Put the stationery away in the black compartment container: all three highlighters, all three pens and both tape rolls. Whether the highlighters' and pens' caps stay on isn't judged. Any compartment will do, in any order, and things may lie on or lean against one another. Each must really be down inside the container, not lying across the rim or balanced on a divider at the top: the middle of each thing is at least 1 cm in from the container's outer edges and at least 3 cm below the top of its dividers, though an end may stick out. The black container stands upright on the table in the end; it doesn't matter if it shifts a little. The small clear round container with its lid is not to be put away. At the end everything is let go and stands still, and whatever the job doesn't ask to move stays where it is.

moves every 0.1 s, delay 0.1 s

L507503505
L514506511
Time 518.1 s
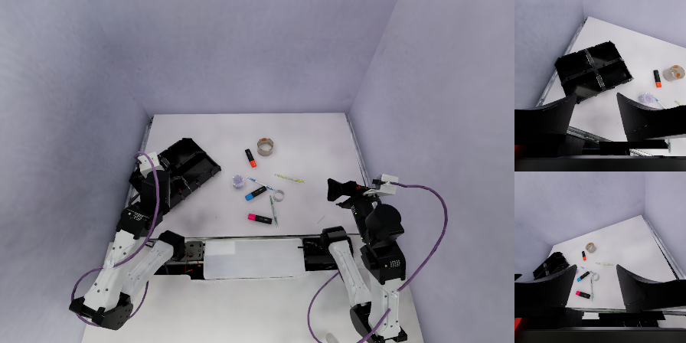C562 R575666330490511599592538505083 L425687341472545585594493534082

L524511519498500499500
L529514526497498499500
L526510527499496498500
L528507528500495496500
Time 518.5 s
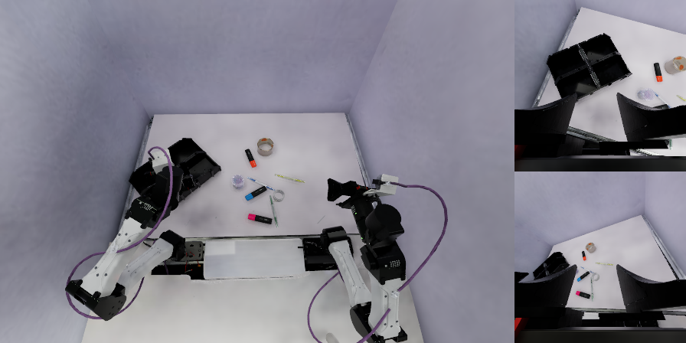C562 R575666329490511599592538505083 L432693345475551582595498530082

L529502529501495494500
L533500532501495493500
L526493527503496494500
L528495527503496494500
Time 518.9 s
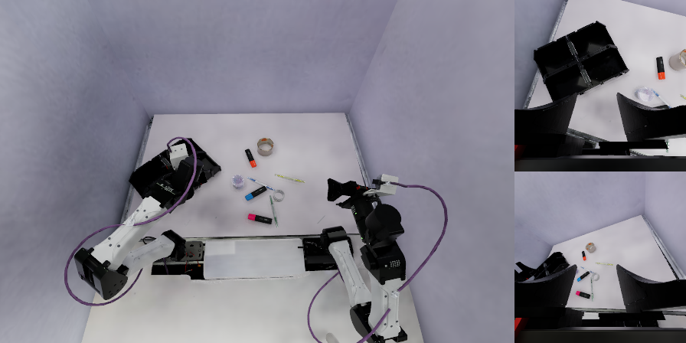C562 R575666329490511599592538505083 L441700352474559576595502531082

L529496527502496493500
L535496532501497493500
L529496527501497494500
L530500526500498494490
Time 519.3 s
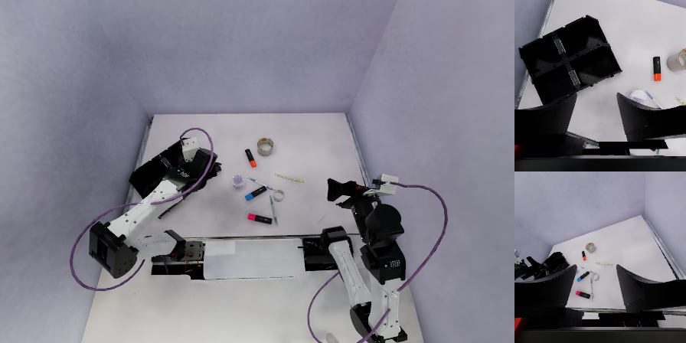C562 R575666330490511599592538505083 L449704360473563572594503533082

L533501525499499492490
L539504530498499492493
L533503523498499493500
L533505522497499493491
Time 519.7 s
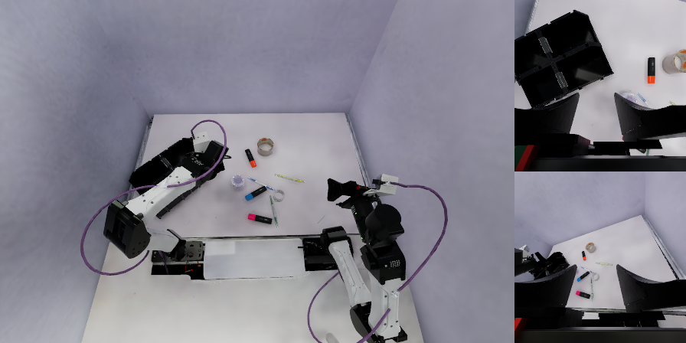C562 R575666330490511599592538505083 L457708367473568568594503534072

L534504523497499493491
L538507527495499493493
L531508519495500495500
L530511516494500496492
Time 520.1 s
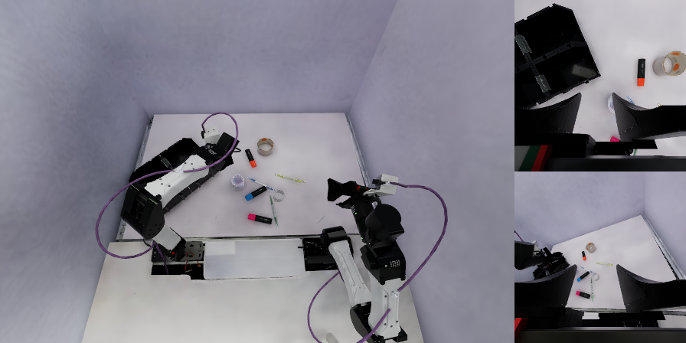C562 R575666330490511599592538505083 L466711375476572565594500535064

L530510515493500496492
L536511522493500495494
L529510516494500496500
L528513513493500497495
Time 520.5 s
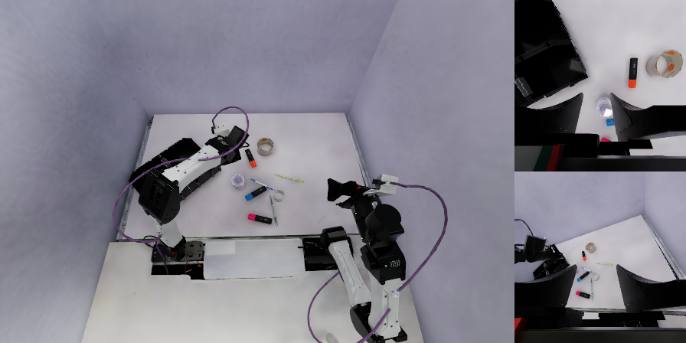C562 R575666330490511599592538505083 L474716382478577560594500535056

L529513513492500497495
L535513520492499496500
L528512514493499497500
L525517510492499497500
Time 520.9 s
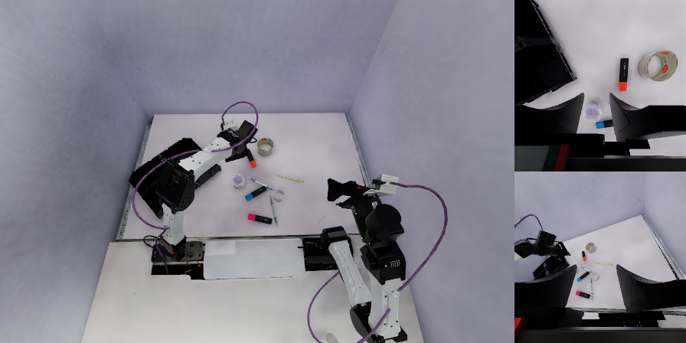C562 R575666330490511599592538505083 L483721389480581555594500535051

L526517509491500497500
L532517516491500497500
L526515512492500497500
L520518505492500499500
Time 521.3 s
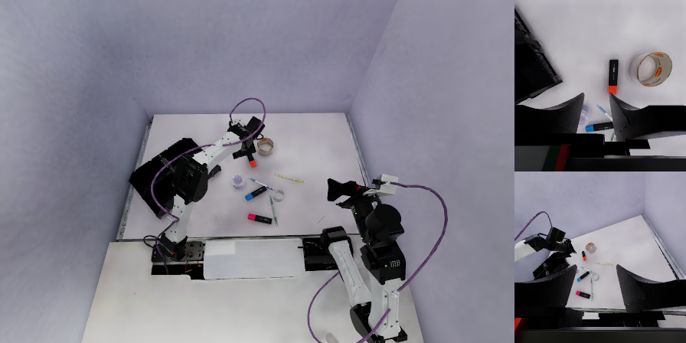C562 R575666330490511599592538505083 L491728395482585549594500535051

L515517500493499499500
L517512504495499499500
L517512504496499499500
L514511501496500499500
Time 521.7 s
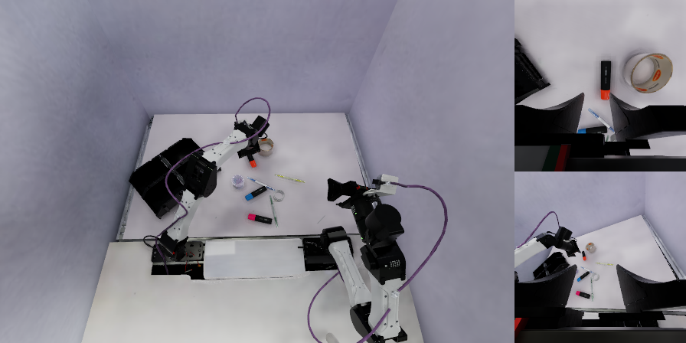C562 R575666330490511599592538505083 L496734399483588544594501535051

L509506497497500500500
L506504496
L506503497
L507504498
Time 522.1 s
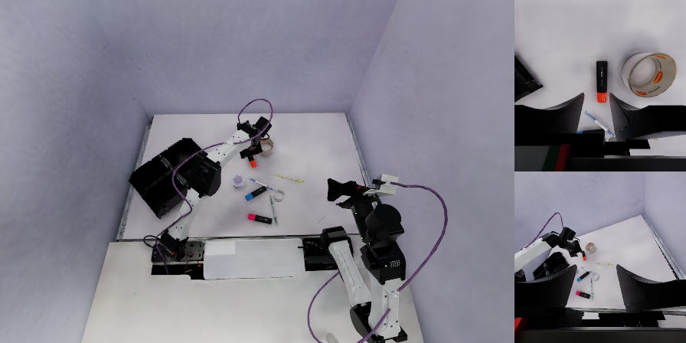C562 R575666330490511599592538505083 L497737399482589542594502535051

L507507499
L508508500
L509507501500499498500
L509503502
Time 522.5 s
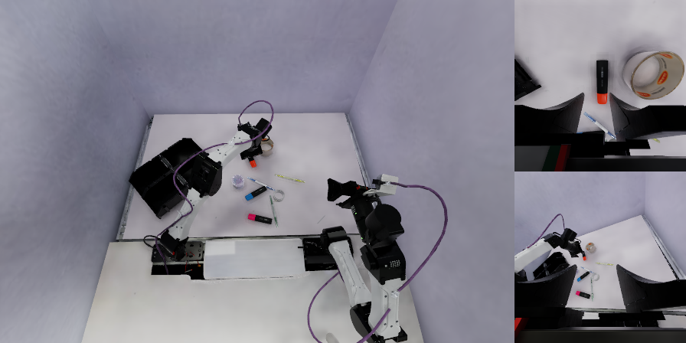C562 R575666330490511599592538505083 L497740399481589541594504535051

L509500503
L508496503
L508495503
L508496502
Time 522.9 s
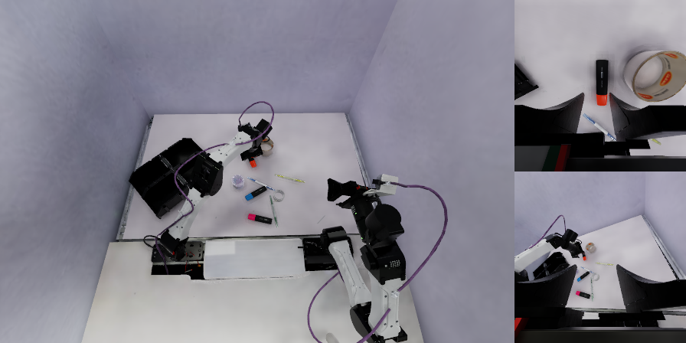C562 R575666330490511599592538505083 L498741399481590540594504535051

L508496502
L507496502
L505498501
L503499501
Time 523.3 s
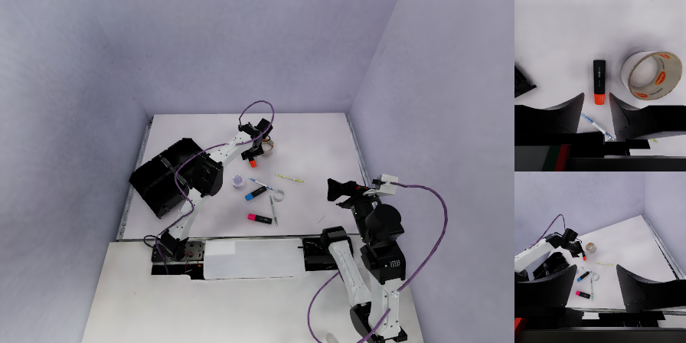C562 R575666330490511599592538505083 L499740399483590541593502536051

hold
hold
hold
hold
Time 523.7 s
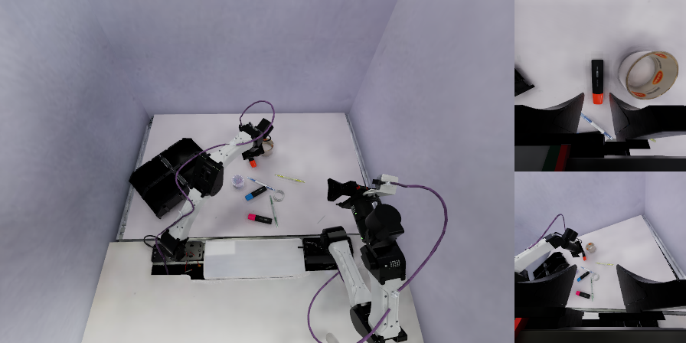C562 R575666330490511599592538505083 L500740399483589541593501536051

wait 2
L501503498
L503505497
L503510496
L502514496
L500519496
L499519496
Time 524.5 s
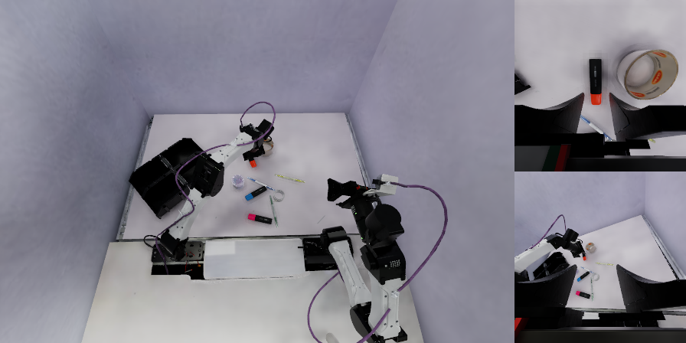C562 R575666330490511599592538505083 L501741399484589542593500536051

L499517498
L499517498
L499516498
L499517498
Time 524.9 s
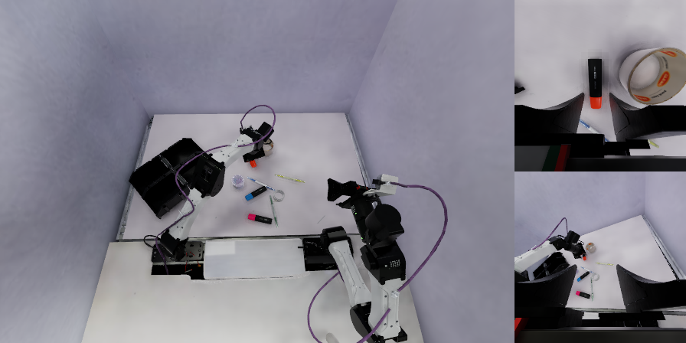C562 R575666330490511599592538505083 L501745399484589542593500536051

L498514497499500502480
L498511497499500502480
L497509496498500502485
L497507496
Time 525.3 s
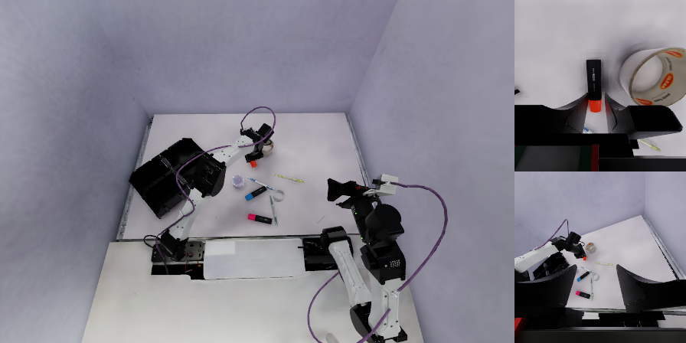C562 R575666330490511599592538505083 L501747399484589542593500536032

L497506496
L498505496
L498504496
L498504497499500501481
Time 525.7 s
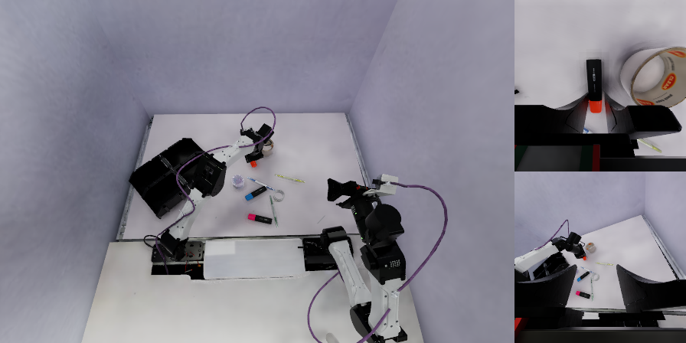C562 R575666330490511599592538505083 L501748399484589542593500536031

L498504497499500501481
L497503497499500501485
L497504497499500501486
L497504497499500501486
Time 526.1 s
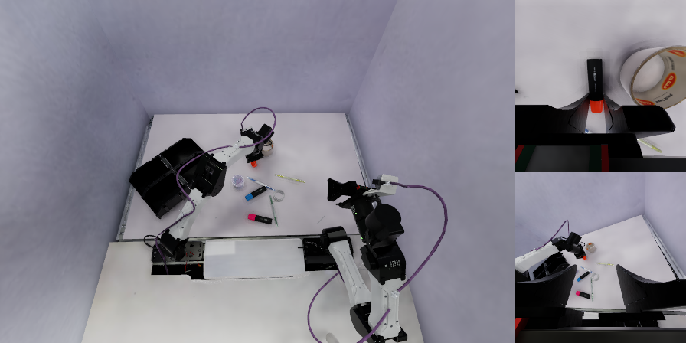C562 R575666330490511599592538505083 L501748399484589542593500536026

L497503497
L495494496
L493484495
L485468491499501502490
L476452487499502502490
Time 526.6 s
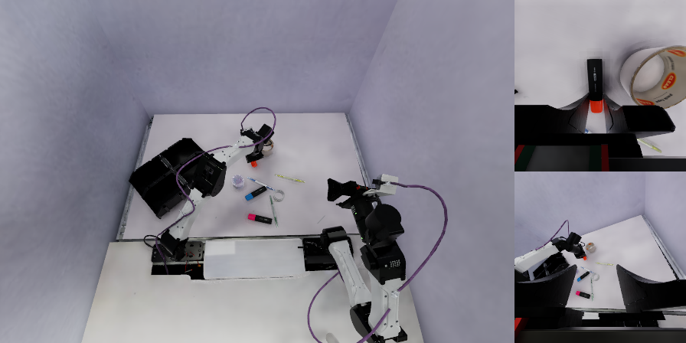C562 R575666330490511599592538505083 L501748399484589542593500536026

L463436481498507502490
L470437488500507500490
L467428490502512499490
L459430490501517500490
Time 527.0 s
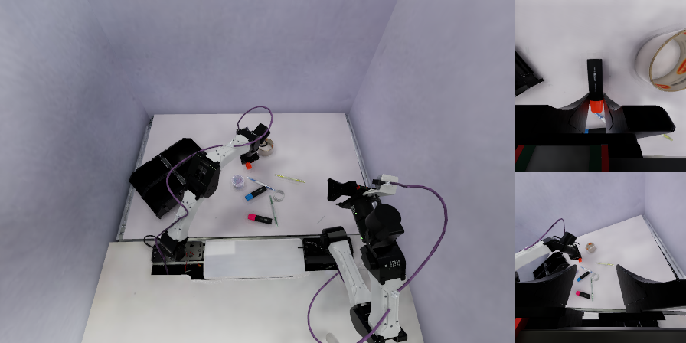C562 R575666330490511599592538505083 L495739392482591538595505532026

L448435481498523502490
L443434479498527502490
L442434478499529502490
L448442479500528502490
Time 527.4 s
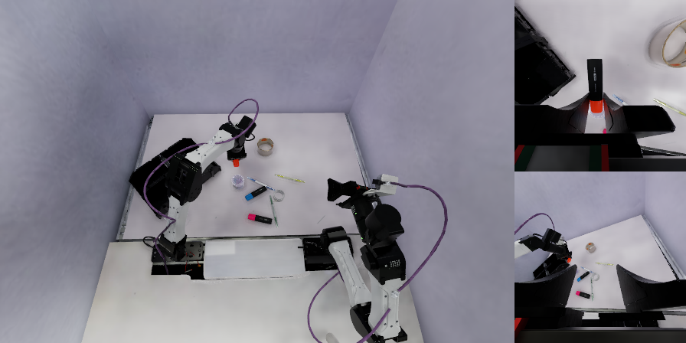C562 R575666330490511599592538505083 L480725387487592537598508515026

L454452480500527503490
L459461480499525503490
L470472485499519503490
L469473484499518502490
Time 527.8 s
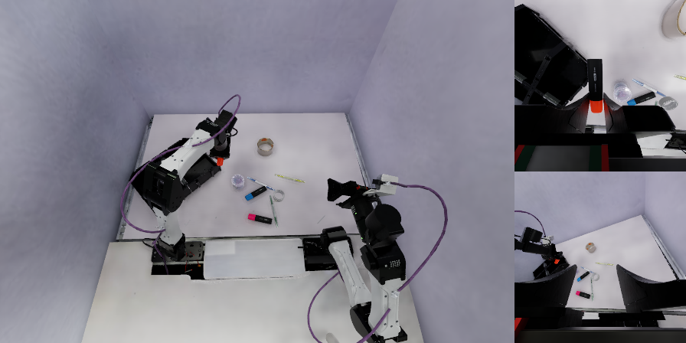C562 R575666330490511599592538505083 L467714381492592538599511494026

L466472483500519502490
L460470479500520502490
L467470484501516501490
L468471484502517501490
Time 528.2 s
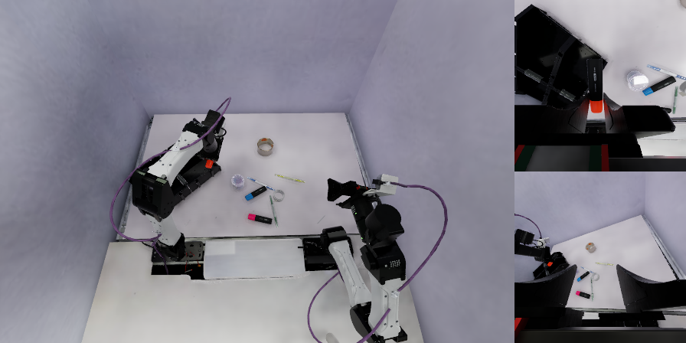C562 R575666330490511599592538505083 L457710376495593536597513480026

L467475483502519502490
L461479478500520503490
L467479483501516502490
L468479483502517501490
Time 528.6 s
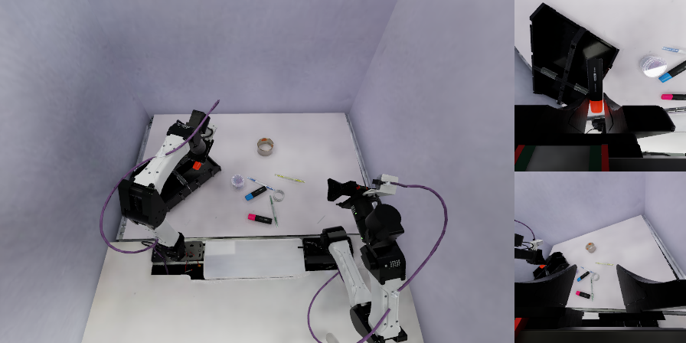C562 R575666330490511599592538505083 L447706371496594535593516468026

L467483481502519501490
L461486477501521502490
L468485483502517501490
L471487484503519502490
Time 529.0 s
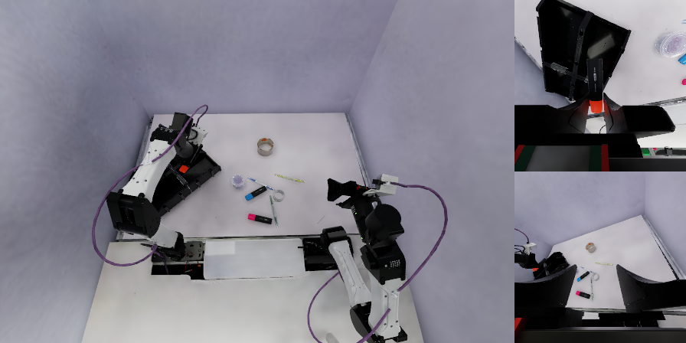C562 R575666330490511599592538505083 L435704366498594534588517457026

L471493483503520502490
L464498479502522502490
L471494485504517501490
L474497488505517501490
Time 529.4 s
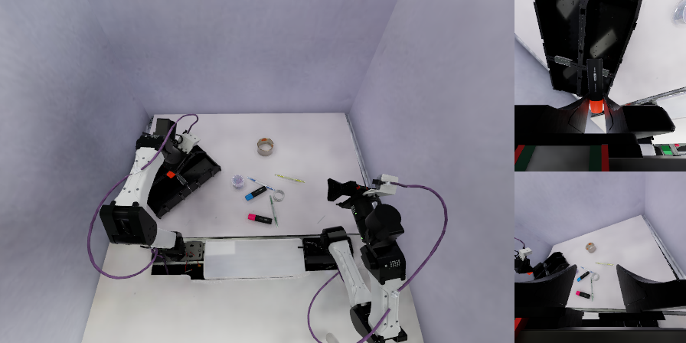C562 R575666330490511599592538505083 L425705360500595533582519445026

L476504488505518500490
L471511486505518500490
L476505493507514500490
L481507499509513500490
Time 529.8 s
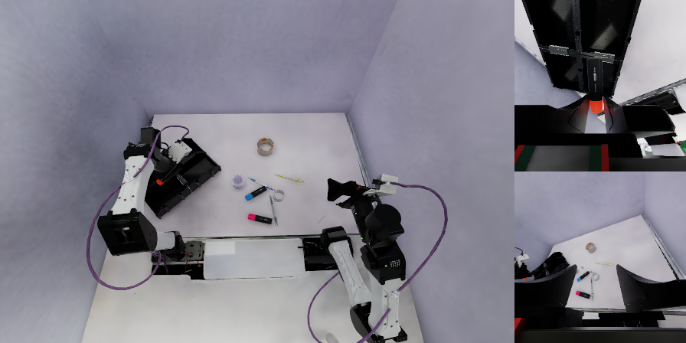C562 R575666330490511599592538505083 L415710353503596530576517437026

L484512502509512500490
L480522499508510499490
L482514501508507499490
L486516506509506499490
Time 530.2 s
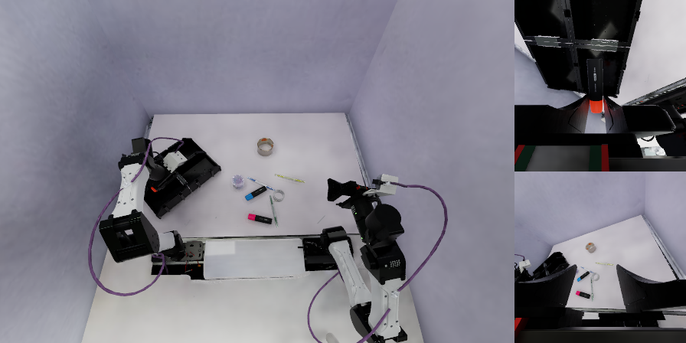C562 R575666330490511599592538505083 L410717349504596529572517432026

L490518510511506500490
L489527508510506499490
L490519508509504500490
L491515513510504500490
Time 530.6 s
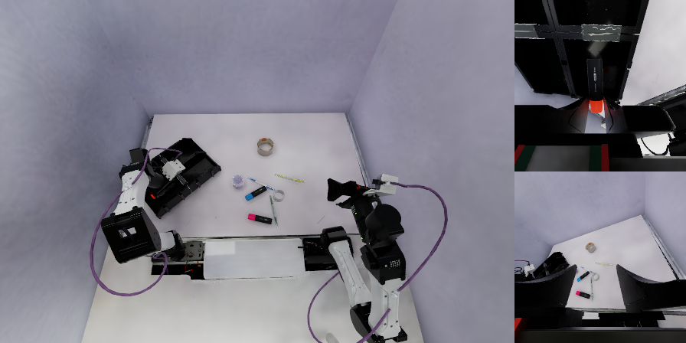C562 R575666330490511599592538505083 L406728345506596528571516431026

L494513517510504500490
L495517514509504499490
L496517512507503499490
L496512512508503499490
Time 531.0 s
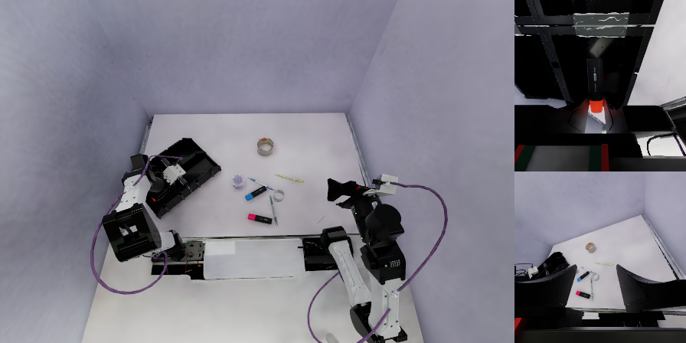C562 R575666330490511599592538505083 L404735345506595530570518431026

L496508514508503499490
L497505513508503499490
L498504513507503499490
L499503511506503499490
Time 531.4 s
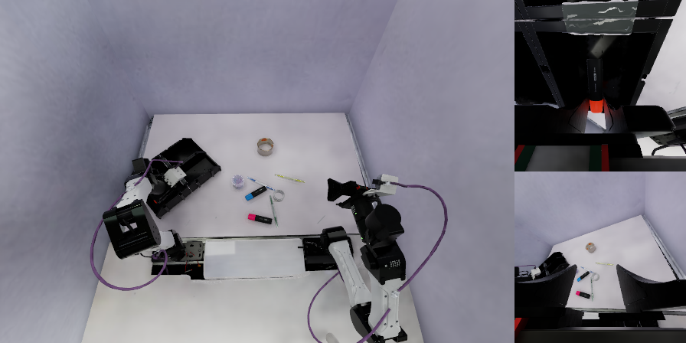C562 R575666330490511599592538505083 L404740346505595532570519431026

L499503511506503499490
L499504510506503499490
L499502510505502499490
L499499509505502498490
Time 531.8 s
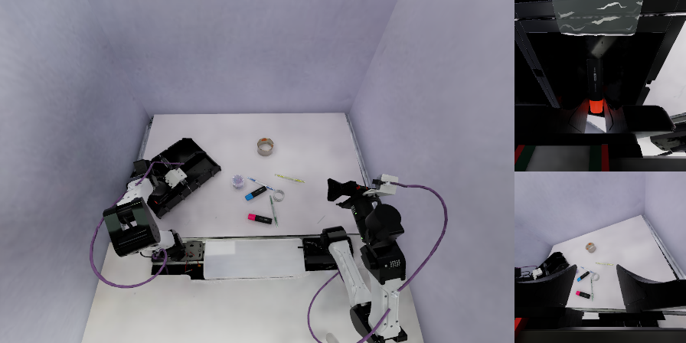C562 R575666330490511599592538505083 L404743346505594532569520431026

L499496510505502498490
L499494510505502498514
L500494509505502498514
L500494509505502498513
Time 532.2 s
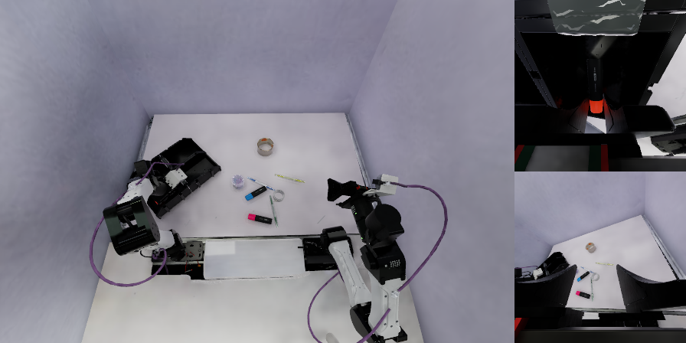C562 R575666330490511599592538505083 L403743346505594532569520431032

L499494509505502499500
L499495507504502500500
L499495506503501500500
L499496504
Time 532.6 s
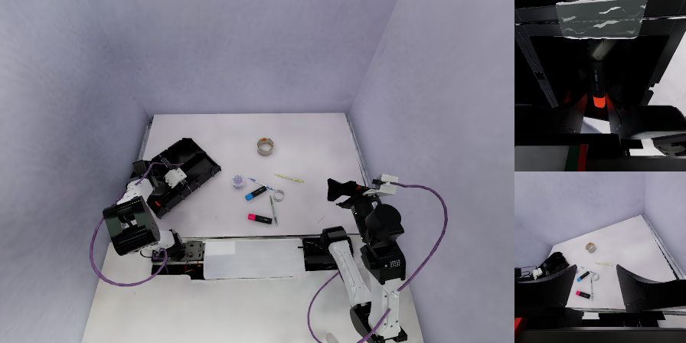C562 R575666330490511599592538505083 L404743347507593535569521430039

L499496503
L498496503
L498496502
L499497502
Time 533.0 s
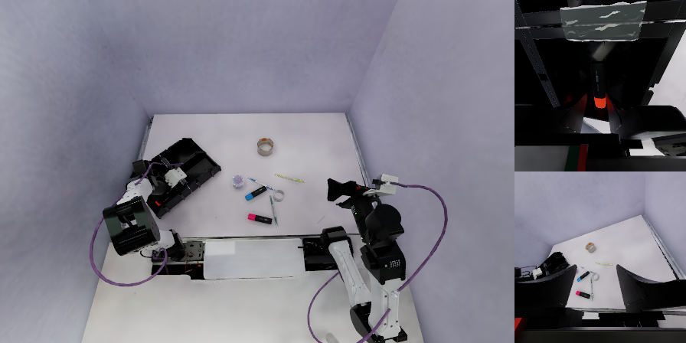C562 R575666330490511599592538505083 L404743348508593536568521430039

hold
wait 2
L501489499
L502480499
L510464497499498500500
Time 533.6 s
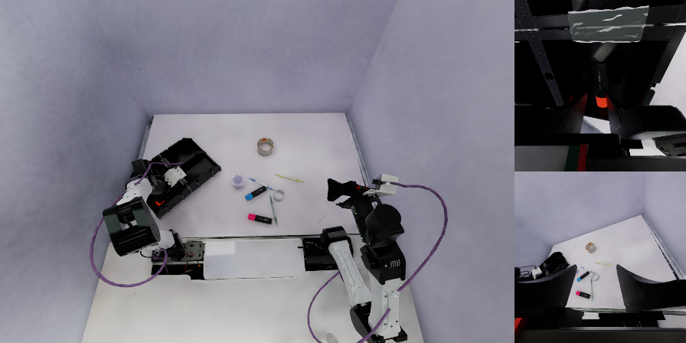C562 R575666330490511599592538505083 L403741349507592538568523431039

L519455493497496499500
L537454485494491497500
L552458478491486495500
L555474473489483494500
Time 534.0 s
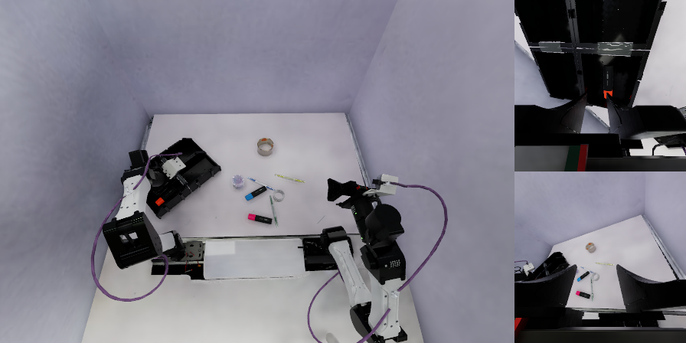C562 R575666330490511599592538505083 L406727353506590544568529433039

L549487471487480495500
L541495472487478496500
L526500477489481498500
L526499481492481499500
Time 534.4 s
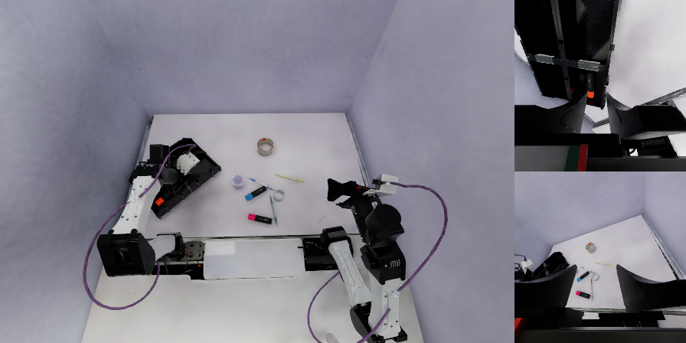C562 R575666330490511599592538505083 L426717349508592539575520437039

L528499484493481500500
L536497485494481500500
L529498488496484501500
L526502489495482501500
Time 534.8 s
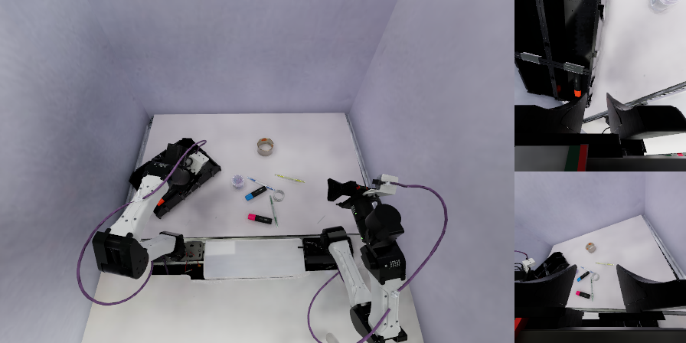C562 R575666330490511599592538505083 L438715346507593537582516444039

L527507489494481502500
L535507489494481502500
L528506491496485502500
L526506491497483502500
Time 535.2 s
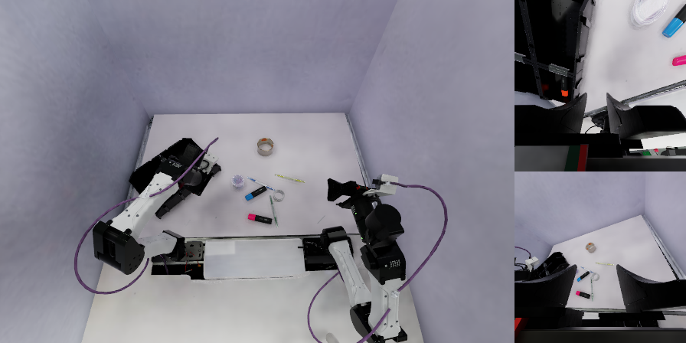C562 R575666330490511599592538505083 L450714343506594535587512452039

L526507492498482502500
L534507492497482502500
L528508493498485503500
L526509494498483503500
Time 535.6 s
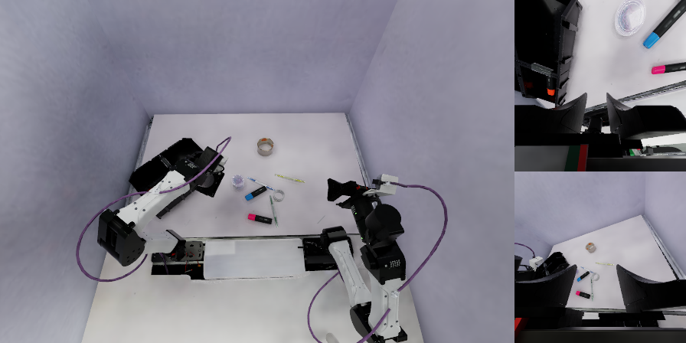C562 R575666330490511599592538505083 L461715341505594533591509460039

L527510494499483503500
L534511494499483503500
L526511495499485504500
L526512495500484504495
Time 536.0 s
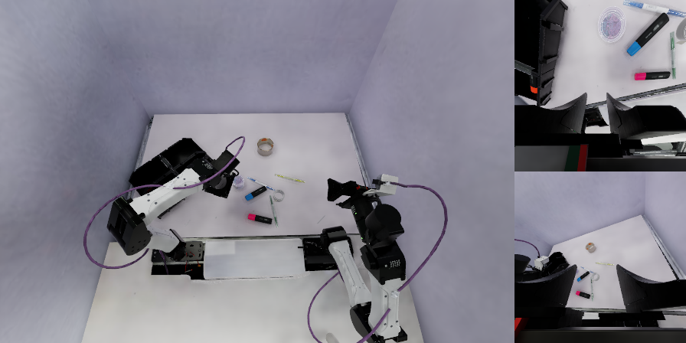C562 R575666330490511599592538505083 L473716339504595532595506470039

L526512495500484503495
L534513494501484503500
L525513495500486504500
L525515496501485504500
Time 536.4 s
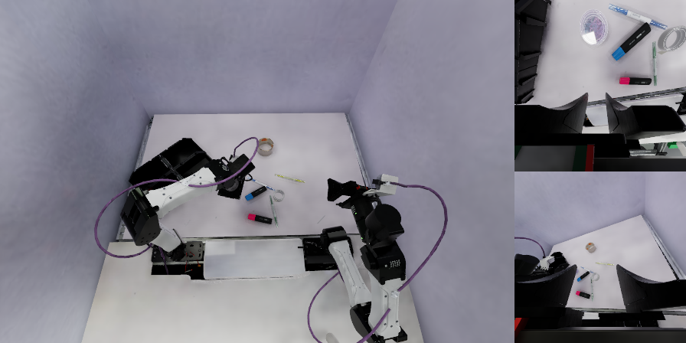C562 R575666330490511599592538505083 L484718337503595531598503479035

L525515496501485504500
L532517495502484504500
L525516495501487505500
L524518495501487505500
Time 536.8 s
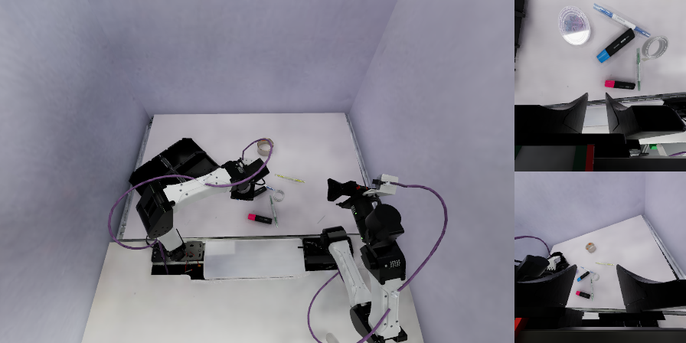C562 R575666330490511599592538505083 L496721336502595530599501490035

L524518496502486505500
L530520495502485504500
L522519495502488505500
L521522495502487505500
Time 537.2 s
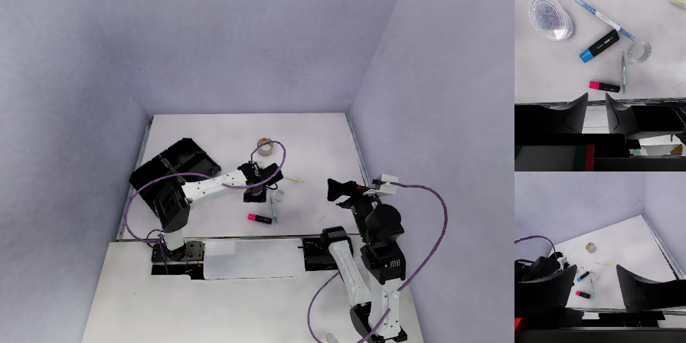C562 R575666330490511599592538505083 L507725335502596529600499499035

L521523496503487506500
L529525496503486505500
L521524495503489506500
L515526495503491507500
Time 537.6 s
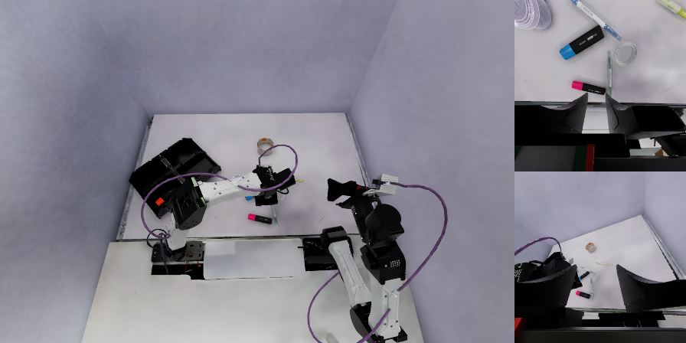C562 R575666330490511599592538505083 L518729333501596529600497509035

L509524497503492507500
L510523499504493507500
L508524498503494507500
L504523498503495507500
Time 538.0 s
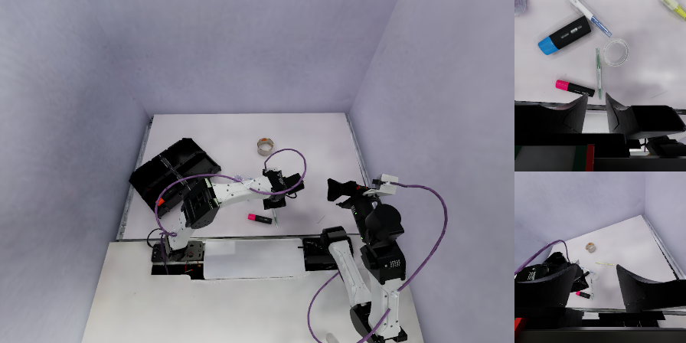C562 R575666330490511599592538505083 L526734332500596529599496515035

L498518499503496508500
L495517500503497508500
L494517500504498507500
L493519499504498508500
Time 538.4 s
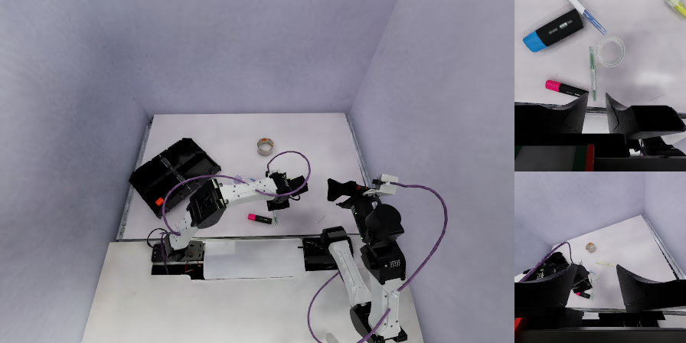C562 R575666330490511599592538505083 L529736332499596528598496517035

L494521498504499508500
L495523499503499508500
L496523500504499507500
L496519501504499506500
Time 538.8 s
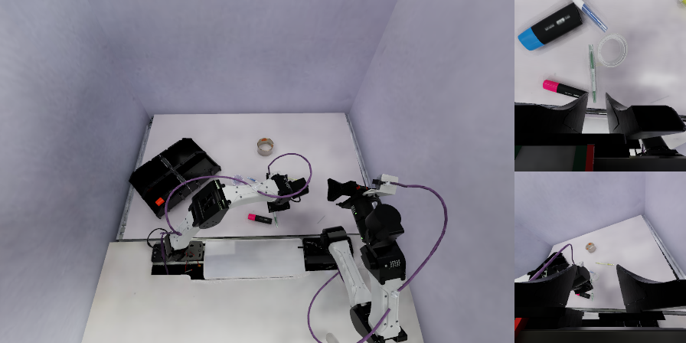C562 R575666330490511599592538505083 L529739331497596528598498517035

L496514502504498505500
L495512501504499505500
L494512501504499506500
L494512501504499506500
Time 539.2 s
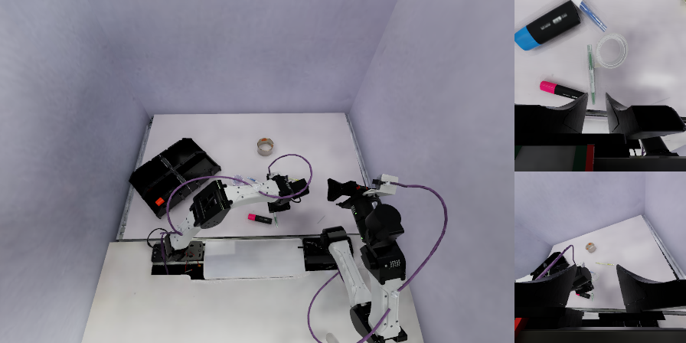C562 R575666330490511599592538505083 L530740331498596528598497518035

L493512501504499506500
L494511501503499506500
L494507501503499504500
L495503501502499503500
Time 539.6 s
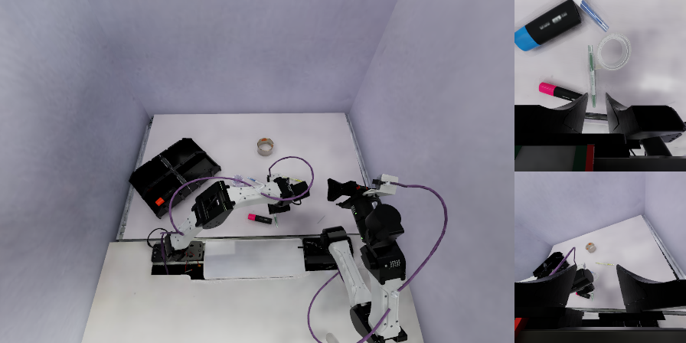C562 R575666330490511599592538505083 L529743331494595530598500518035

L496499501
L496499500
L497499499
L498499499
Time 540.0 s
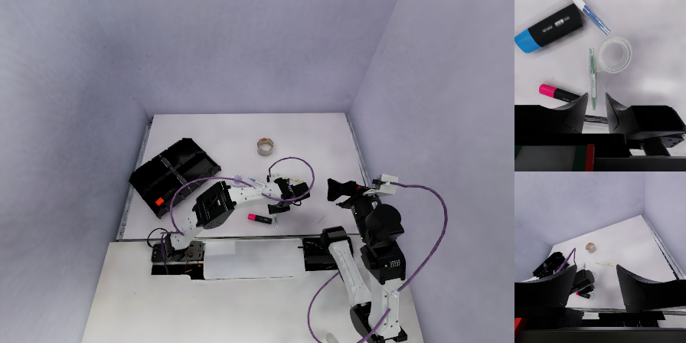C562 R575666330490511599592538505083 L529743332493594532598501519035

L498499499
L498499499
L499499499
hold
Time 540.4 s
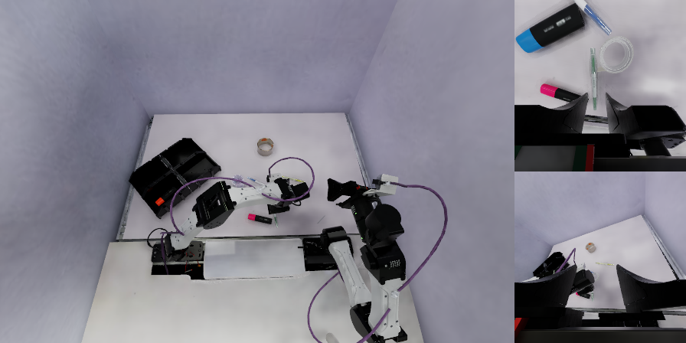C562 R575666330490511599592538505083 L528743332492594532598501519035

hold
L497501500
L494504502499501500500
L494508502
L496510502500502499500
L502509503500502497500
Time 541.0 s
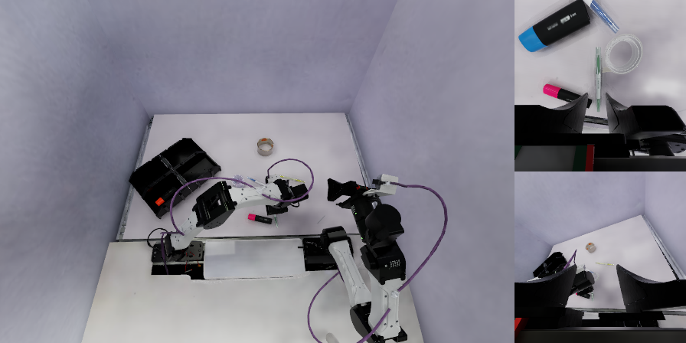C562 R575666330490511599592538505083 L526745331489594531598505519035

L504509503500502496500
L505508504501502496500
L505509503500502497500
L505509503500502497500
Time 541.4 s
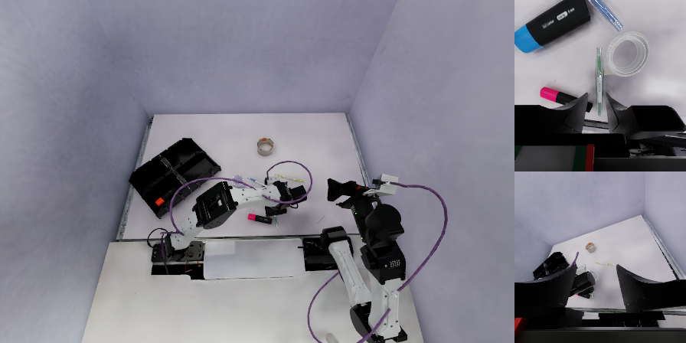C562 R575666330490511599592538505083 L525748330490594531598504518035

L505509504500501497500
L505509503500501497479
L505509503500501497479
L503509503500501498484
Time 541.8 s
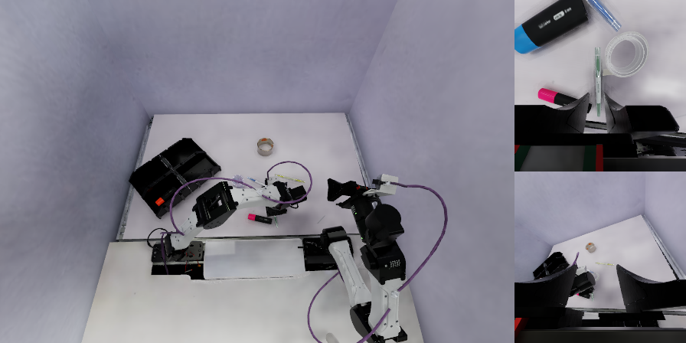C562 R575666330490511599592538505083 L527749331492594532598502518022

L499509501
L497509501
L497509501
L497509501
L497508500499501501486
L497508500499501501486
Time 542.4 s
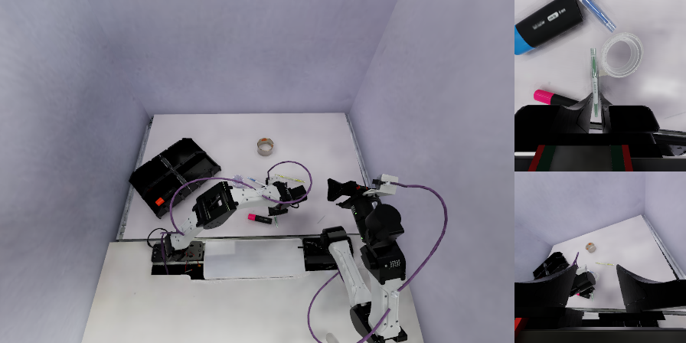C562 R575666330490511599592538505083 L527749331493594532598501518013

L496508500499501501492
L495509500499501502492
L495508500499501502492
L495495500499501501492
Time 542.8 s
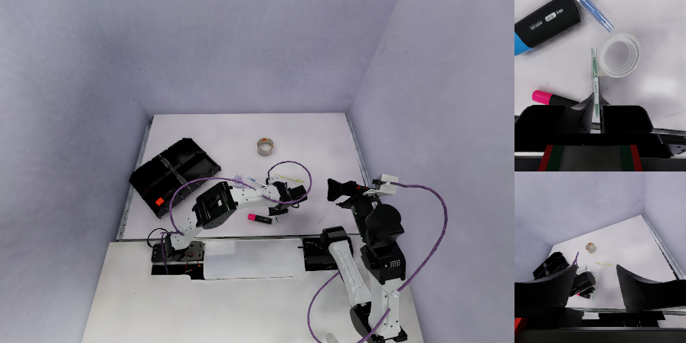C562 R575666330490511599592538505083 L528749331494594533598500517008

L495481500500501500492
L488462503501501498492
L483444506502501495492
L469430514503500493492
L459423522505500490492
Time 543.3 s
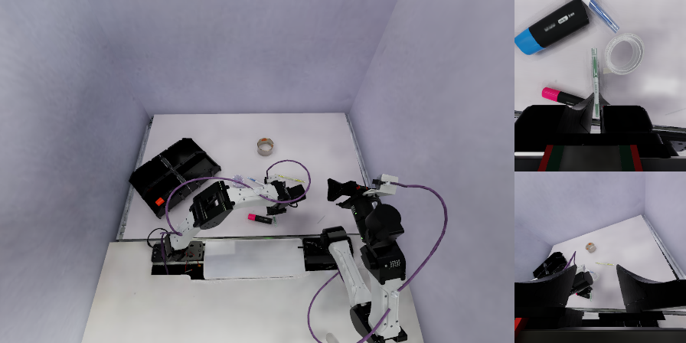C562 R575666330490511599592538505083 L525744331494594533599500517008

L454437523505501492492
L454454521504503495492
L459468517504506497492
L472479512503506498492
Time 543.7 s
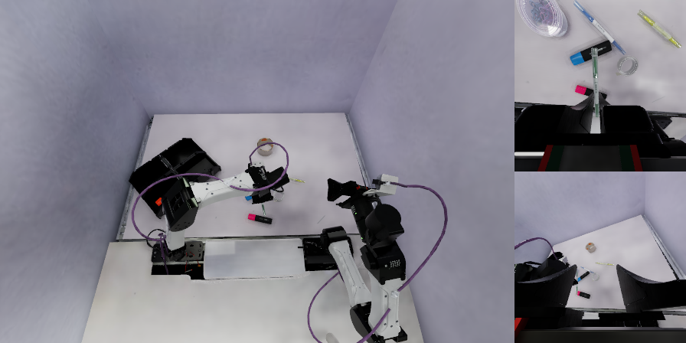C562 R575666330490511599592538505083 L510726338500593537598493518008

L474479514504509497492
L475476518505511495492
L469475520506513494492
L476476518505511494492
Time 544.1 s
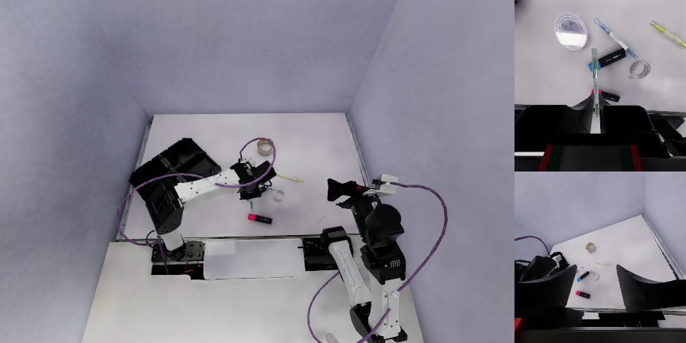C562 R575666330490511599592538505083 L499723341500593538599495512008

L478476519506512494492
L479480519506514495492
L471483521506515496492
L477483519506513496492
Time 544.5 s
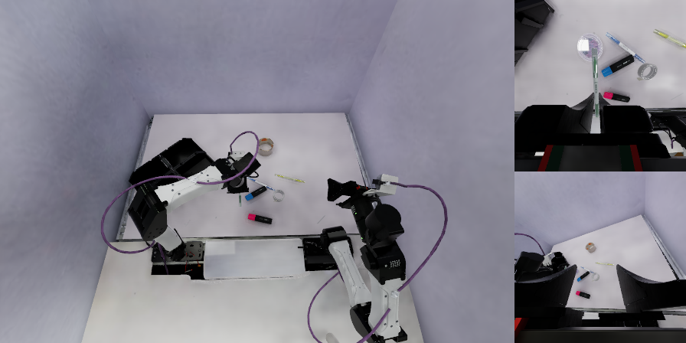C562 R575666330490511599592538505083 L490719345503592540600494505008

L479481521506514496492
L480483523506516497492
L473486525506517498492
L477486523506515498492
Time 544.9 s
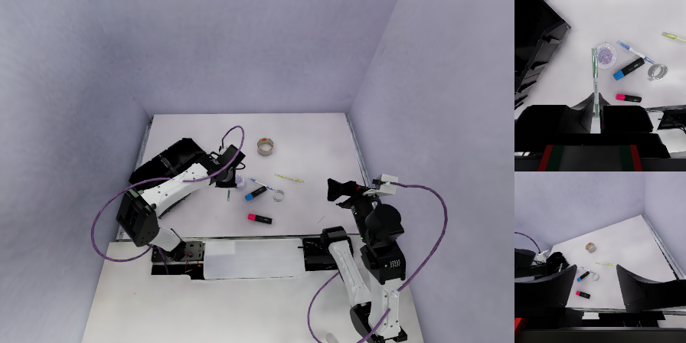C562 R575666330490511599592538505083 L479717350506591541600495496008

L478487523506516498492
L480487526506517498492
L475490529505518499492
L479490526506515498492
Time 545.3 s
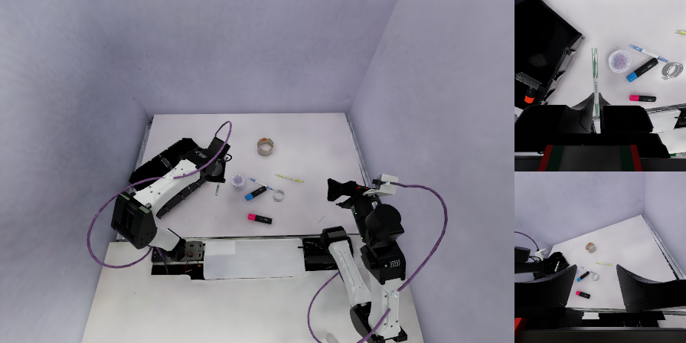C562 R575666330490511599592538505083 L467717356508591540599499485008

L480493527505516499492
L482495529505518499492
L476498533504518499492
L481498531504515499492
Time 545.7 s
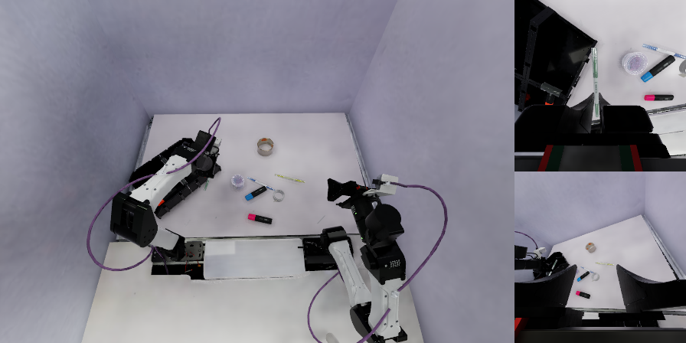C562 R575666330490511599592538505083 L457717362509592539597501475008

L483501533504514498492
L485501536505513497492
L481503541505512497492
L484501537505509497492
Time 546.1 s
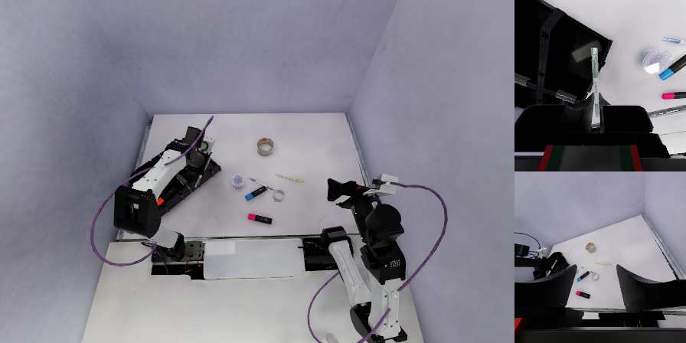C562 R575666330490511599592538505083 L447722366509594534594503466008

L487507535505508497492
L491513533505507496492
L488520535504506496492
L490515532504504496492
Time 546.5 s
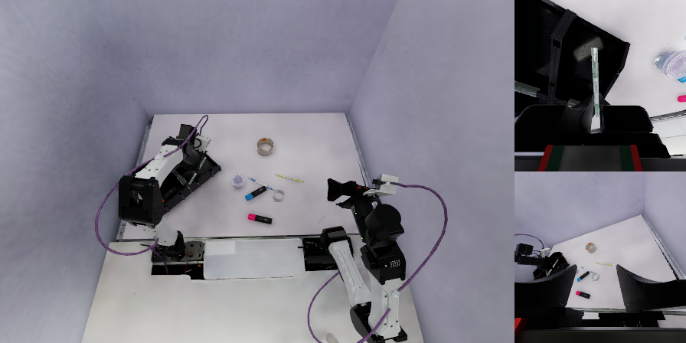C562 R575666330490511599592538505083 L440728372510595530593502463008

L495516529505504496492
L500516527506504497492
L500520526506504497492
L500522522504503497492
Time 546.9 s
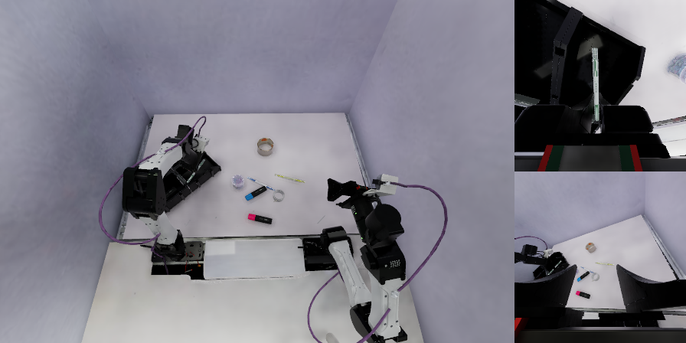C562 R575666330490511599592538505083 L437735375510596527592501461008

L500518517504502497492
L502513516504502496492
L504510515504502496492
L504508514504502496492
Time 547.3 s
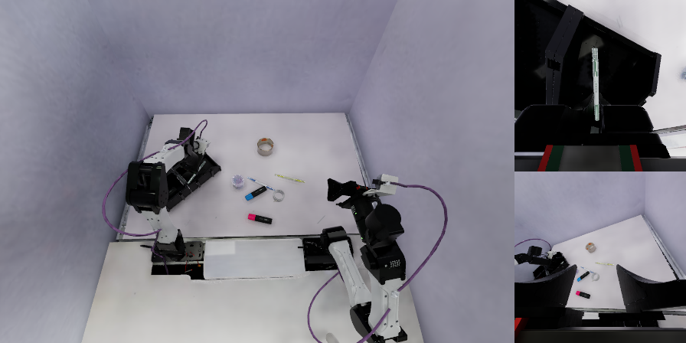C562 R575666330490511599592538505083 L436742377510596526592501461008

L504508512504501496492
L504507511504501496492
L504509510503501496492
L504508509502501496492
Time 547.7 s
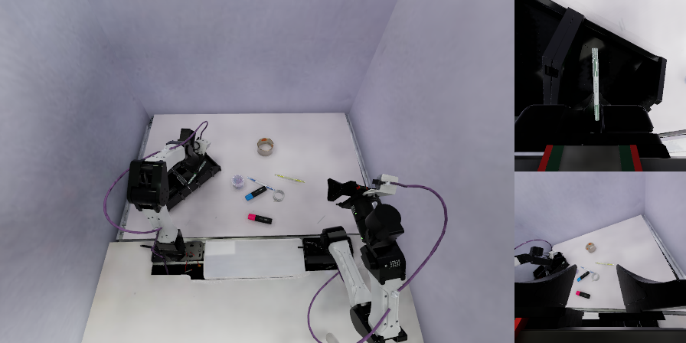C562 R575666330490511599592538505083 L436744378510596527592502460008

L504507508502501496492
L504506506501501496492
L504505505501501496515
L503505504500501496515
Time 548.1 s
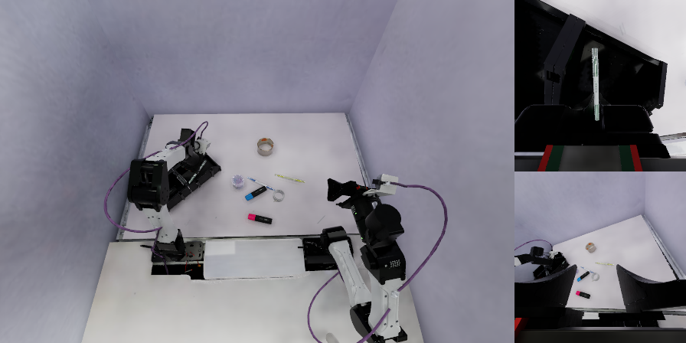C562 R575666330490511599592538505083 L436745379510595528592502460008

L503505504501501496513
L503502505502501497500
L503497506503501498500
L503496507503501498500
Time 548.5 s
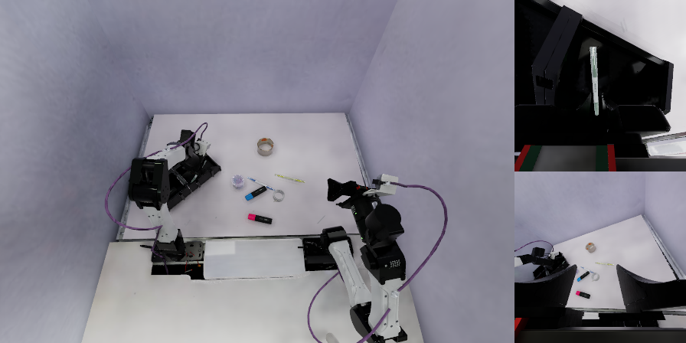C562 R575666330490511599592538505083 L436747379512596526592499460022

L502496505
L501496504
L500496503
L500497502
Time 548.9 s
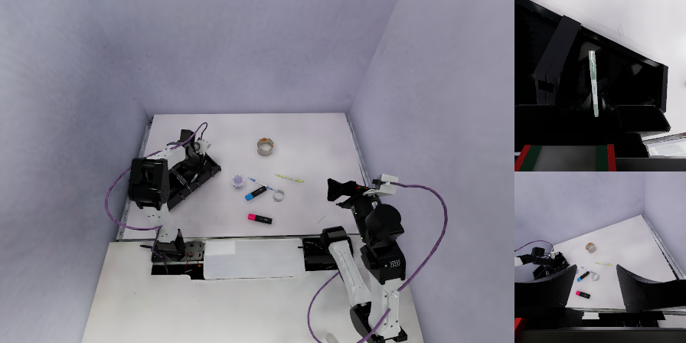C562 R575666330490511599592538505083 L437747380514595527591498460022

L499497502
L499497502
L499497502
L500497502
L500497502
L500497502
L500497502
L500497501
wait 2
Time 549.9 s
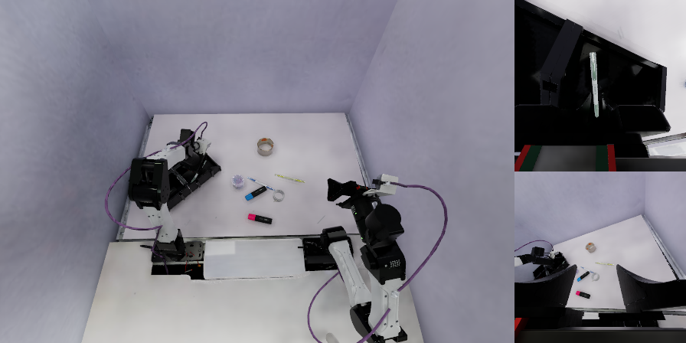C562 R575666330490511599592538505083 L437746380514595528591499460022

hold
L500490500
L501481499500501501500
L507464499501504501500
L513451496501507501500
L527445493502514500500
L540447489501520500500
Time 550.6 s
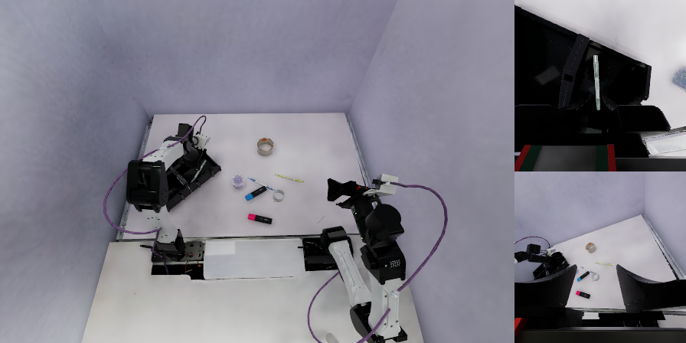C562 R575666330490511599592538505083 L438736383514594532591500458022

L548461484499522500500
L549475482498522500500
L543485482497520500500
L542490483498519500500
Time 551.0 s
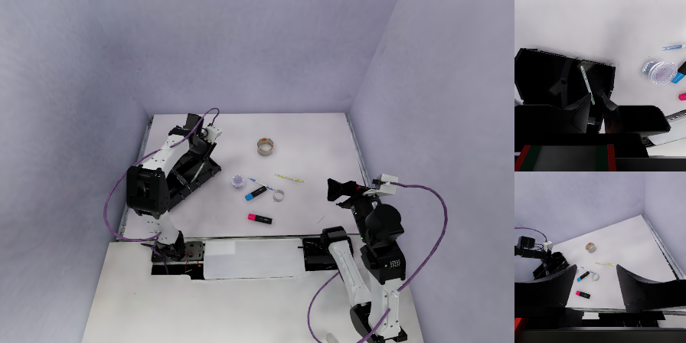C562 R575666330490511599592538505083 L452722382521592533581503441022

L545489487499519499500
L546491489500519498500
L548494489500519498500
L548500490500519498500
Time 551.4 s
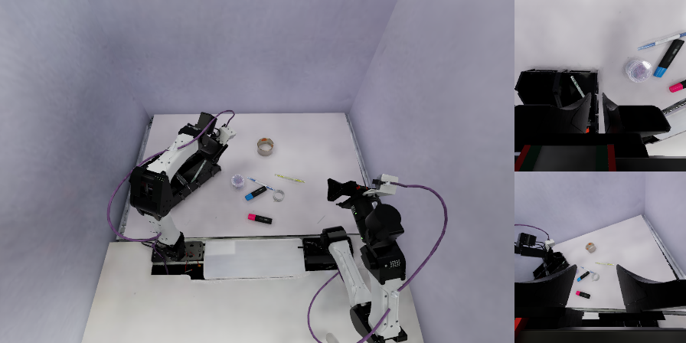C562 R575666330490511599592538505083 L464718380527591531569504428022

L547505490499519499500
L549509491498519499505
L550513491498520499505
L547515491498519499500
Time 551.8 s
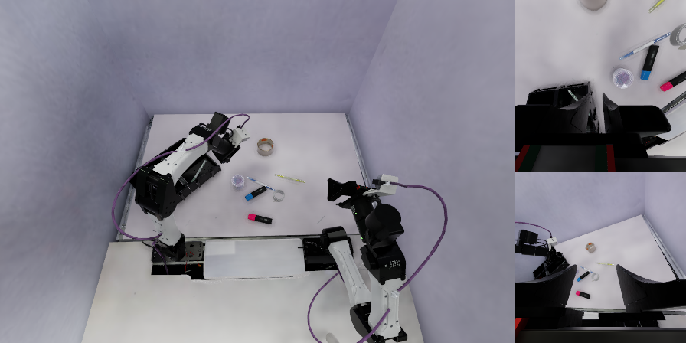C562 R575666330490511599592538505083 L478715379534589529555506417025

L548516491498519499500
L550516492499520498500
L550516494499519498500
L551518493499520497500
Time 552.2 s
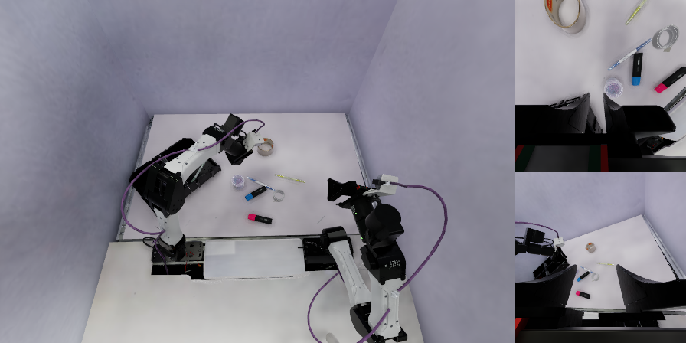C562 R575666330490511599592538505083 L491716377539589524540507409026

L552518494500520497500
L550518494500520497500
L551520494500520496506
L553521494500521496506
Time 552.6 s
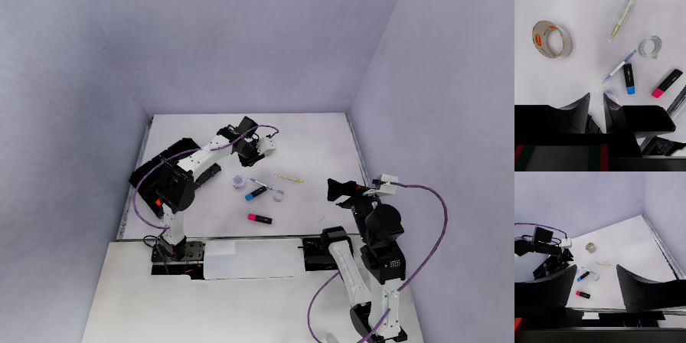C562 R575666330490511599592538505083 L505719376545588517524507403027

L550522494500520496500
L551524493500521496500
L551525491499521496500
L550525491499520496500
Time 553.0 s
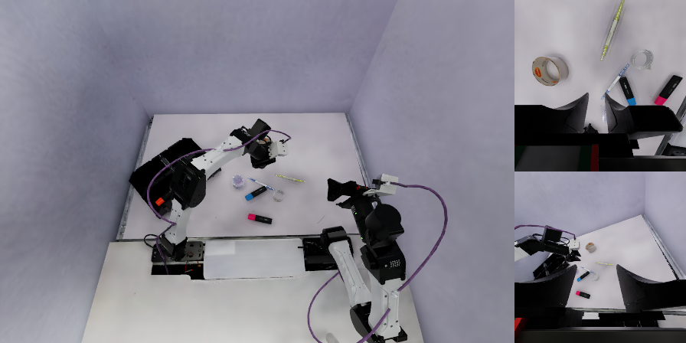C562 R575666330490511599592538505083 L516722376549586512509508401032

L549528490498520496500
L547531486497520497500
L545533485497520498500
L540535484496517499500
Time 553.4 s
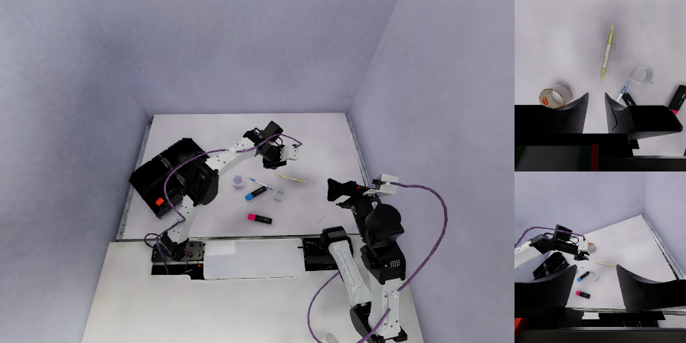C562 R575666330490511599592538505083 L532726377556583505491512401032

L532536483495514500500
L525534483495511501500
L519530484495509501500
L516527485495507501500
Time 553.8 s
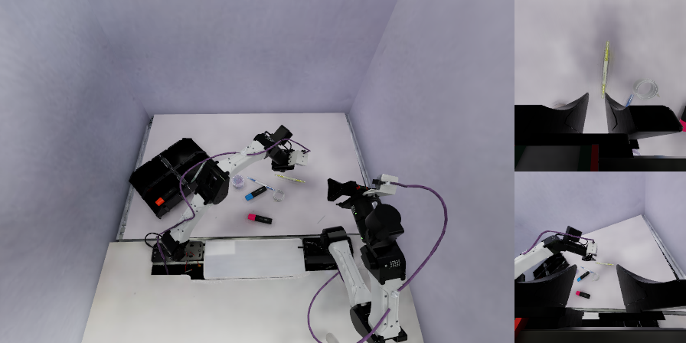C562 R575666330490511599592538505083 L542733376558582499480513403032

L512522485495506502500
L509523486495505502500
L507524485495504502500
L506527485494504502500
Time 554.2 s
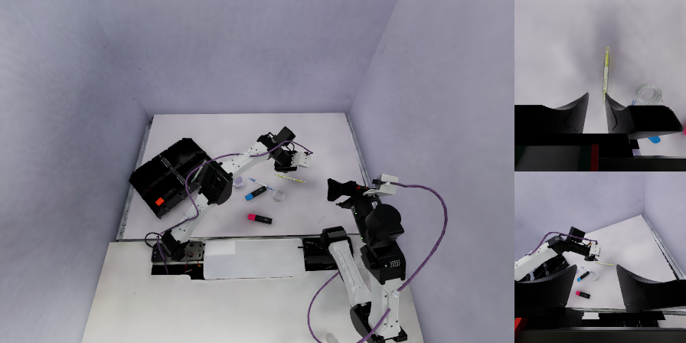C562 R575666330490511599592538505083 L545734376558581498478514404032

L506529485494504502500
L507531486494504502500
L508530486495504502500
L508525487496504501500
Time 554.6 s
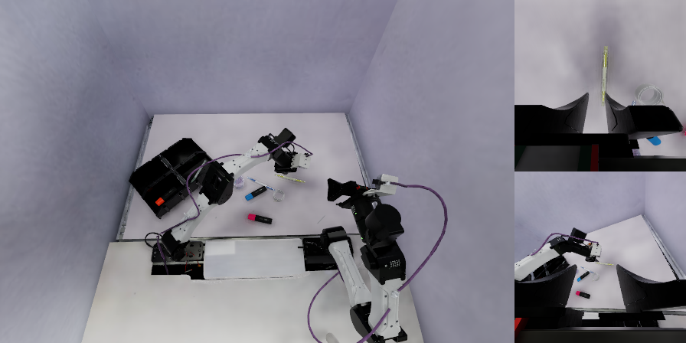C562 R575666330490511599592538505083 L545737376557582496477512403032

L508519488497504500500
L508516489497503500500
L507516490497503500500
L506516489496503500500
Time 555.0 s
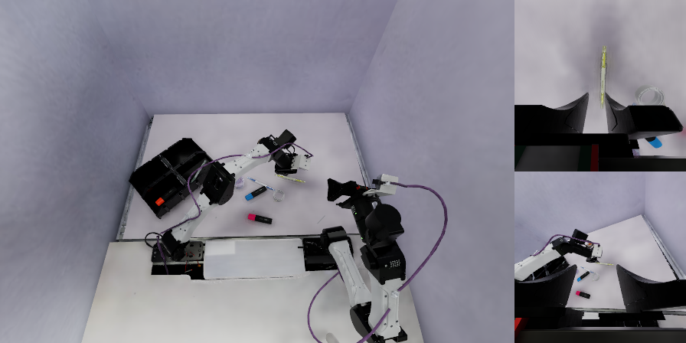C562 R575666330490511599592538505083 L546739375557582496476511404032

L506517489496503500500
L506516490497503500500
L504514492497502501500
L501509495
L498504498
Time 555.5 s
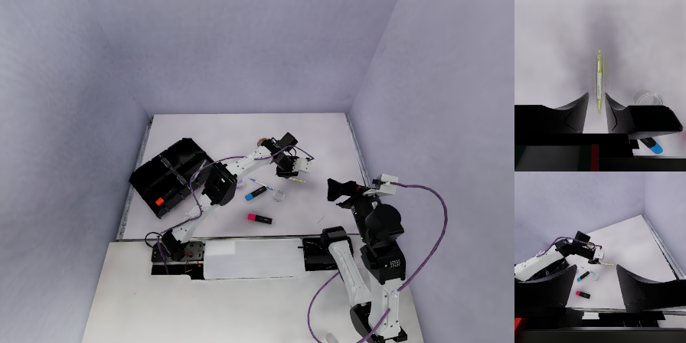C562 R575666330490511599592538505083 L548742373557582493474509404032

L498499501
L498497501
L498497502
L498497502
L498497502
L498497501
L498497501
L499497501
L499497500
L499497500
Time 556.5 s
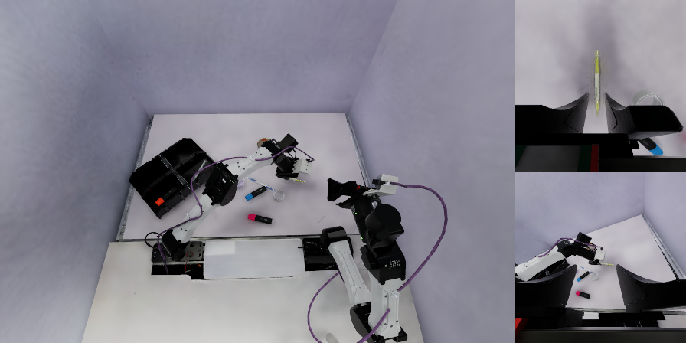C562 R575666330490511599592538505083 L548744372556582491473508404032

L500497501
L500497501
L500497501
L501497501
L501497501
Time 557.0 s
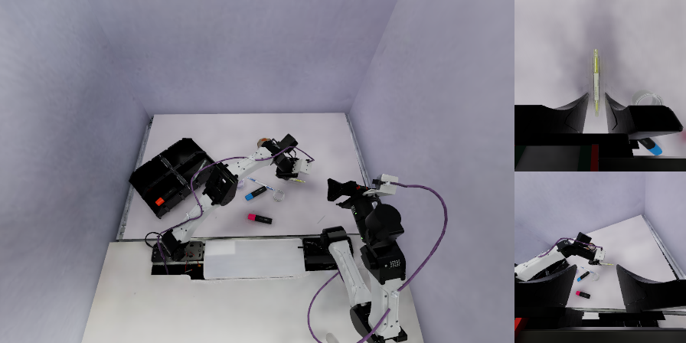C562 R575666330490511599592538505083 L547744372556582491473507404032

L500497503
L498499505502500499500
L498502505
L499505503
L499508503
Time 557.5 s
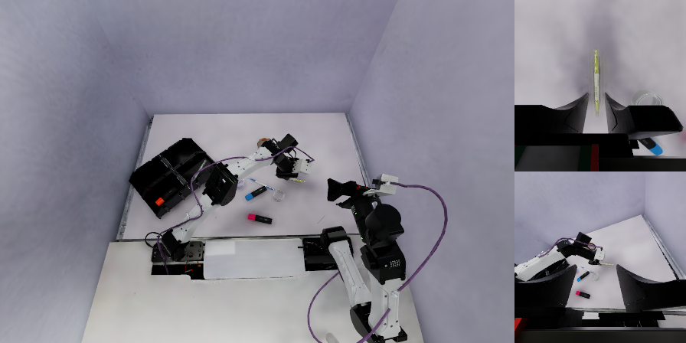C562 R575666330490511599592538505083 L547744372556582491473507404032

L500508504
L501509504
L501508505502500498500
L501509505502500498500
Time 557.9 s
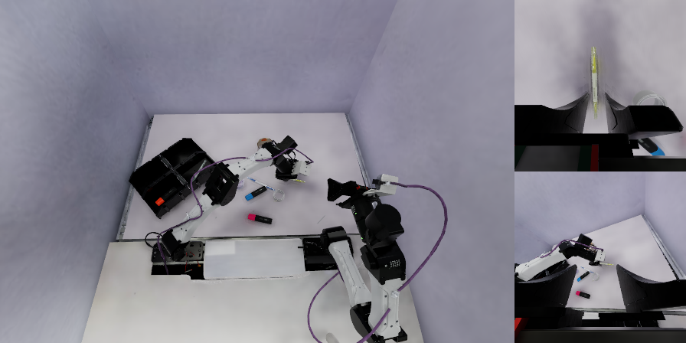C562 R575666330490511599592538505083 L547746371555583490473507404032

L501509505
L501507504502500498481
L500507504501500499481
L499507503501500499485
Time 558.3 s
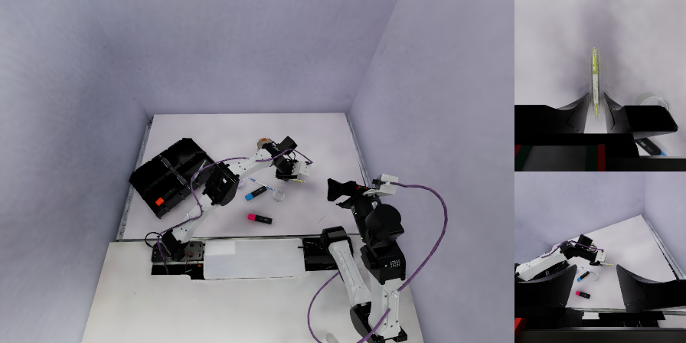C562 R575666330490511599592538505083 L547748371556582490472508404021

L498507504
L498507504
L498507504
L498506503
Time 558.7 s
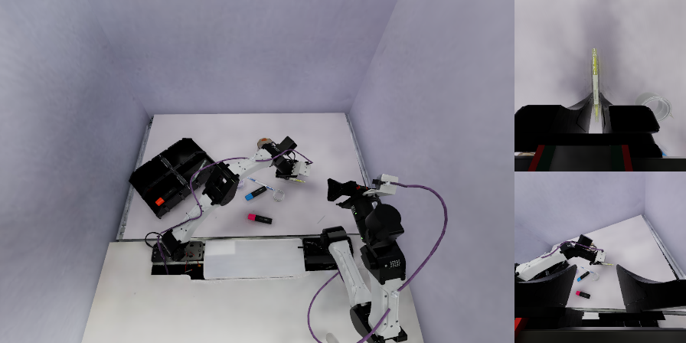C562 R575666330490511599592538505083 L548748372557581490472509404013

L498506503501499501486
L497507502501499501486
L497506502501499501492
L497506502501499502492
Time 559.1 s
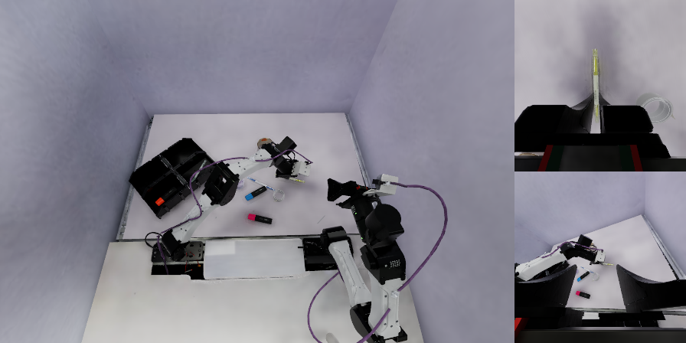C562 R575666330490511599592538505083 L548748372558581490472509405008

L497506502500499502492
L496494502
L495483502
L486466502500498502492
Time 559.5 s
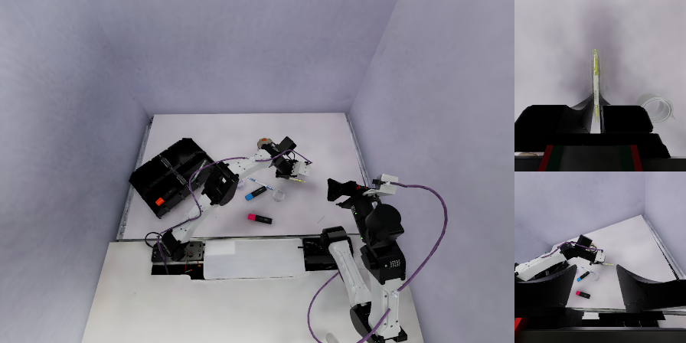C562 R575666330490511599592538505083 L548748372558581491472510405008

L478450502500497501492
L463439501499492499492
L452426501499487497492
L463435501500489496492
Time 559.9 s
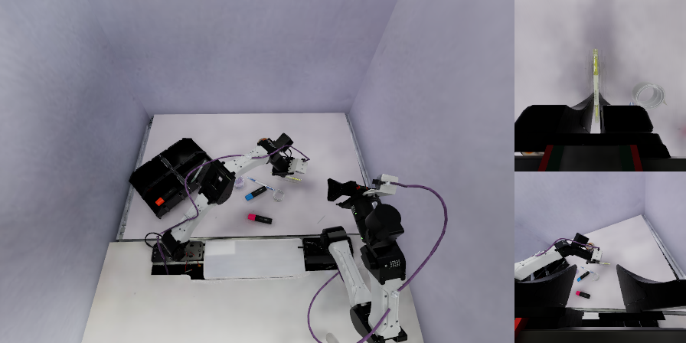C562 R575666330490511599592538505083 L543744373556583491474507404008

L470444504501487494492
L473460502500487495492
L464475497496486497492
L474475498498488497492
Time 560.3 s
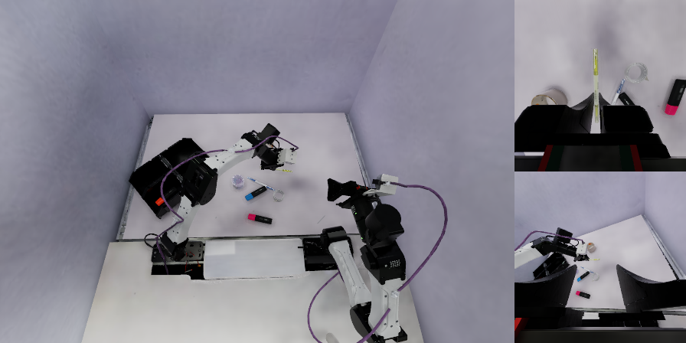C562 R575666330490511599592538505083 L528729373558582498486507401008

L473467505500487494492
L472464506502486493492
L465466503501485493492
L474470504501488494492
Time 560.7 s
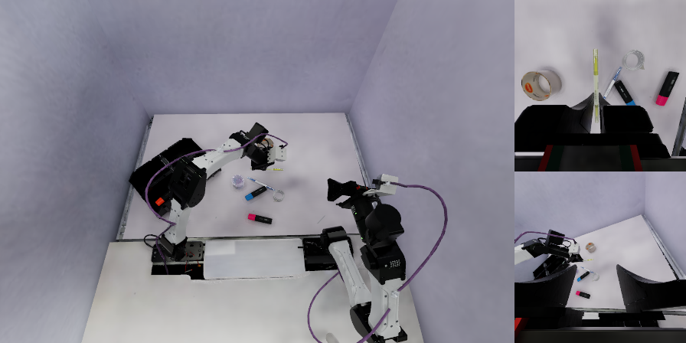C562 R575666330490511599592538505083 L519726373558581501496504400008

L474471506501487494492
L472475505501487494492
L463479501499486494492
L471479502500488495492
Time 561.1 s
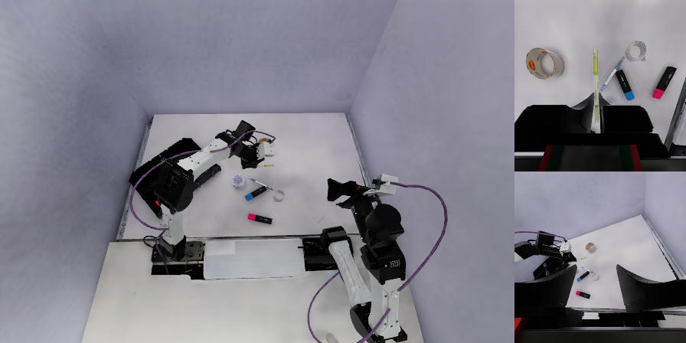C562 R575666330490511599592538505083 L506722373559580509510504401008

L472476505502488493492
L473478503502488493492
L464483500500486493492
L473482501500489494492
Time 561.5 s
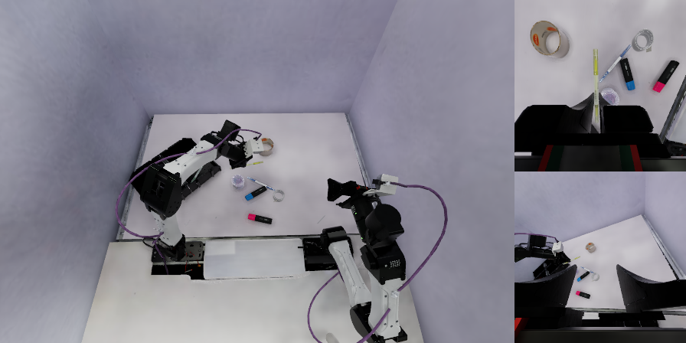C562 R575666330490511599592538505083 L494720374559579516522503402008

L472482504501488493492
L473484503502489492492
L465488500500487492492
L474486501501490493492
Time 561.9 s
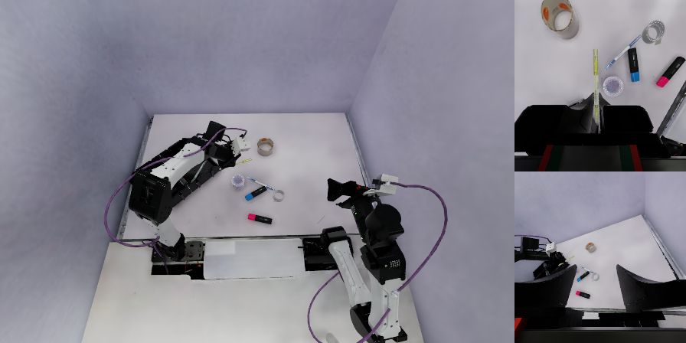C562 R575666330490511599592538505083 L482719374558578523535503406008

L475485503502490492492
L476489502502491492492
L469494499501489492492
L476492501501491492492
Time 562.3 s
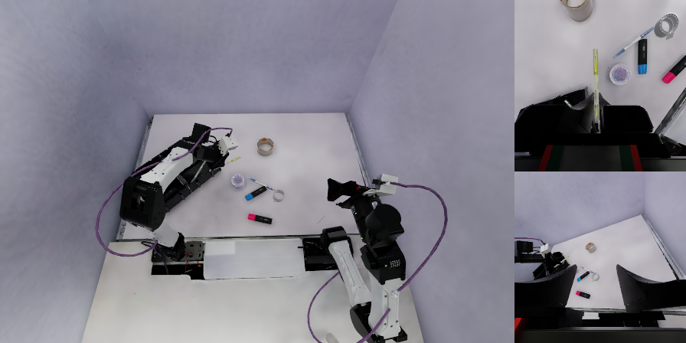C562 R575666330490511599592538505083 L470719374556577531546502411008

L476493503502494492492
L477495503502497493492
L469500502502497493492
L476498502502499494492
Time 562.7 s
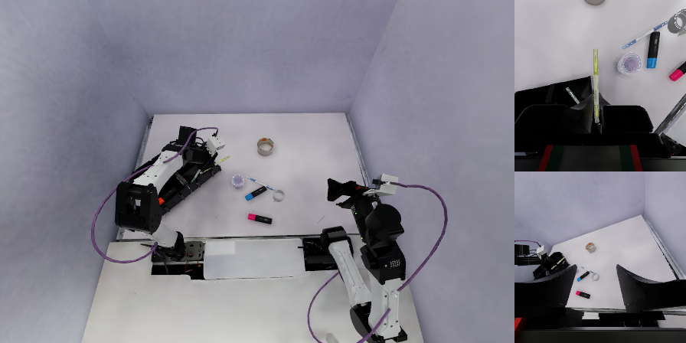C562 R575666330490511599592538505083 L459721375555576536555500416008

L479501501503502495492
L482504501504505495492
L477511500504505495492
L481510500503504496492
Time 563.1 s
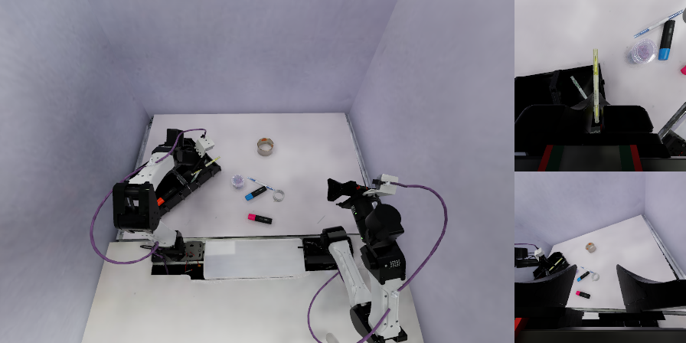C562 R575666330490511599592538505083 L449724375554575538558499418008

L487515502502505496492
L496518503502506496492
L498521502501505496492
L497520501501504496492
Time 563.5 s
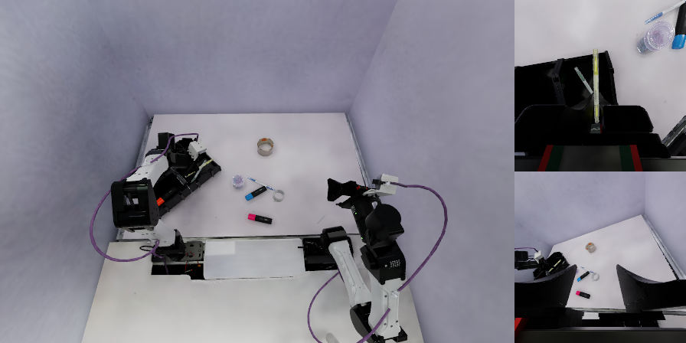C562 R575666330490511599592538505083 L441730375554575538557501418008

L498513503502503496492
L501510504502503495492
L504508504502503495492
L506508503501503495492
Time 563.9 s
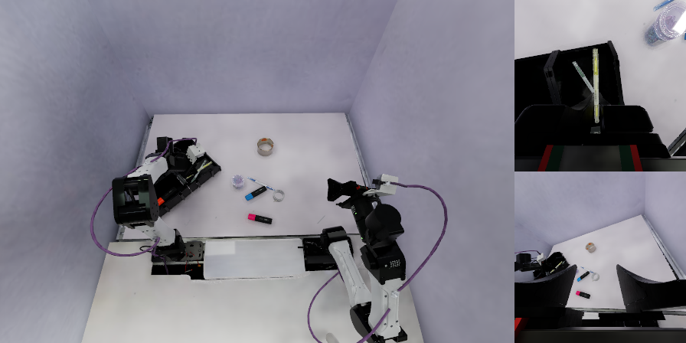C562 R575666330490511599592538505083 L439735375554575539557501418008

L507508502501503495492
L506508502500503495492
L506508501500503495492
L506505502500502495492
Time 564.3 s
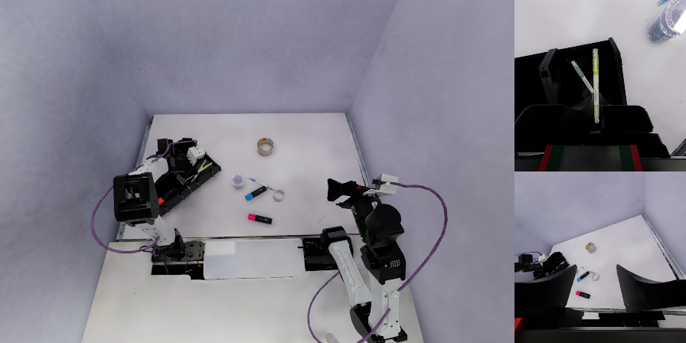C562 R575666330490511599592538505083 L438737375555574539556501417008

L507502501500502496492
L507500501500502496515
L507499501500502496515
L507500500500502496513
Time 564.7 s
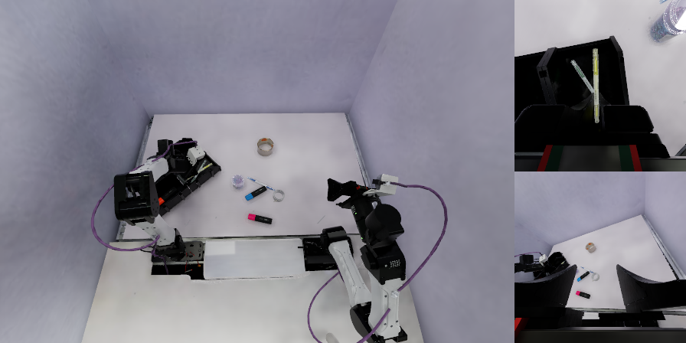C562 R575666330490511599592538505083 L438739375555574539556502417015

L507500500499502496500
L507500499499502496500
L505500499499502497500
L504498500
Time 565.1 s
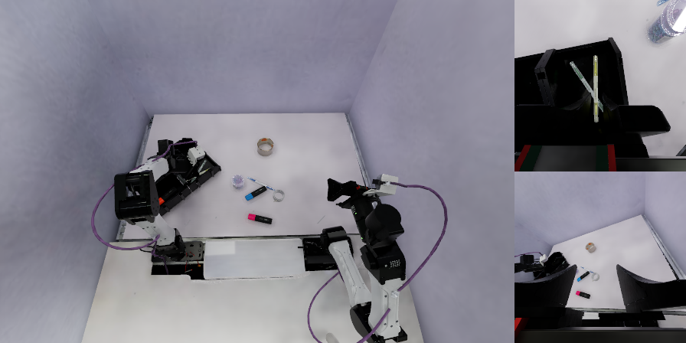C562 R575666330490511599592538505083 L439739375557573538556500417022

L502498501
L501498501
hold
L500498501
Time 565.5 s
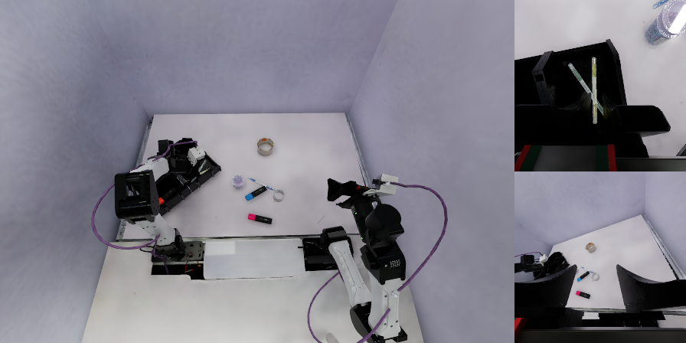C562 R575666330490511599592538505083 L440739375558572537555499416022

L500498501
hold
hold
hold
hold
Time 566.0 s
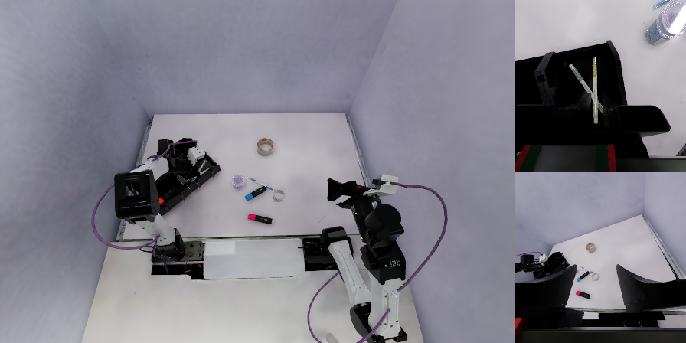C562 R575666330490511599592538505083 L440739375558572538555499416022

hold
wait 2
L499491500
L500482500
L504465500499504501500
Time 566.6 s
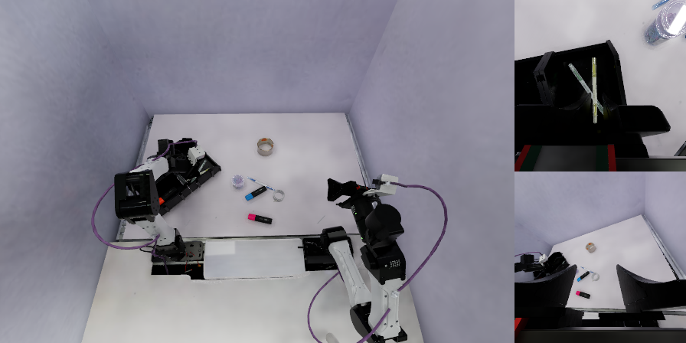C562 R575666330490511599592538505083 L440738375559572537555498416022

L509450498499508502500
L521440495498515503500
L534439487496521504500
L544455479493523505500
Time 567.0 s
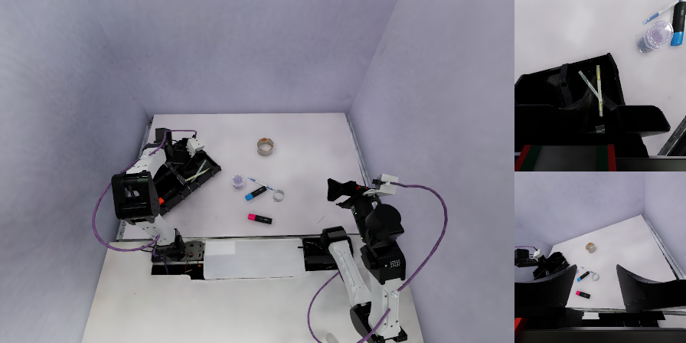C562 R575666330490511599592538505083 L442725379560573533548500412022

L546472473491522505500
L540489472490518506500
L537502475489517507500
L537506481491516508500
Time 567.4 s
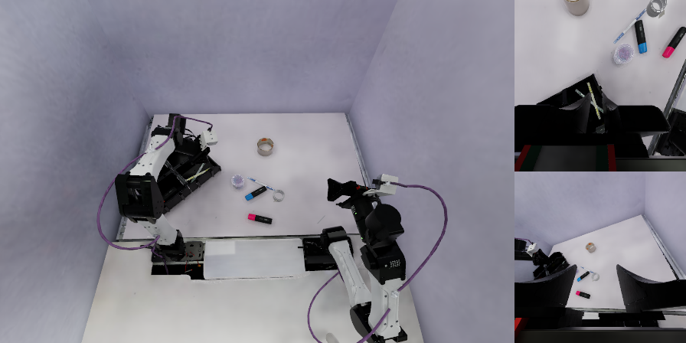C562 R575666330490511599592538505083 L458712376564575517527499404022

L536507485493516508500
L537510486495516509506
L536512487496516509506
L534514489497515509505
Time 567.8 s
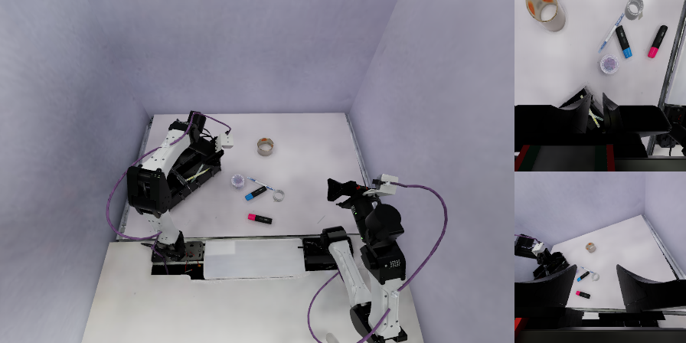C562 R575666330490511599592538505083 L471713372562578502509495401025

L534517490497515509500
L534519491498516509500
L532520491498515509500
L533522491499516509505
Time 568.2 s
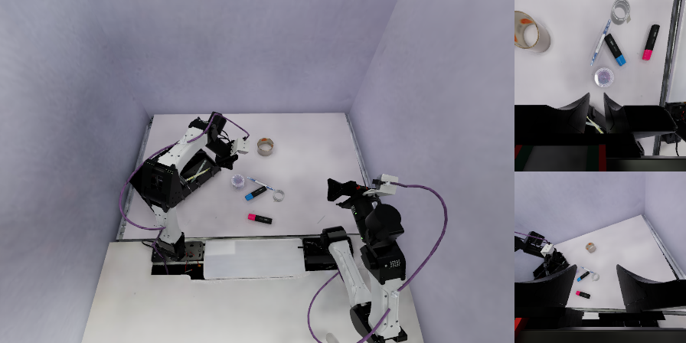C562 R575666330490511599592538505083 L484716370558581490492493401028

L532524491499517509505
L529524492499516509500
L529527492500517509500
L527530490500517510500
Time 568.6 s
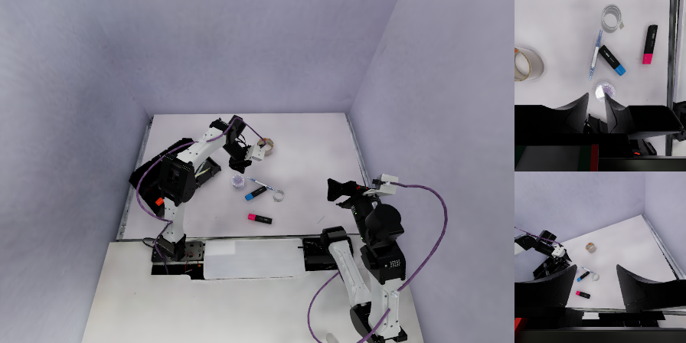C562 R575666330490511599592538505083 L496722369552583481478491403032

L525529491500516509500
L521530492500514509500
L515528493500511508500
L509525494500508507500
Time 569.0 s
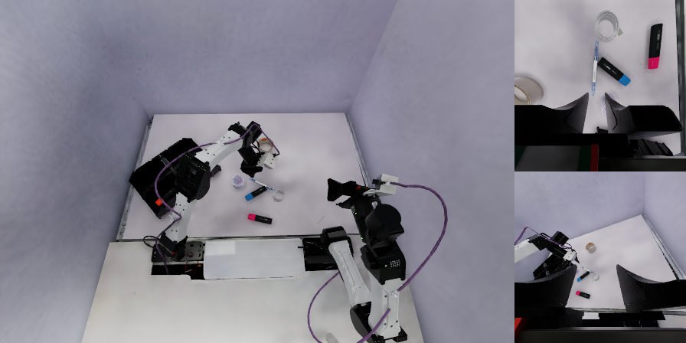C562 R575666330490511599592538505083 L507731367543586472462490408032

L506521495501507506500
L505517496501506505500
L502511497501504505500
L500511498501503504500
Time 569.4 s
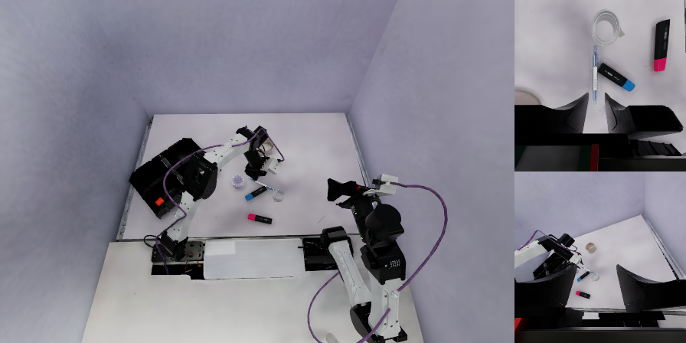C562 R575666330490511599592538505083 L511736366540587470457489411032

L498511497501502504500
L498513497501502504500
L498516497500502504500
L499518496500502504500
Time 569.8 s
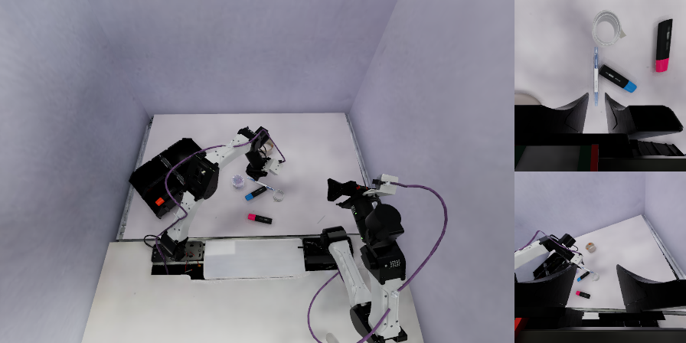C562 R575666330490511599592538505083 L512737366539587470455489411032

L499520497500501504500
L498516497501501504500
L497513497501501504500
L496512496500501504500
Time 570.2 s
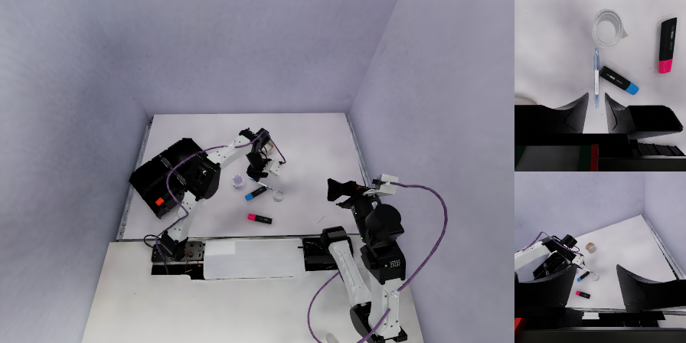C562 R575666330490511599592538505083 L512739366538587469455489412032

L496511497500501504500
L496510497500501504500
L496510497500501504500
L496510497500501504500
L497507497
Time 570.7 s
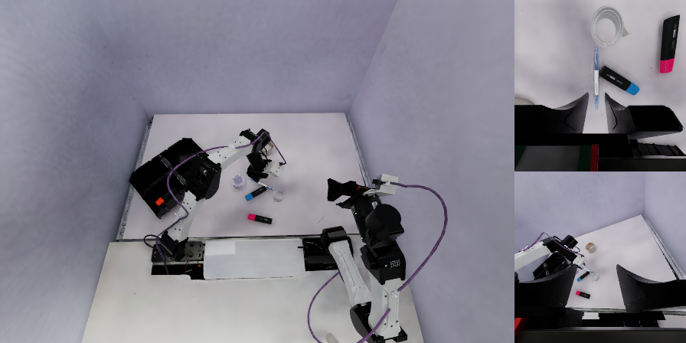C562 R575666330490511599592538505083 L512741366537588469454488412032

L498504498
hold
hold
hold
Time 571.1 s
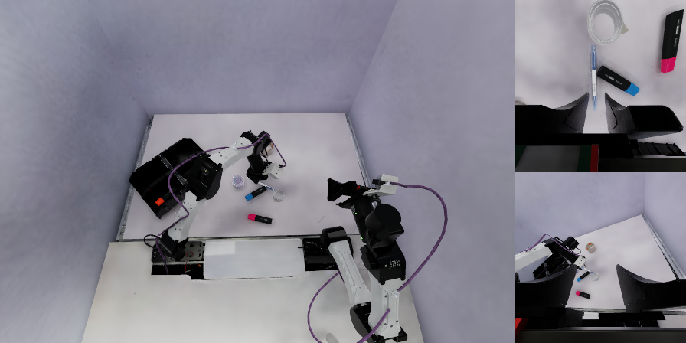C562 R575666330490511599592538505083 L511743365534589469454487412032

hold
L500501502
L500504503
L500507503
L500510503
L500511502
L500512502
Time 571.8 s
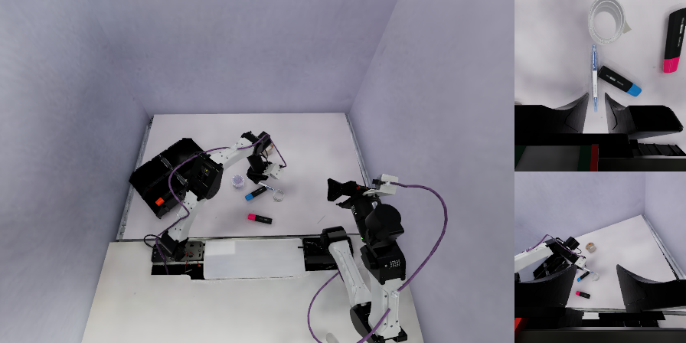C562 R575666330490511599592538505083 L512744365534589469454487412032

L500512502
L500512503
L500511502
L500511502
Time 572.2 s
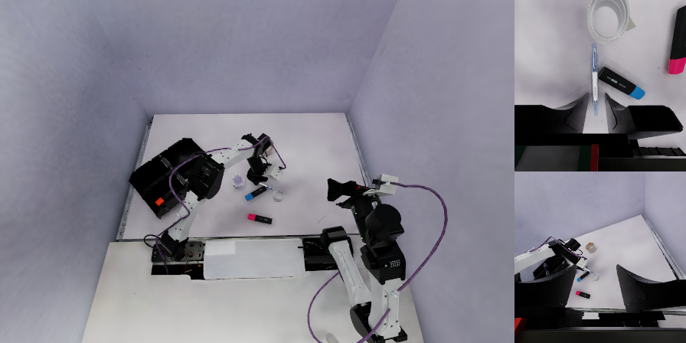C562 R575666330490511599592538505083 L511747365534589469454487412032

L500508502500500499481
L500508502500500499481
L499508501500500499485
L497507497
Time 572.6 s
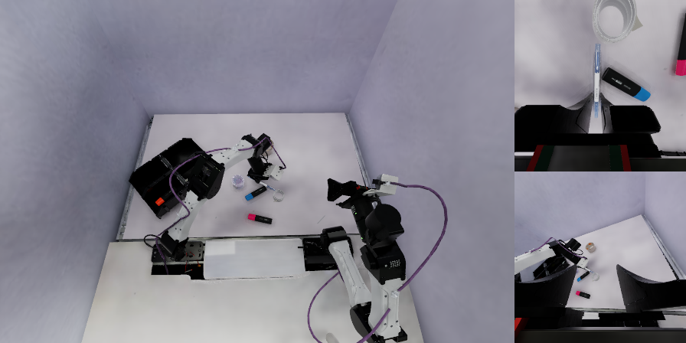C562 R575666330490511599592538505083 L513748366536589471453490412014

L496507496497500501500
L496507496497500501500
L495507496497500501500
L495507496497500501486
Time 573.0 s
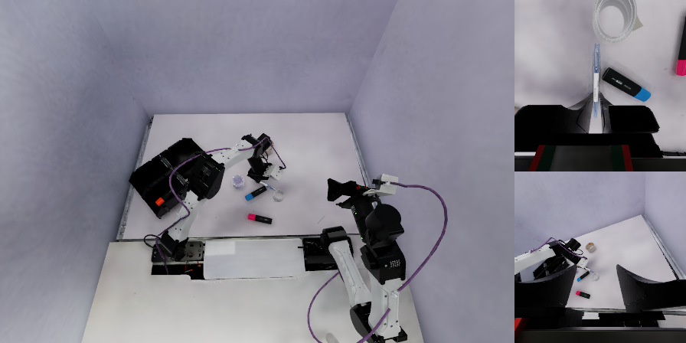C562 R575666330490511599592538505083 L513748366536589471453490412013

L496507496497500501486
L495506496497499501492
L495506496497499502492
L495506495497499502492
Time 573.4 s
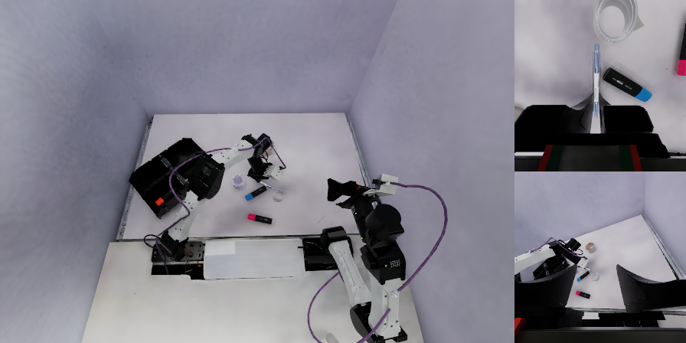C562 R575666330490511599592538505083 L513748367536589471453491412008

L495494495497499502492
L494481495497499502492
L492462496497499501492
L490443498497499501492
L485425503499495499492
L478415503500491498492
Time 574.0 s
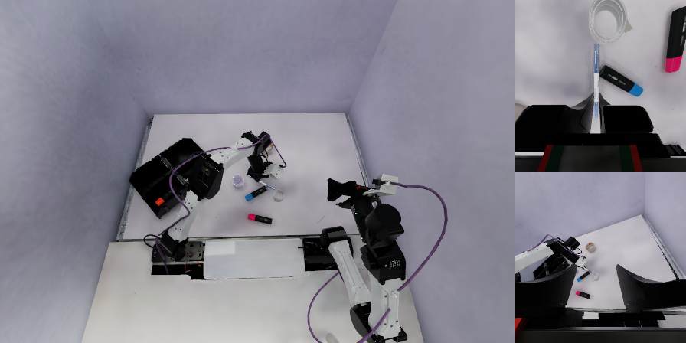C562 R575666330490511599592538505083 L512742366534589469453488413008

L477433499499492498492
L467431501500485497492
L463429503501479495492
L458435503501475494492
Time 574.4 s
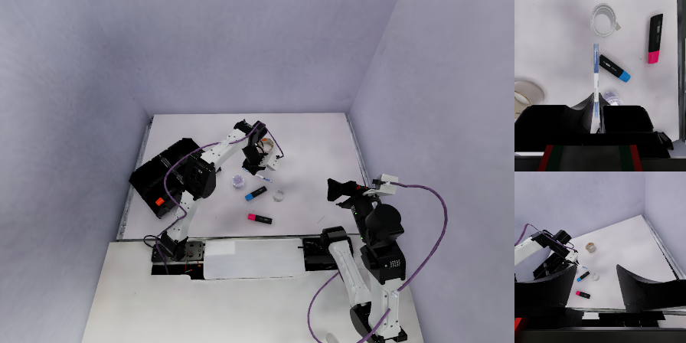C562 R575666330490511599592538505083 L506728367536589471459488410008

L454441504501474493492
L459452504502477493492
L462464506502478492492
L464471508503479492492
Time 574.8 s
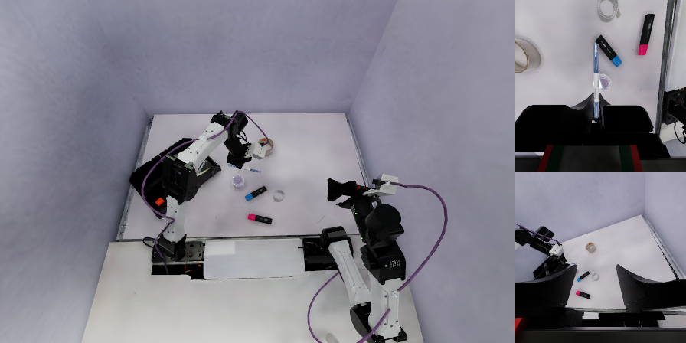C562 R575666330490511599592538505083 L491716368542589481480488403008

L465474508504479492492
L463477511505479491492
L463479512507479491492
L464482512507480491492
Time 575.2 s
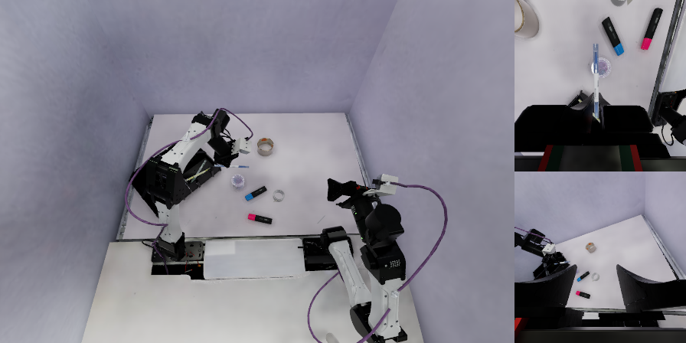C562 R575666330490511599592538505083 L479714369545588487496488401008

L464487514508479491492
L465490515508480491492
L466493514508480492492
L467496516509480492492
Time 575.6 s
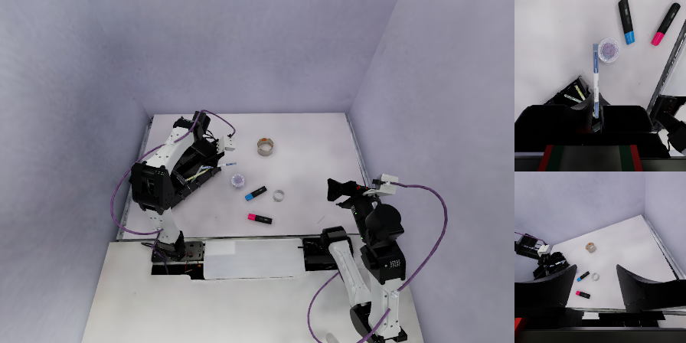C562 R575666330490511599592538505083 L463717371549587499518489402008

L467498517510480492492
L469499517511481492492
L470502519511481493492
L471506520512481494492
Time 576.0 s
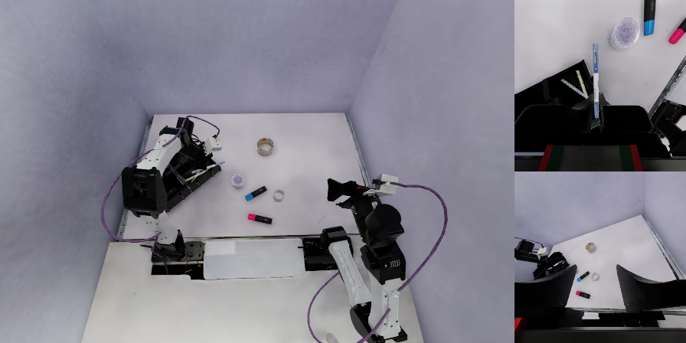C562 R575666330490511599592538505083 L451723372549586510535491407008

L472508520512481494492
L481500519511486494492
L485499520511490495492
L490498521511493496492
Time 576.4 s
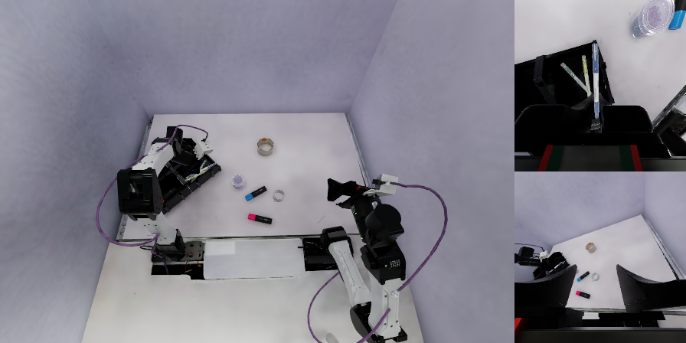C562 R575666330490511599592538505083 L443731372548586518549491413008

L490503517510494496492
L490505515508495496492
L491503515507495496492
L496498515507497496492
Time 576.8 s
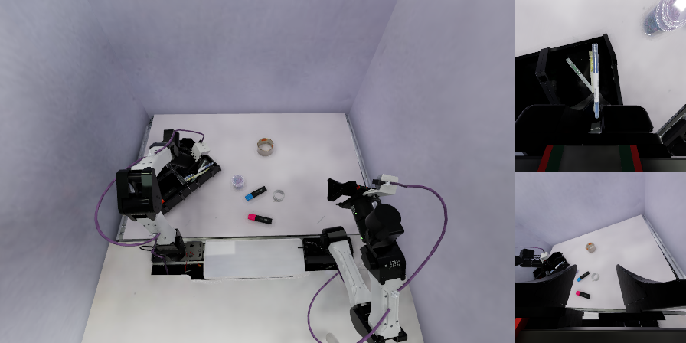C562 R575666330490511599592538505083 L439735374547585525553496415008

L498499513506498496492
L500500510505498496492
L500502510504498496492
L499503509504498496492
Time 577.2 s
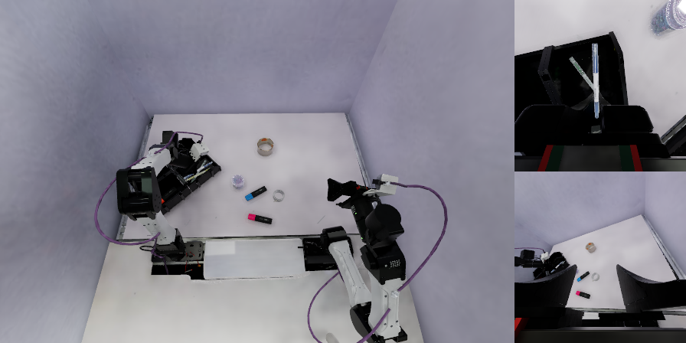C562 R575666330490511599592538505083 L438737375547584527554497416008

L499503510504499496492
L499503509504499496492
L500499510504499496492
L500496509504499496492
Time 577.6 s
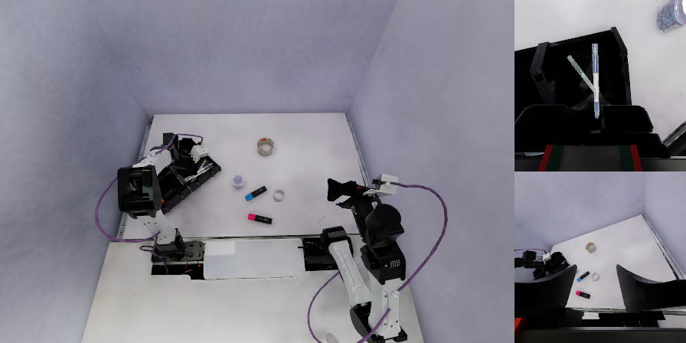C562 R575666330490511599592538505083 L437740375547584527554497416008

L501494509505499496492
L501493509504499496515
L501493509504499496515
L501492509504499496513
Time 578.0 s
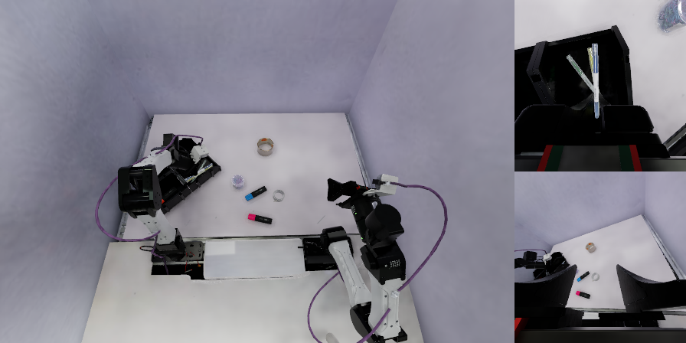C562 R575666330490511599592538505083 L437741375547584527554497416015

L500492509504499497500
L500493507503499498500
L500494506
L500495504
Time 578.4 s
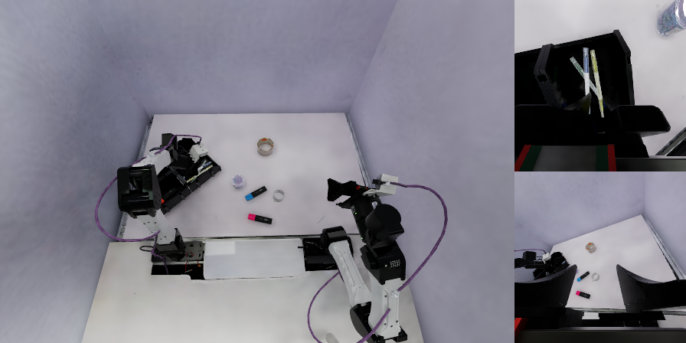C562 R575666330490511599592538505083 L437740377549582529555497416022

L500495504
L500496503
L499496503
L500498501
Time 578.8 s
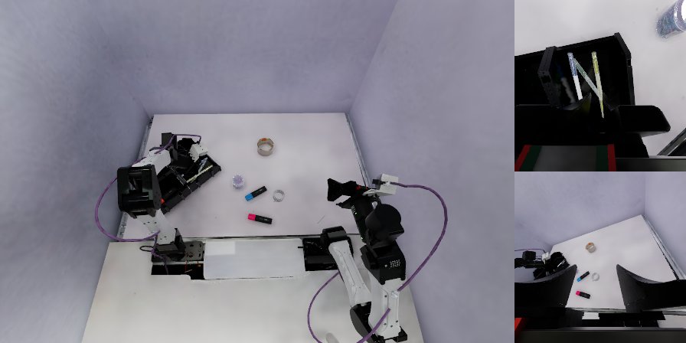C562 R575666330490511599592538505083 L437739377550581530555497416022

hold
hold
hold
L501490499
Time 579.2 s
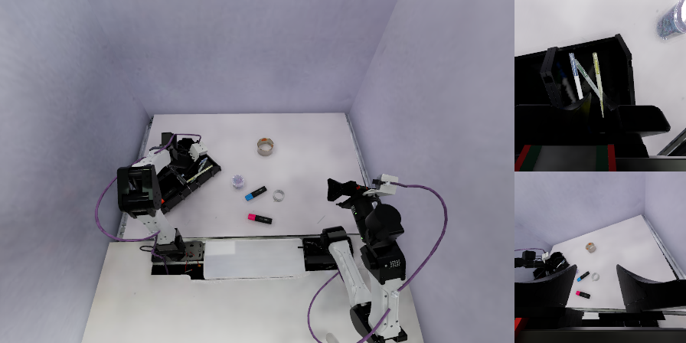C562 R575666330490511599592538505083 L437739378550581531555497417022

L502482499
L510467496500497501500
L519455491499494502500
L529456485497489503500
L537463482495486504500
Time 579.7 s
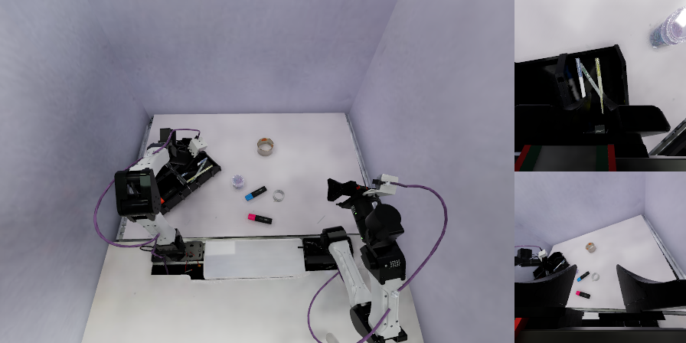C562 R575666330490511599592538505083 L440730379549580534558499418022

L537475480493483505500
L521490484492485505500
L519494486493482506500
L521495487494481506500
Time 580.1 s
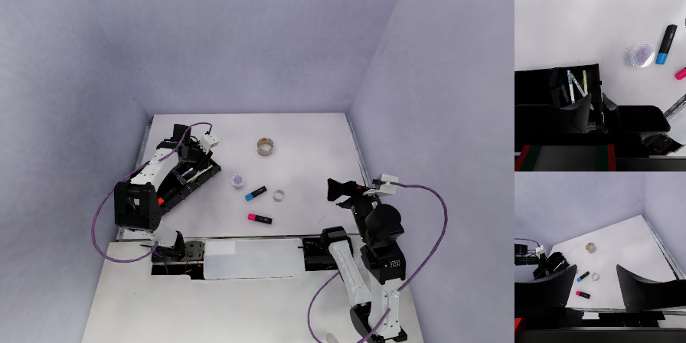C562 R575666330490511599592538505083 L453721375545582536565498424022

L530492486495479507500
L525491488497484506500
L523493491498482506511
L522495491498480506511
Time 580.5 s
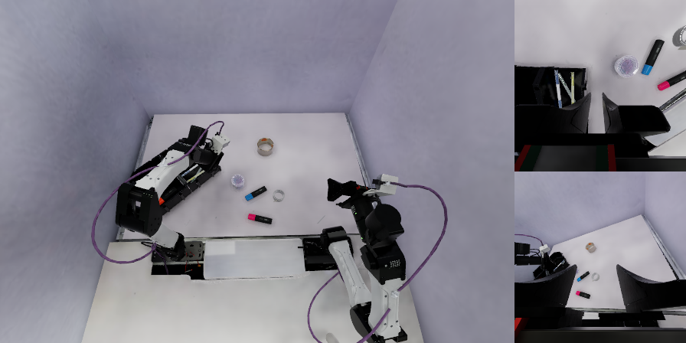C562 R575666330490511599592538505083 L464719371538585536573496432023

L529496489497478506508
L525497491498483505500
L524500492498482506513
L522507493496480507514
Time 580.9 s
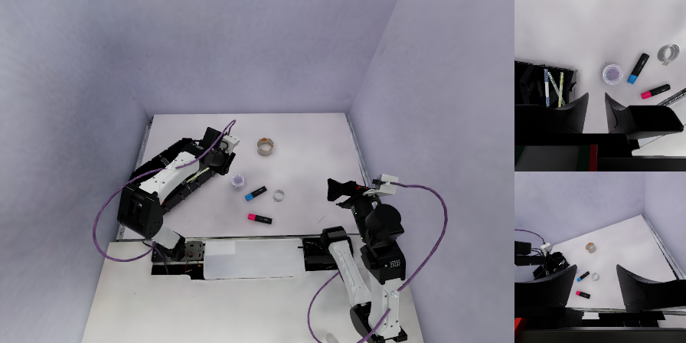C562 R575666330490511599592538505083 L475716367533586540581496442034

L529511490495478508510
L523511491496483507500
L522512490496482507515
L521511492496480507515
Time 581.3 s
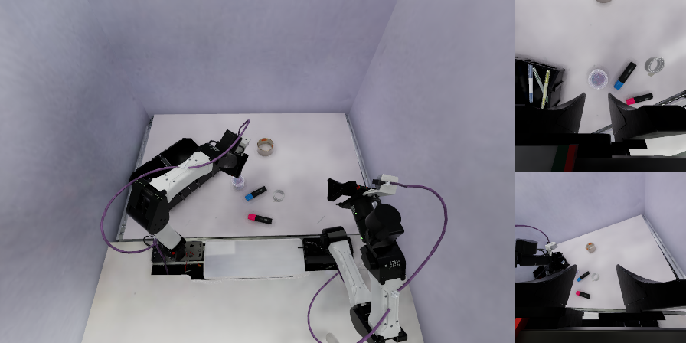C562 R575666330490511599592538505083 L486717364526588540588495453048

L529511491496479508511
L523512491497484507500
L521515489497483508512
L519515490497481508512
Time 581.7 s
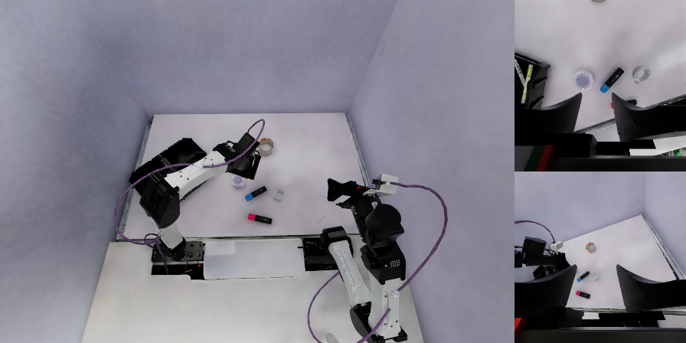C562 R575666330490511599592538505083 L497718361520590538594494465062

L527515491498479508509
L520515492499484508500
L519517488498484508506
L518518489497482508506
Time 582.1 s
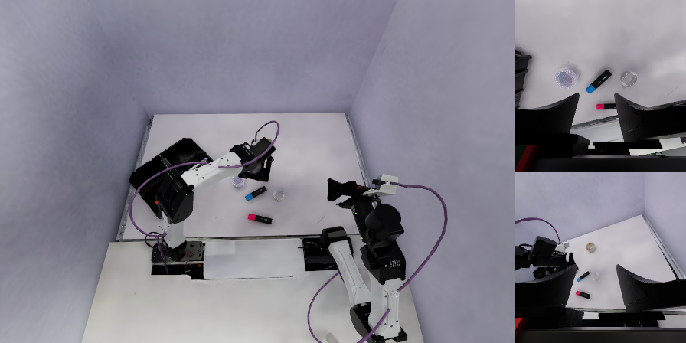C562 R575666330490511599592538505083 L508720358514592537598494479073

L526518490498480508500
L519518491499484508500
L517522487498485509500
L515523488498484509500
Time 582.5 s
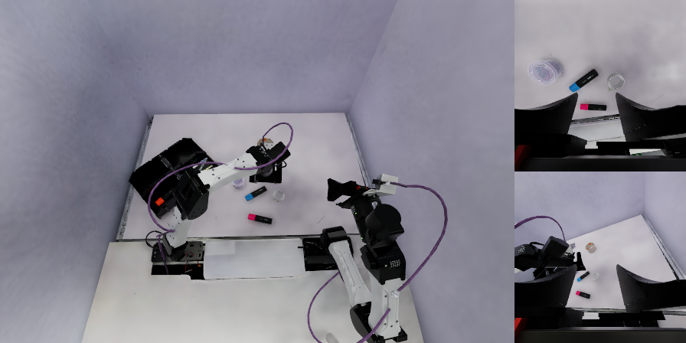C562 R575666330490511599592538505083 L518724356509593535600493493078

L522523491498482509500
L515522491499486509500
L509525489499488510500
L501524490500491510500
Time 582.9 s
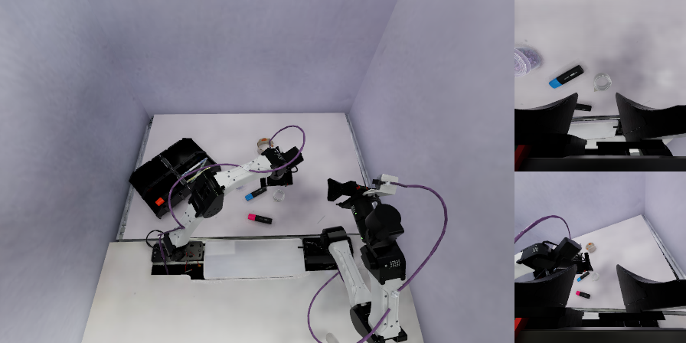C562 R575666330490511599592538505083 L529728353504595532600493506078

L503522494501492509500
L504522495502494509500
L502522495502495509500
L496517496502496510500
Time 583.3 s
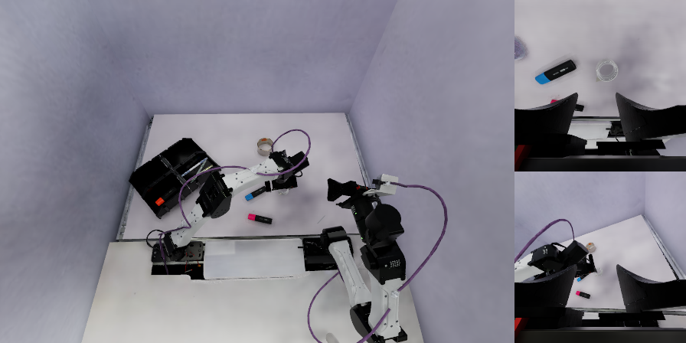C562 R575666330490511599592538505083 L533732351502596529599494514078

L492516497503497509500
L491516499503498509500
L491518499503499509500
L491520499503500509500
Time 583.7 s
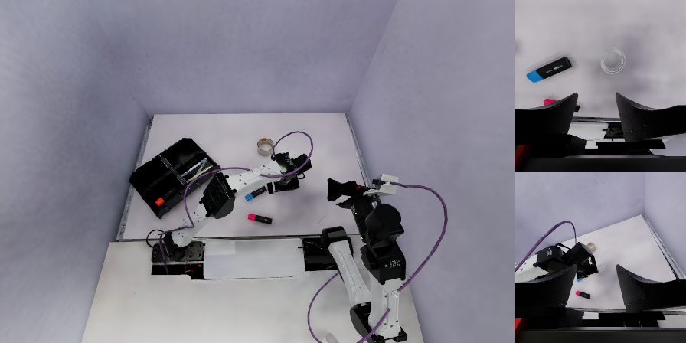C562 R575666330490511599592538505083 L535734351501596529598494517078

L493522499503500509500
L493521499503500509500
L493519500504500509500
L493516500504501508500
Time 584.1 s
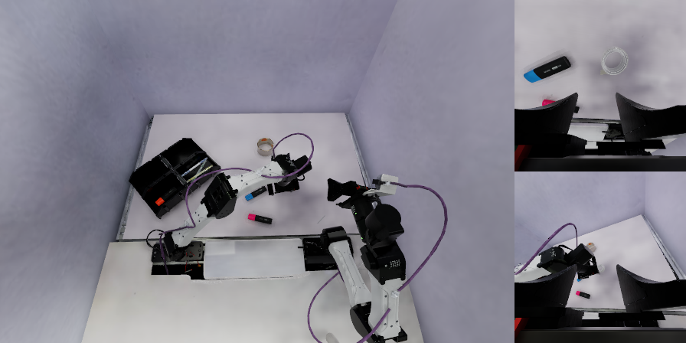C562 R575666330490511599592538505083 L535736350499596528598496518078

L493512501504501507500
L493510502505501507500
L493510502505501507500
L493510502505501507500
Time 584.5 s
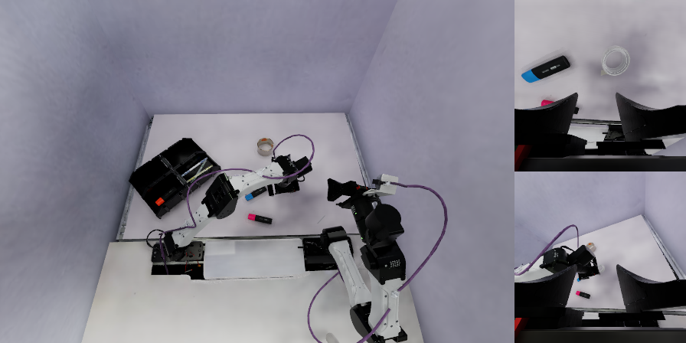C562 R575666330490511599592538505083 L535737350498596528598497517078

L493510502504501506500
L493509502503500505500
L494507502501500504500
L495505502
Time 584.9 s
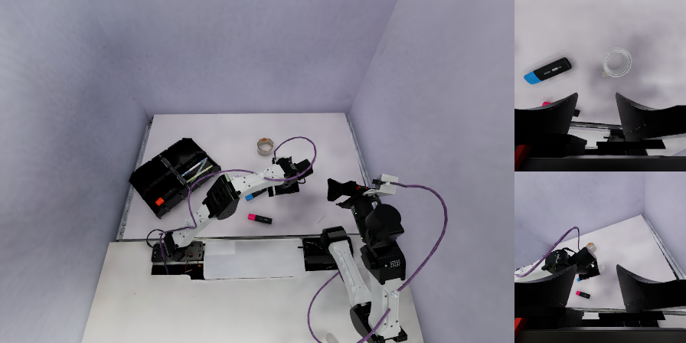C562 R575666330490511599592538505083 L534739350495595531599500517078

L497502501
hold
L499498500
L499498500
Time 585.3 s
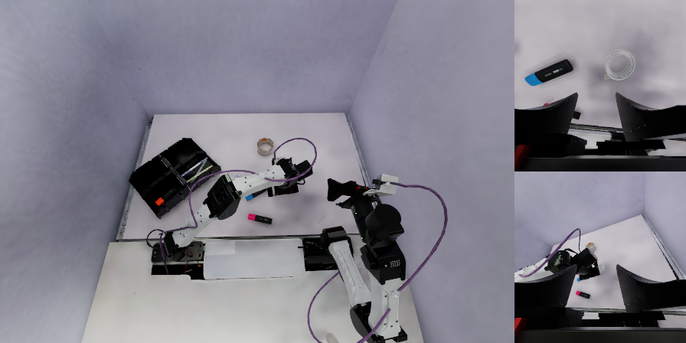C562 R575666330490511599592538505083 L534740350493595531599502517078

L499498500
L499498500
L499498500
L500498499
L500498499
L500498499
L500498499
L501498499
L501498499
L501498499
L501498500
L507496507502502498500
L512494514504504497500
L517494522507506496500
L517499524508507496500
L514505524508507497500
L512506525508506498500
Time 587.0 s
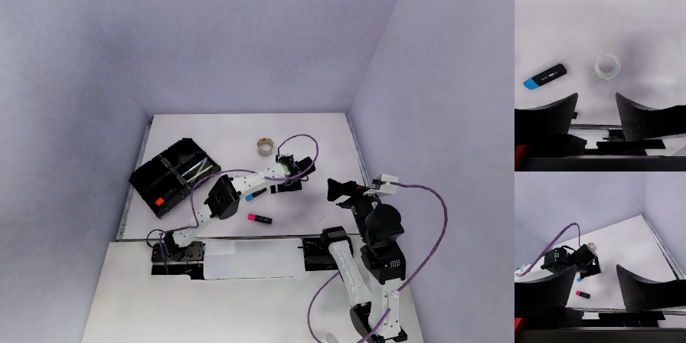C562 R575666330490511599592538505083 L538737353499594535599497511078

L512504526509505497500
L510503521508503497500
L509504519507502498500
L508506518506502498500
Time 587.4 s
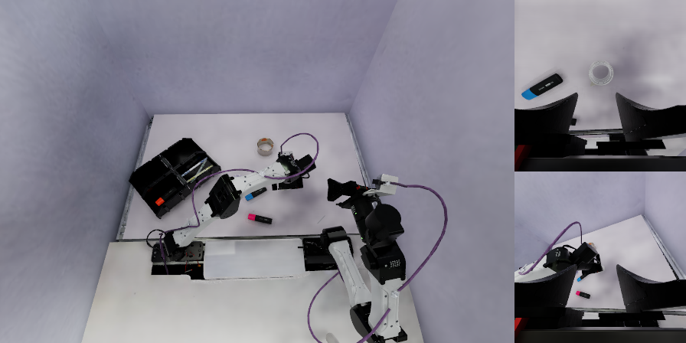C562 R575666330490511599592538505083 L540737357503592538600494506078

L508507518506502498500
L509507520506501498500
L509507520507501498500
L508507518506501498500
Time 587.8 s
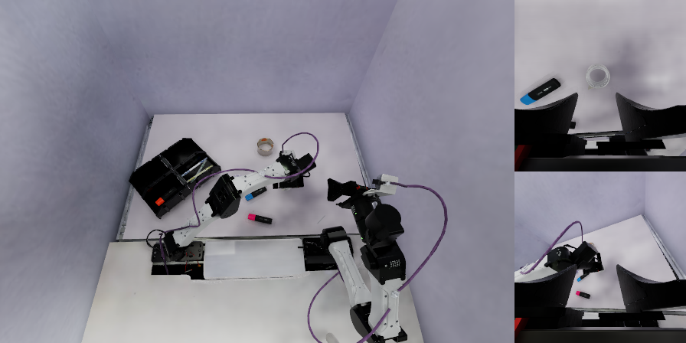C562 R575666330490511599592538505083 L542737359505591540600493503078

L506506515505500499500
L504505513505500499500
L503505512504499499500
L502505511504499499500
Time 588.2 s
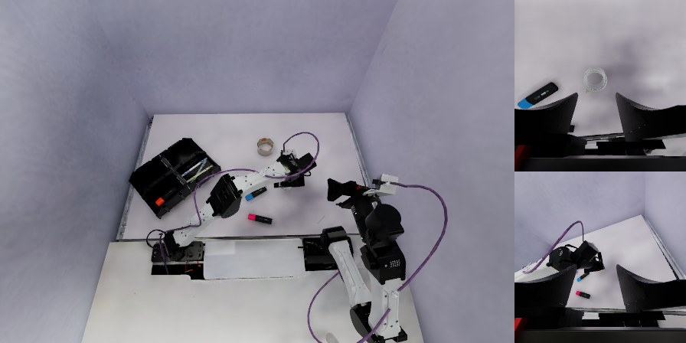C562 R575666330490511599592538505083 L543738360507591541600492502078

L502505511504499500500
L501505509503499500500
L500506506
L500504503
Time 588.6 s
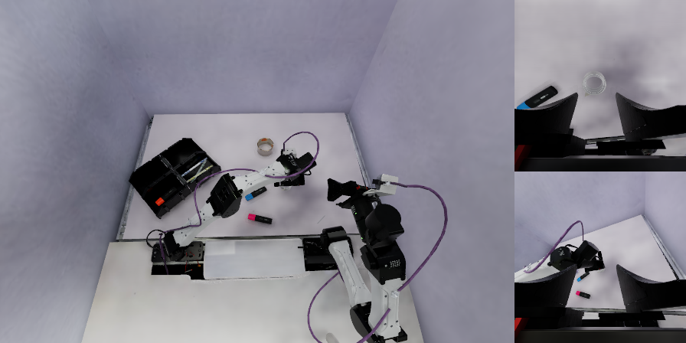C562 R575666330490511599592538505083 L543738362507590544600491502078

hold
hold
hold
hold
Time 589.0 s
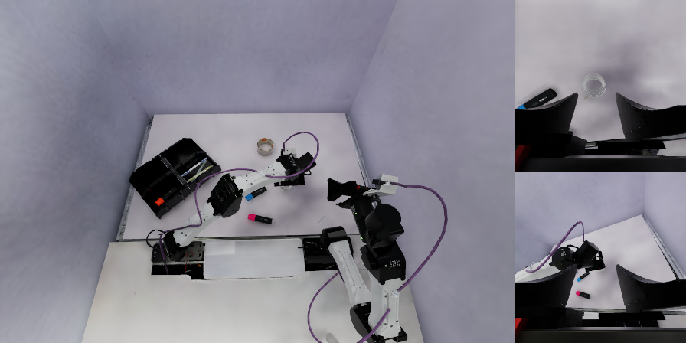C562 R575666330490511599592538505083 L544739363507589545600491502078

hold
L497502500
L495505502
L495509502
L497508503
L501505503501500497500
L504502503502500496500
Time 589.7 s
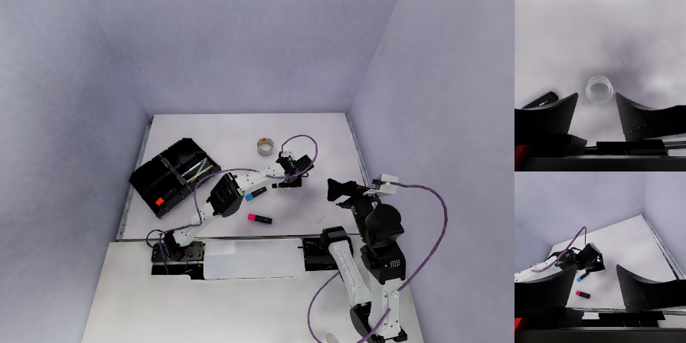C562 R575666330490511599592538505083 L541745363504590543600495503078

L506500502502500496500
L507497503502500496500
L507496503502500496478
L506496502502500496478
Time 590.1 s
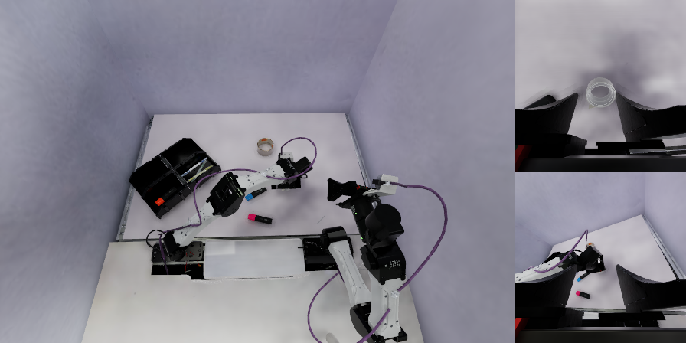C562 R575666330490511599592538505083 L541748363504590543600495502076

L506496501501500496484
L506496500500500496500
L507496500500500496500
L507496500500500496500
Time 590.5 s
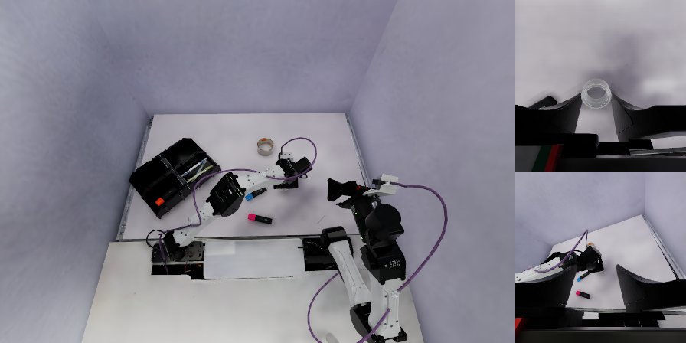C562 R575666330490511599592538505083 L540748364503590544600495502057

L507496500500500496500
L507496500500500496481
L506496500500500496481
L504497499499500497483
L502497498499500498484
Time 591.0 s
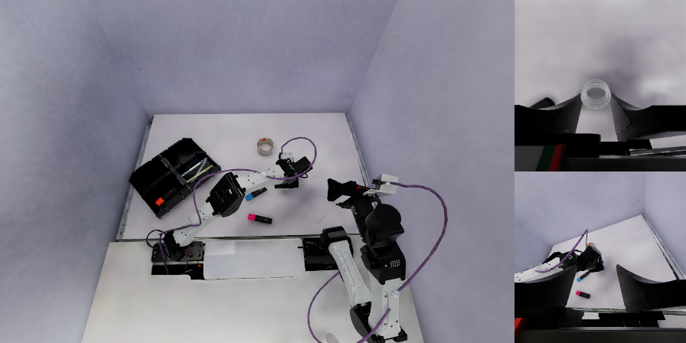C562 R575666330490511599592538505083 L542748364505589545600493502054

L502497498499500498484
L501489498
L500481498500499497490
L489464500502499495490
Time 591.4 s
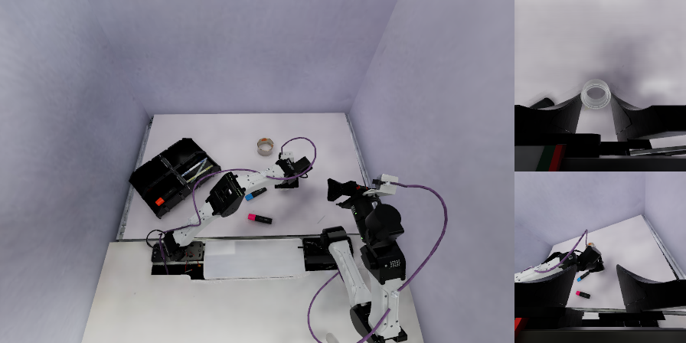C562 R575666330490511599592538505083 L542748364506589545600492502054

L478448501503498494490
L459436504505494493490
L450427511508491490490
L448439512508490491490
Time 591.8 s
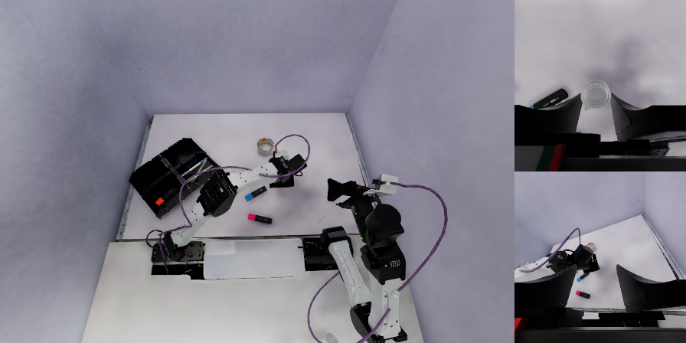C562 R575666330490511599592538505083 L534739362508589545599489504054

L452454510507490493490
L459468509506491495490
L470482505504493498490
L467483505504493499490
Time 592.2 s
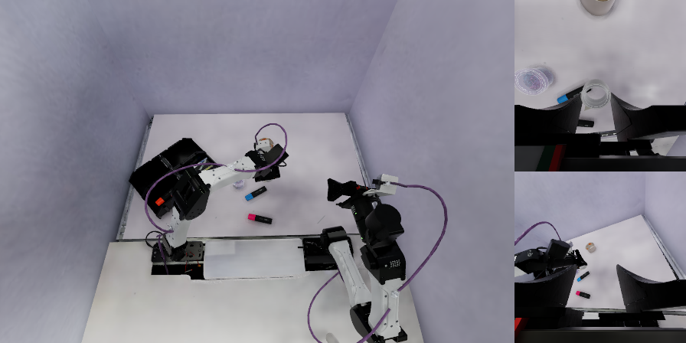C562 R575666330490511599592538505083 L518726365510586550597481512054

L464479506505492498490
L456476506505491498490
L464475507505492498490
L465475509505492498490
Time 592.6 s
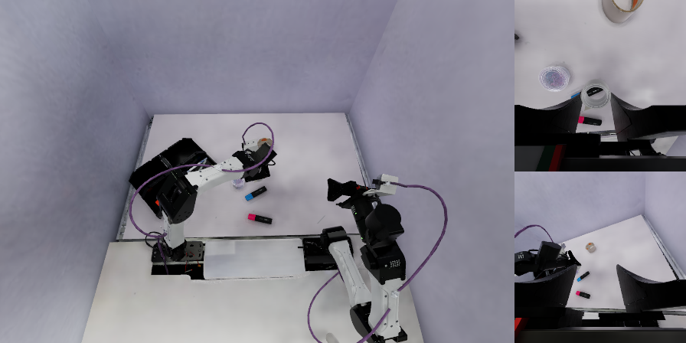C562 R575666330490511599592538505083 L507723365508585551596480518054

L463479507505492500490
L454484505503491501490
L460485505503492502490
L460483506503492501490
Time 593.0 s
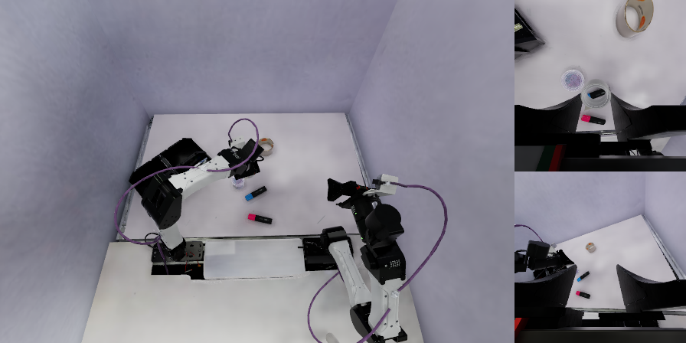C562 R575666330490511599592538505083 L496718366507584554594477525054

L459485505503493502490
L452488504502492504490
L460489505502494504490
L460489506501495504490
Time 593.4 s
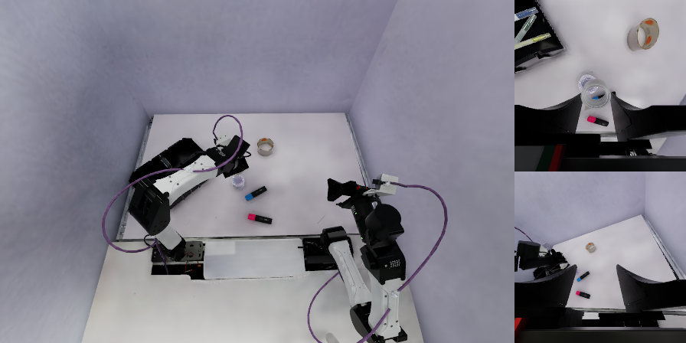C562 R575666330490511599592538505083 L485715368503583556591475533054

L458492505500495505490
L450495505498494506490
L458495503498495505490
L460496502497497505490
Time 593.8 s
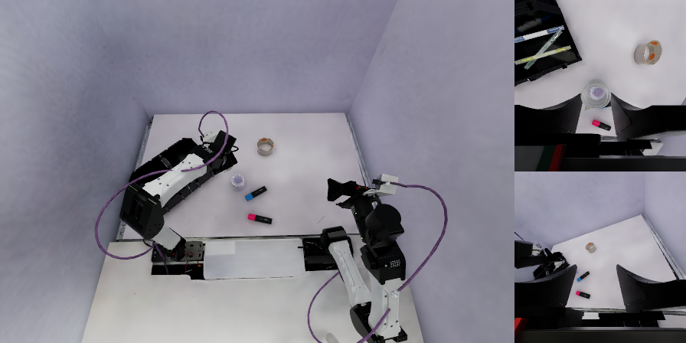C562 R575666330490511599592538505083 L474713371498582557588474539054

L460500500496497506490
L453503501495496506490
L459503500495497506490
L461506500495499506490
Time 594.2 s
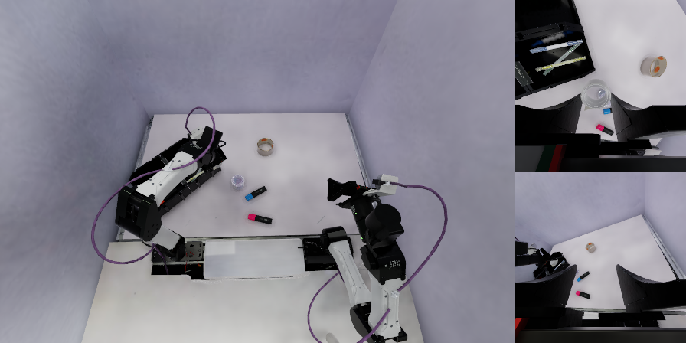C562 R575666330490511599592538505083 L461712375492582556585476547054

L463509501494501506490
L457513503494502506490
L464510504495502505490
L470517505495503505490
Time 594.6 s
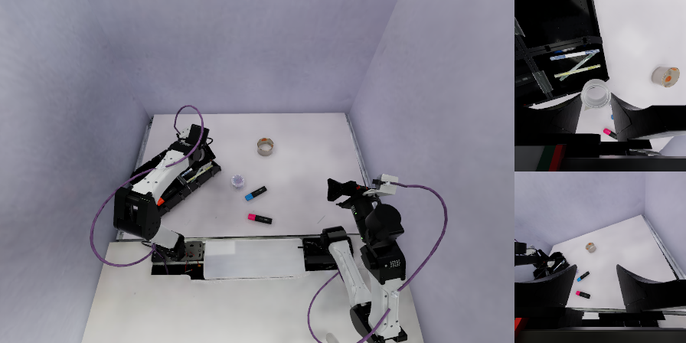C562 R575666330490511599592538505083 L448715376488584552584481551054

L476525506495505504490
L475534507494505504490
L478541506493504504490
L485539506494504503490
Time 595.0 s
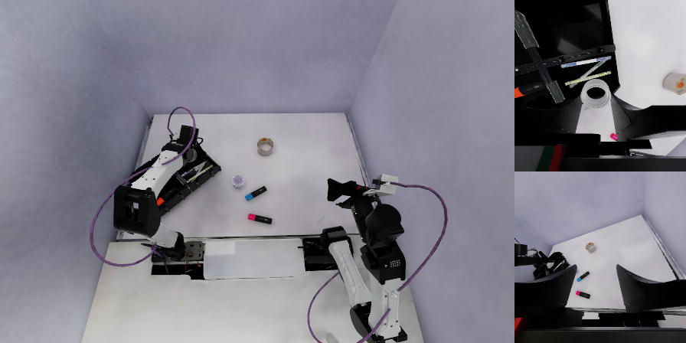C562 R575666330490511599592538505083 L440722377486586549584484551054

L494534506495504503490
L497527506497504502490
L496522506497503502490
L496519504497502502490
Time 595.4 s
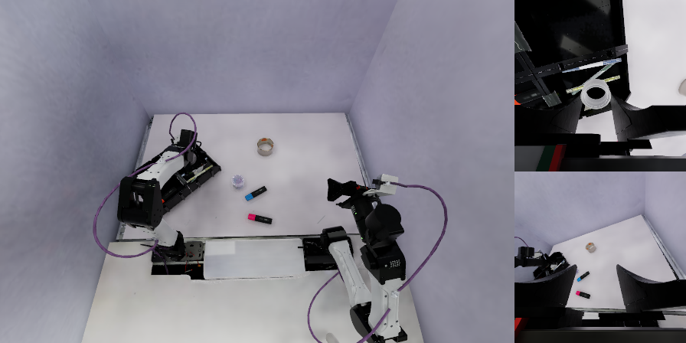C562 R575666330490511599592538505083 L438731378487588546585487550054

L496517503497502502490
L497516501497502502490
L497516499497502502490
L497516499496502503490
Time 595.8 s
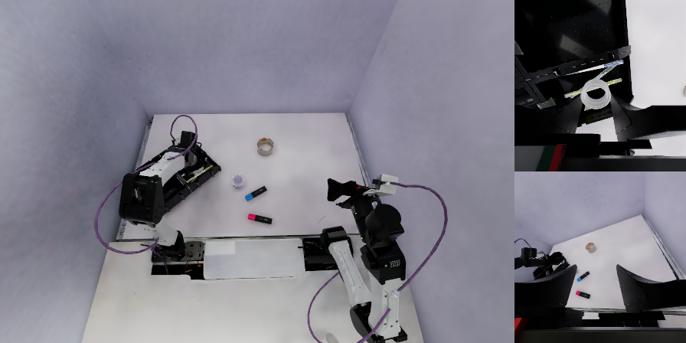C562 R575666330490511599592538505083 L437735379487588546586487550054

L497516500496502503490
L497514500496501503490
L497511499497501502490
L497508499497501502490
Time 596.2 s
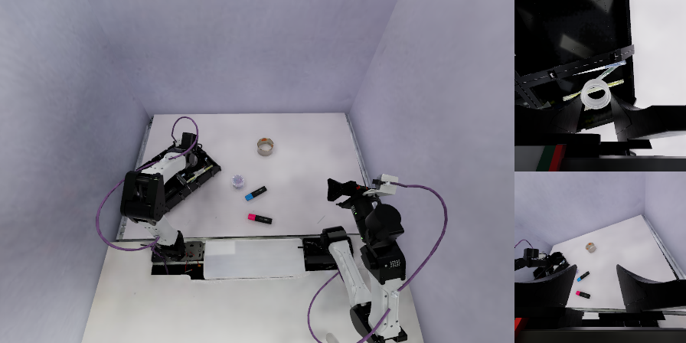C562 R575666330490511599592538505083 L437738379487588545586487550054

L497507498497501502514
L497506499497501502514
L497506498497501502513
L497505498497501502500
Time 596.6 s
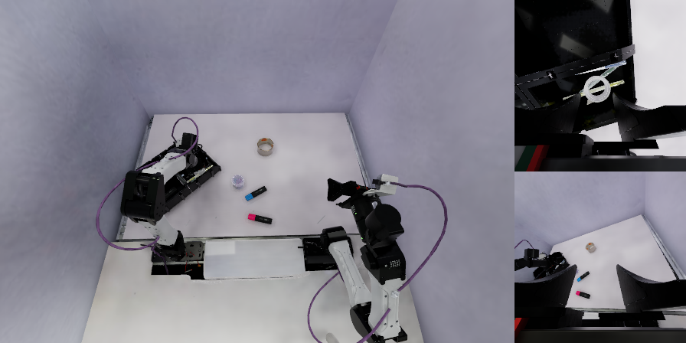C562 R575666330490511599592538505083 L437738379487589545586488549067

L498503499
hold
hold
L499498500
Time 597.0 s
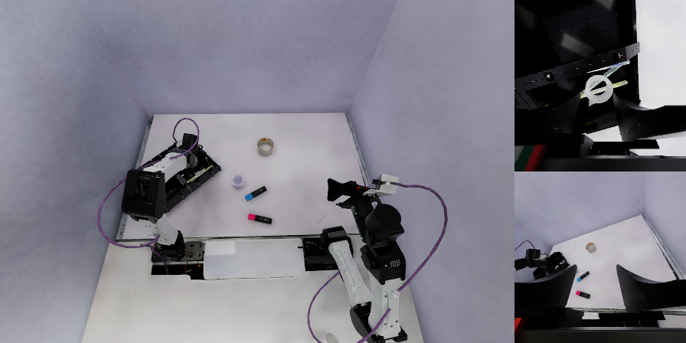C562 R575666330490511599592538505083 L437740378487589543587489549067

L499497501
L499497501
L499497501
hold
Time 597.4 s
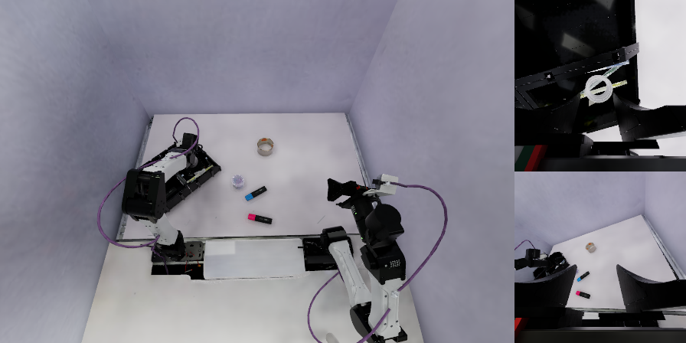C562 R575666330490511599592538505083 L437739379487589543587489549067

hold
hold
hold
hold
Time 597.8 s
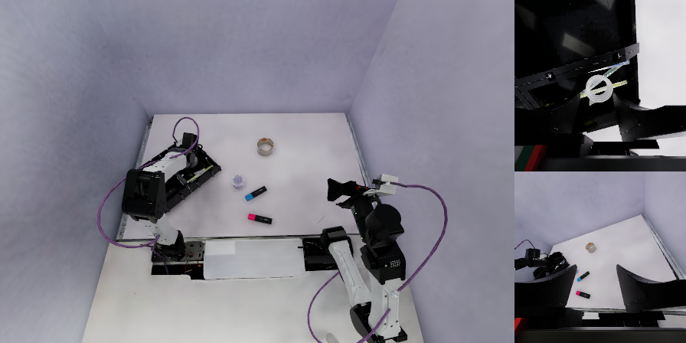C562 R575666330490511599592538505083 L437739379486590542587490549067

hold
L500491500
L501482500
L504466503501503501500
L509451505503505502500
L521444510504510503500
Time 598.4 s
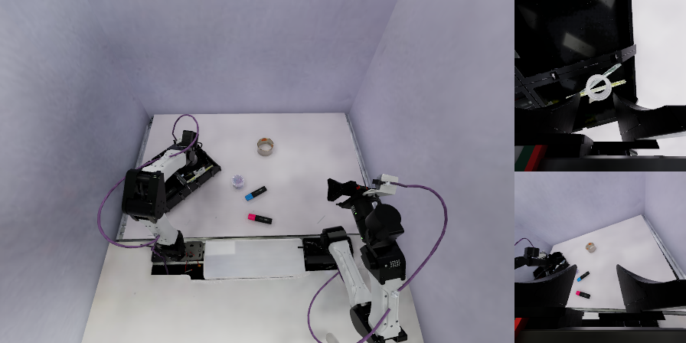C562 R575666330490511599592538505083 L437736380486590542587491549067

L532442513505513504500
L543455514504516504500
L545470513503516504500
L541486512500514504500
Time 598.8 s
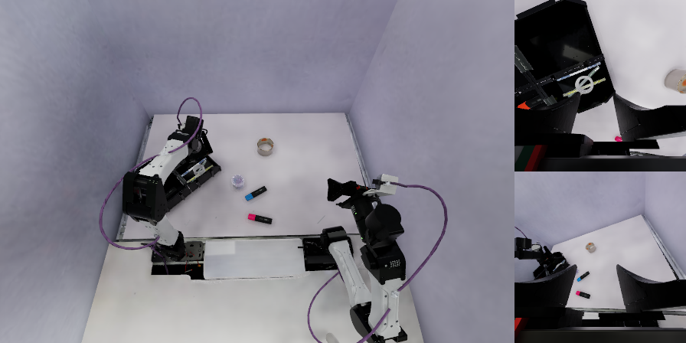C562 R575666330490511599592538505083 L446718387489585551592489538067

L526499506498509504500
L528501508499509504490
L532499511501510504490
L541494518503512503492
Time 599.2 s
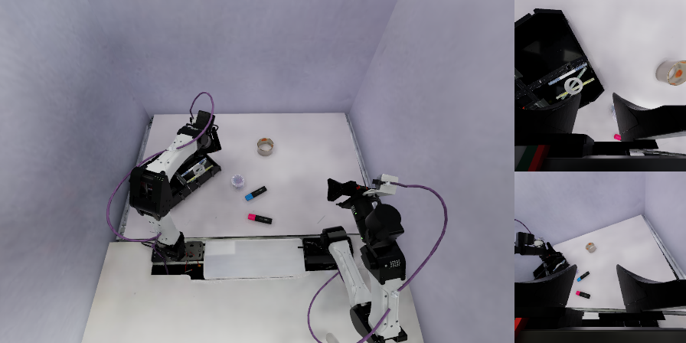C562 R575666330490511599592538505083 L455716391491585552596493528062

L534496515503510502500
L534499514502510502490
L534501515503510503490
L542499521504512503492
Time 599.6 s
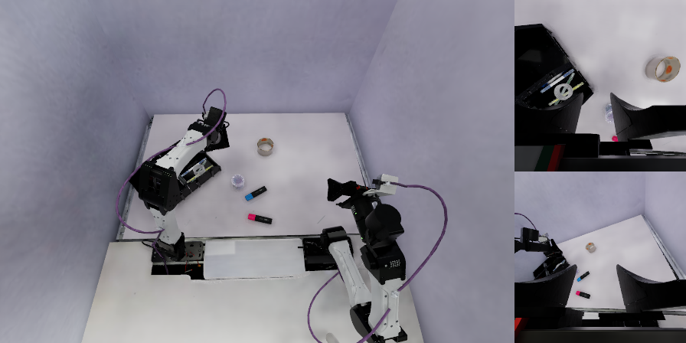C562 R575666330490511599592538505083 L464715396495584554598494519052

L535501514503510502500
L536502514503511502490
L535502516504511502491
L543501522506512502493
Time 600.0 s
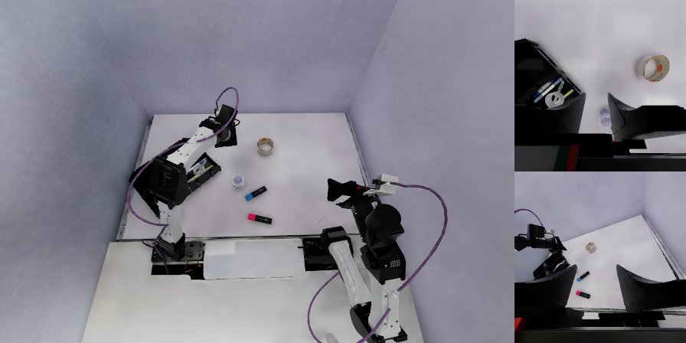C562 R575666330490511599592538505083 L474716400498583556599496510045

L537502515504510501500
L538504515504511501494
L539503518505511500494
L544503523507513500500
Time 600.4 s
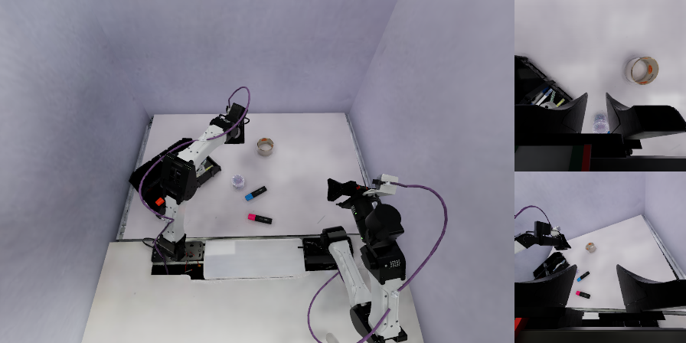C562 R575666330490511599592538505083 L484717407502581559600498500035

L538504516505511500500
L540508514505512500500
L542508517505512499500
L547507522507513498500
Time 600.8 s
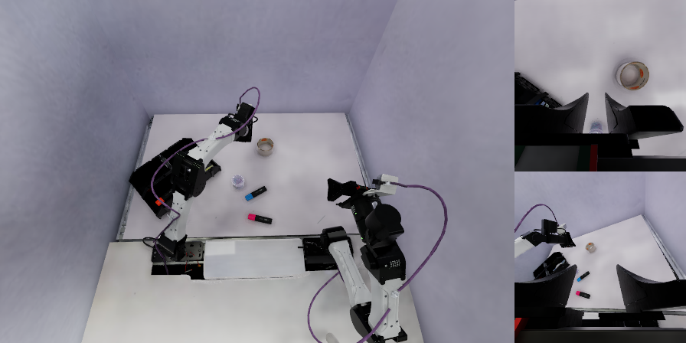C562 R575666330490511599592538505083 L493720412505579561600501491033

L541507517505512498500
L537512511504511498500
L533511508503509497500
L531510509504508497500
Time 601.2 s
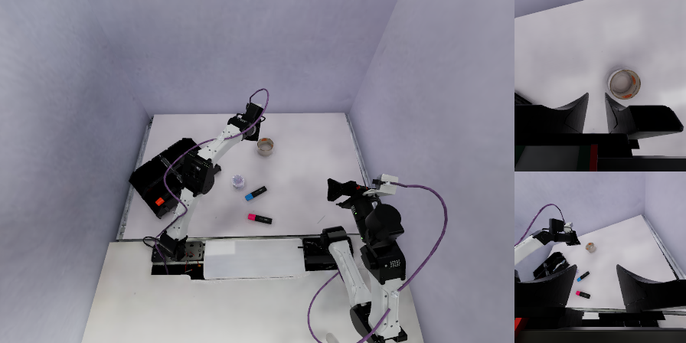C562 R575666330490511599592538505083 L501724417509577563599503483033

L531509509504507496500
L530508507504507496500
L526506505503506496500
L523504504503506495500
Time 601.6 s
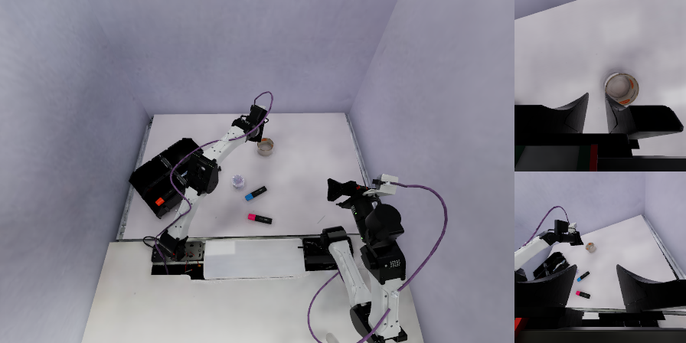C562 R575666330490511599592538505083 L505728419510577563598504480033

L520503503503505495500
L519504503503505495500
L518508502503504496500
L517511500502504496500
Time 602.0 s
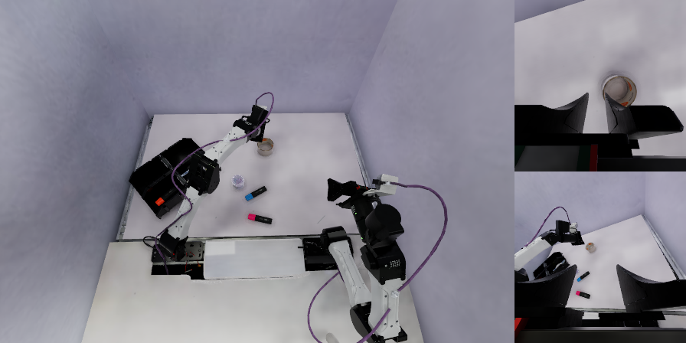C562 R575666330490511599592538505083 L506729421512576564598503479033

L516512498501504497500
L516510498500504497500
L516505498501504497500
L516505498501504497500
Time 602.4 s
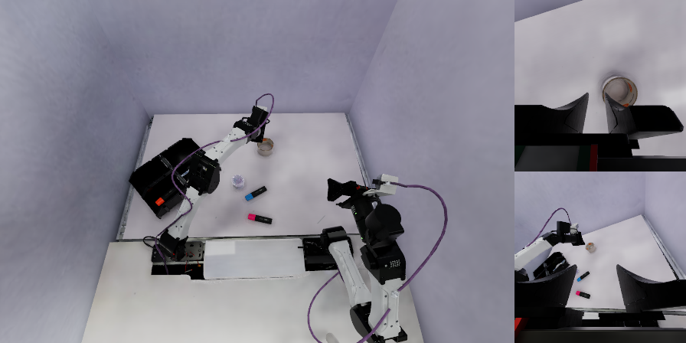C562 R575666330490511599592538505083 L506731421512575565598503479033

L516503498501504496500
L516502498501504496500
L514503498501504497500
L510504498500503498500
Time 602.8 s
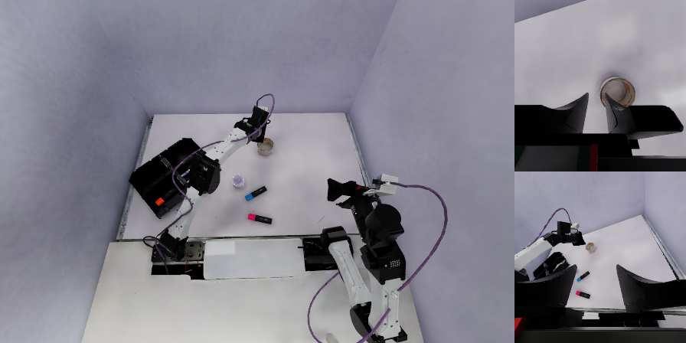C562 R575666330490511599592538505083 L508730421514574565597502477033

L504504498
L500503500
L497502501
L497501501
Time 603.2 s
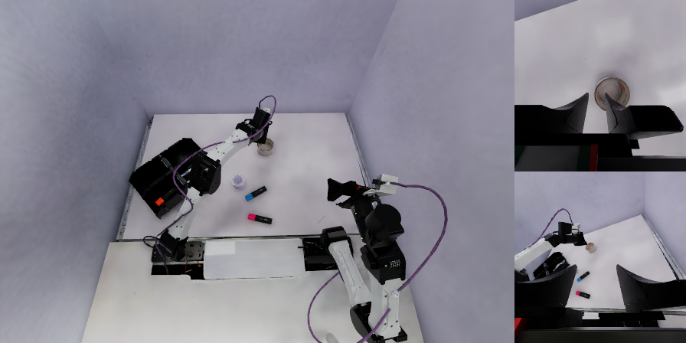C562 R575666330490511599592538505083 L511731420517574565597500475033

L497500501
L497501501
L497500501
L498501501
L498500500
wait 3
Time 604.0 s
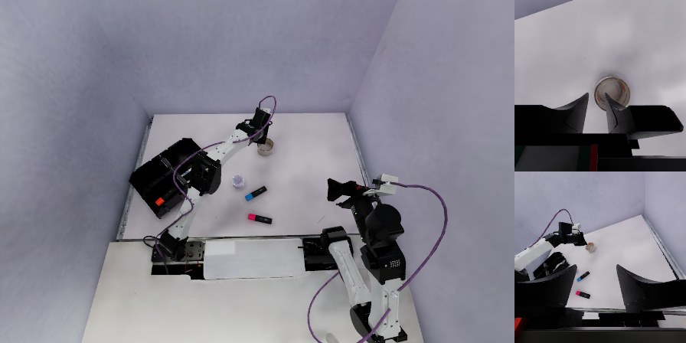C562 R575666330490511599592538505083 L511732420517574565597500475033

L498503500
L496507500
L496513500
L498514501
L500510504503500498500
L502507506504500498500
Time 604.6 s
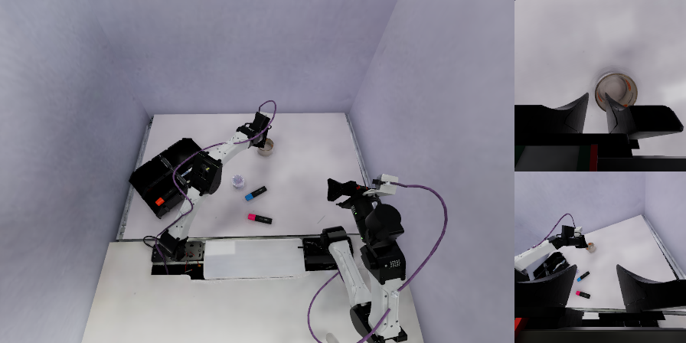C562 R575666330490511599592538505083 L510739418515577562597502474033

L502503506504499498500
L502499507504499498500
L502497506503500498477
L501498504502500498477
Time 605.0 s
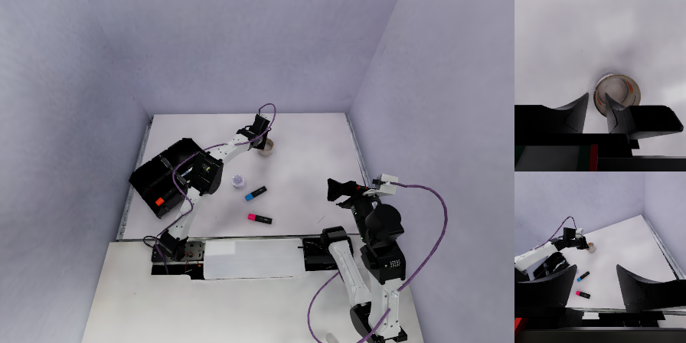C562 R575666330490511599592538505083 L510741419516576563597501474030

L501498503502500499483
L500498502
L500497502
L500496503
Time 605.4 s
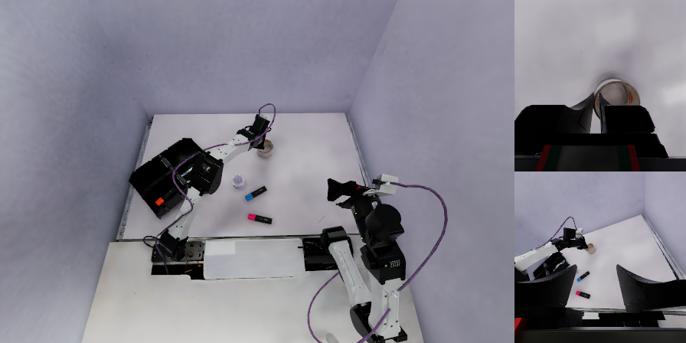C562 R575666330490511599592538505083 L510742419517575564597501474010

L500497502
L500496502501499499490
L499496502501499499490
L499497501500499499492
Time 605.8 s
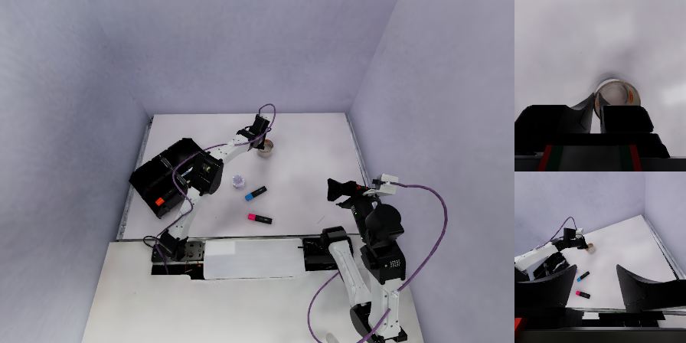C562 R575666330490511599592538505083 L511742419517575564597501474008

L499496501500499499492
L499496501500499499492
L499489501501500499492
L498482501502500498492
L490466499504499497492
L482450497505499497492
L466437493507496496492
L457423495510494494492
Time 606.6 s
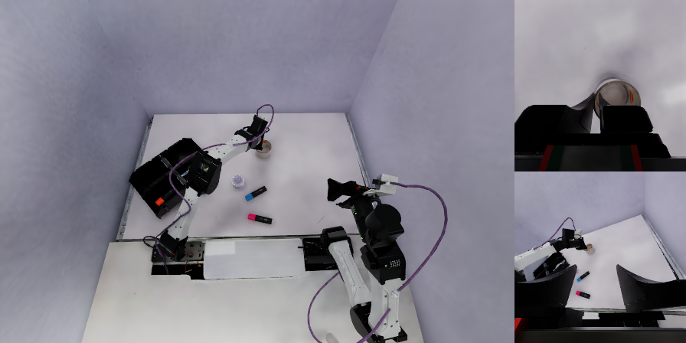C562 R575666330490511599592538505083 L507740418516575564597501475008

L468436497510495494492
L472445500510495494492
L475458499509495495492
L467471492506494497492
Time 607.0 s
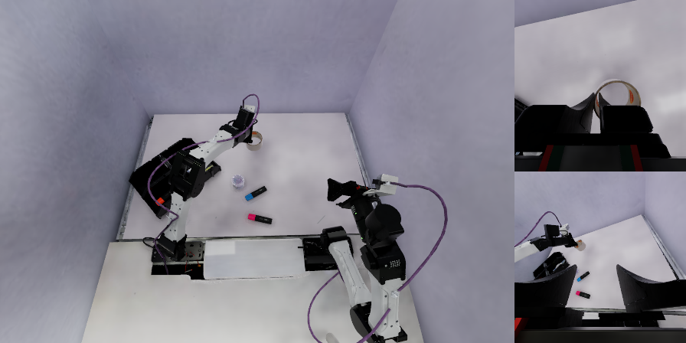C562 R575666330490511599592538505083 L496724417515570570598498481008

L475474493505495498492
L471465498507494497492
L470460499509493496492
L463462494508492496492
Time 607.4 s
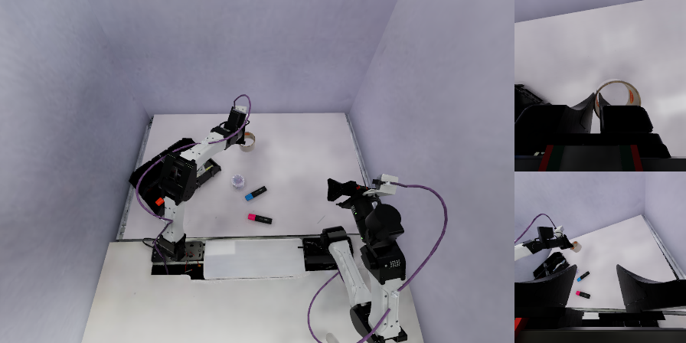C562 R575666330490511599592538505083 L486720413512569571599498485008

L470467496507493497492
L469467498507493497492
L468469497507493497492
L462473492506492498492
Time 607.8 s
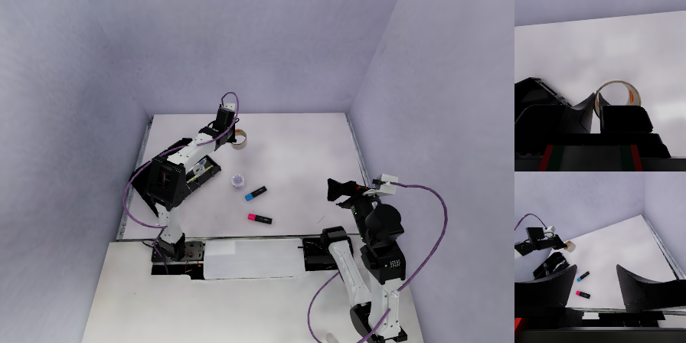C562 R575666330490511599592538505083 L476714411509567574600497491008

L469475494505493498492
L469473496506493498492
L468474496506493498492
L460478492504492499492
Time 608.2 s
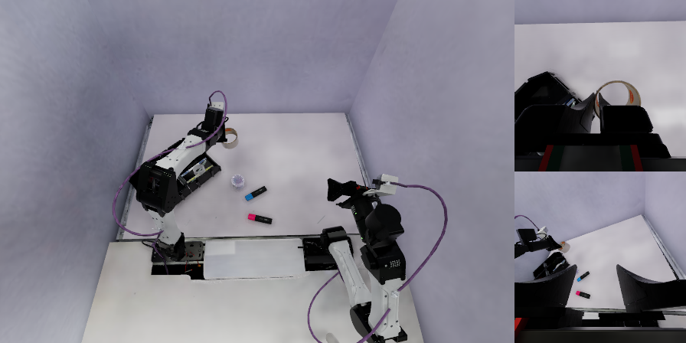C562 R575666330490511599592538505083 L465710408504565576600496498008

L467480495504493499492
L467479496504493499492
L466483494503494500492
L459486491501493500492
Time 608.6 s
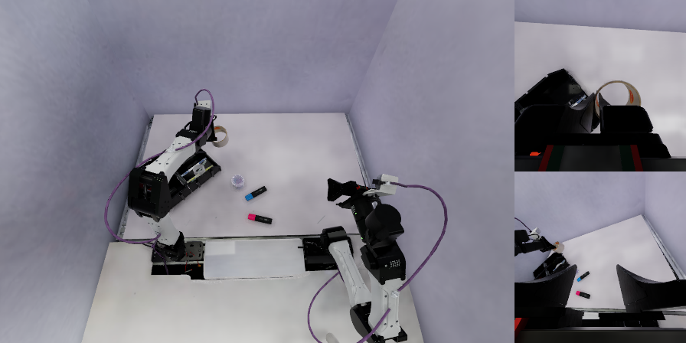C562 R575666330490511599592538505083 L454706407498563577600496506008

L467487493501495500492
L467488493501495501492
L467492492499496501492
L460497490498495501492
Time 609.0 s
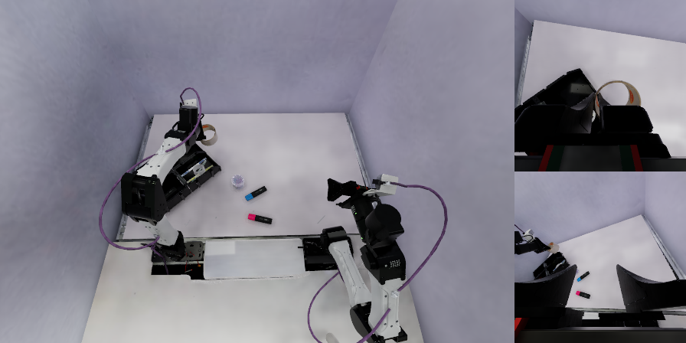C562 R575666330490511599592538505083 L442703406491562578599496515008

L468496492498496501492
L467500492498496501492
L470503492497498501492
L464508492496497501492
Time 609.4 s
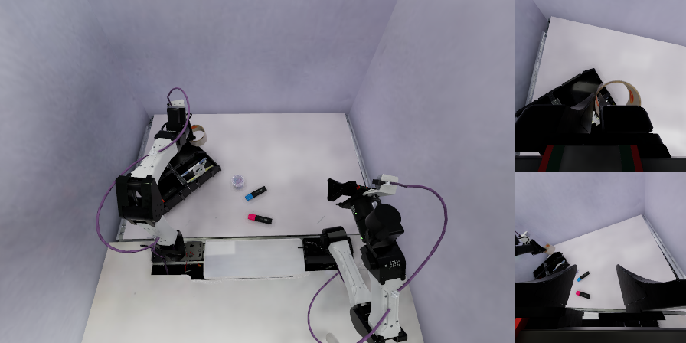C562 R575666330490511599592538505083 L430704405485563576597497522008

L472505493497498500492
L473512495497499500492
L479520496496502500492
L476528497496503500492
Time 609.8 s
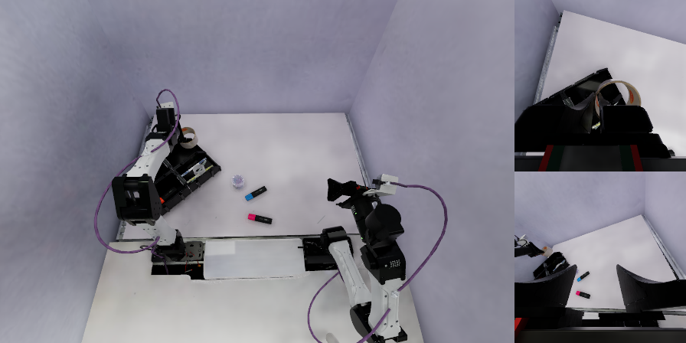C562 R575666330490511599592538505083 L419707403481566573596498527008

L477535501496503500492
L481541505496503500492
L488547507496503500492
L496536507497504499492
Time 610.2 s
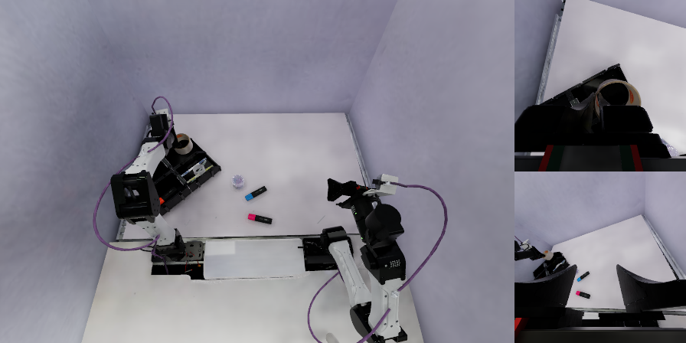C562 R575666330490511599592538505083 L411717401480570569596500528008

L499531507498503499492
L500525508500503499492
L500525508
L500528505499503499492
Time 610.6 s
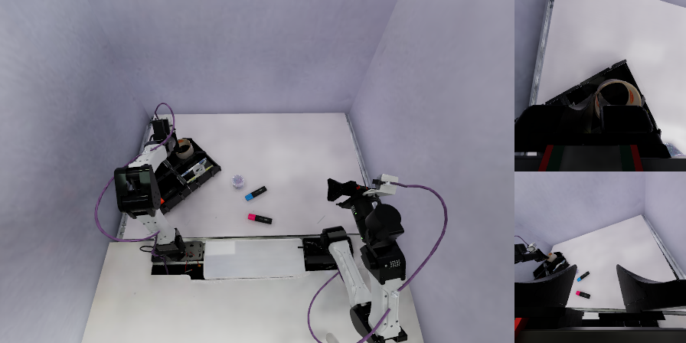C562 R575666330490511599592538505083 L410727402481572567596500527008

L500524505498502500492
L501518506
L502515505
L502514504499502500492
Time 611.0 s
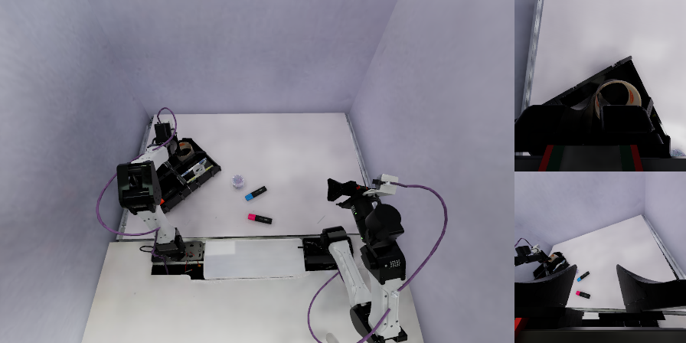C562 R575666330490511599592538505083 L409733402482573566596500527008

L502515503
L502516503
L502516503
L502512502
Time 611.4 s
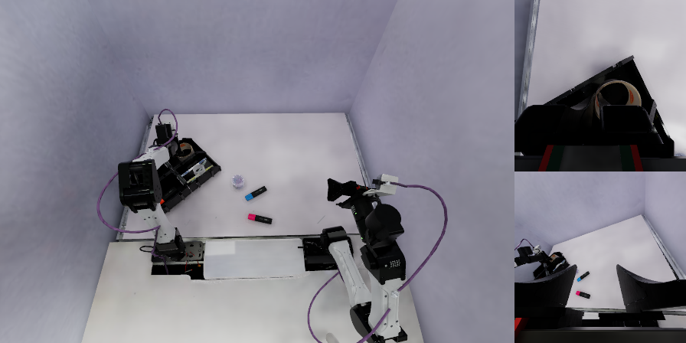C562 R575666330490511599592538505083 L409735402482573565596500526008

L502510502
L502507502499502499514
L502506502499502499512
L503507501499502499511
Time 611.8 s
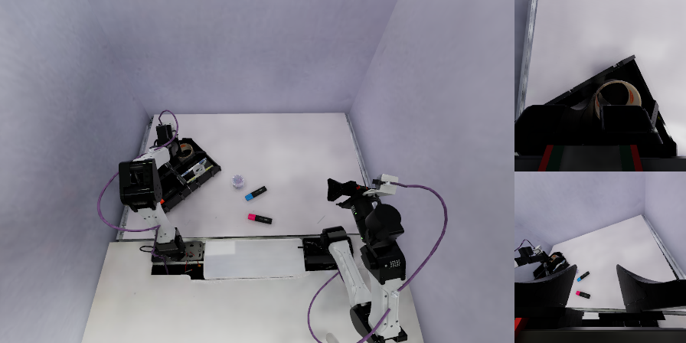C562 R575666330490511599592538505083 L409737403482573565596500526014

L502507501
L502506501
L501505500
L501502500
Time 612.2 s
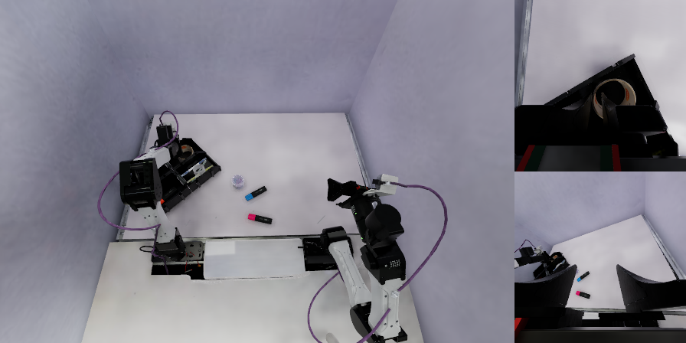C562 R575666330490511599592538505083 L410738403483574565597500525020

hold
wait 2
L501489500
L502480499
L511463495498503500500
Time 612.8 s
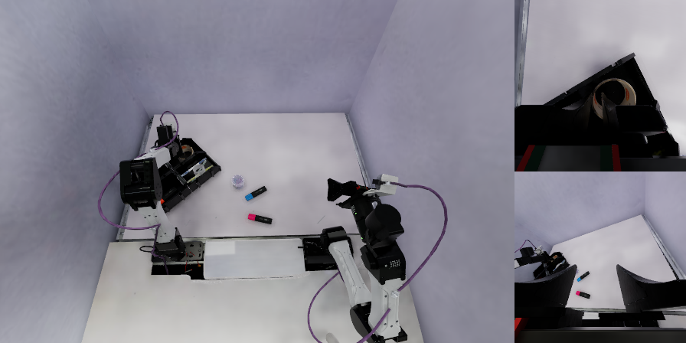C562 R575666330490511599592538505083 L410739403484574565597500525020

L521446490497506500500
L537435483495513499500
L551432475494519499500
L558448469491522499500
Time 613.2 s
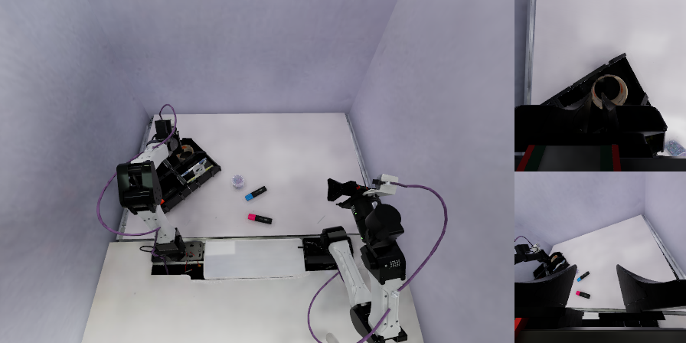C562 R575666330490511599592538505083 L414728402487576564598500520020

L556467464488521499500
L550479462486519500500
L534486469489514500500
L534484470491513500500
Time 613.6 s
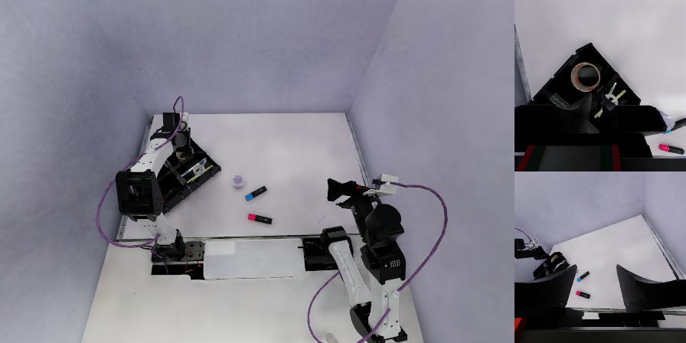C562 R575666330490511599592538505083 L429718396500581559600500500020

L537480471493514500500
L544477470493516501500
L537477476495514500500
L536479475495513501510
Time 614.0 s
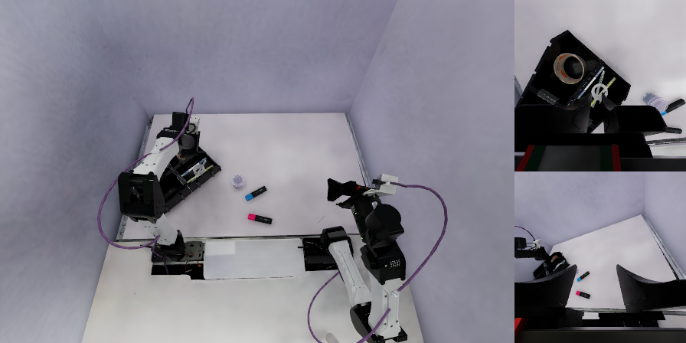C562 R575666330490511599592538505083 L438718390506585552599500489020

L535483472494513501510
L541483469493515502507
L535483474495513501500
L534485473495513502507
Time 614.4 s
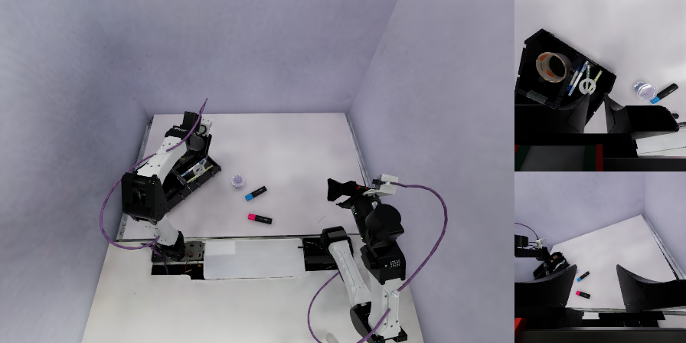C562 R575666330490511599592538505083 L451716384512588546596500474029

L533488472494513502507
L539490469493515503506
L533490474494513503500
L532494474493513503507
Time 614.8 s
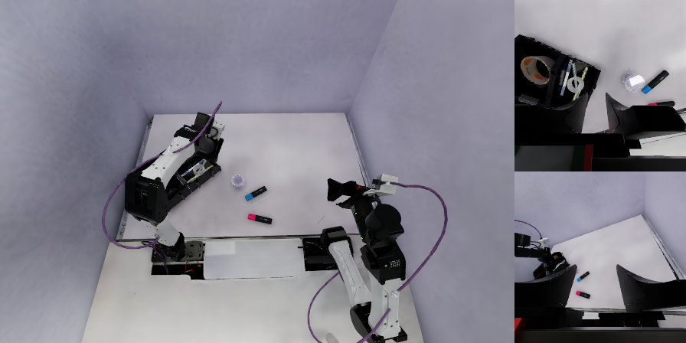C562 R575666330490511599592538505083 L462714379517590540592500461036

L531500473492512504507
L537505469490515505505
L531505472491512505500
L530506473491513506506
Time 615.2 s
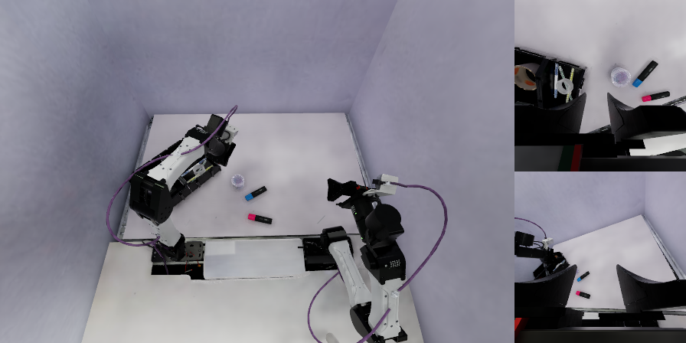C562 R575666330490511599592538505083 L471713375520591535587500451043

L529506473492512506506
L535507471492515506500
L528506473493512506500
L526508474493513506500
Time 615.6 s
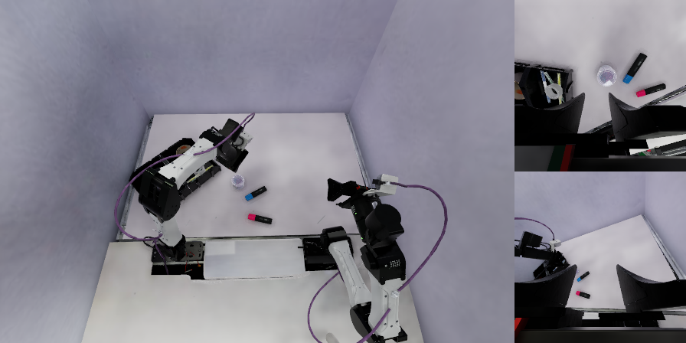C562 R575666330490511599592538505083 L483717368521594526579500439048

L525510475493512507500
L531513473493515508500
L526511475493512507500
L524515474494513507500
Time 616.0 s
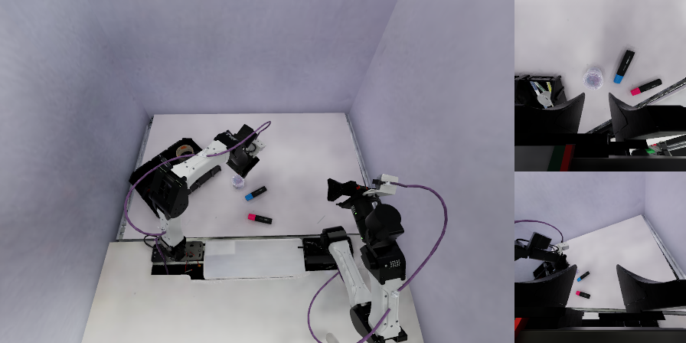C562 R575666330490511599592538505083 L493721364520596520570500429048

L520517476494512508500
L525520475494514508500
L521516479495512507500
L516519479495510507500
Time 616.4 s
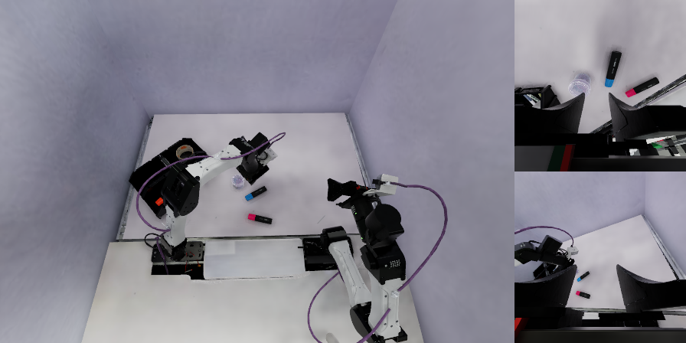C562 R575666330490511599592538505083 L502727359518598513561500421048

L509518483496507506500
L508518487497506505500
L509517488498505504500
L510515489499505503500
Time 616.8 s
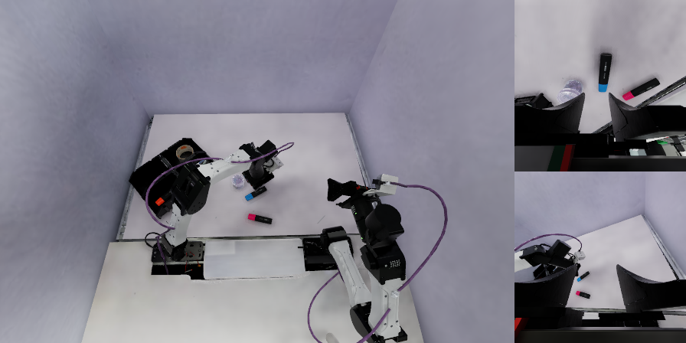C562 R575666330490511599592538505083 L505734355514599509556499417048

L507512491499504502500
L503511492499503502500
L500512492499502503500
L498513490498502503500
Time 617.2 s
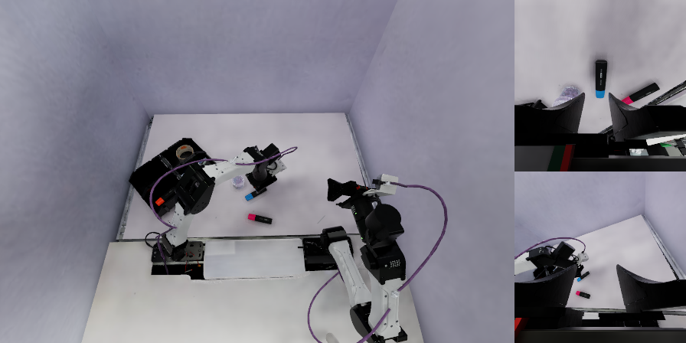C562 R575666330490511599592538505083 L508737355515598509554499416048

L498514490498502504500
L498514489498502504500
L498511490498502504500
L497508489498502504500
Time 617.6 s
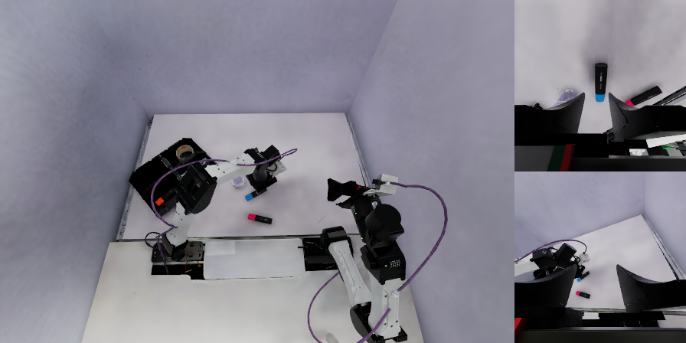C562 R575666330490511599592538505083 L509740355515598509553499415048

L497505490498502504500
L496504490498502504500
L496504490498502504500
L496504490498501504500
L496504490498501504500
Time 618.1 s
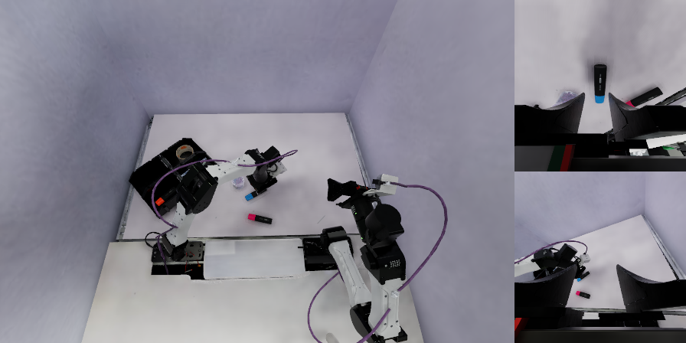C562 R575666330490511599592538505083 L509741355515598509553500415048

L495503492498501503500
L493502495499500503500
L493500498
L495499499
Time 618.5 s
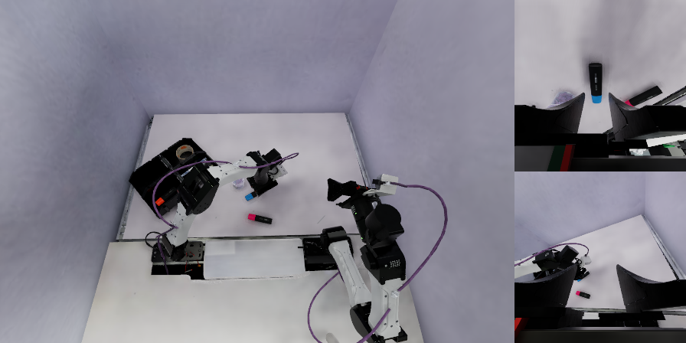C562 R575666330490511599592538505083 L509742352514599507551499414048

L498497501
L500497501
L500497501
L501497501
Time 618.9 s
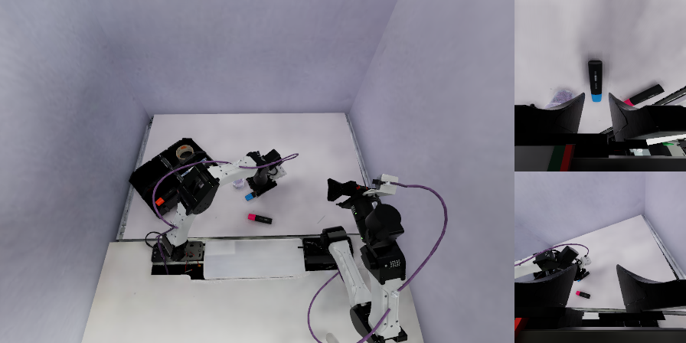C562 R575666330490511599592538505083 L508743352512599506551499414048

L501497502
L501498501
L501497501
L501498501
L501498501
L501498501
L501498501
L501498501
L501498501
L501498501
L501498501
L501500503
L502503504
L502506504500501499500
L502509503
L503512503
L502515502
L502517501
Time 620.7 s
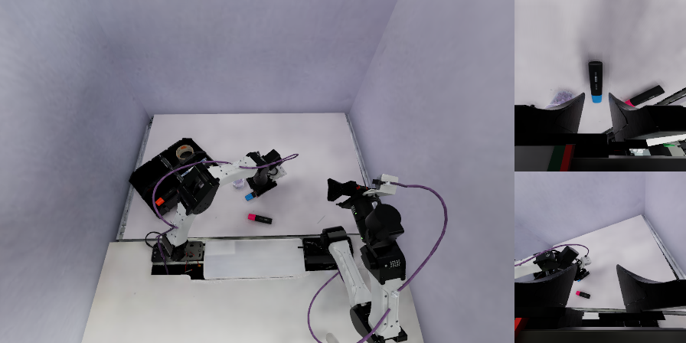C562 R575666330490511599592538505083 L508743352513599507551500414048

L501519501
L501520501
L501520502
L502518501499501501482
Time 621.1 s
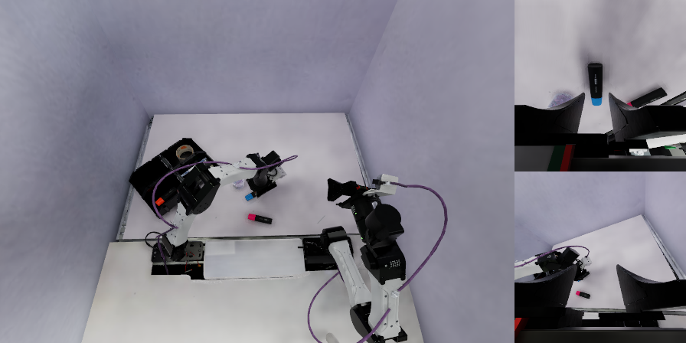C562 R575666330490511599592538505083 L508745352513599508551500414048

L501517501499501501482
L500516500498501501486
L500516500
L499516500498501502500
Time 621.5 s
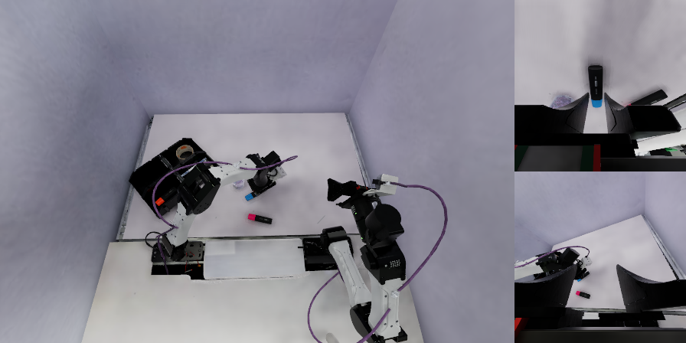C562 R575666330490511599592538505083 L509746352514599508551500414031

L500515500498501502500
L499514500
L500508500499501501481
L501501501500501499481
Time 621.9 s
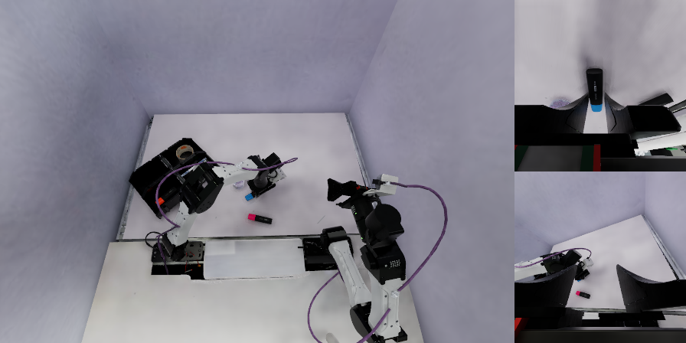C562 R575666330490511599592538505083 L508749352512599506551499414028

L501500501500500499486
L501500502500500499486
L501500502500500500486
L501489501501500499490
L501479501502500498490
L498461501502499496490
L495443500503499495490
L484424498504498492490
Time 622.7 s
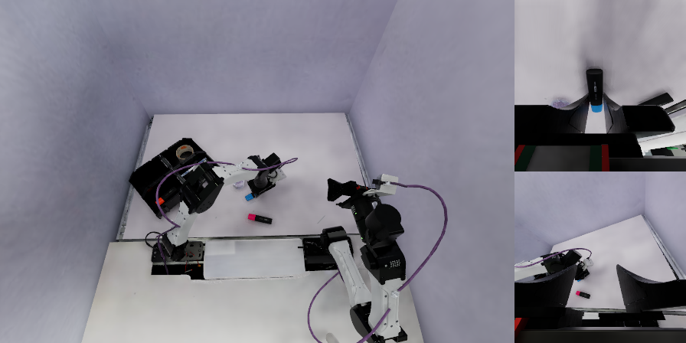C562 R575666330490511599592538505083 L508749352512599506550499414026

L487431499504498492490
L479428496503497491490
L464439489501497493490
L449445483498497495490
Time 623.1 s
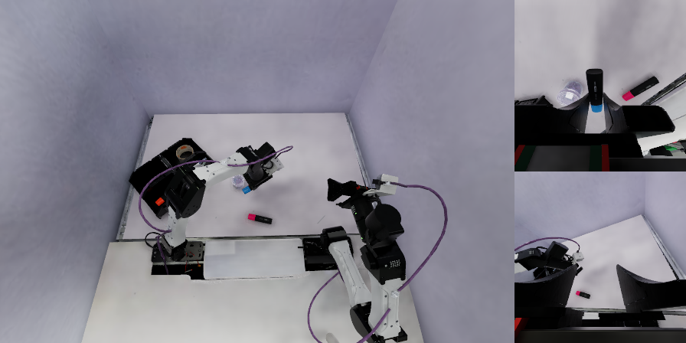C562 R575666330490511599592538505083 L505731354520597513553500415026

L443452481498497496490
L447457482499498496490
L453466481498499496490
L467479482497500498490
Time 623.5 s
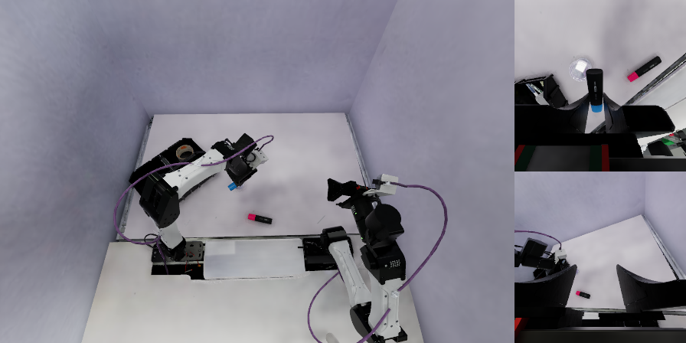C562 R575666330490511599592538505083 L489718352524596515557499418026

L467482483497500498490
L464483483498500498490
L456482481498500497490
L465481483498500497490
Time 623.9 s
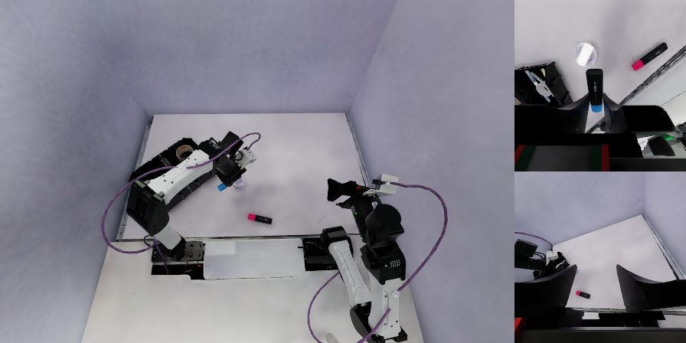C562 R575666330490511599592538505083 L479715350524596515559497419026

L466482484499500497490
L466486483498501498490
L458489481496500499490
L466489483497500499490
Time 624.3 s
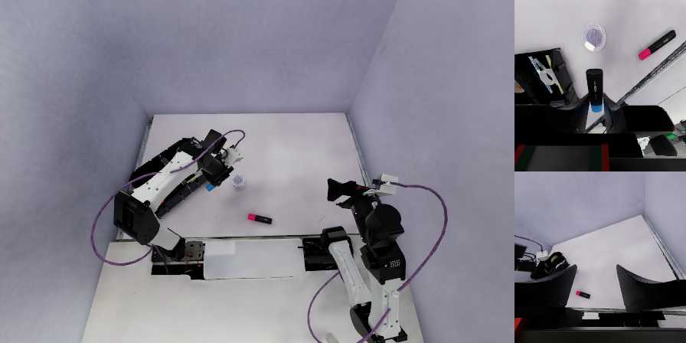C562 R575666330490511599592538505083 L467711349526595516561497421026

L467490483497501499490
L466493482496502499490
L458495481495501499490
L466494483496500499490
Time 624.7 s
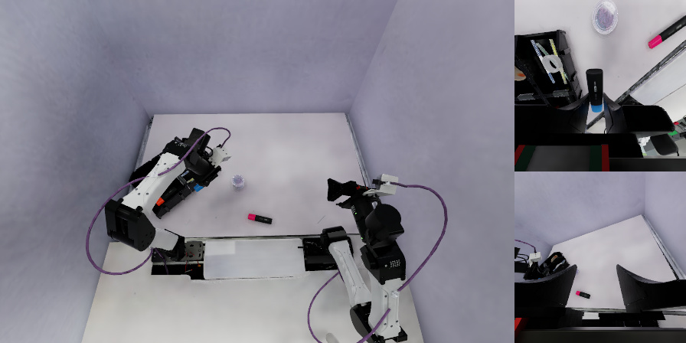C562 R575666330490511599592538505083 L456709348525596516563497422026

L468496483496502499490
L469498484495503499490
L462501484494502498490
L470500485495501499490
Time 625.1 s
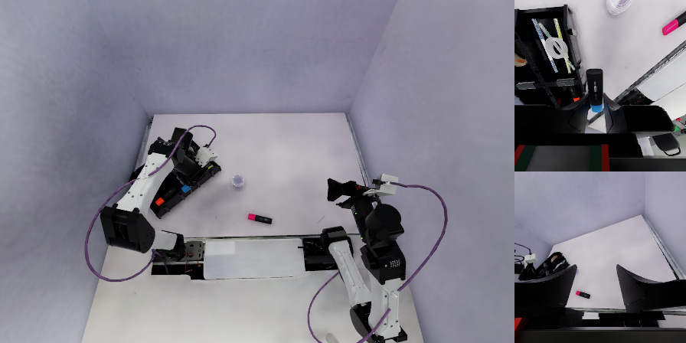C562 R575666330490511599592538505083 L446709348524596515564496424026

L472503485494502498490
L473506486493503498490
L466510487492501498490
L474510488492501498490
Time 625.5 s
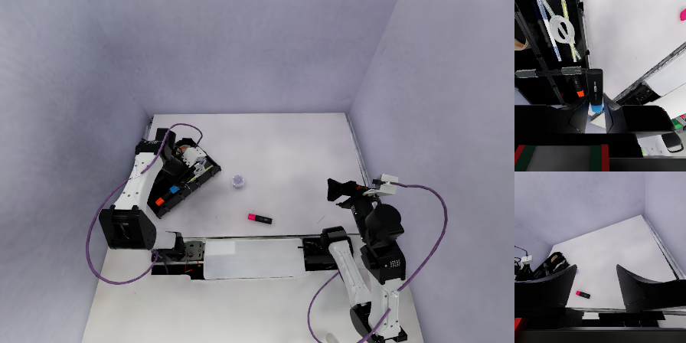C562 R575666330490511599592538505083 L432711347522597514567495426026

L478515488491502497490
L479518489491503496490
L472523490490501496490
L479518490492501496490
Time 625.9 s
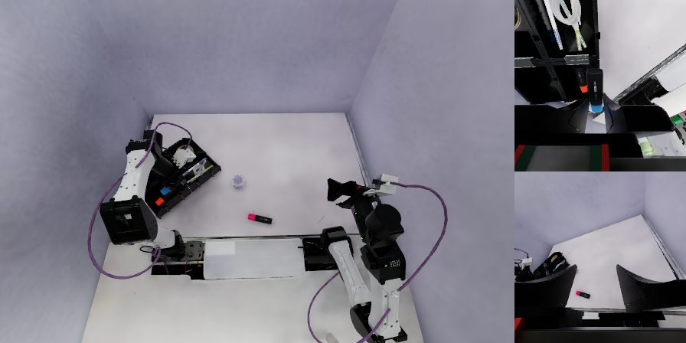C562 R575666330490511599592538505083 L423715347521597509568492427026

L485522492493502496490
L489526495494502495490
L486534496493501495490
L489527497494500495490
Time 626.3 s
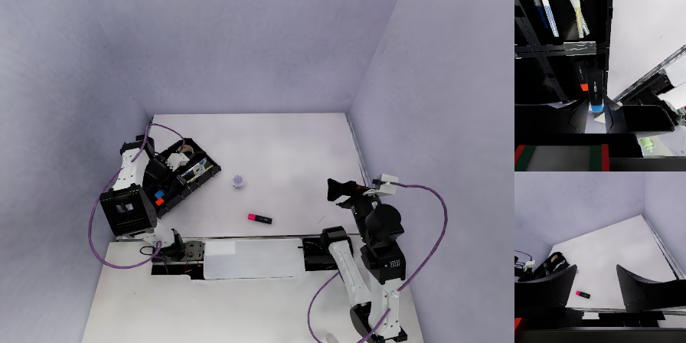C562 R575666330490511599592538505083 L414723346523597501569484429026

L495525498496500496490
L501521499498501496490
L502522498497501496490
L502522496496500496490
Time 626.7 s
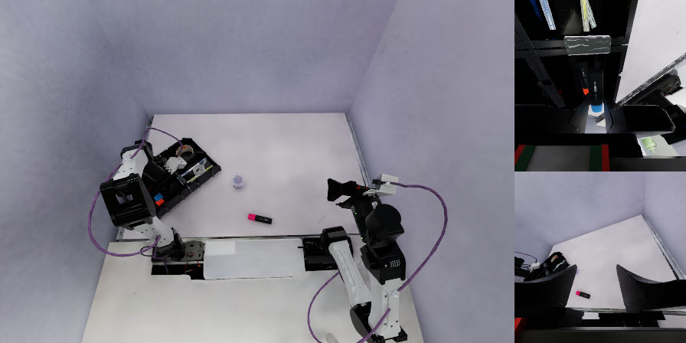C562 R575666330490511599592538505083 L410731346524597498569481430026

L503517497497499496490
L504513497498499496490
L505509496498499496490
L506509495497500496490
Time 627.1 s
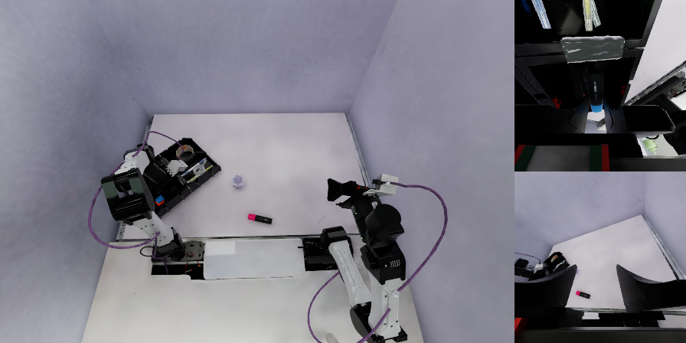C562 R575666330490511599592538505083 L409739347525597496568479430026

L507508494497500496490
L507508494497500496490
L507507494497499496490
L507504494497499496490
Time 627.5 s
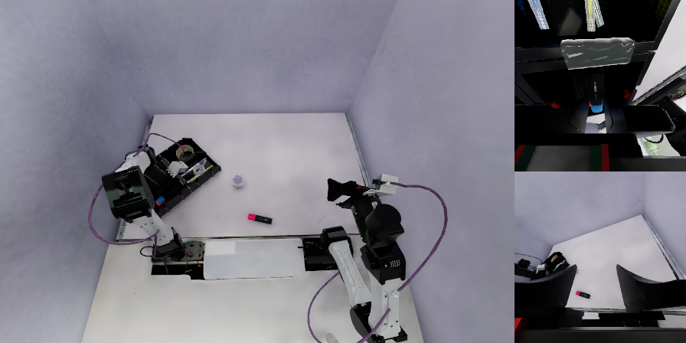C562 R575666330490511599592538505083 L409742347526596495568478430026

L507502494497499496490
L507499493497499496515
L507499493497499496514
L507499493497499496513
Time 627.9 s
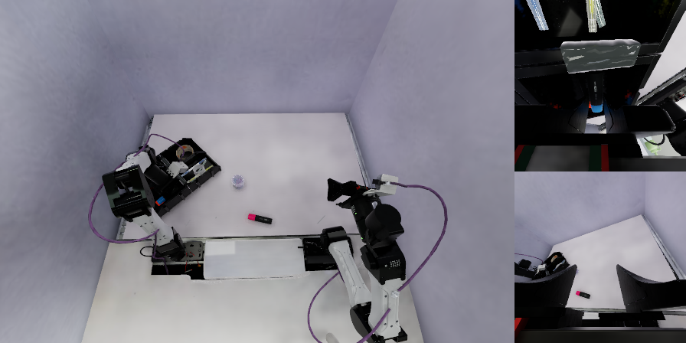C562 R575666330490511599592538505083 L409743347526596495568478430026

L506500495498499497500
L505500495498499498500
L505500495498499498500
L505500495498499498500
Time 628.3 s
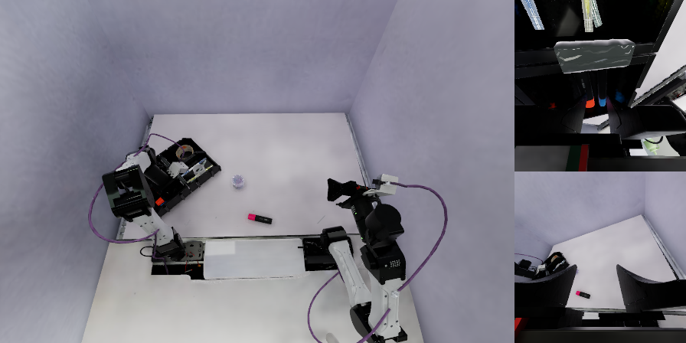C562 R575666330490511599592538505083 L409743346527596494568476430038

L505500495498499498500
L505500495498499498500
L505500495498499498500
L505500495498499498500
L505500495498499498500
L505500495498499498500
L505500495498499498500
L505500495498499498500
L506490495498500498500
L506481495498500498500
L513463493499502498500
L518446492499504499500
L533433487500510499500
L547427482500514500500
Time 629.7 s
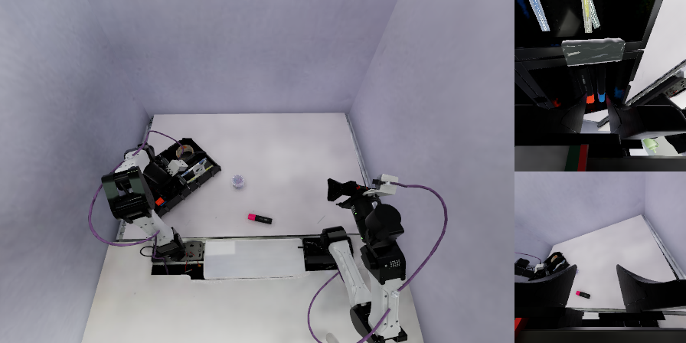C562 R575666330490511599592538505083 L410736347526596495567478429039

L542447478497511499500
L541460473495509499500
L537471472494506499500
L542472473495507500500
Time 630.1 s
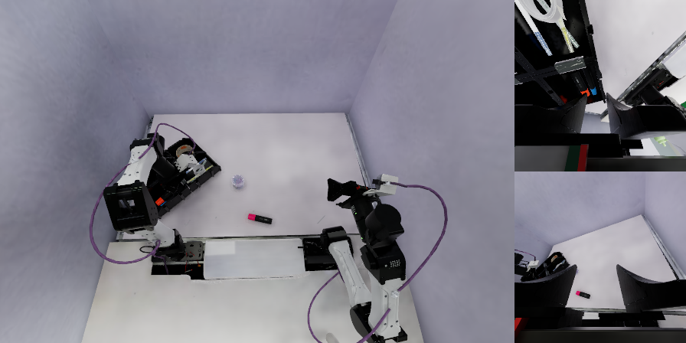C562 R575666330490511599592538505083 L422722346524597495555482418039

L536474477497506500500
L536475477498506501500
L536478478499505501500
L543479477499507501500
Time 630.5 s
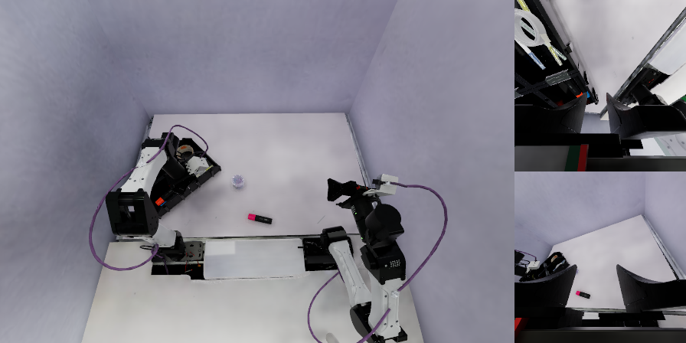C562 R575666330490511599592538505083 L432718343524597492546482413039

L535481479499505501500
L533484479499504501500
L533486480499504502500
L540486479500506502500
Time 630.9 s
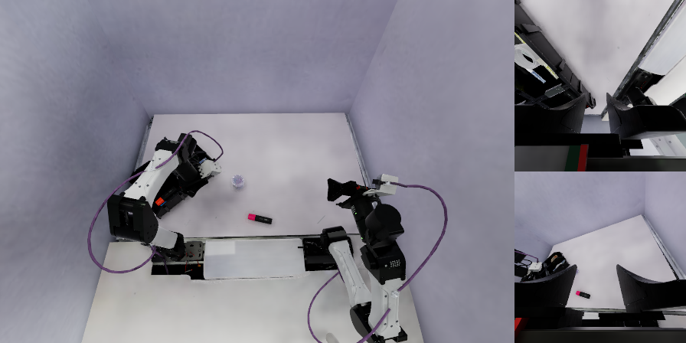C562 R575666330490511599592538505083 L445716339522597491536483408039

L533487482501505501500
L532488485502503501506
L533490487503503501506
L541491487504506501505
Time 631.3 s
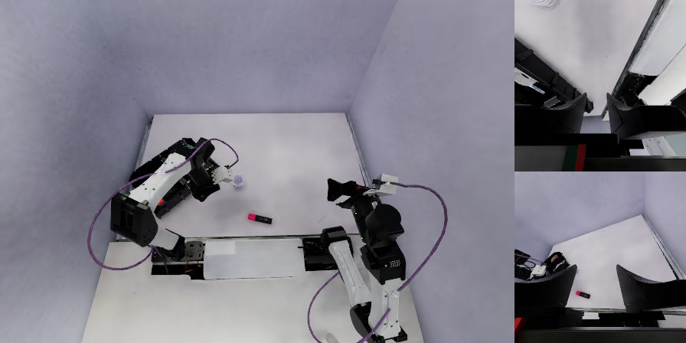C562 R575666330490511599592538505083 L456715334519597487527483405042

L535491489503505500500
L534495491503504500500
L534499491503504501500
L541502489503506501500
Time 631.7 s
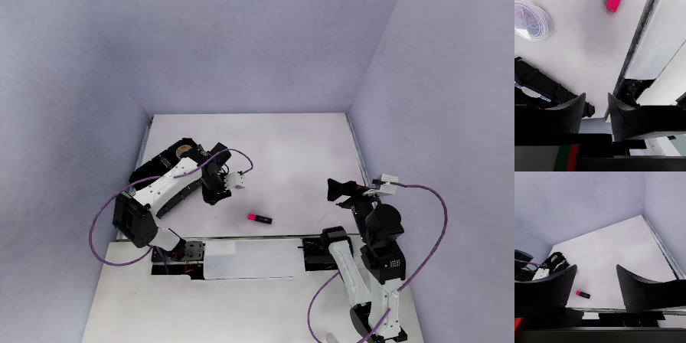C562 R575666330490511599592538505083 L467715331518598489517486402045

L535499490502505501500
L535500493503504500505
L536502494504504500505
L542504491504507500500
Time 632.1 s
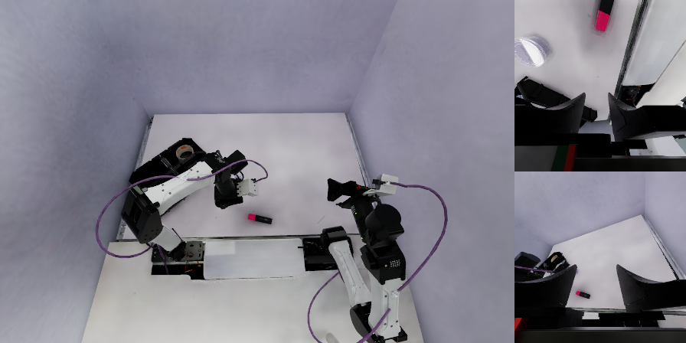C562 R575666330490511599592538505083 L478717328516598489507487401048

L535503491503506500500
L535504492503505499500
L535506493504505499500
L542508491504507499500
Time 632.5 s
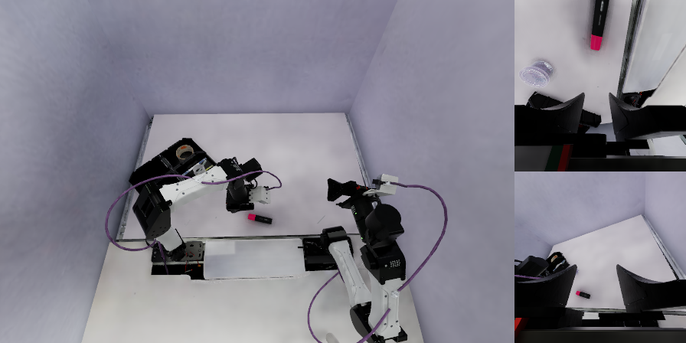C562 R575666330490511599592538505083 L487721326514598489498489401050

L535506491503506499500
L534509493503506499500
L533511494504506498500
L539514492504508498500
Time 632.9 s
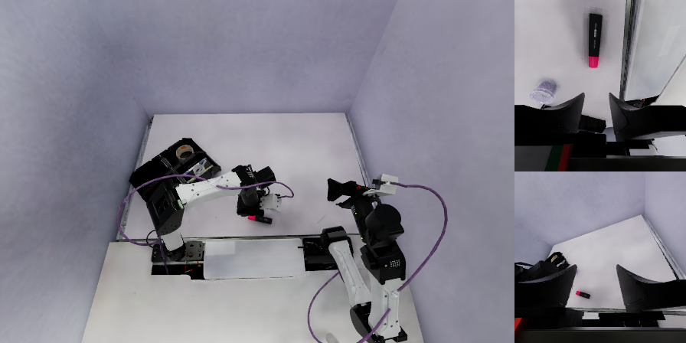C562 R575666330490511599592538505083 L498726323513599490488491401050

L533511492503506498500
L529512494503505498500
L524511497503503498500
L523512497503502498500
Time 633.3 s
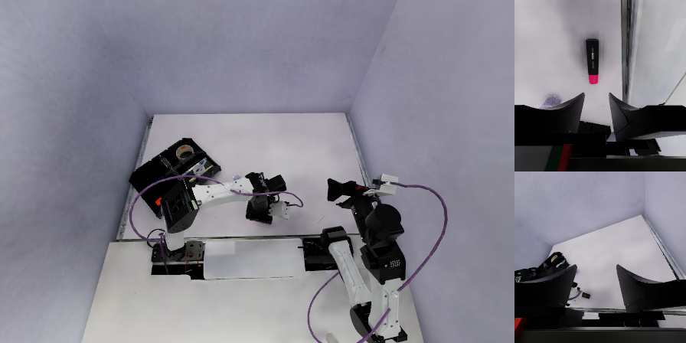C562 R575666330490511599592538505083 L507732321512599490481493402050

L521512495502502498500
L518509495502502498500
L514502497502501498500
L511501497
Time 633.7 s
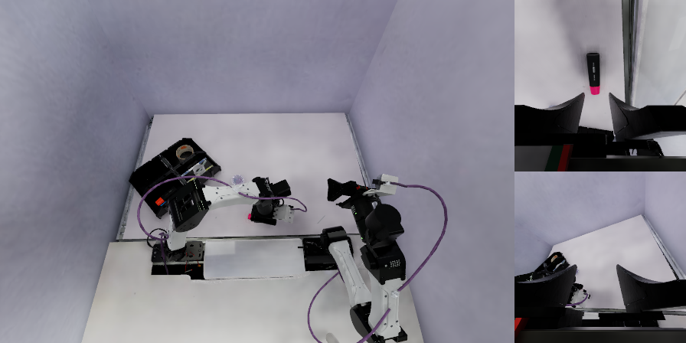C562 R575666330490511599592538505083 L511738320512599491478494403050

L508502497
L507503497
L506504497
L505506496
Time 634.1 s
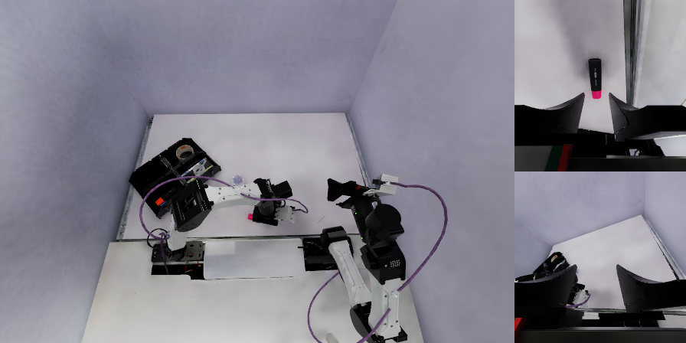C562 R575666330490511599592538505083 L513740321514599492477495403050

L503507495
L502505494
L500503494
L498501494
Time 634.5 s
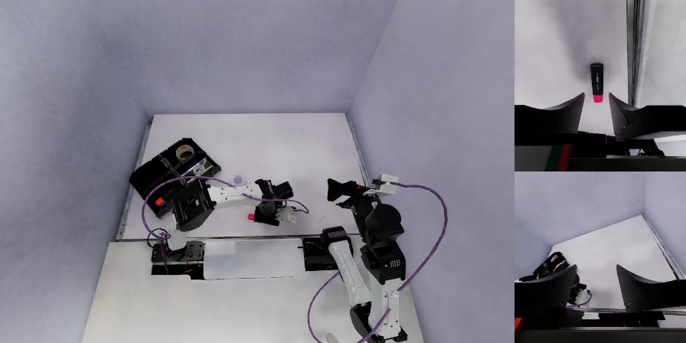C562 R575666330490511599592538505083 L515741321515599493477496403050

L498501494
L497501493
L497501494
L497501494
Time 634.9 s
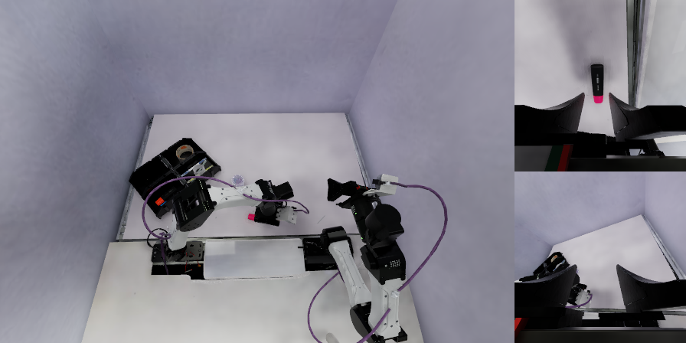C562 R575666330490511599592538505083 L515742321515599493477497403050

L497500496
L496500498
L496500499
L497500499
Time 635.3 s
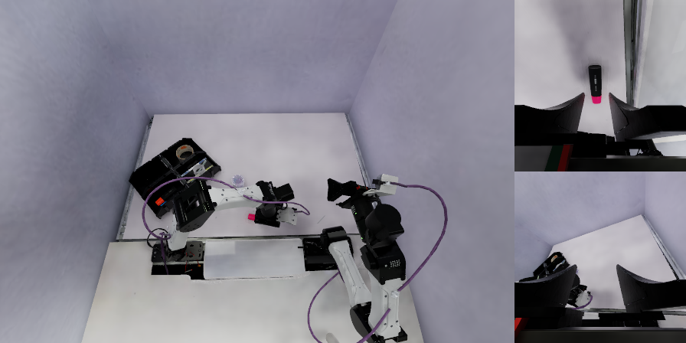C562 R575666330490511599592538505083 L515742320515599493477496403050

L497500499
L498499499
hold
hold
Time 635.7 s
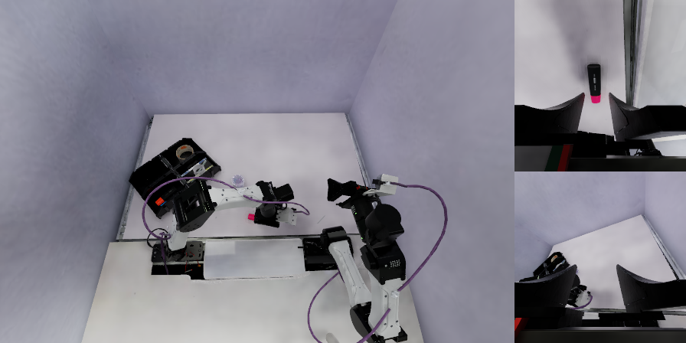C562 R575666330490511599592538505083 L514742320514599493478496403050

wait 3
L499501503
L497503505
L496507505
L497510505
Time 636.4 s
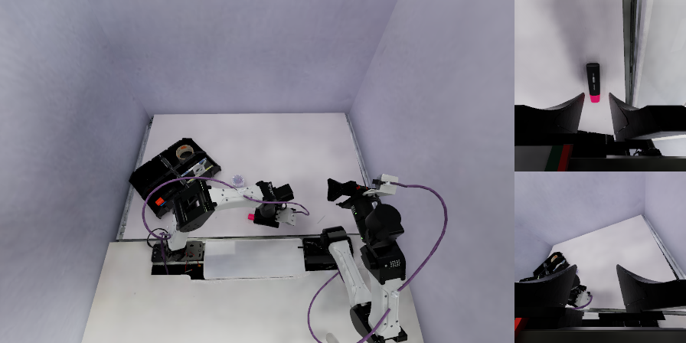C562 R575666330490511599592538505083 L513742319512599492478495403050

L501512505
L505513506501502497500
L506514507501502496500
L505514506501502497500
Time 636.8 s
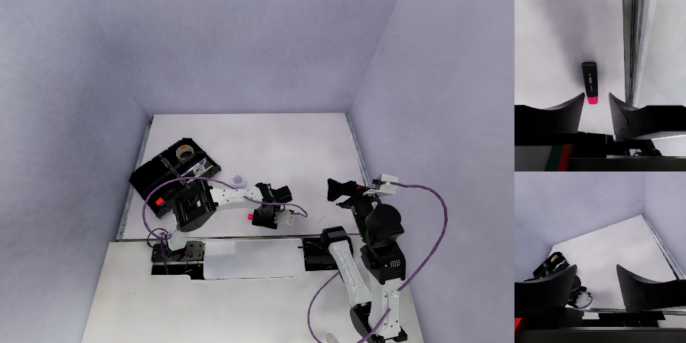C562 R575666330490511599592538505083 L512745318511599492478494403050

L505513506501501497500
L507512507501501496500
L506509507501501496481
L506506506501501497481
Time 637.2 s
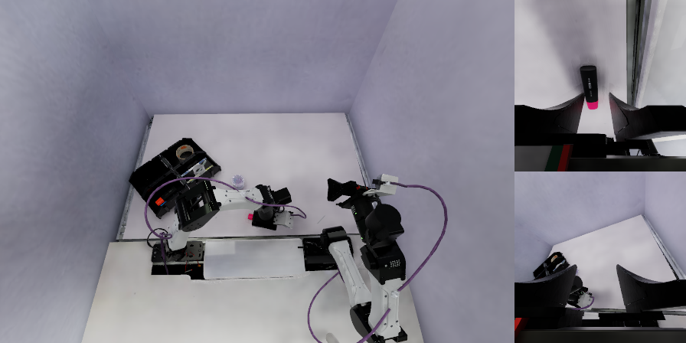C562 R575666330490511599592538505083 L512749318511599492478494403048

L506503506501501497485
L506502506501501497500
L505502506501501497500
L506501506501501497500
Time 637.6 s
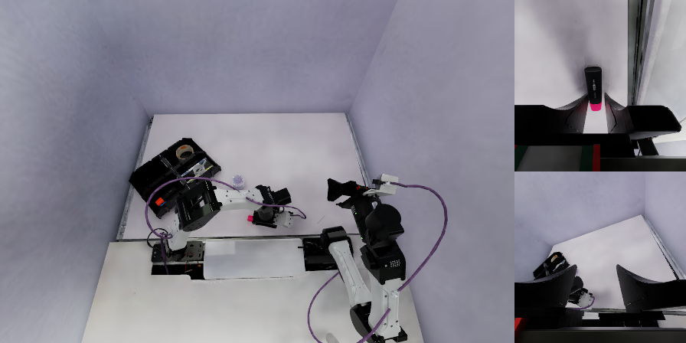C562 R575666330490511599592538505083 L512749318511599492478494403031

L505501506501501497500
L505501506501501497481
L505501506501501497481
L504501504501501498486
L504501503501501498486
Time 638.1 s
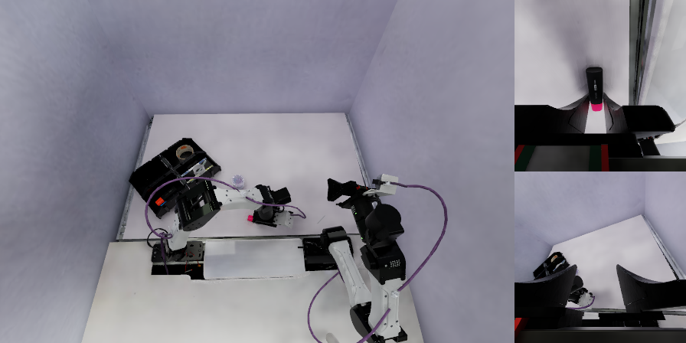C562 R575666330490511599592538505083 L512749319512599492477495403026

L504501503501501498486
L503490504501500497490
L502479504502500496490
L492463508502499495490
L481448511503497493490
L463437514504494492490
L445436513504491493490
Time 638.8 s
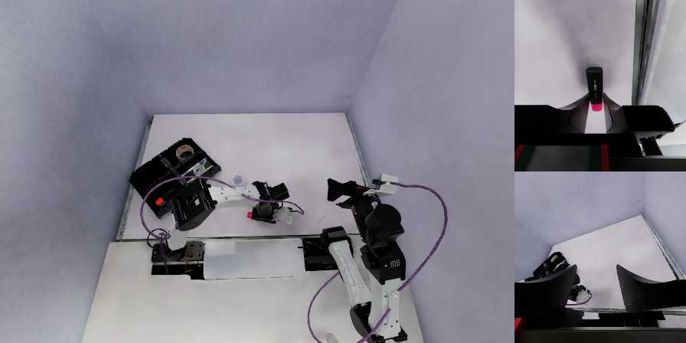C562 R575666330490511599592538505083 L511744323517598494478498402026

L440449509502491497490
L442464506501491499490
L448474503500492501490
L459483498499495502490
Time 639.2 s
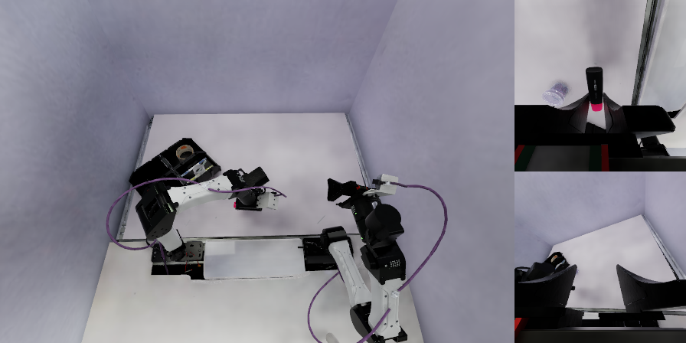C562 R575666330490511599592538505083 L496729329525597502489505401026

L460482498499494501490
L459480500500494500490
L452479501500492500490
L460481498500494500490
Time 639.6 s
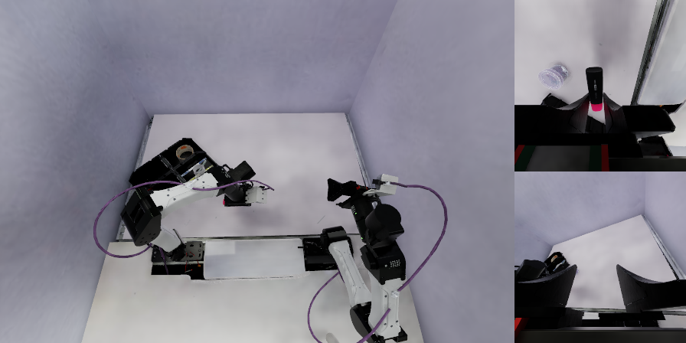C562 R575666330490511599592538505083 L485725332525597506497506400026

L461482497500495501490
L459485496499495501490
L452485498499493502490
L460486497499494501490
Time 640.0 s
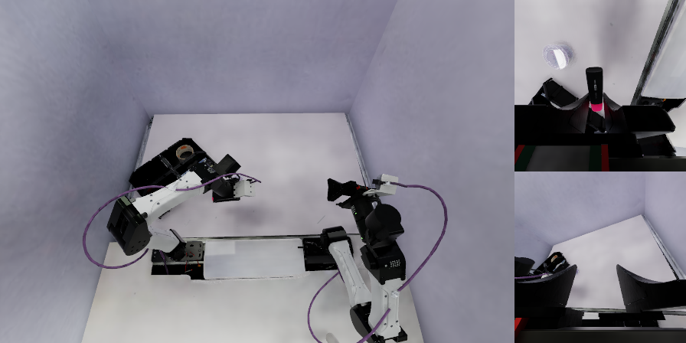C562 R575666330490511599592538505083 L474720336526596511506510401026

L462486495499495501490
L462487495498495501490
L455488497498493502490
L463489495498495501490
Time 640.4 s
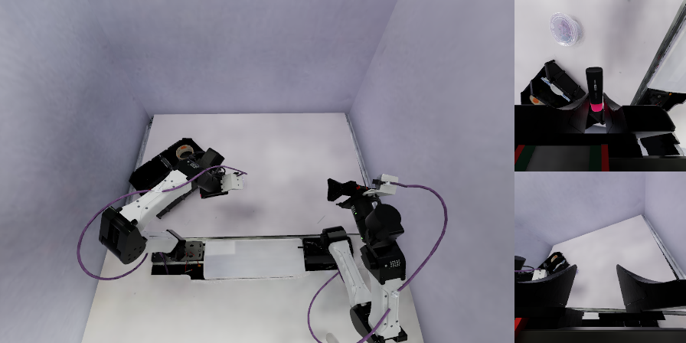C562 R575666330490511599592538505083 L462716340524596516515512402026

L465489495498496501490
L465489496497496501490
L460488500497494501490
L468488499498495501490
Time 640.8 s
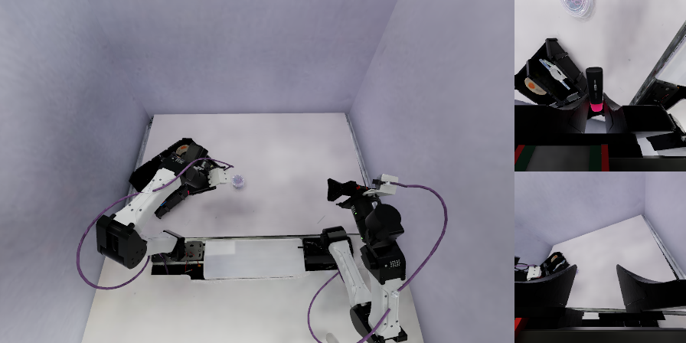C562 R575666330490511599592538505083 L450715343521596518523513404026

L472485501499496500490
L472485504499496500490
L464485508499493500490
L471488505498494500490
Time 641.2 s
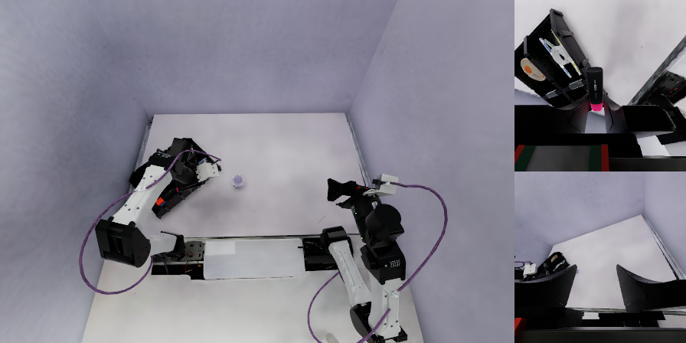C562 R575666330490511599592538505083 L439713346517596521531514406026

L473492505497496500490
L474493506496496499490
L467493510496494499490
L473493507497495499490
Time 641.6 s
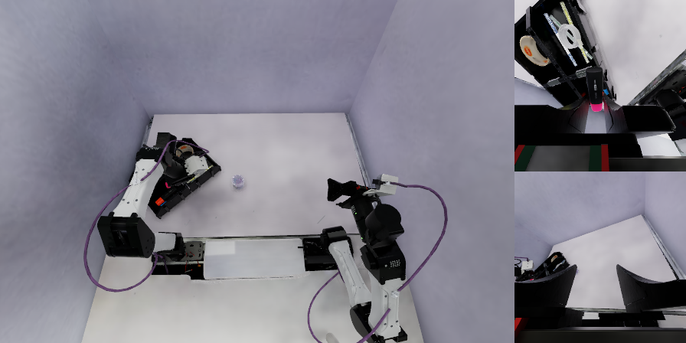C562 R575666330490511599592538505083 L427712351513597521539514409026

L475494507497496499490
L476495508497496498490
L469496512497494498490
L475497509497494498490
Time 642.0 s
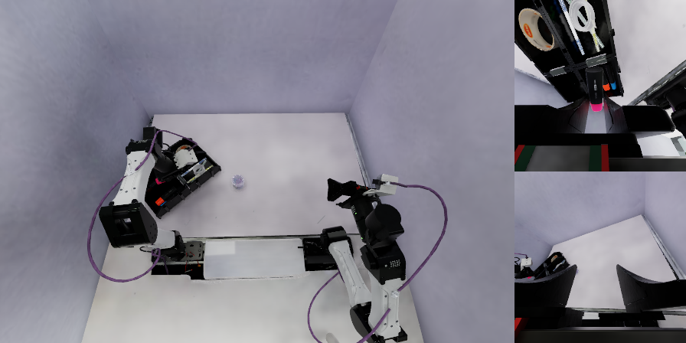C562 R575666330490511599592538505083 L416712356511597521546514412026

L477500508497495497490
L477500510497495497490
L470502514497493497490
L476502511497494497490
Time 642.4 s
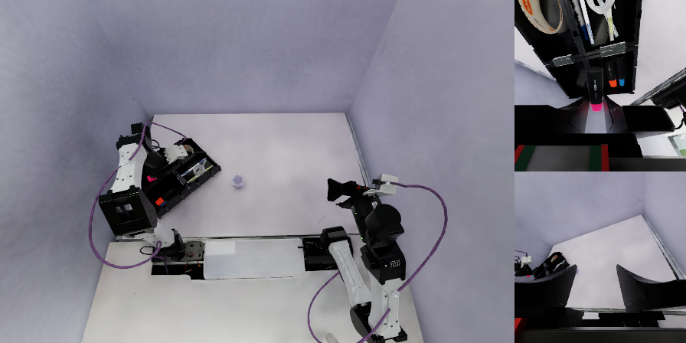C562 R575666330490511599592538505083 L408714359510598519551511415026

L479507510497495497490
L480510511498495497490
L475514515498493497490
L479511513499494497490
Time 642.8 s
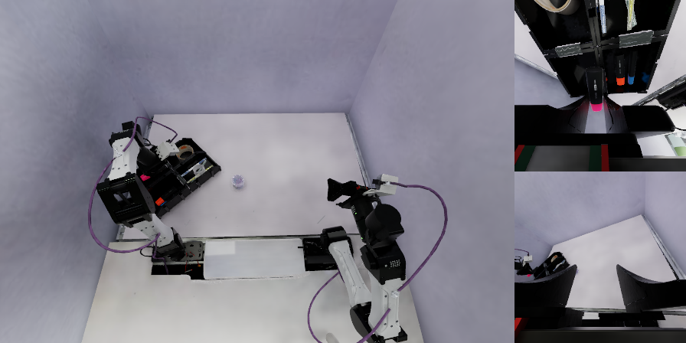C562 R575666330490511599592538505083 L398718363509598515558507419026

L484517512500494497490
L489521511500494497490
L488528512500493497490
L492524508499494497490
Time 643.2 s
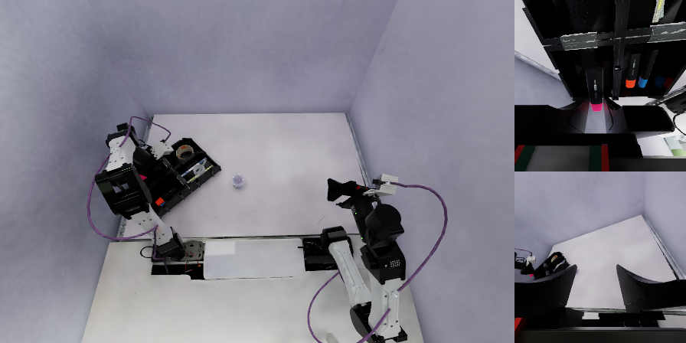C562 R575666330490511599592538505083 L389727367509599514564505423026

L496525505498494496490
L501522503498495496490
L504524500498495496490
L505524498497495496490
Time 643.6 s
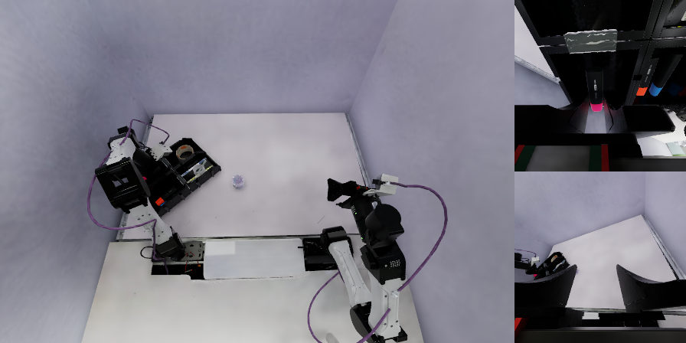C562 R575666330490511599592538505083 L385735370509599513566504425026

L506520497497495496490
L505514498498495496490
L506511498498496497490
L507510495498496496490
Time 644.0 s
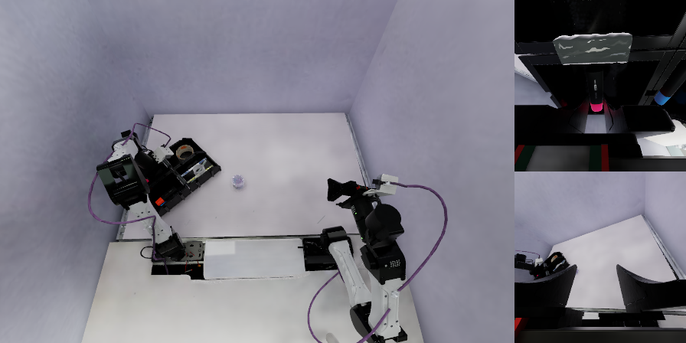C562 R575666330490511599592538505083 L385742370510599512567502426026

L508509495498496496490
L508509494497497496490
L508509495497497496490
L508507495497497496490
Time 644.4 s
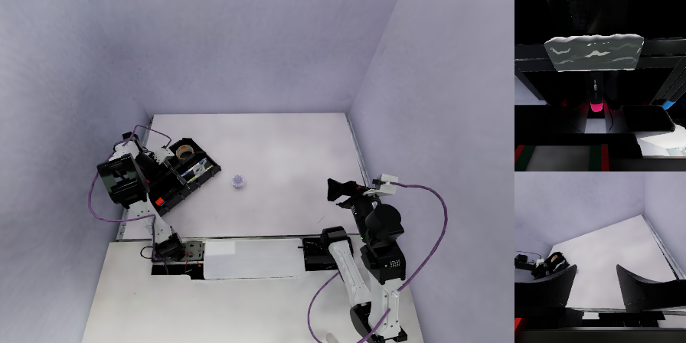C562 R575666330490511599592538505083 L385744370510599511567502426026

L508504494498497496490
L508502494498497496490
L509500494498497496514
L509499494498497496514
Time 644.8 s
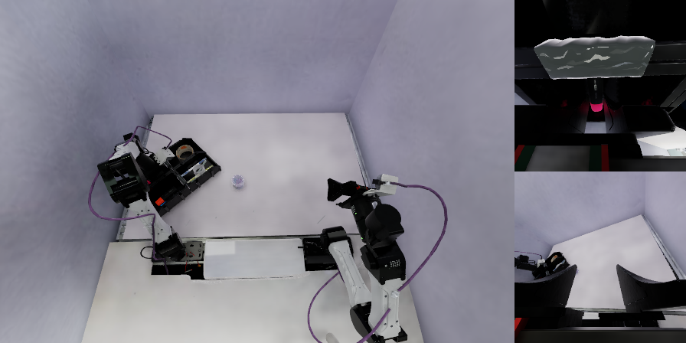C562 R575666330490511599592538505083 L385747370510599511567501426026

L509499494498497496513
L508499494498497497500
L507498494498498497500
L506498495498499498500
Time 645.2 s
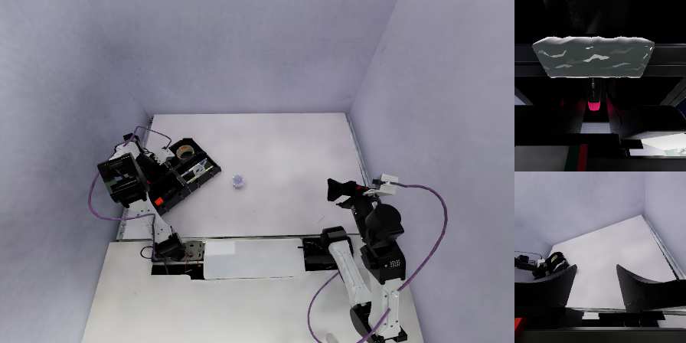C562 R575666330490511599592538505083 L385747370511599511569500427039

L504497497
L503497498
L502497499
L500497501
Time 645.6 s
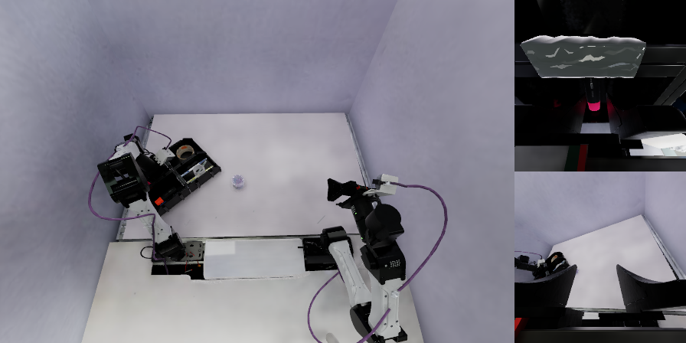C562 R575666330490511599592538505083 L386747369513599510570498428039

L499497501
L499498502
L499497502
L499498502
L498498502
L498498502
L499498502
L499498502
L499498502
L498498502
L499498502
L499498501
L499498501
hold
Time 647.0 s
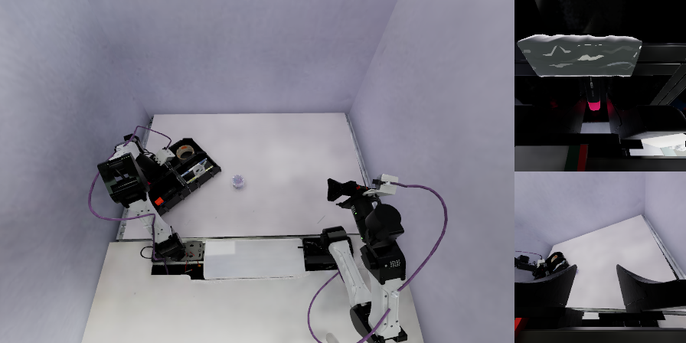C562 R575666330490511599592538505083 L387747369513599509570497428039

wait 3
L500493500
L500486500
L500471499
L501458498
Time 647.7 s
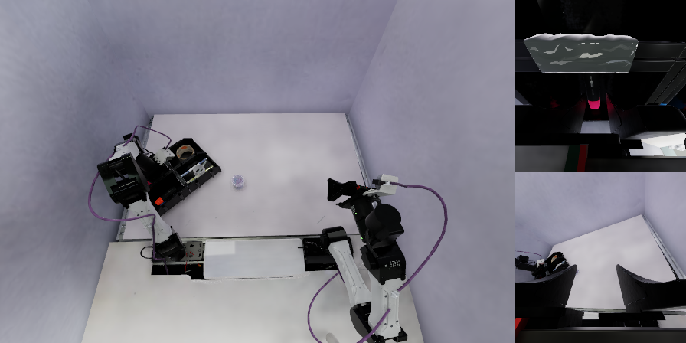C562 R575666330490511599592538505083 L387745369513599510570498428039

L504446492
L508440484
L513441473497500499500
L517444465496500498500
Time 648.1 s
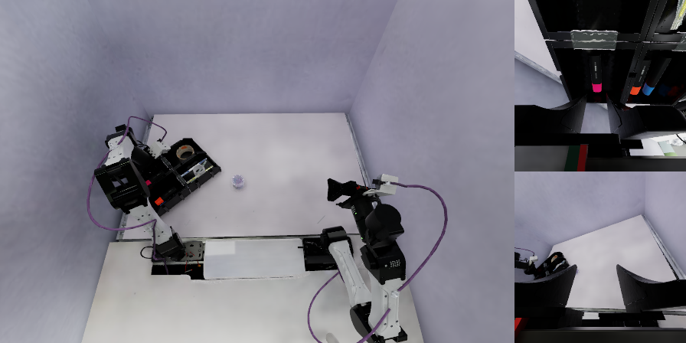C562 R575666330490511599592538505083 L386731369511598513570502428039

L520455459495500498500
L520464458495500498500
L516479467495500498500
L512492474494500497500
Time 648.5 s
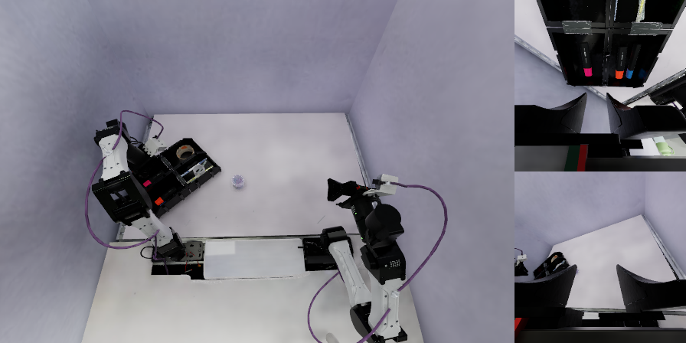C562 R575666330490511599592538505083 L391712359510598515570503428039

L509503480493500497500
L507508484493500497500
L507507486495500498500
L505505489496500498500
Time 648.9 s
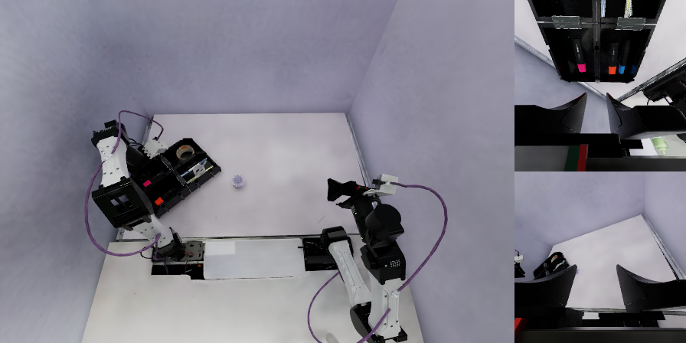C562 R575666330490511599592538505083 L394709355511599513570501428039

L503504492497500499500
L502505494497500499500
L502507495497500499500
L502507496497500498500
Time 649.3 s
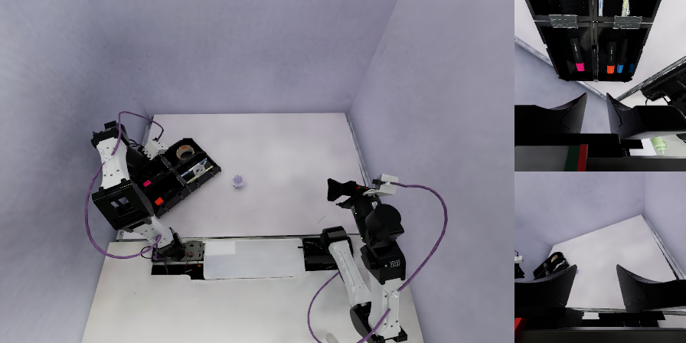C562 R575666330490511599592538505083 L394709354511599513570501428039

L501507496497500499500
L501506497497500499500
L501505498
L500504498
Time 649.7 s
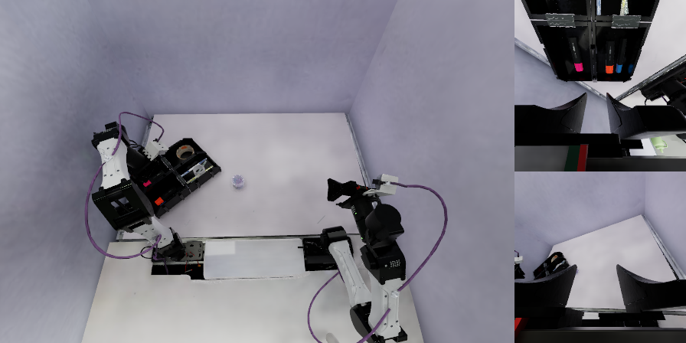C562 R575666330490511599592538505083 L395709353512599512570500428039

L500503499
L500503499
L500503500
L499503500
L499503500
L499502500
hold
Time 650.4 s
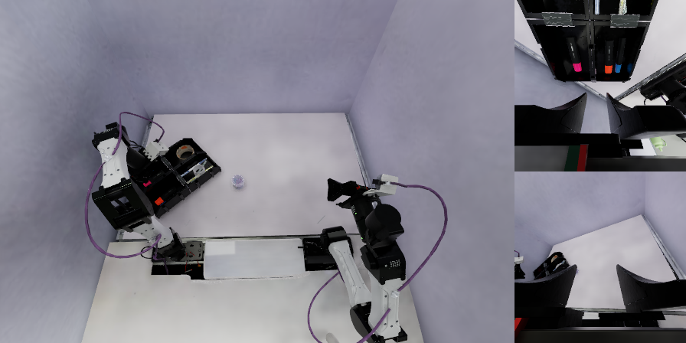C562 R575666330490511599592538505083 L395710353513599510570499428039

hold
hold
hold
hold
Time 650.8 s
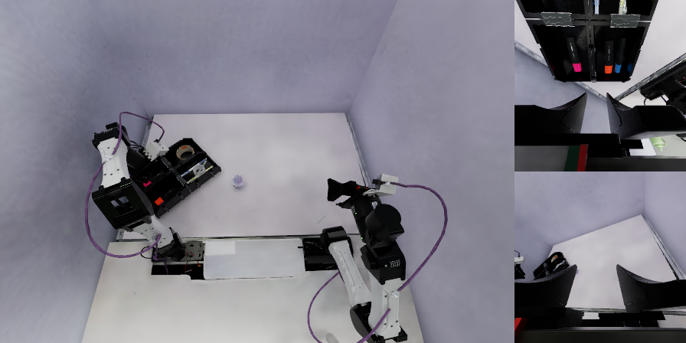C562 R575666330490511599592538505083 L395710353513599510570498428039

hold
hold
hold
hold
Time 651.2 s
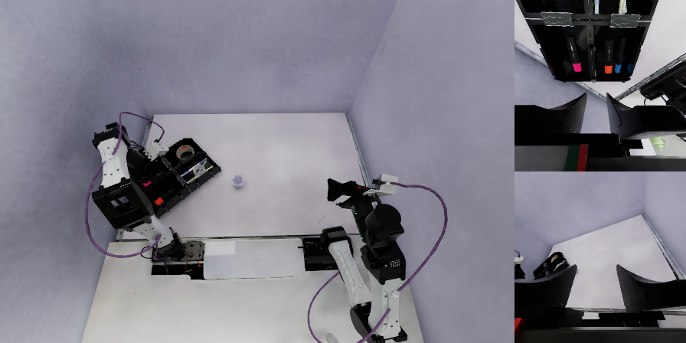C562 R575666330490511599592538505083 L395710353513599510570498428039

hold
hold
hold
hold
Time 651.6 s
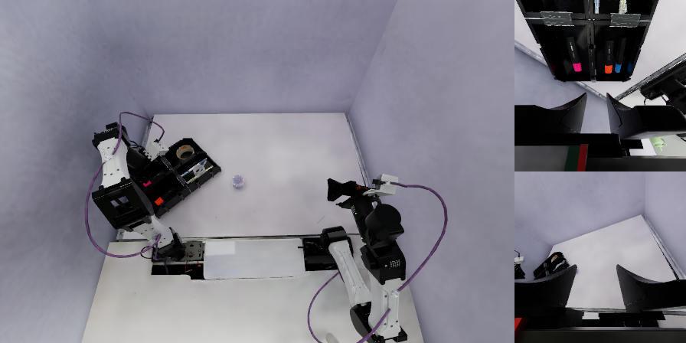C562 R575666330490511599592538505083 L395710353512599510570499428039

done
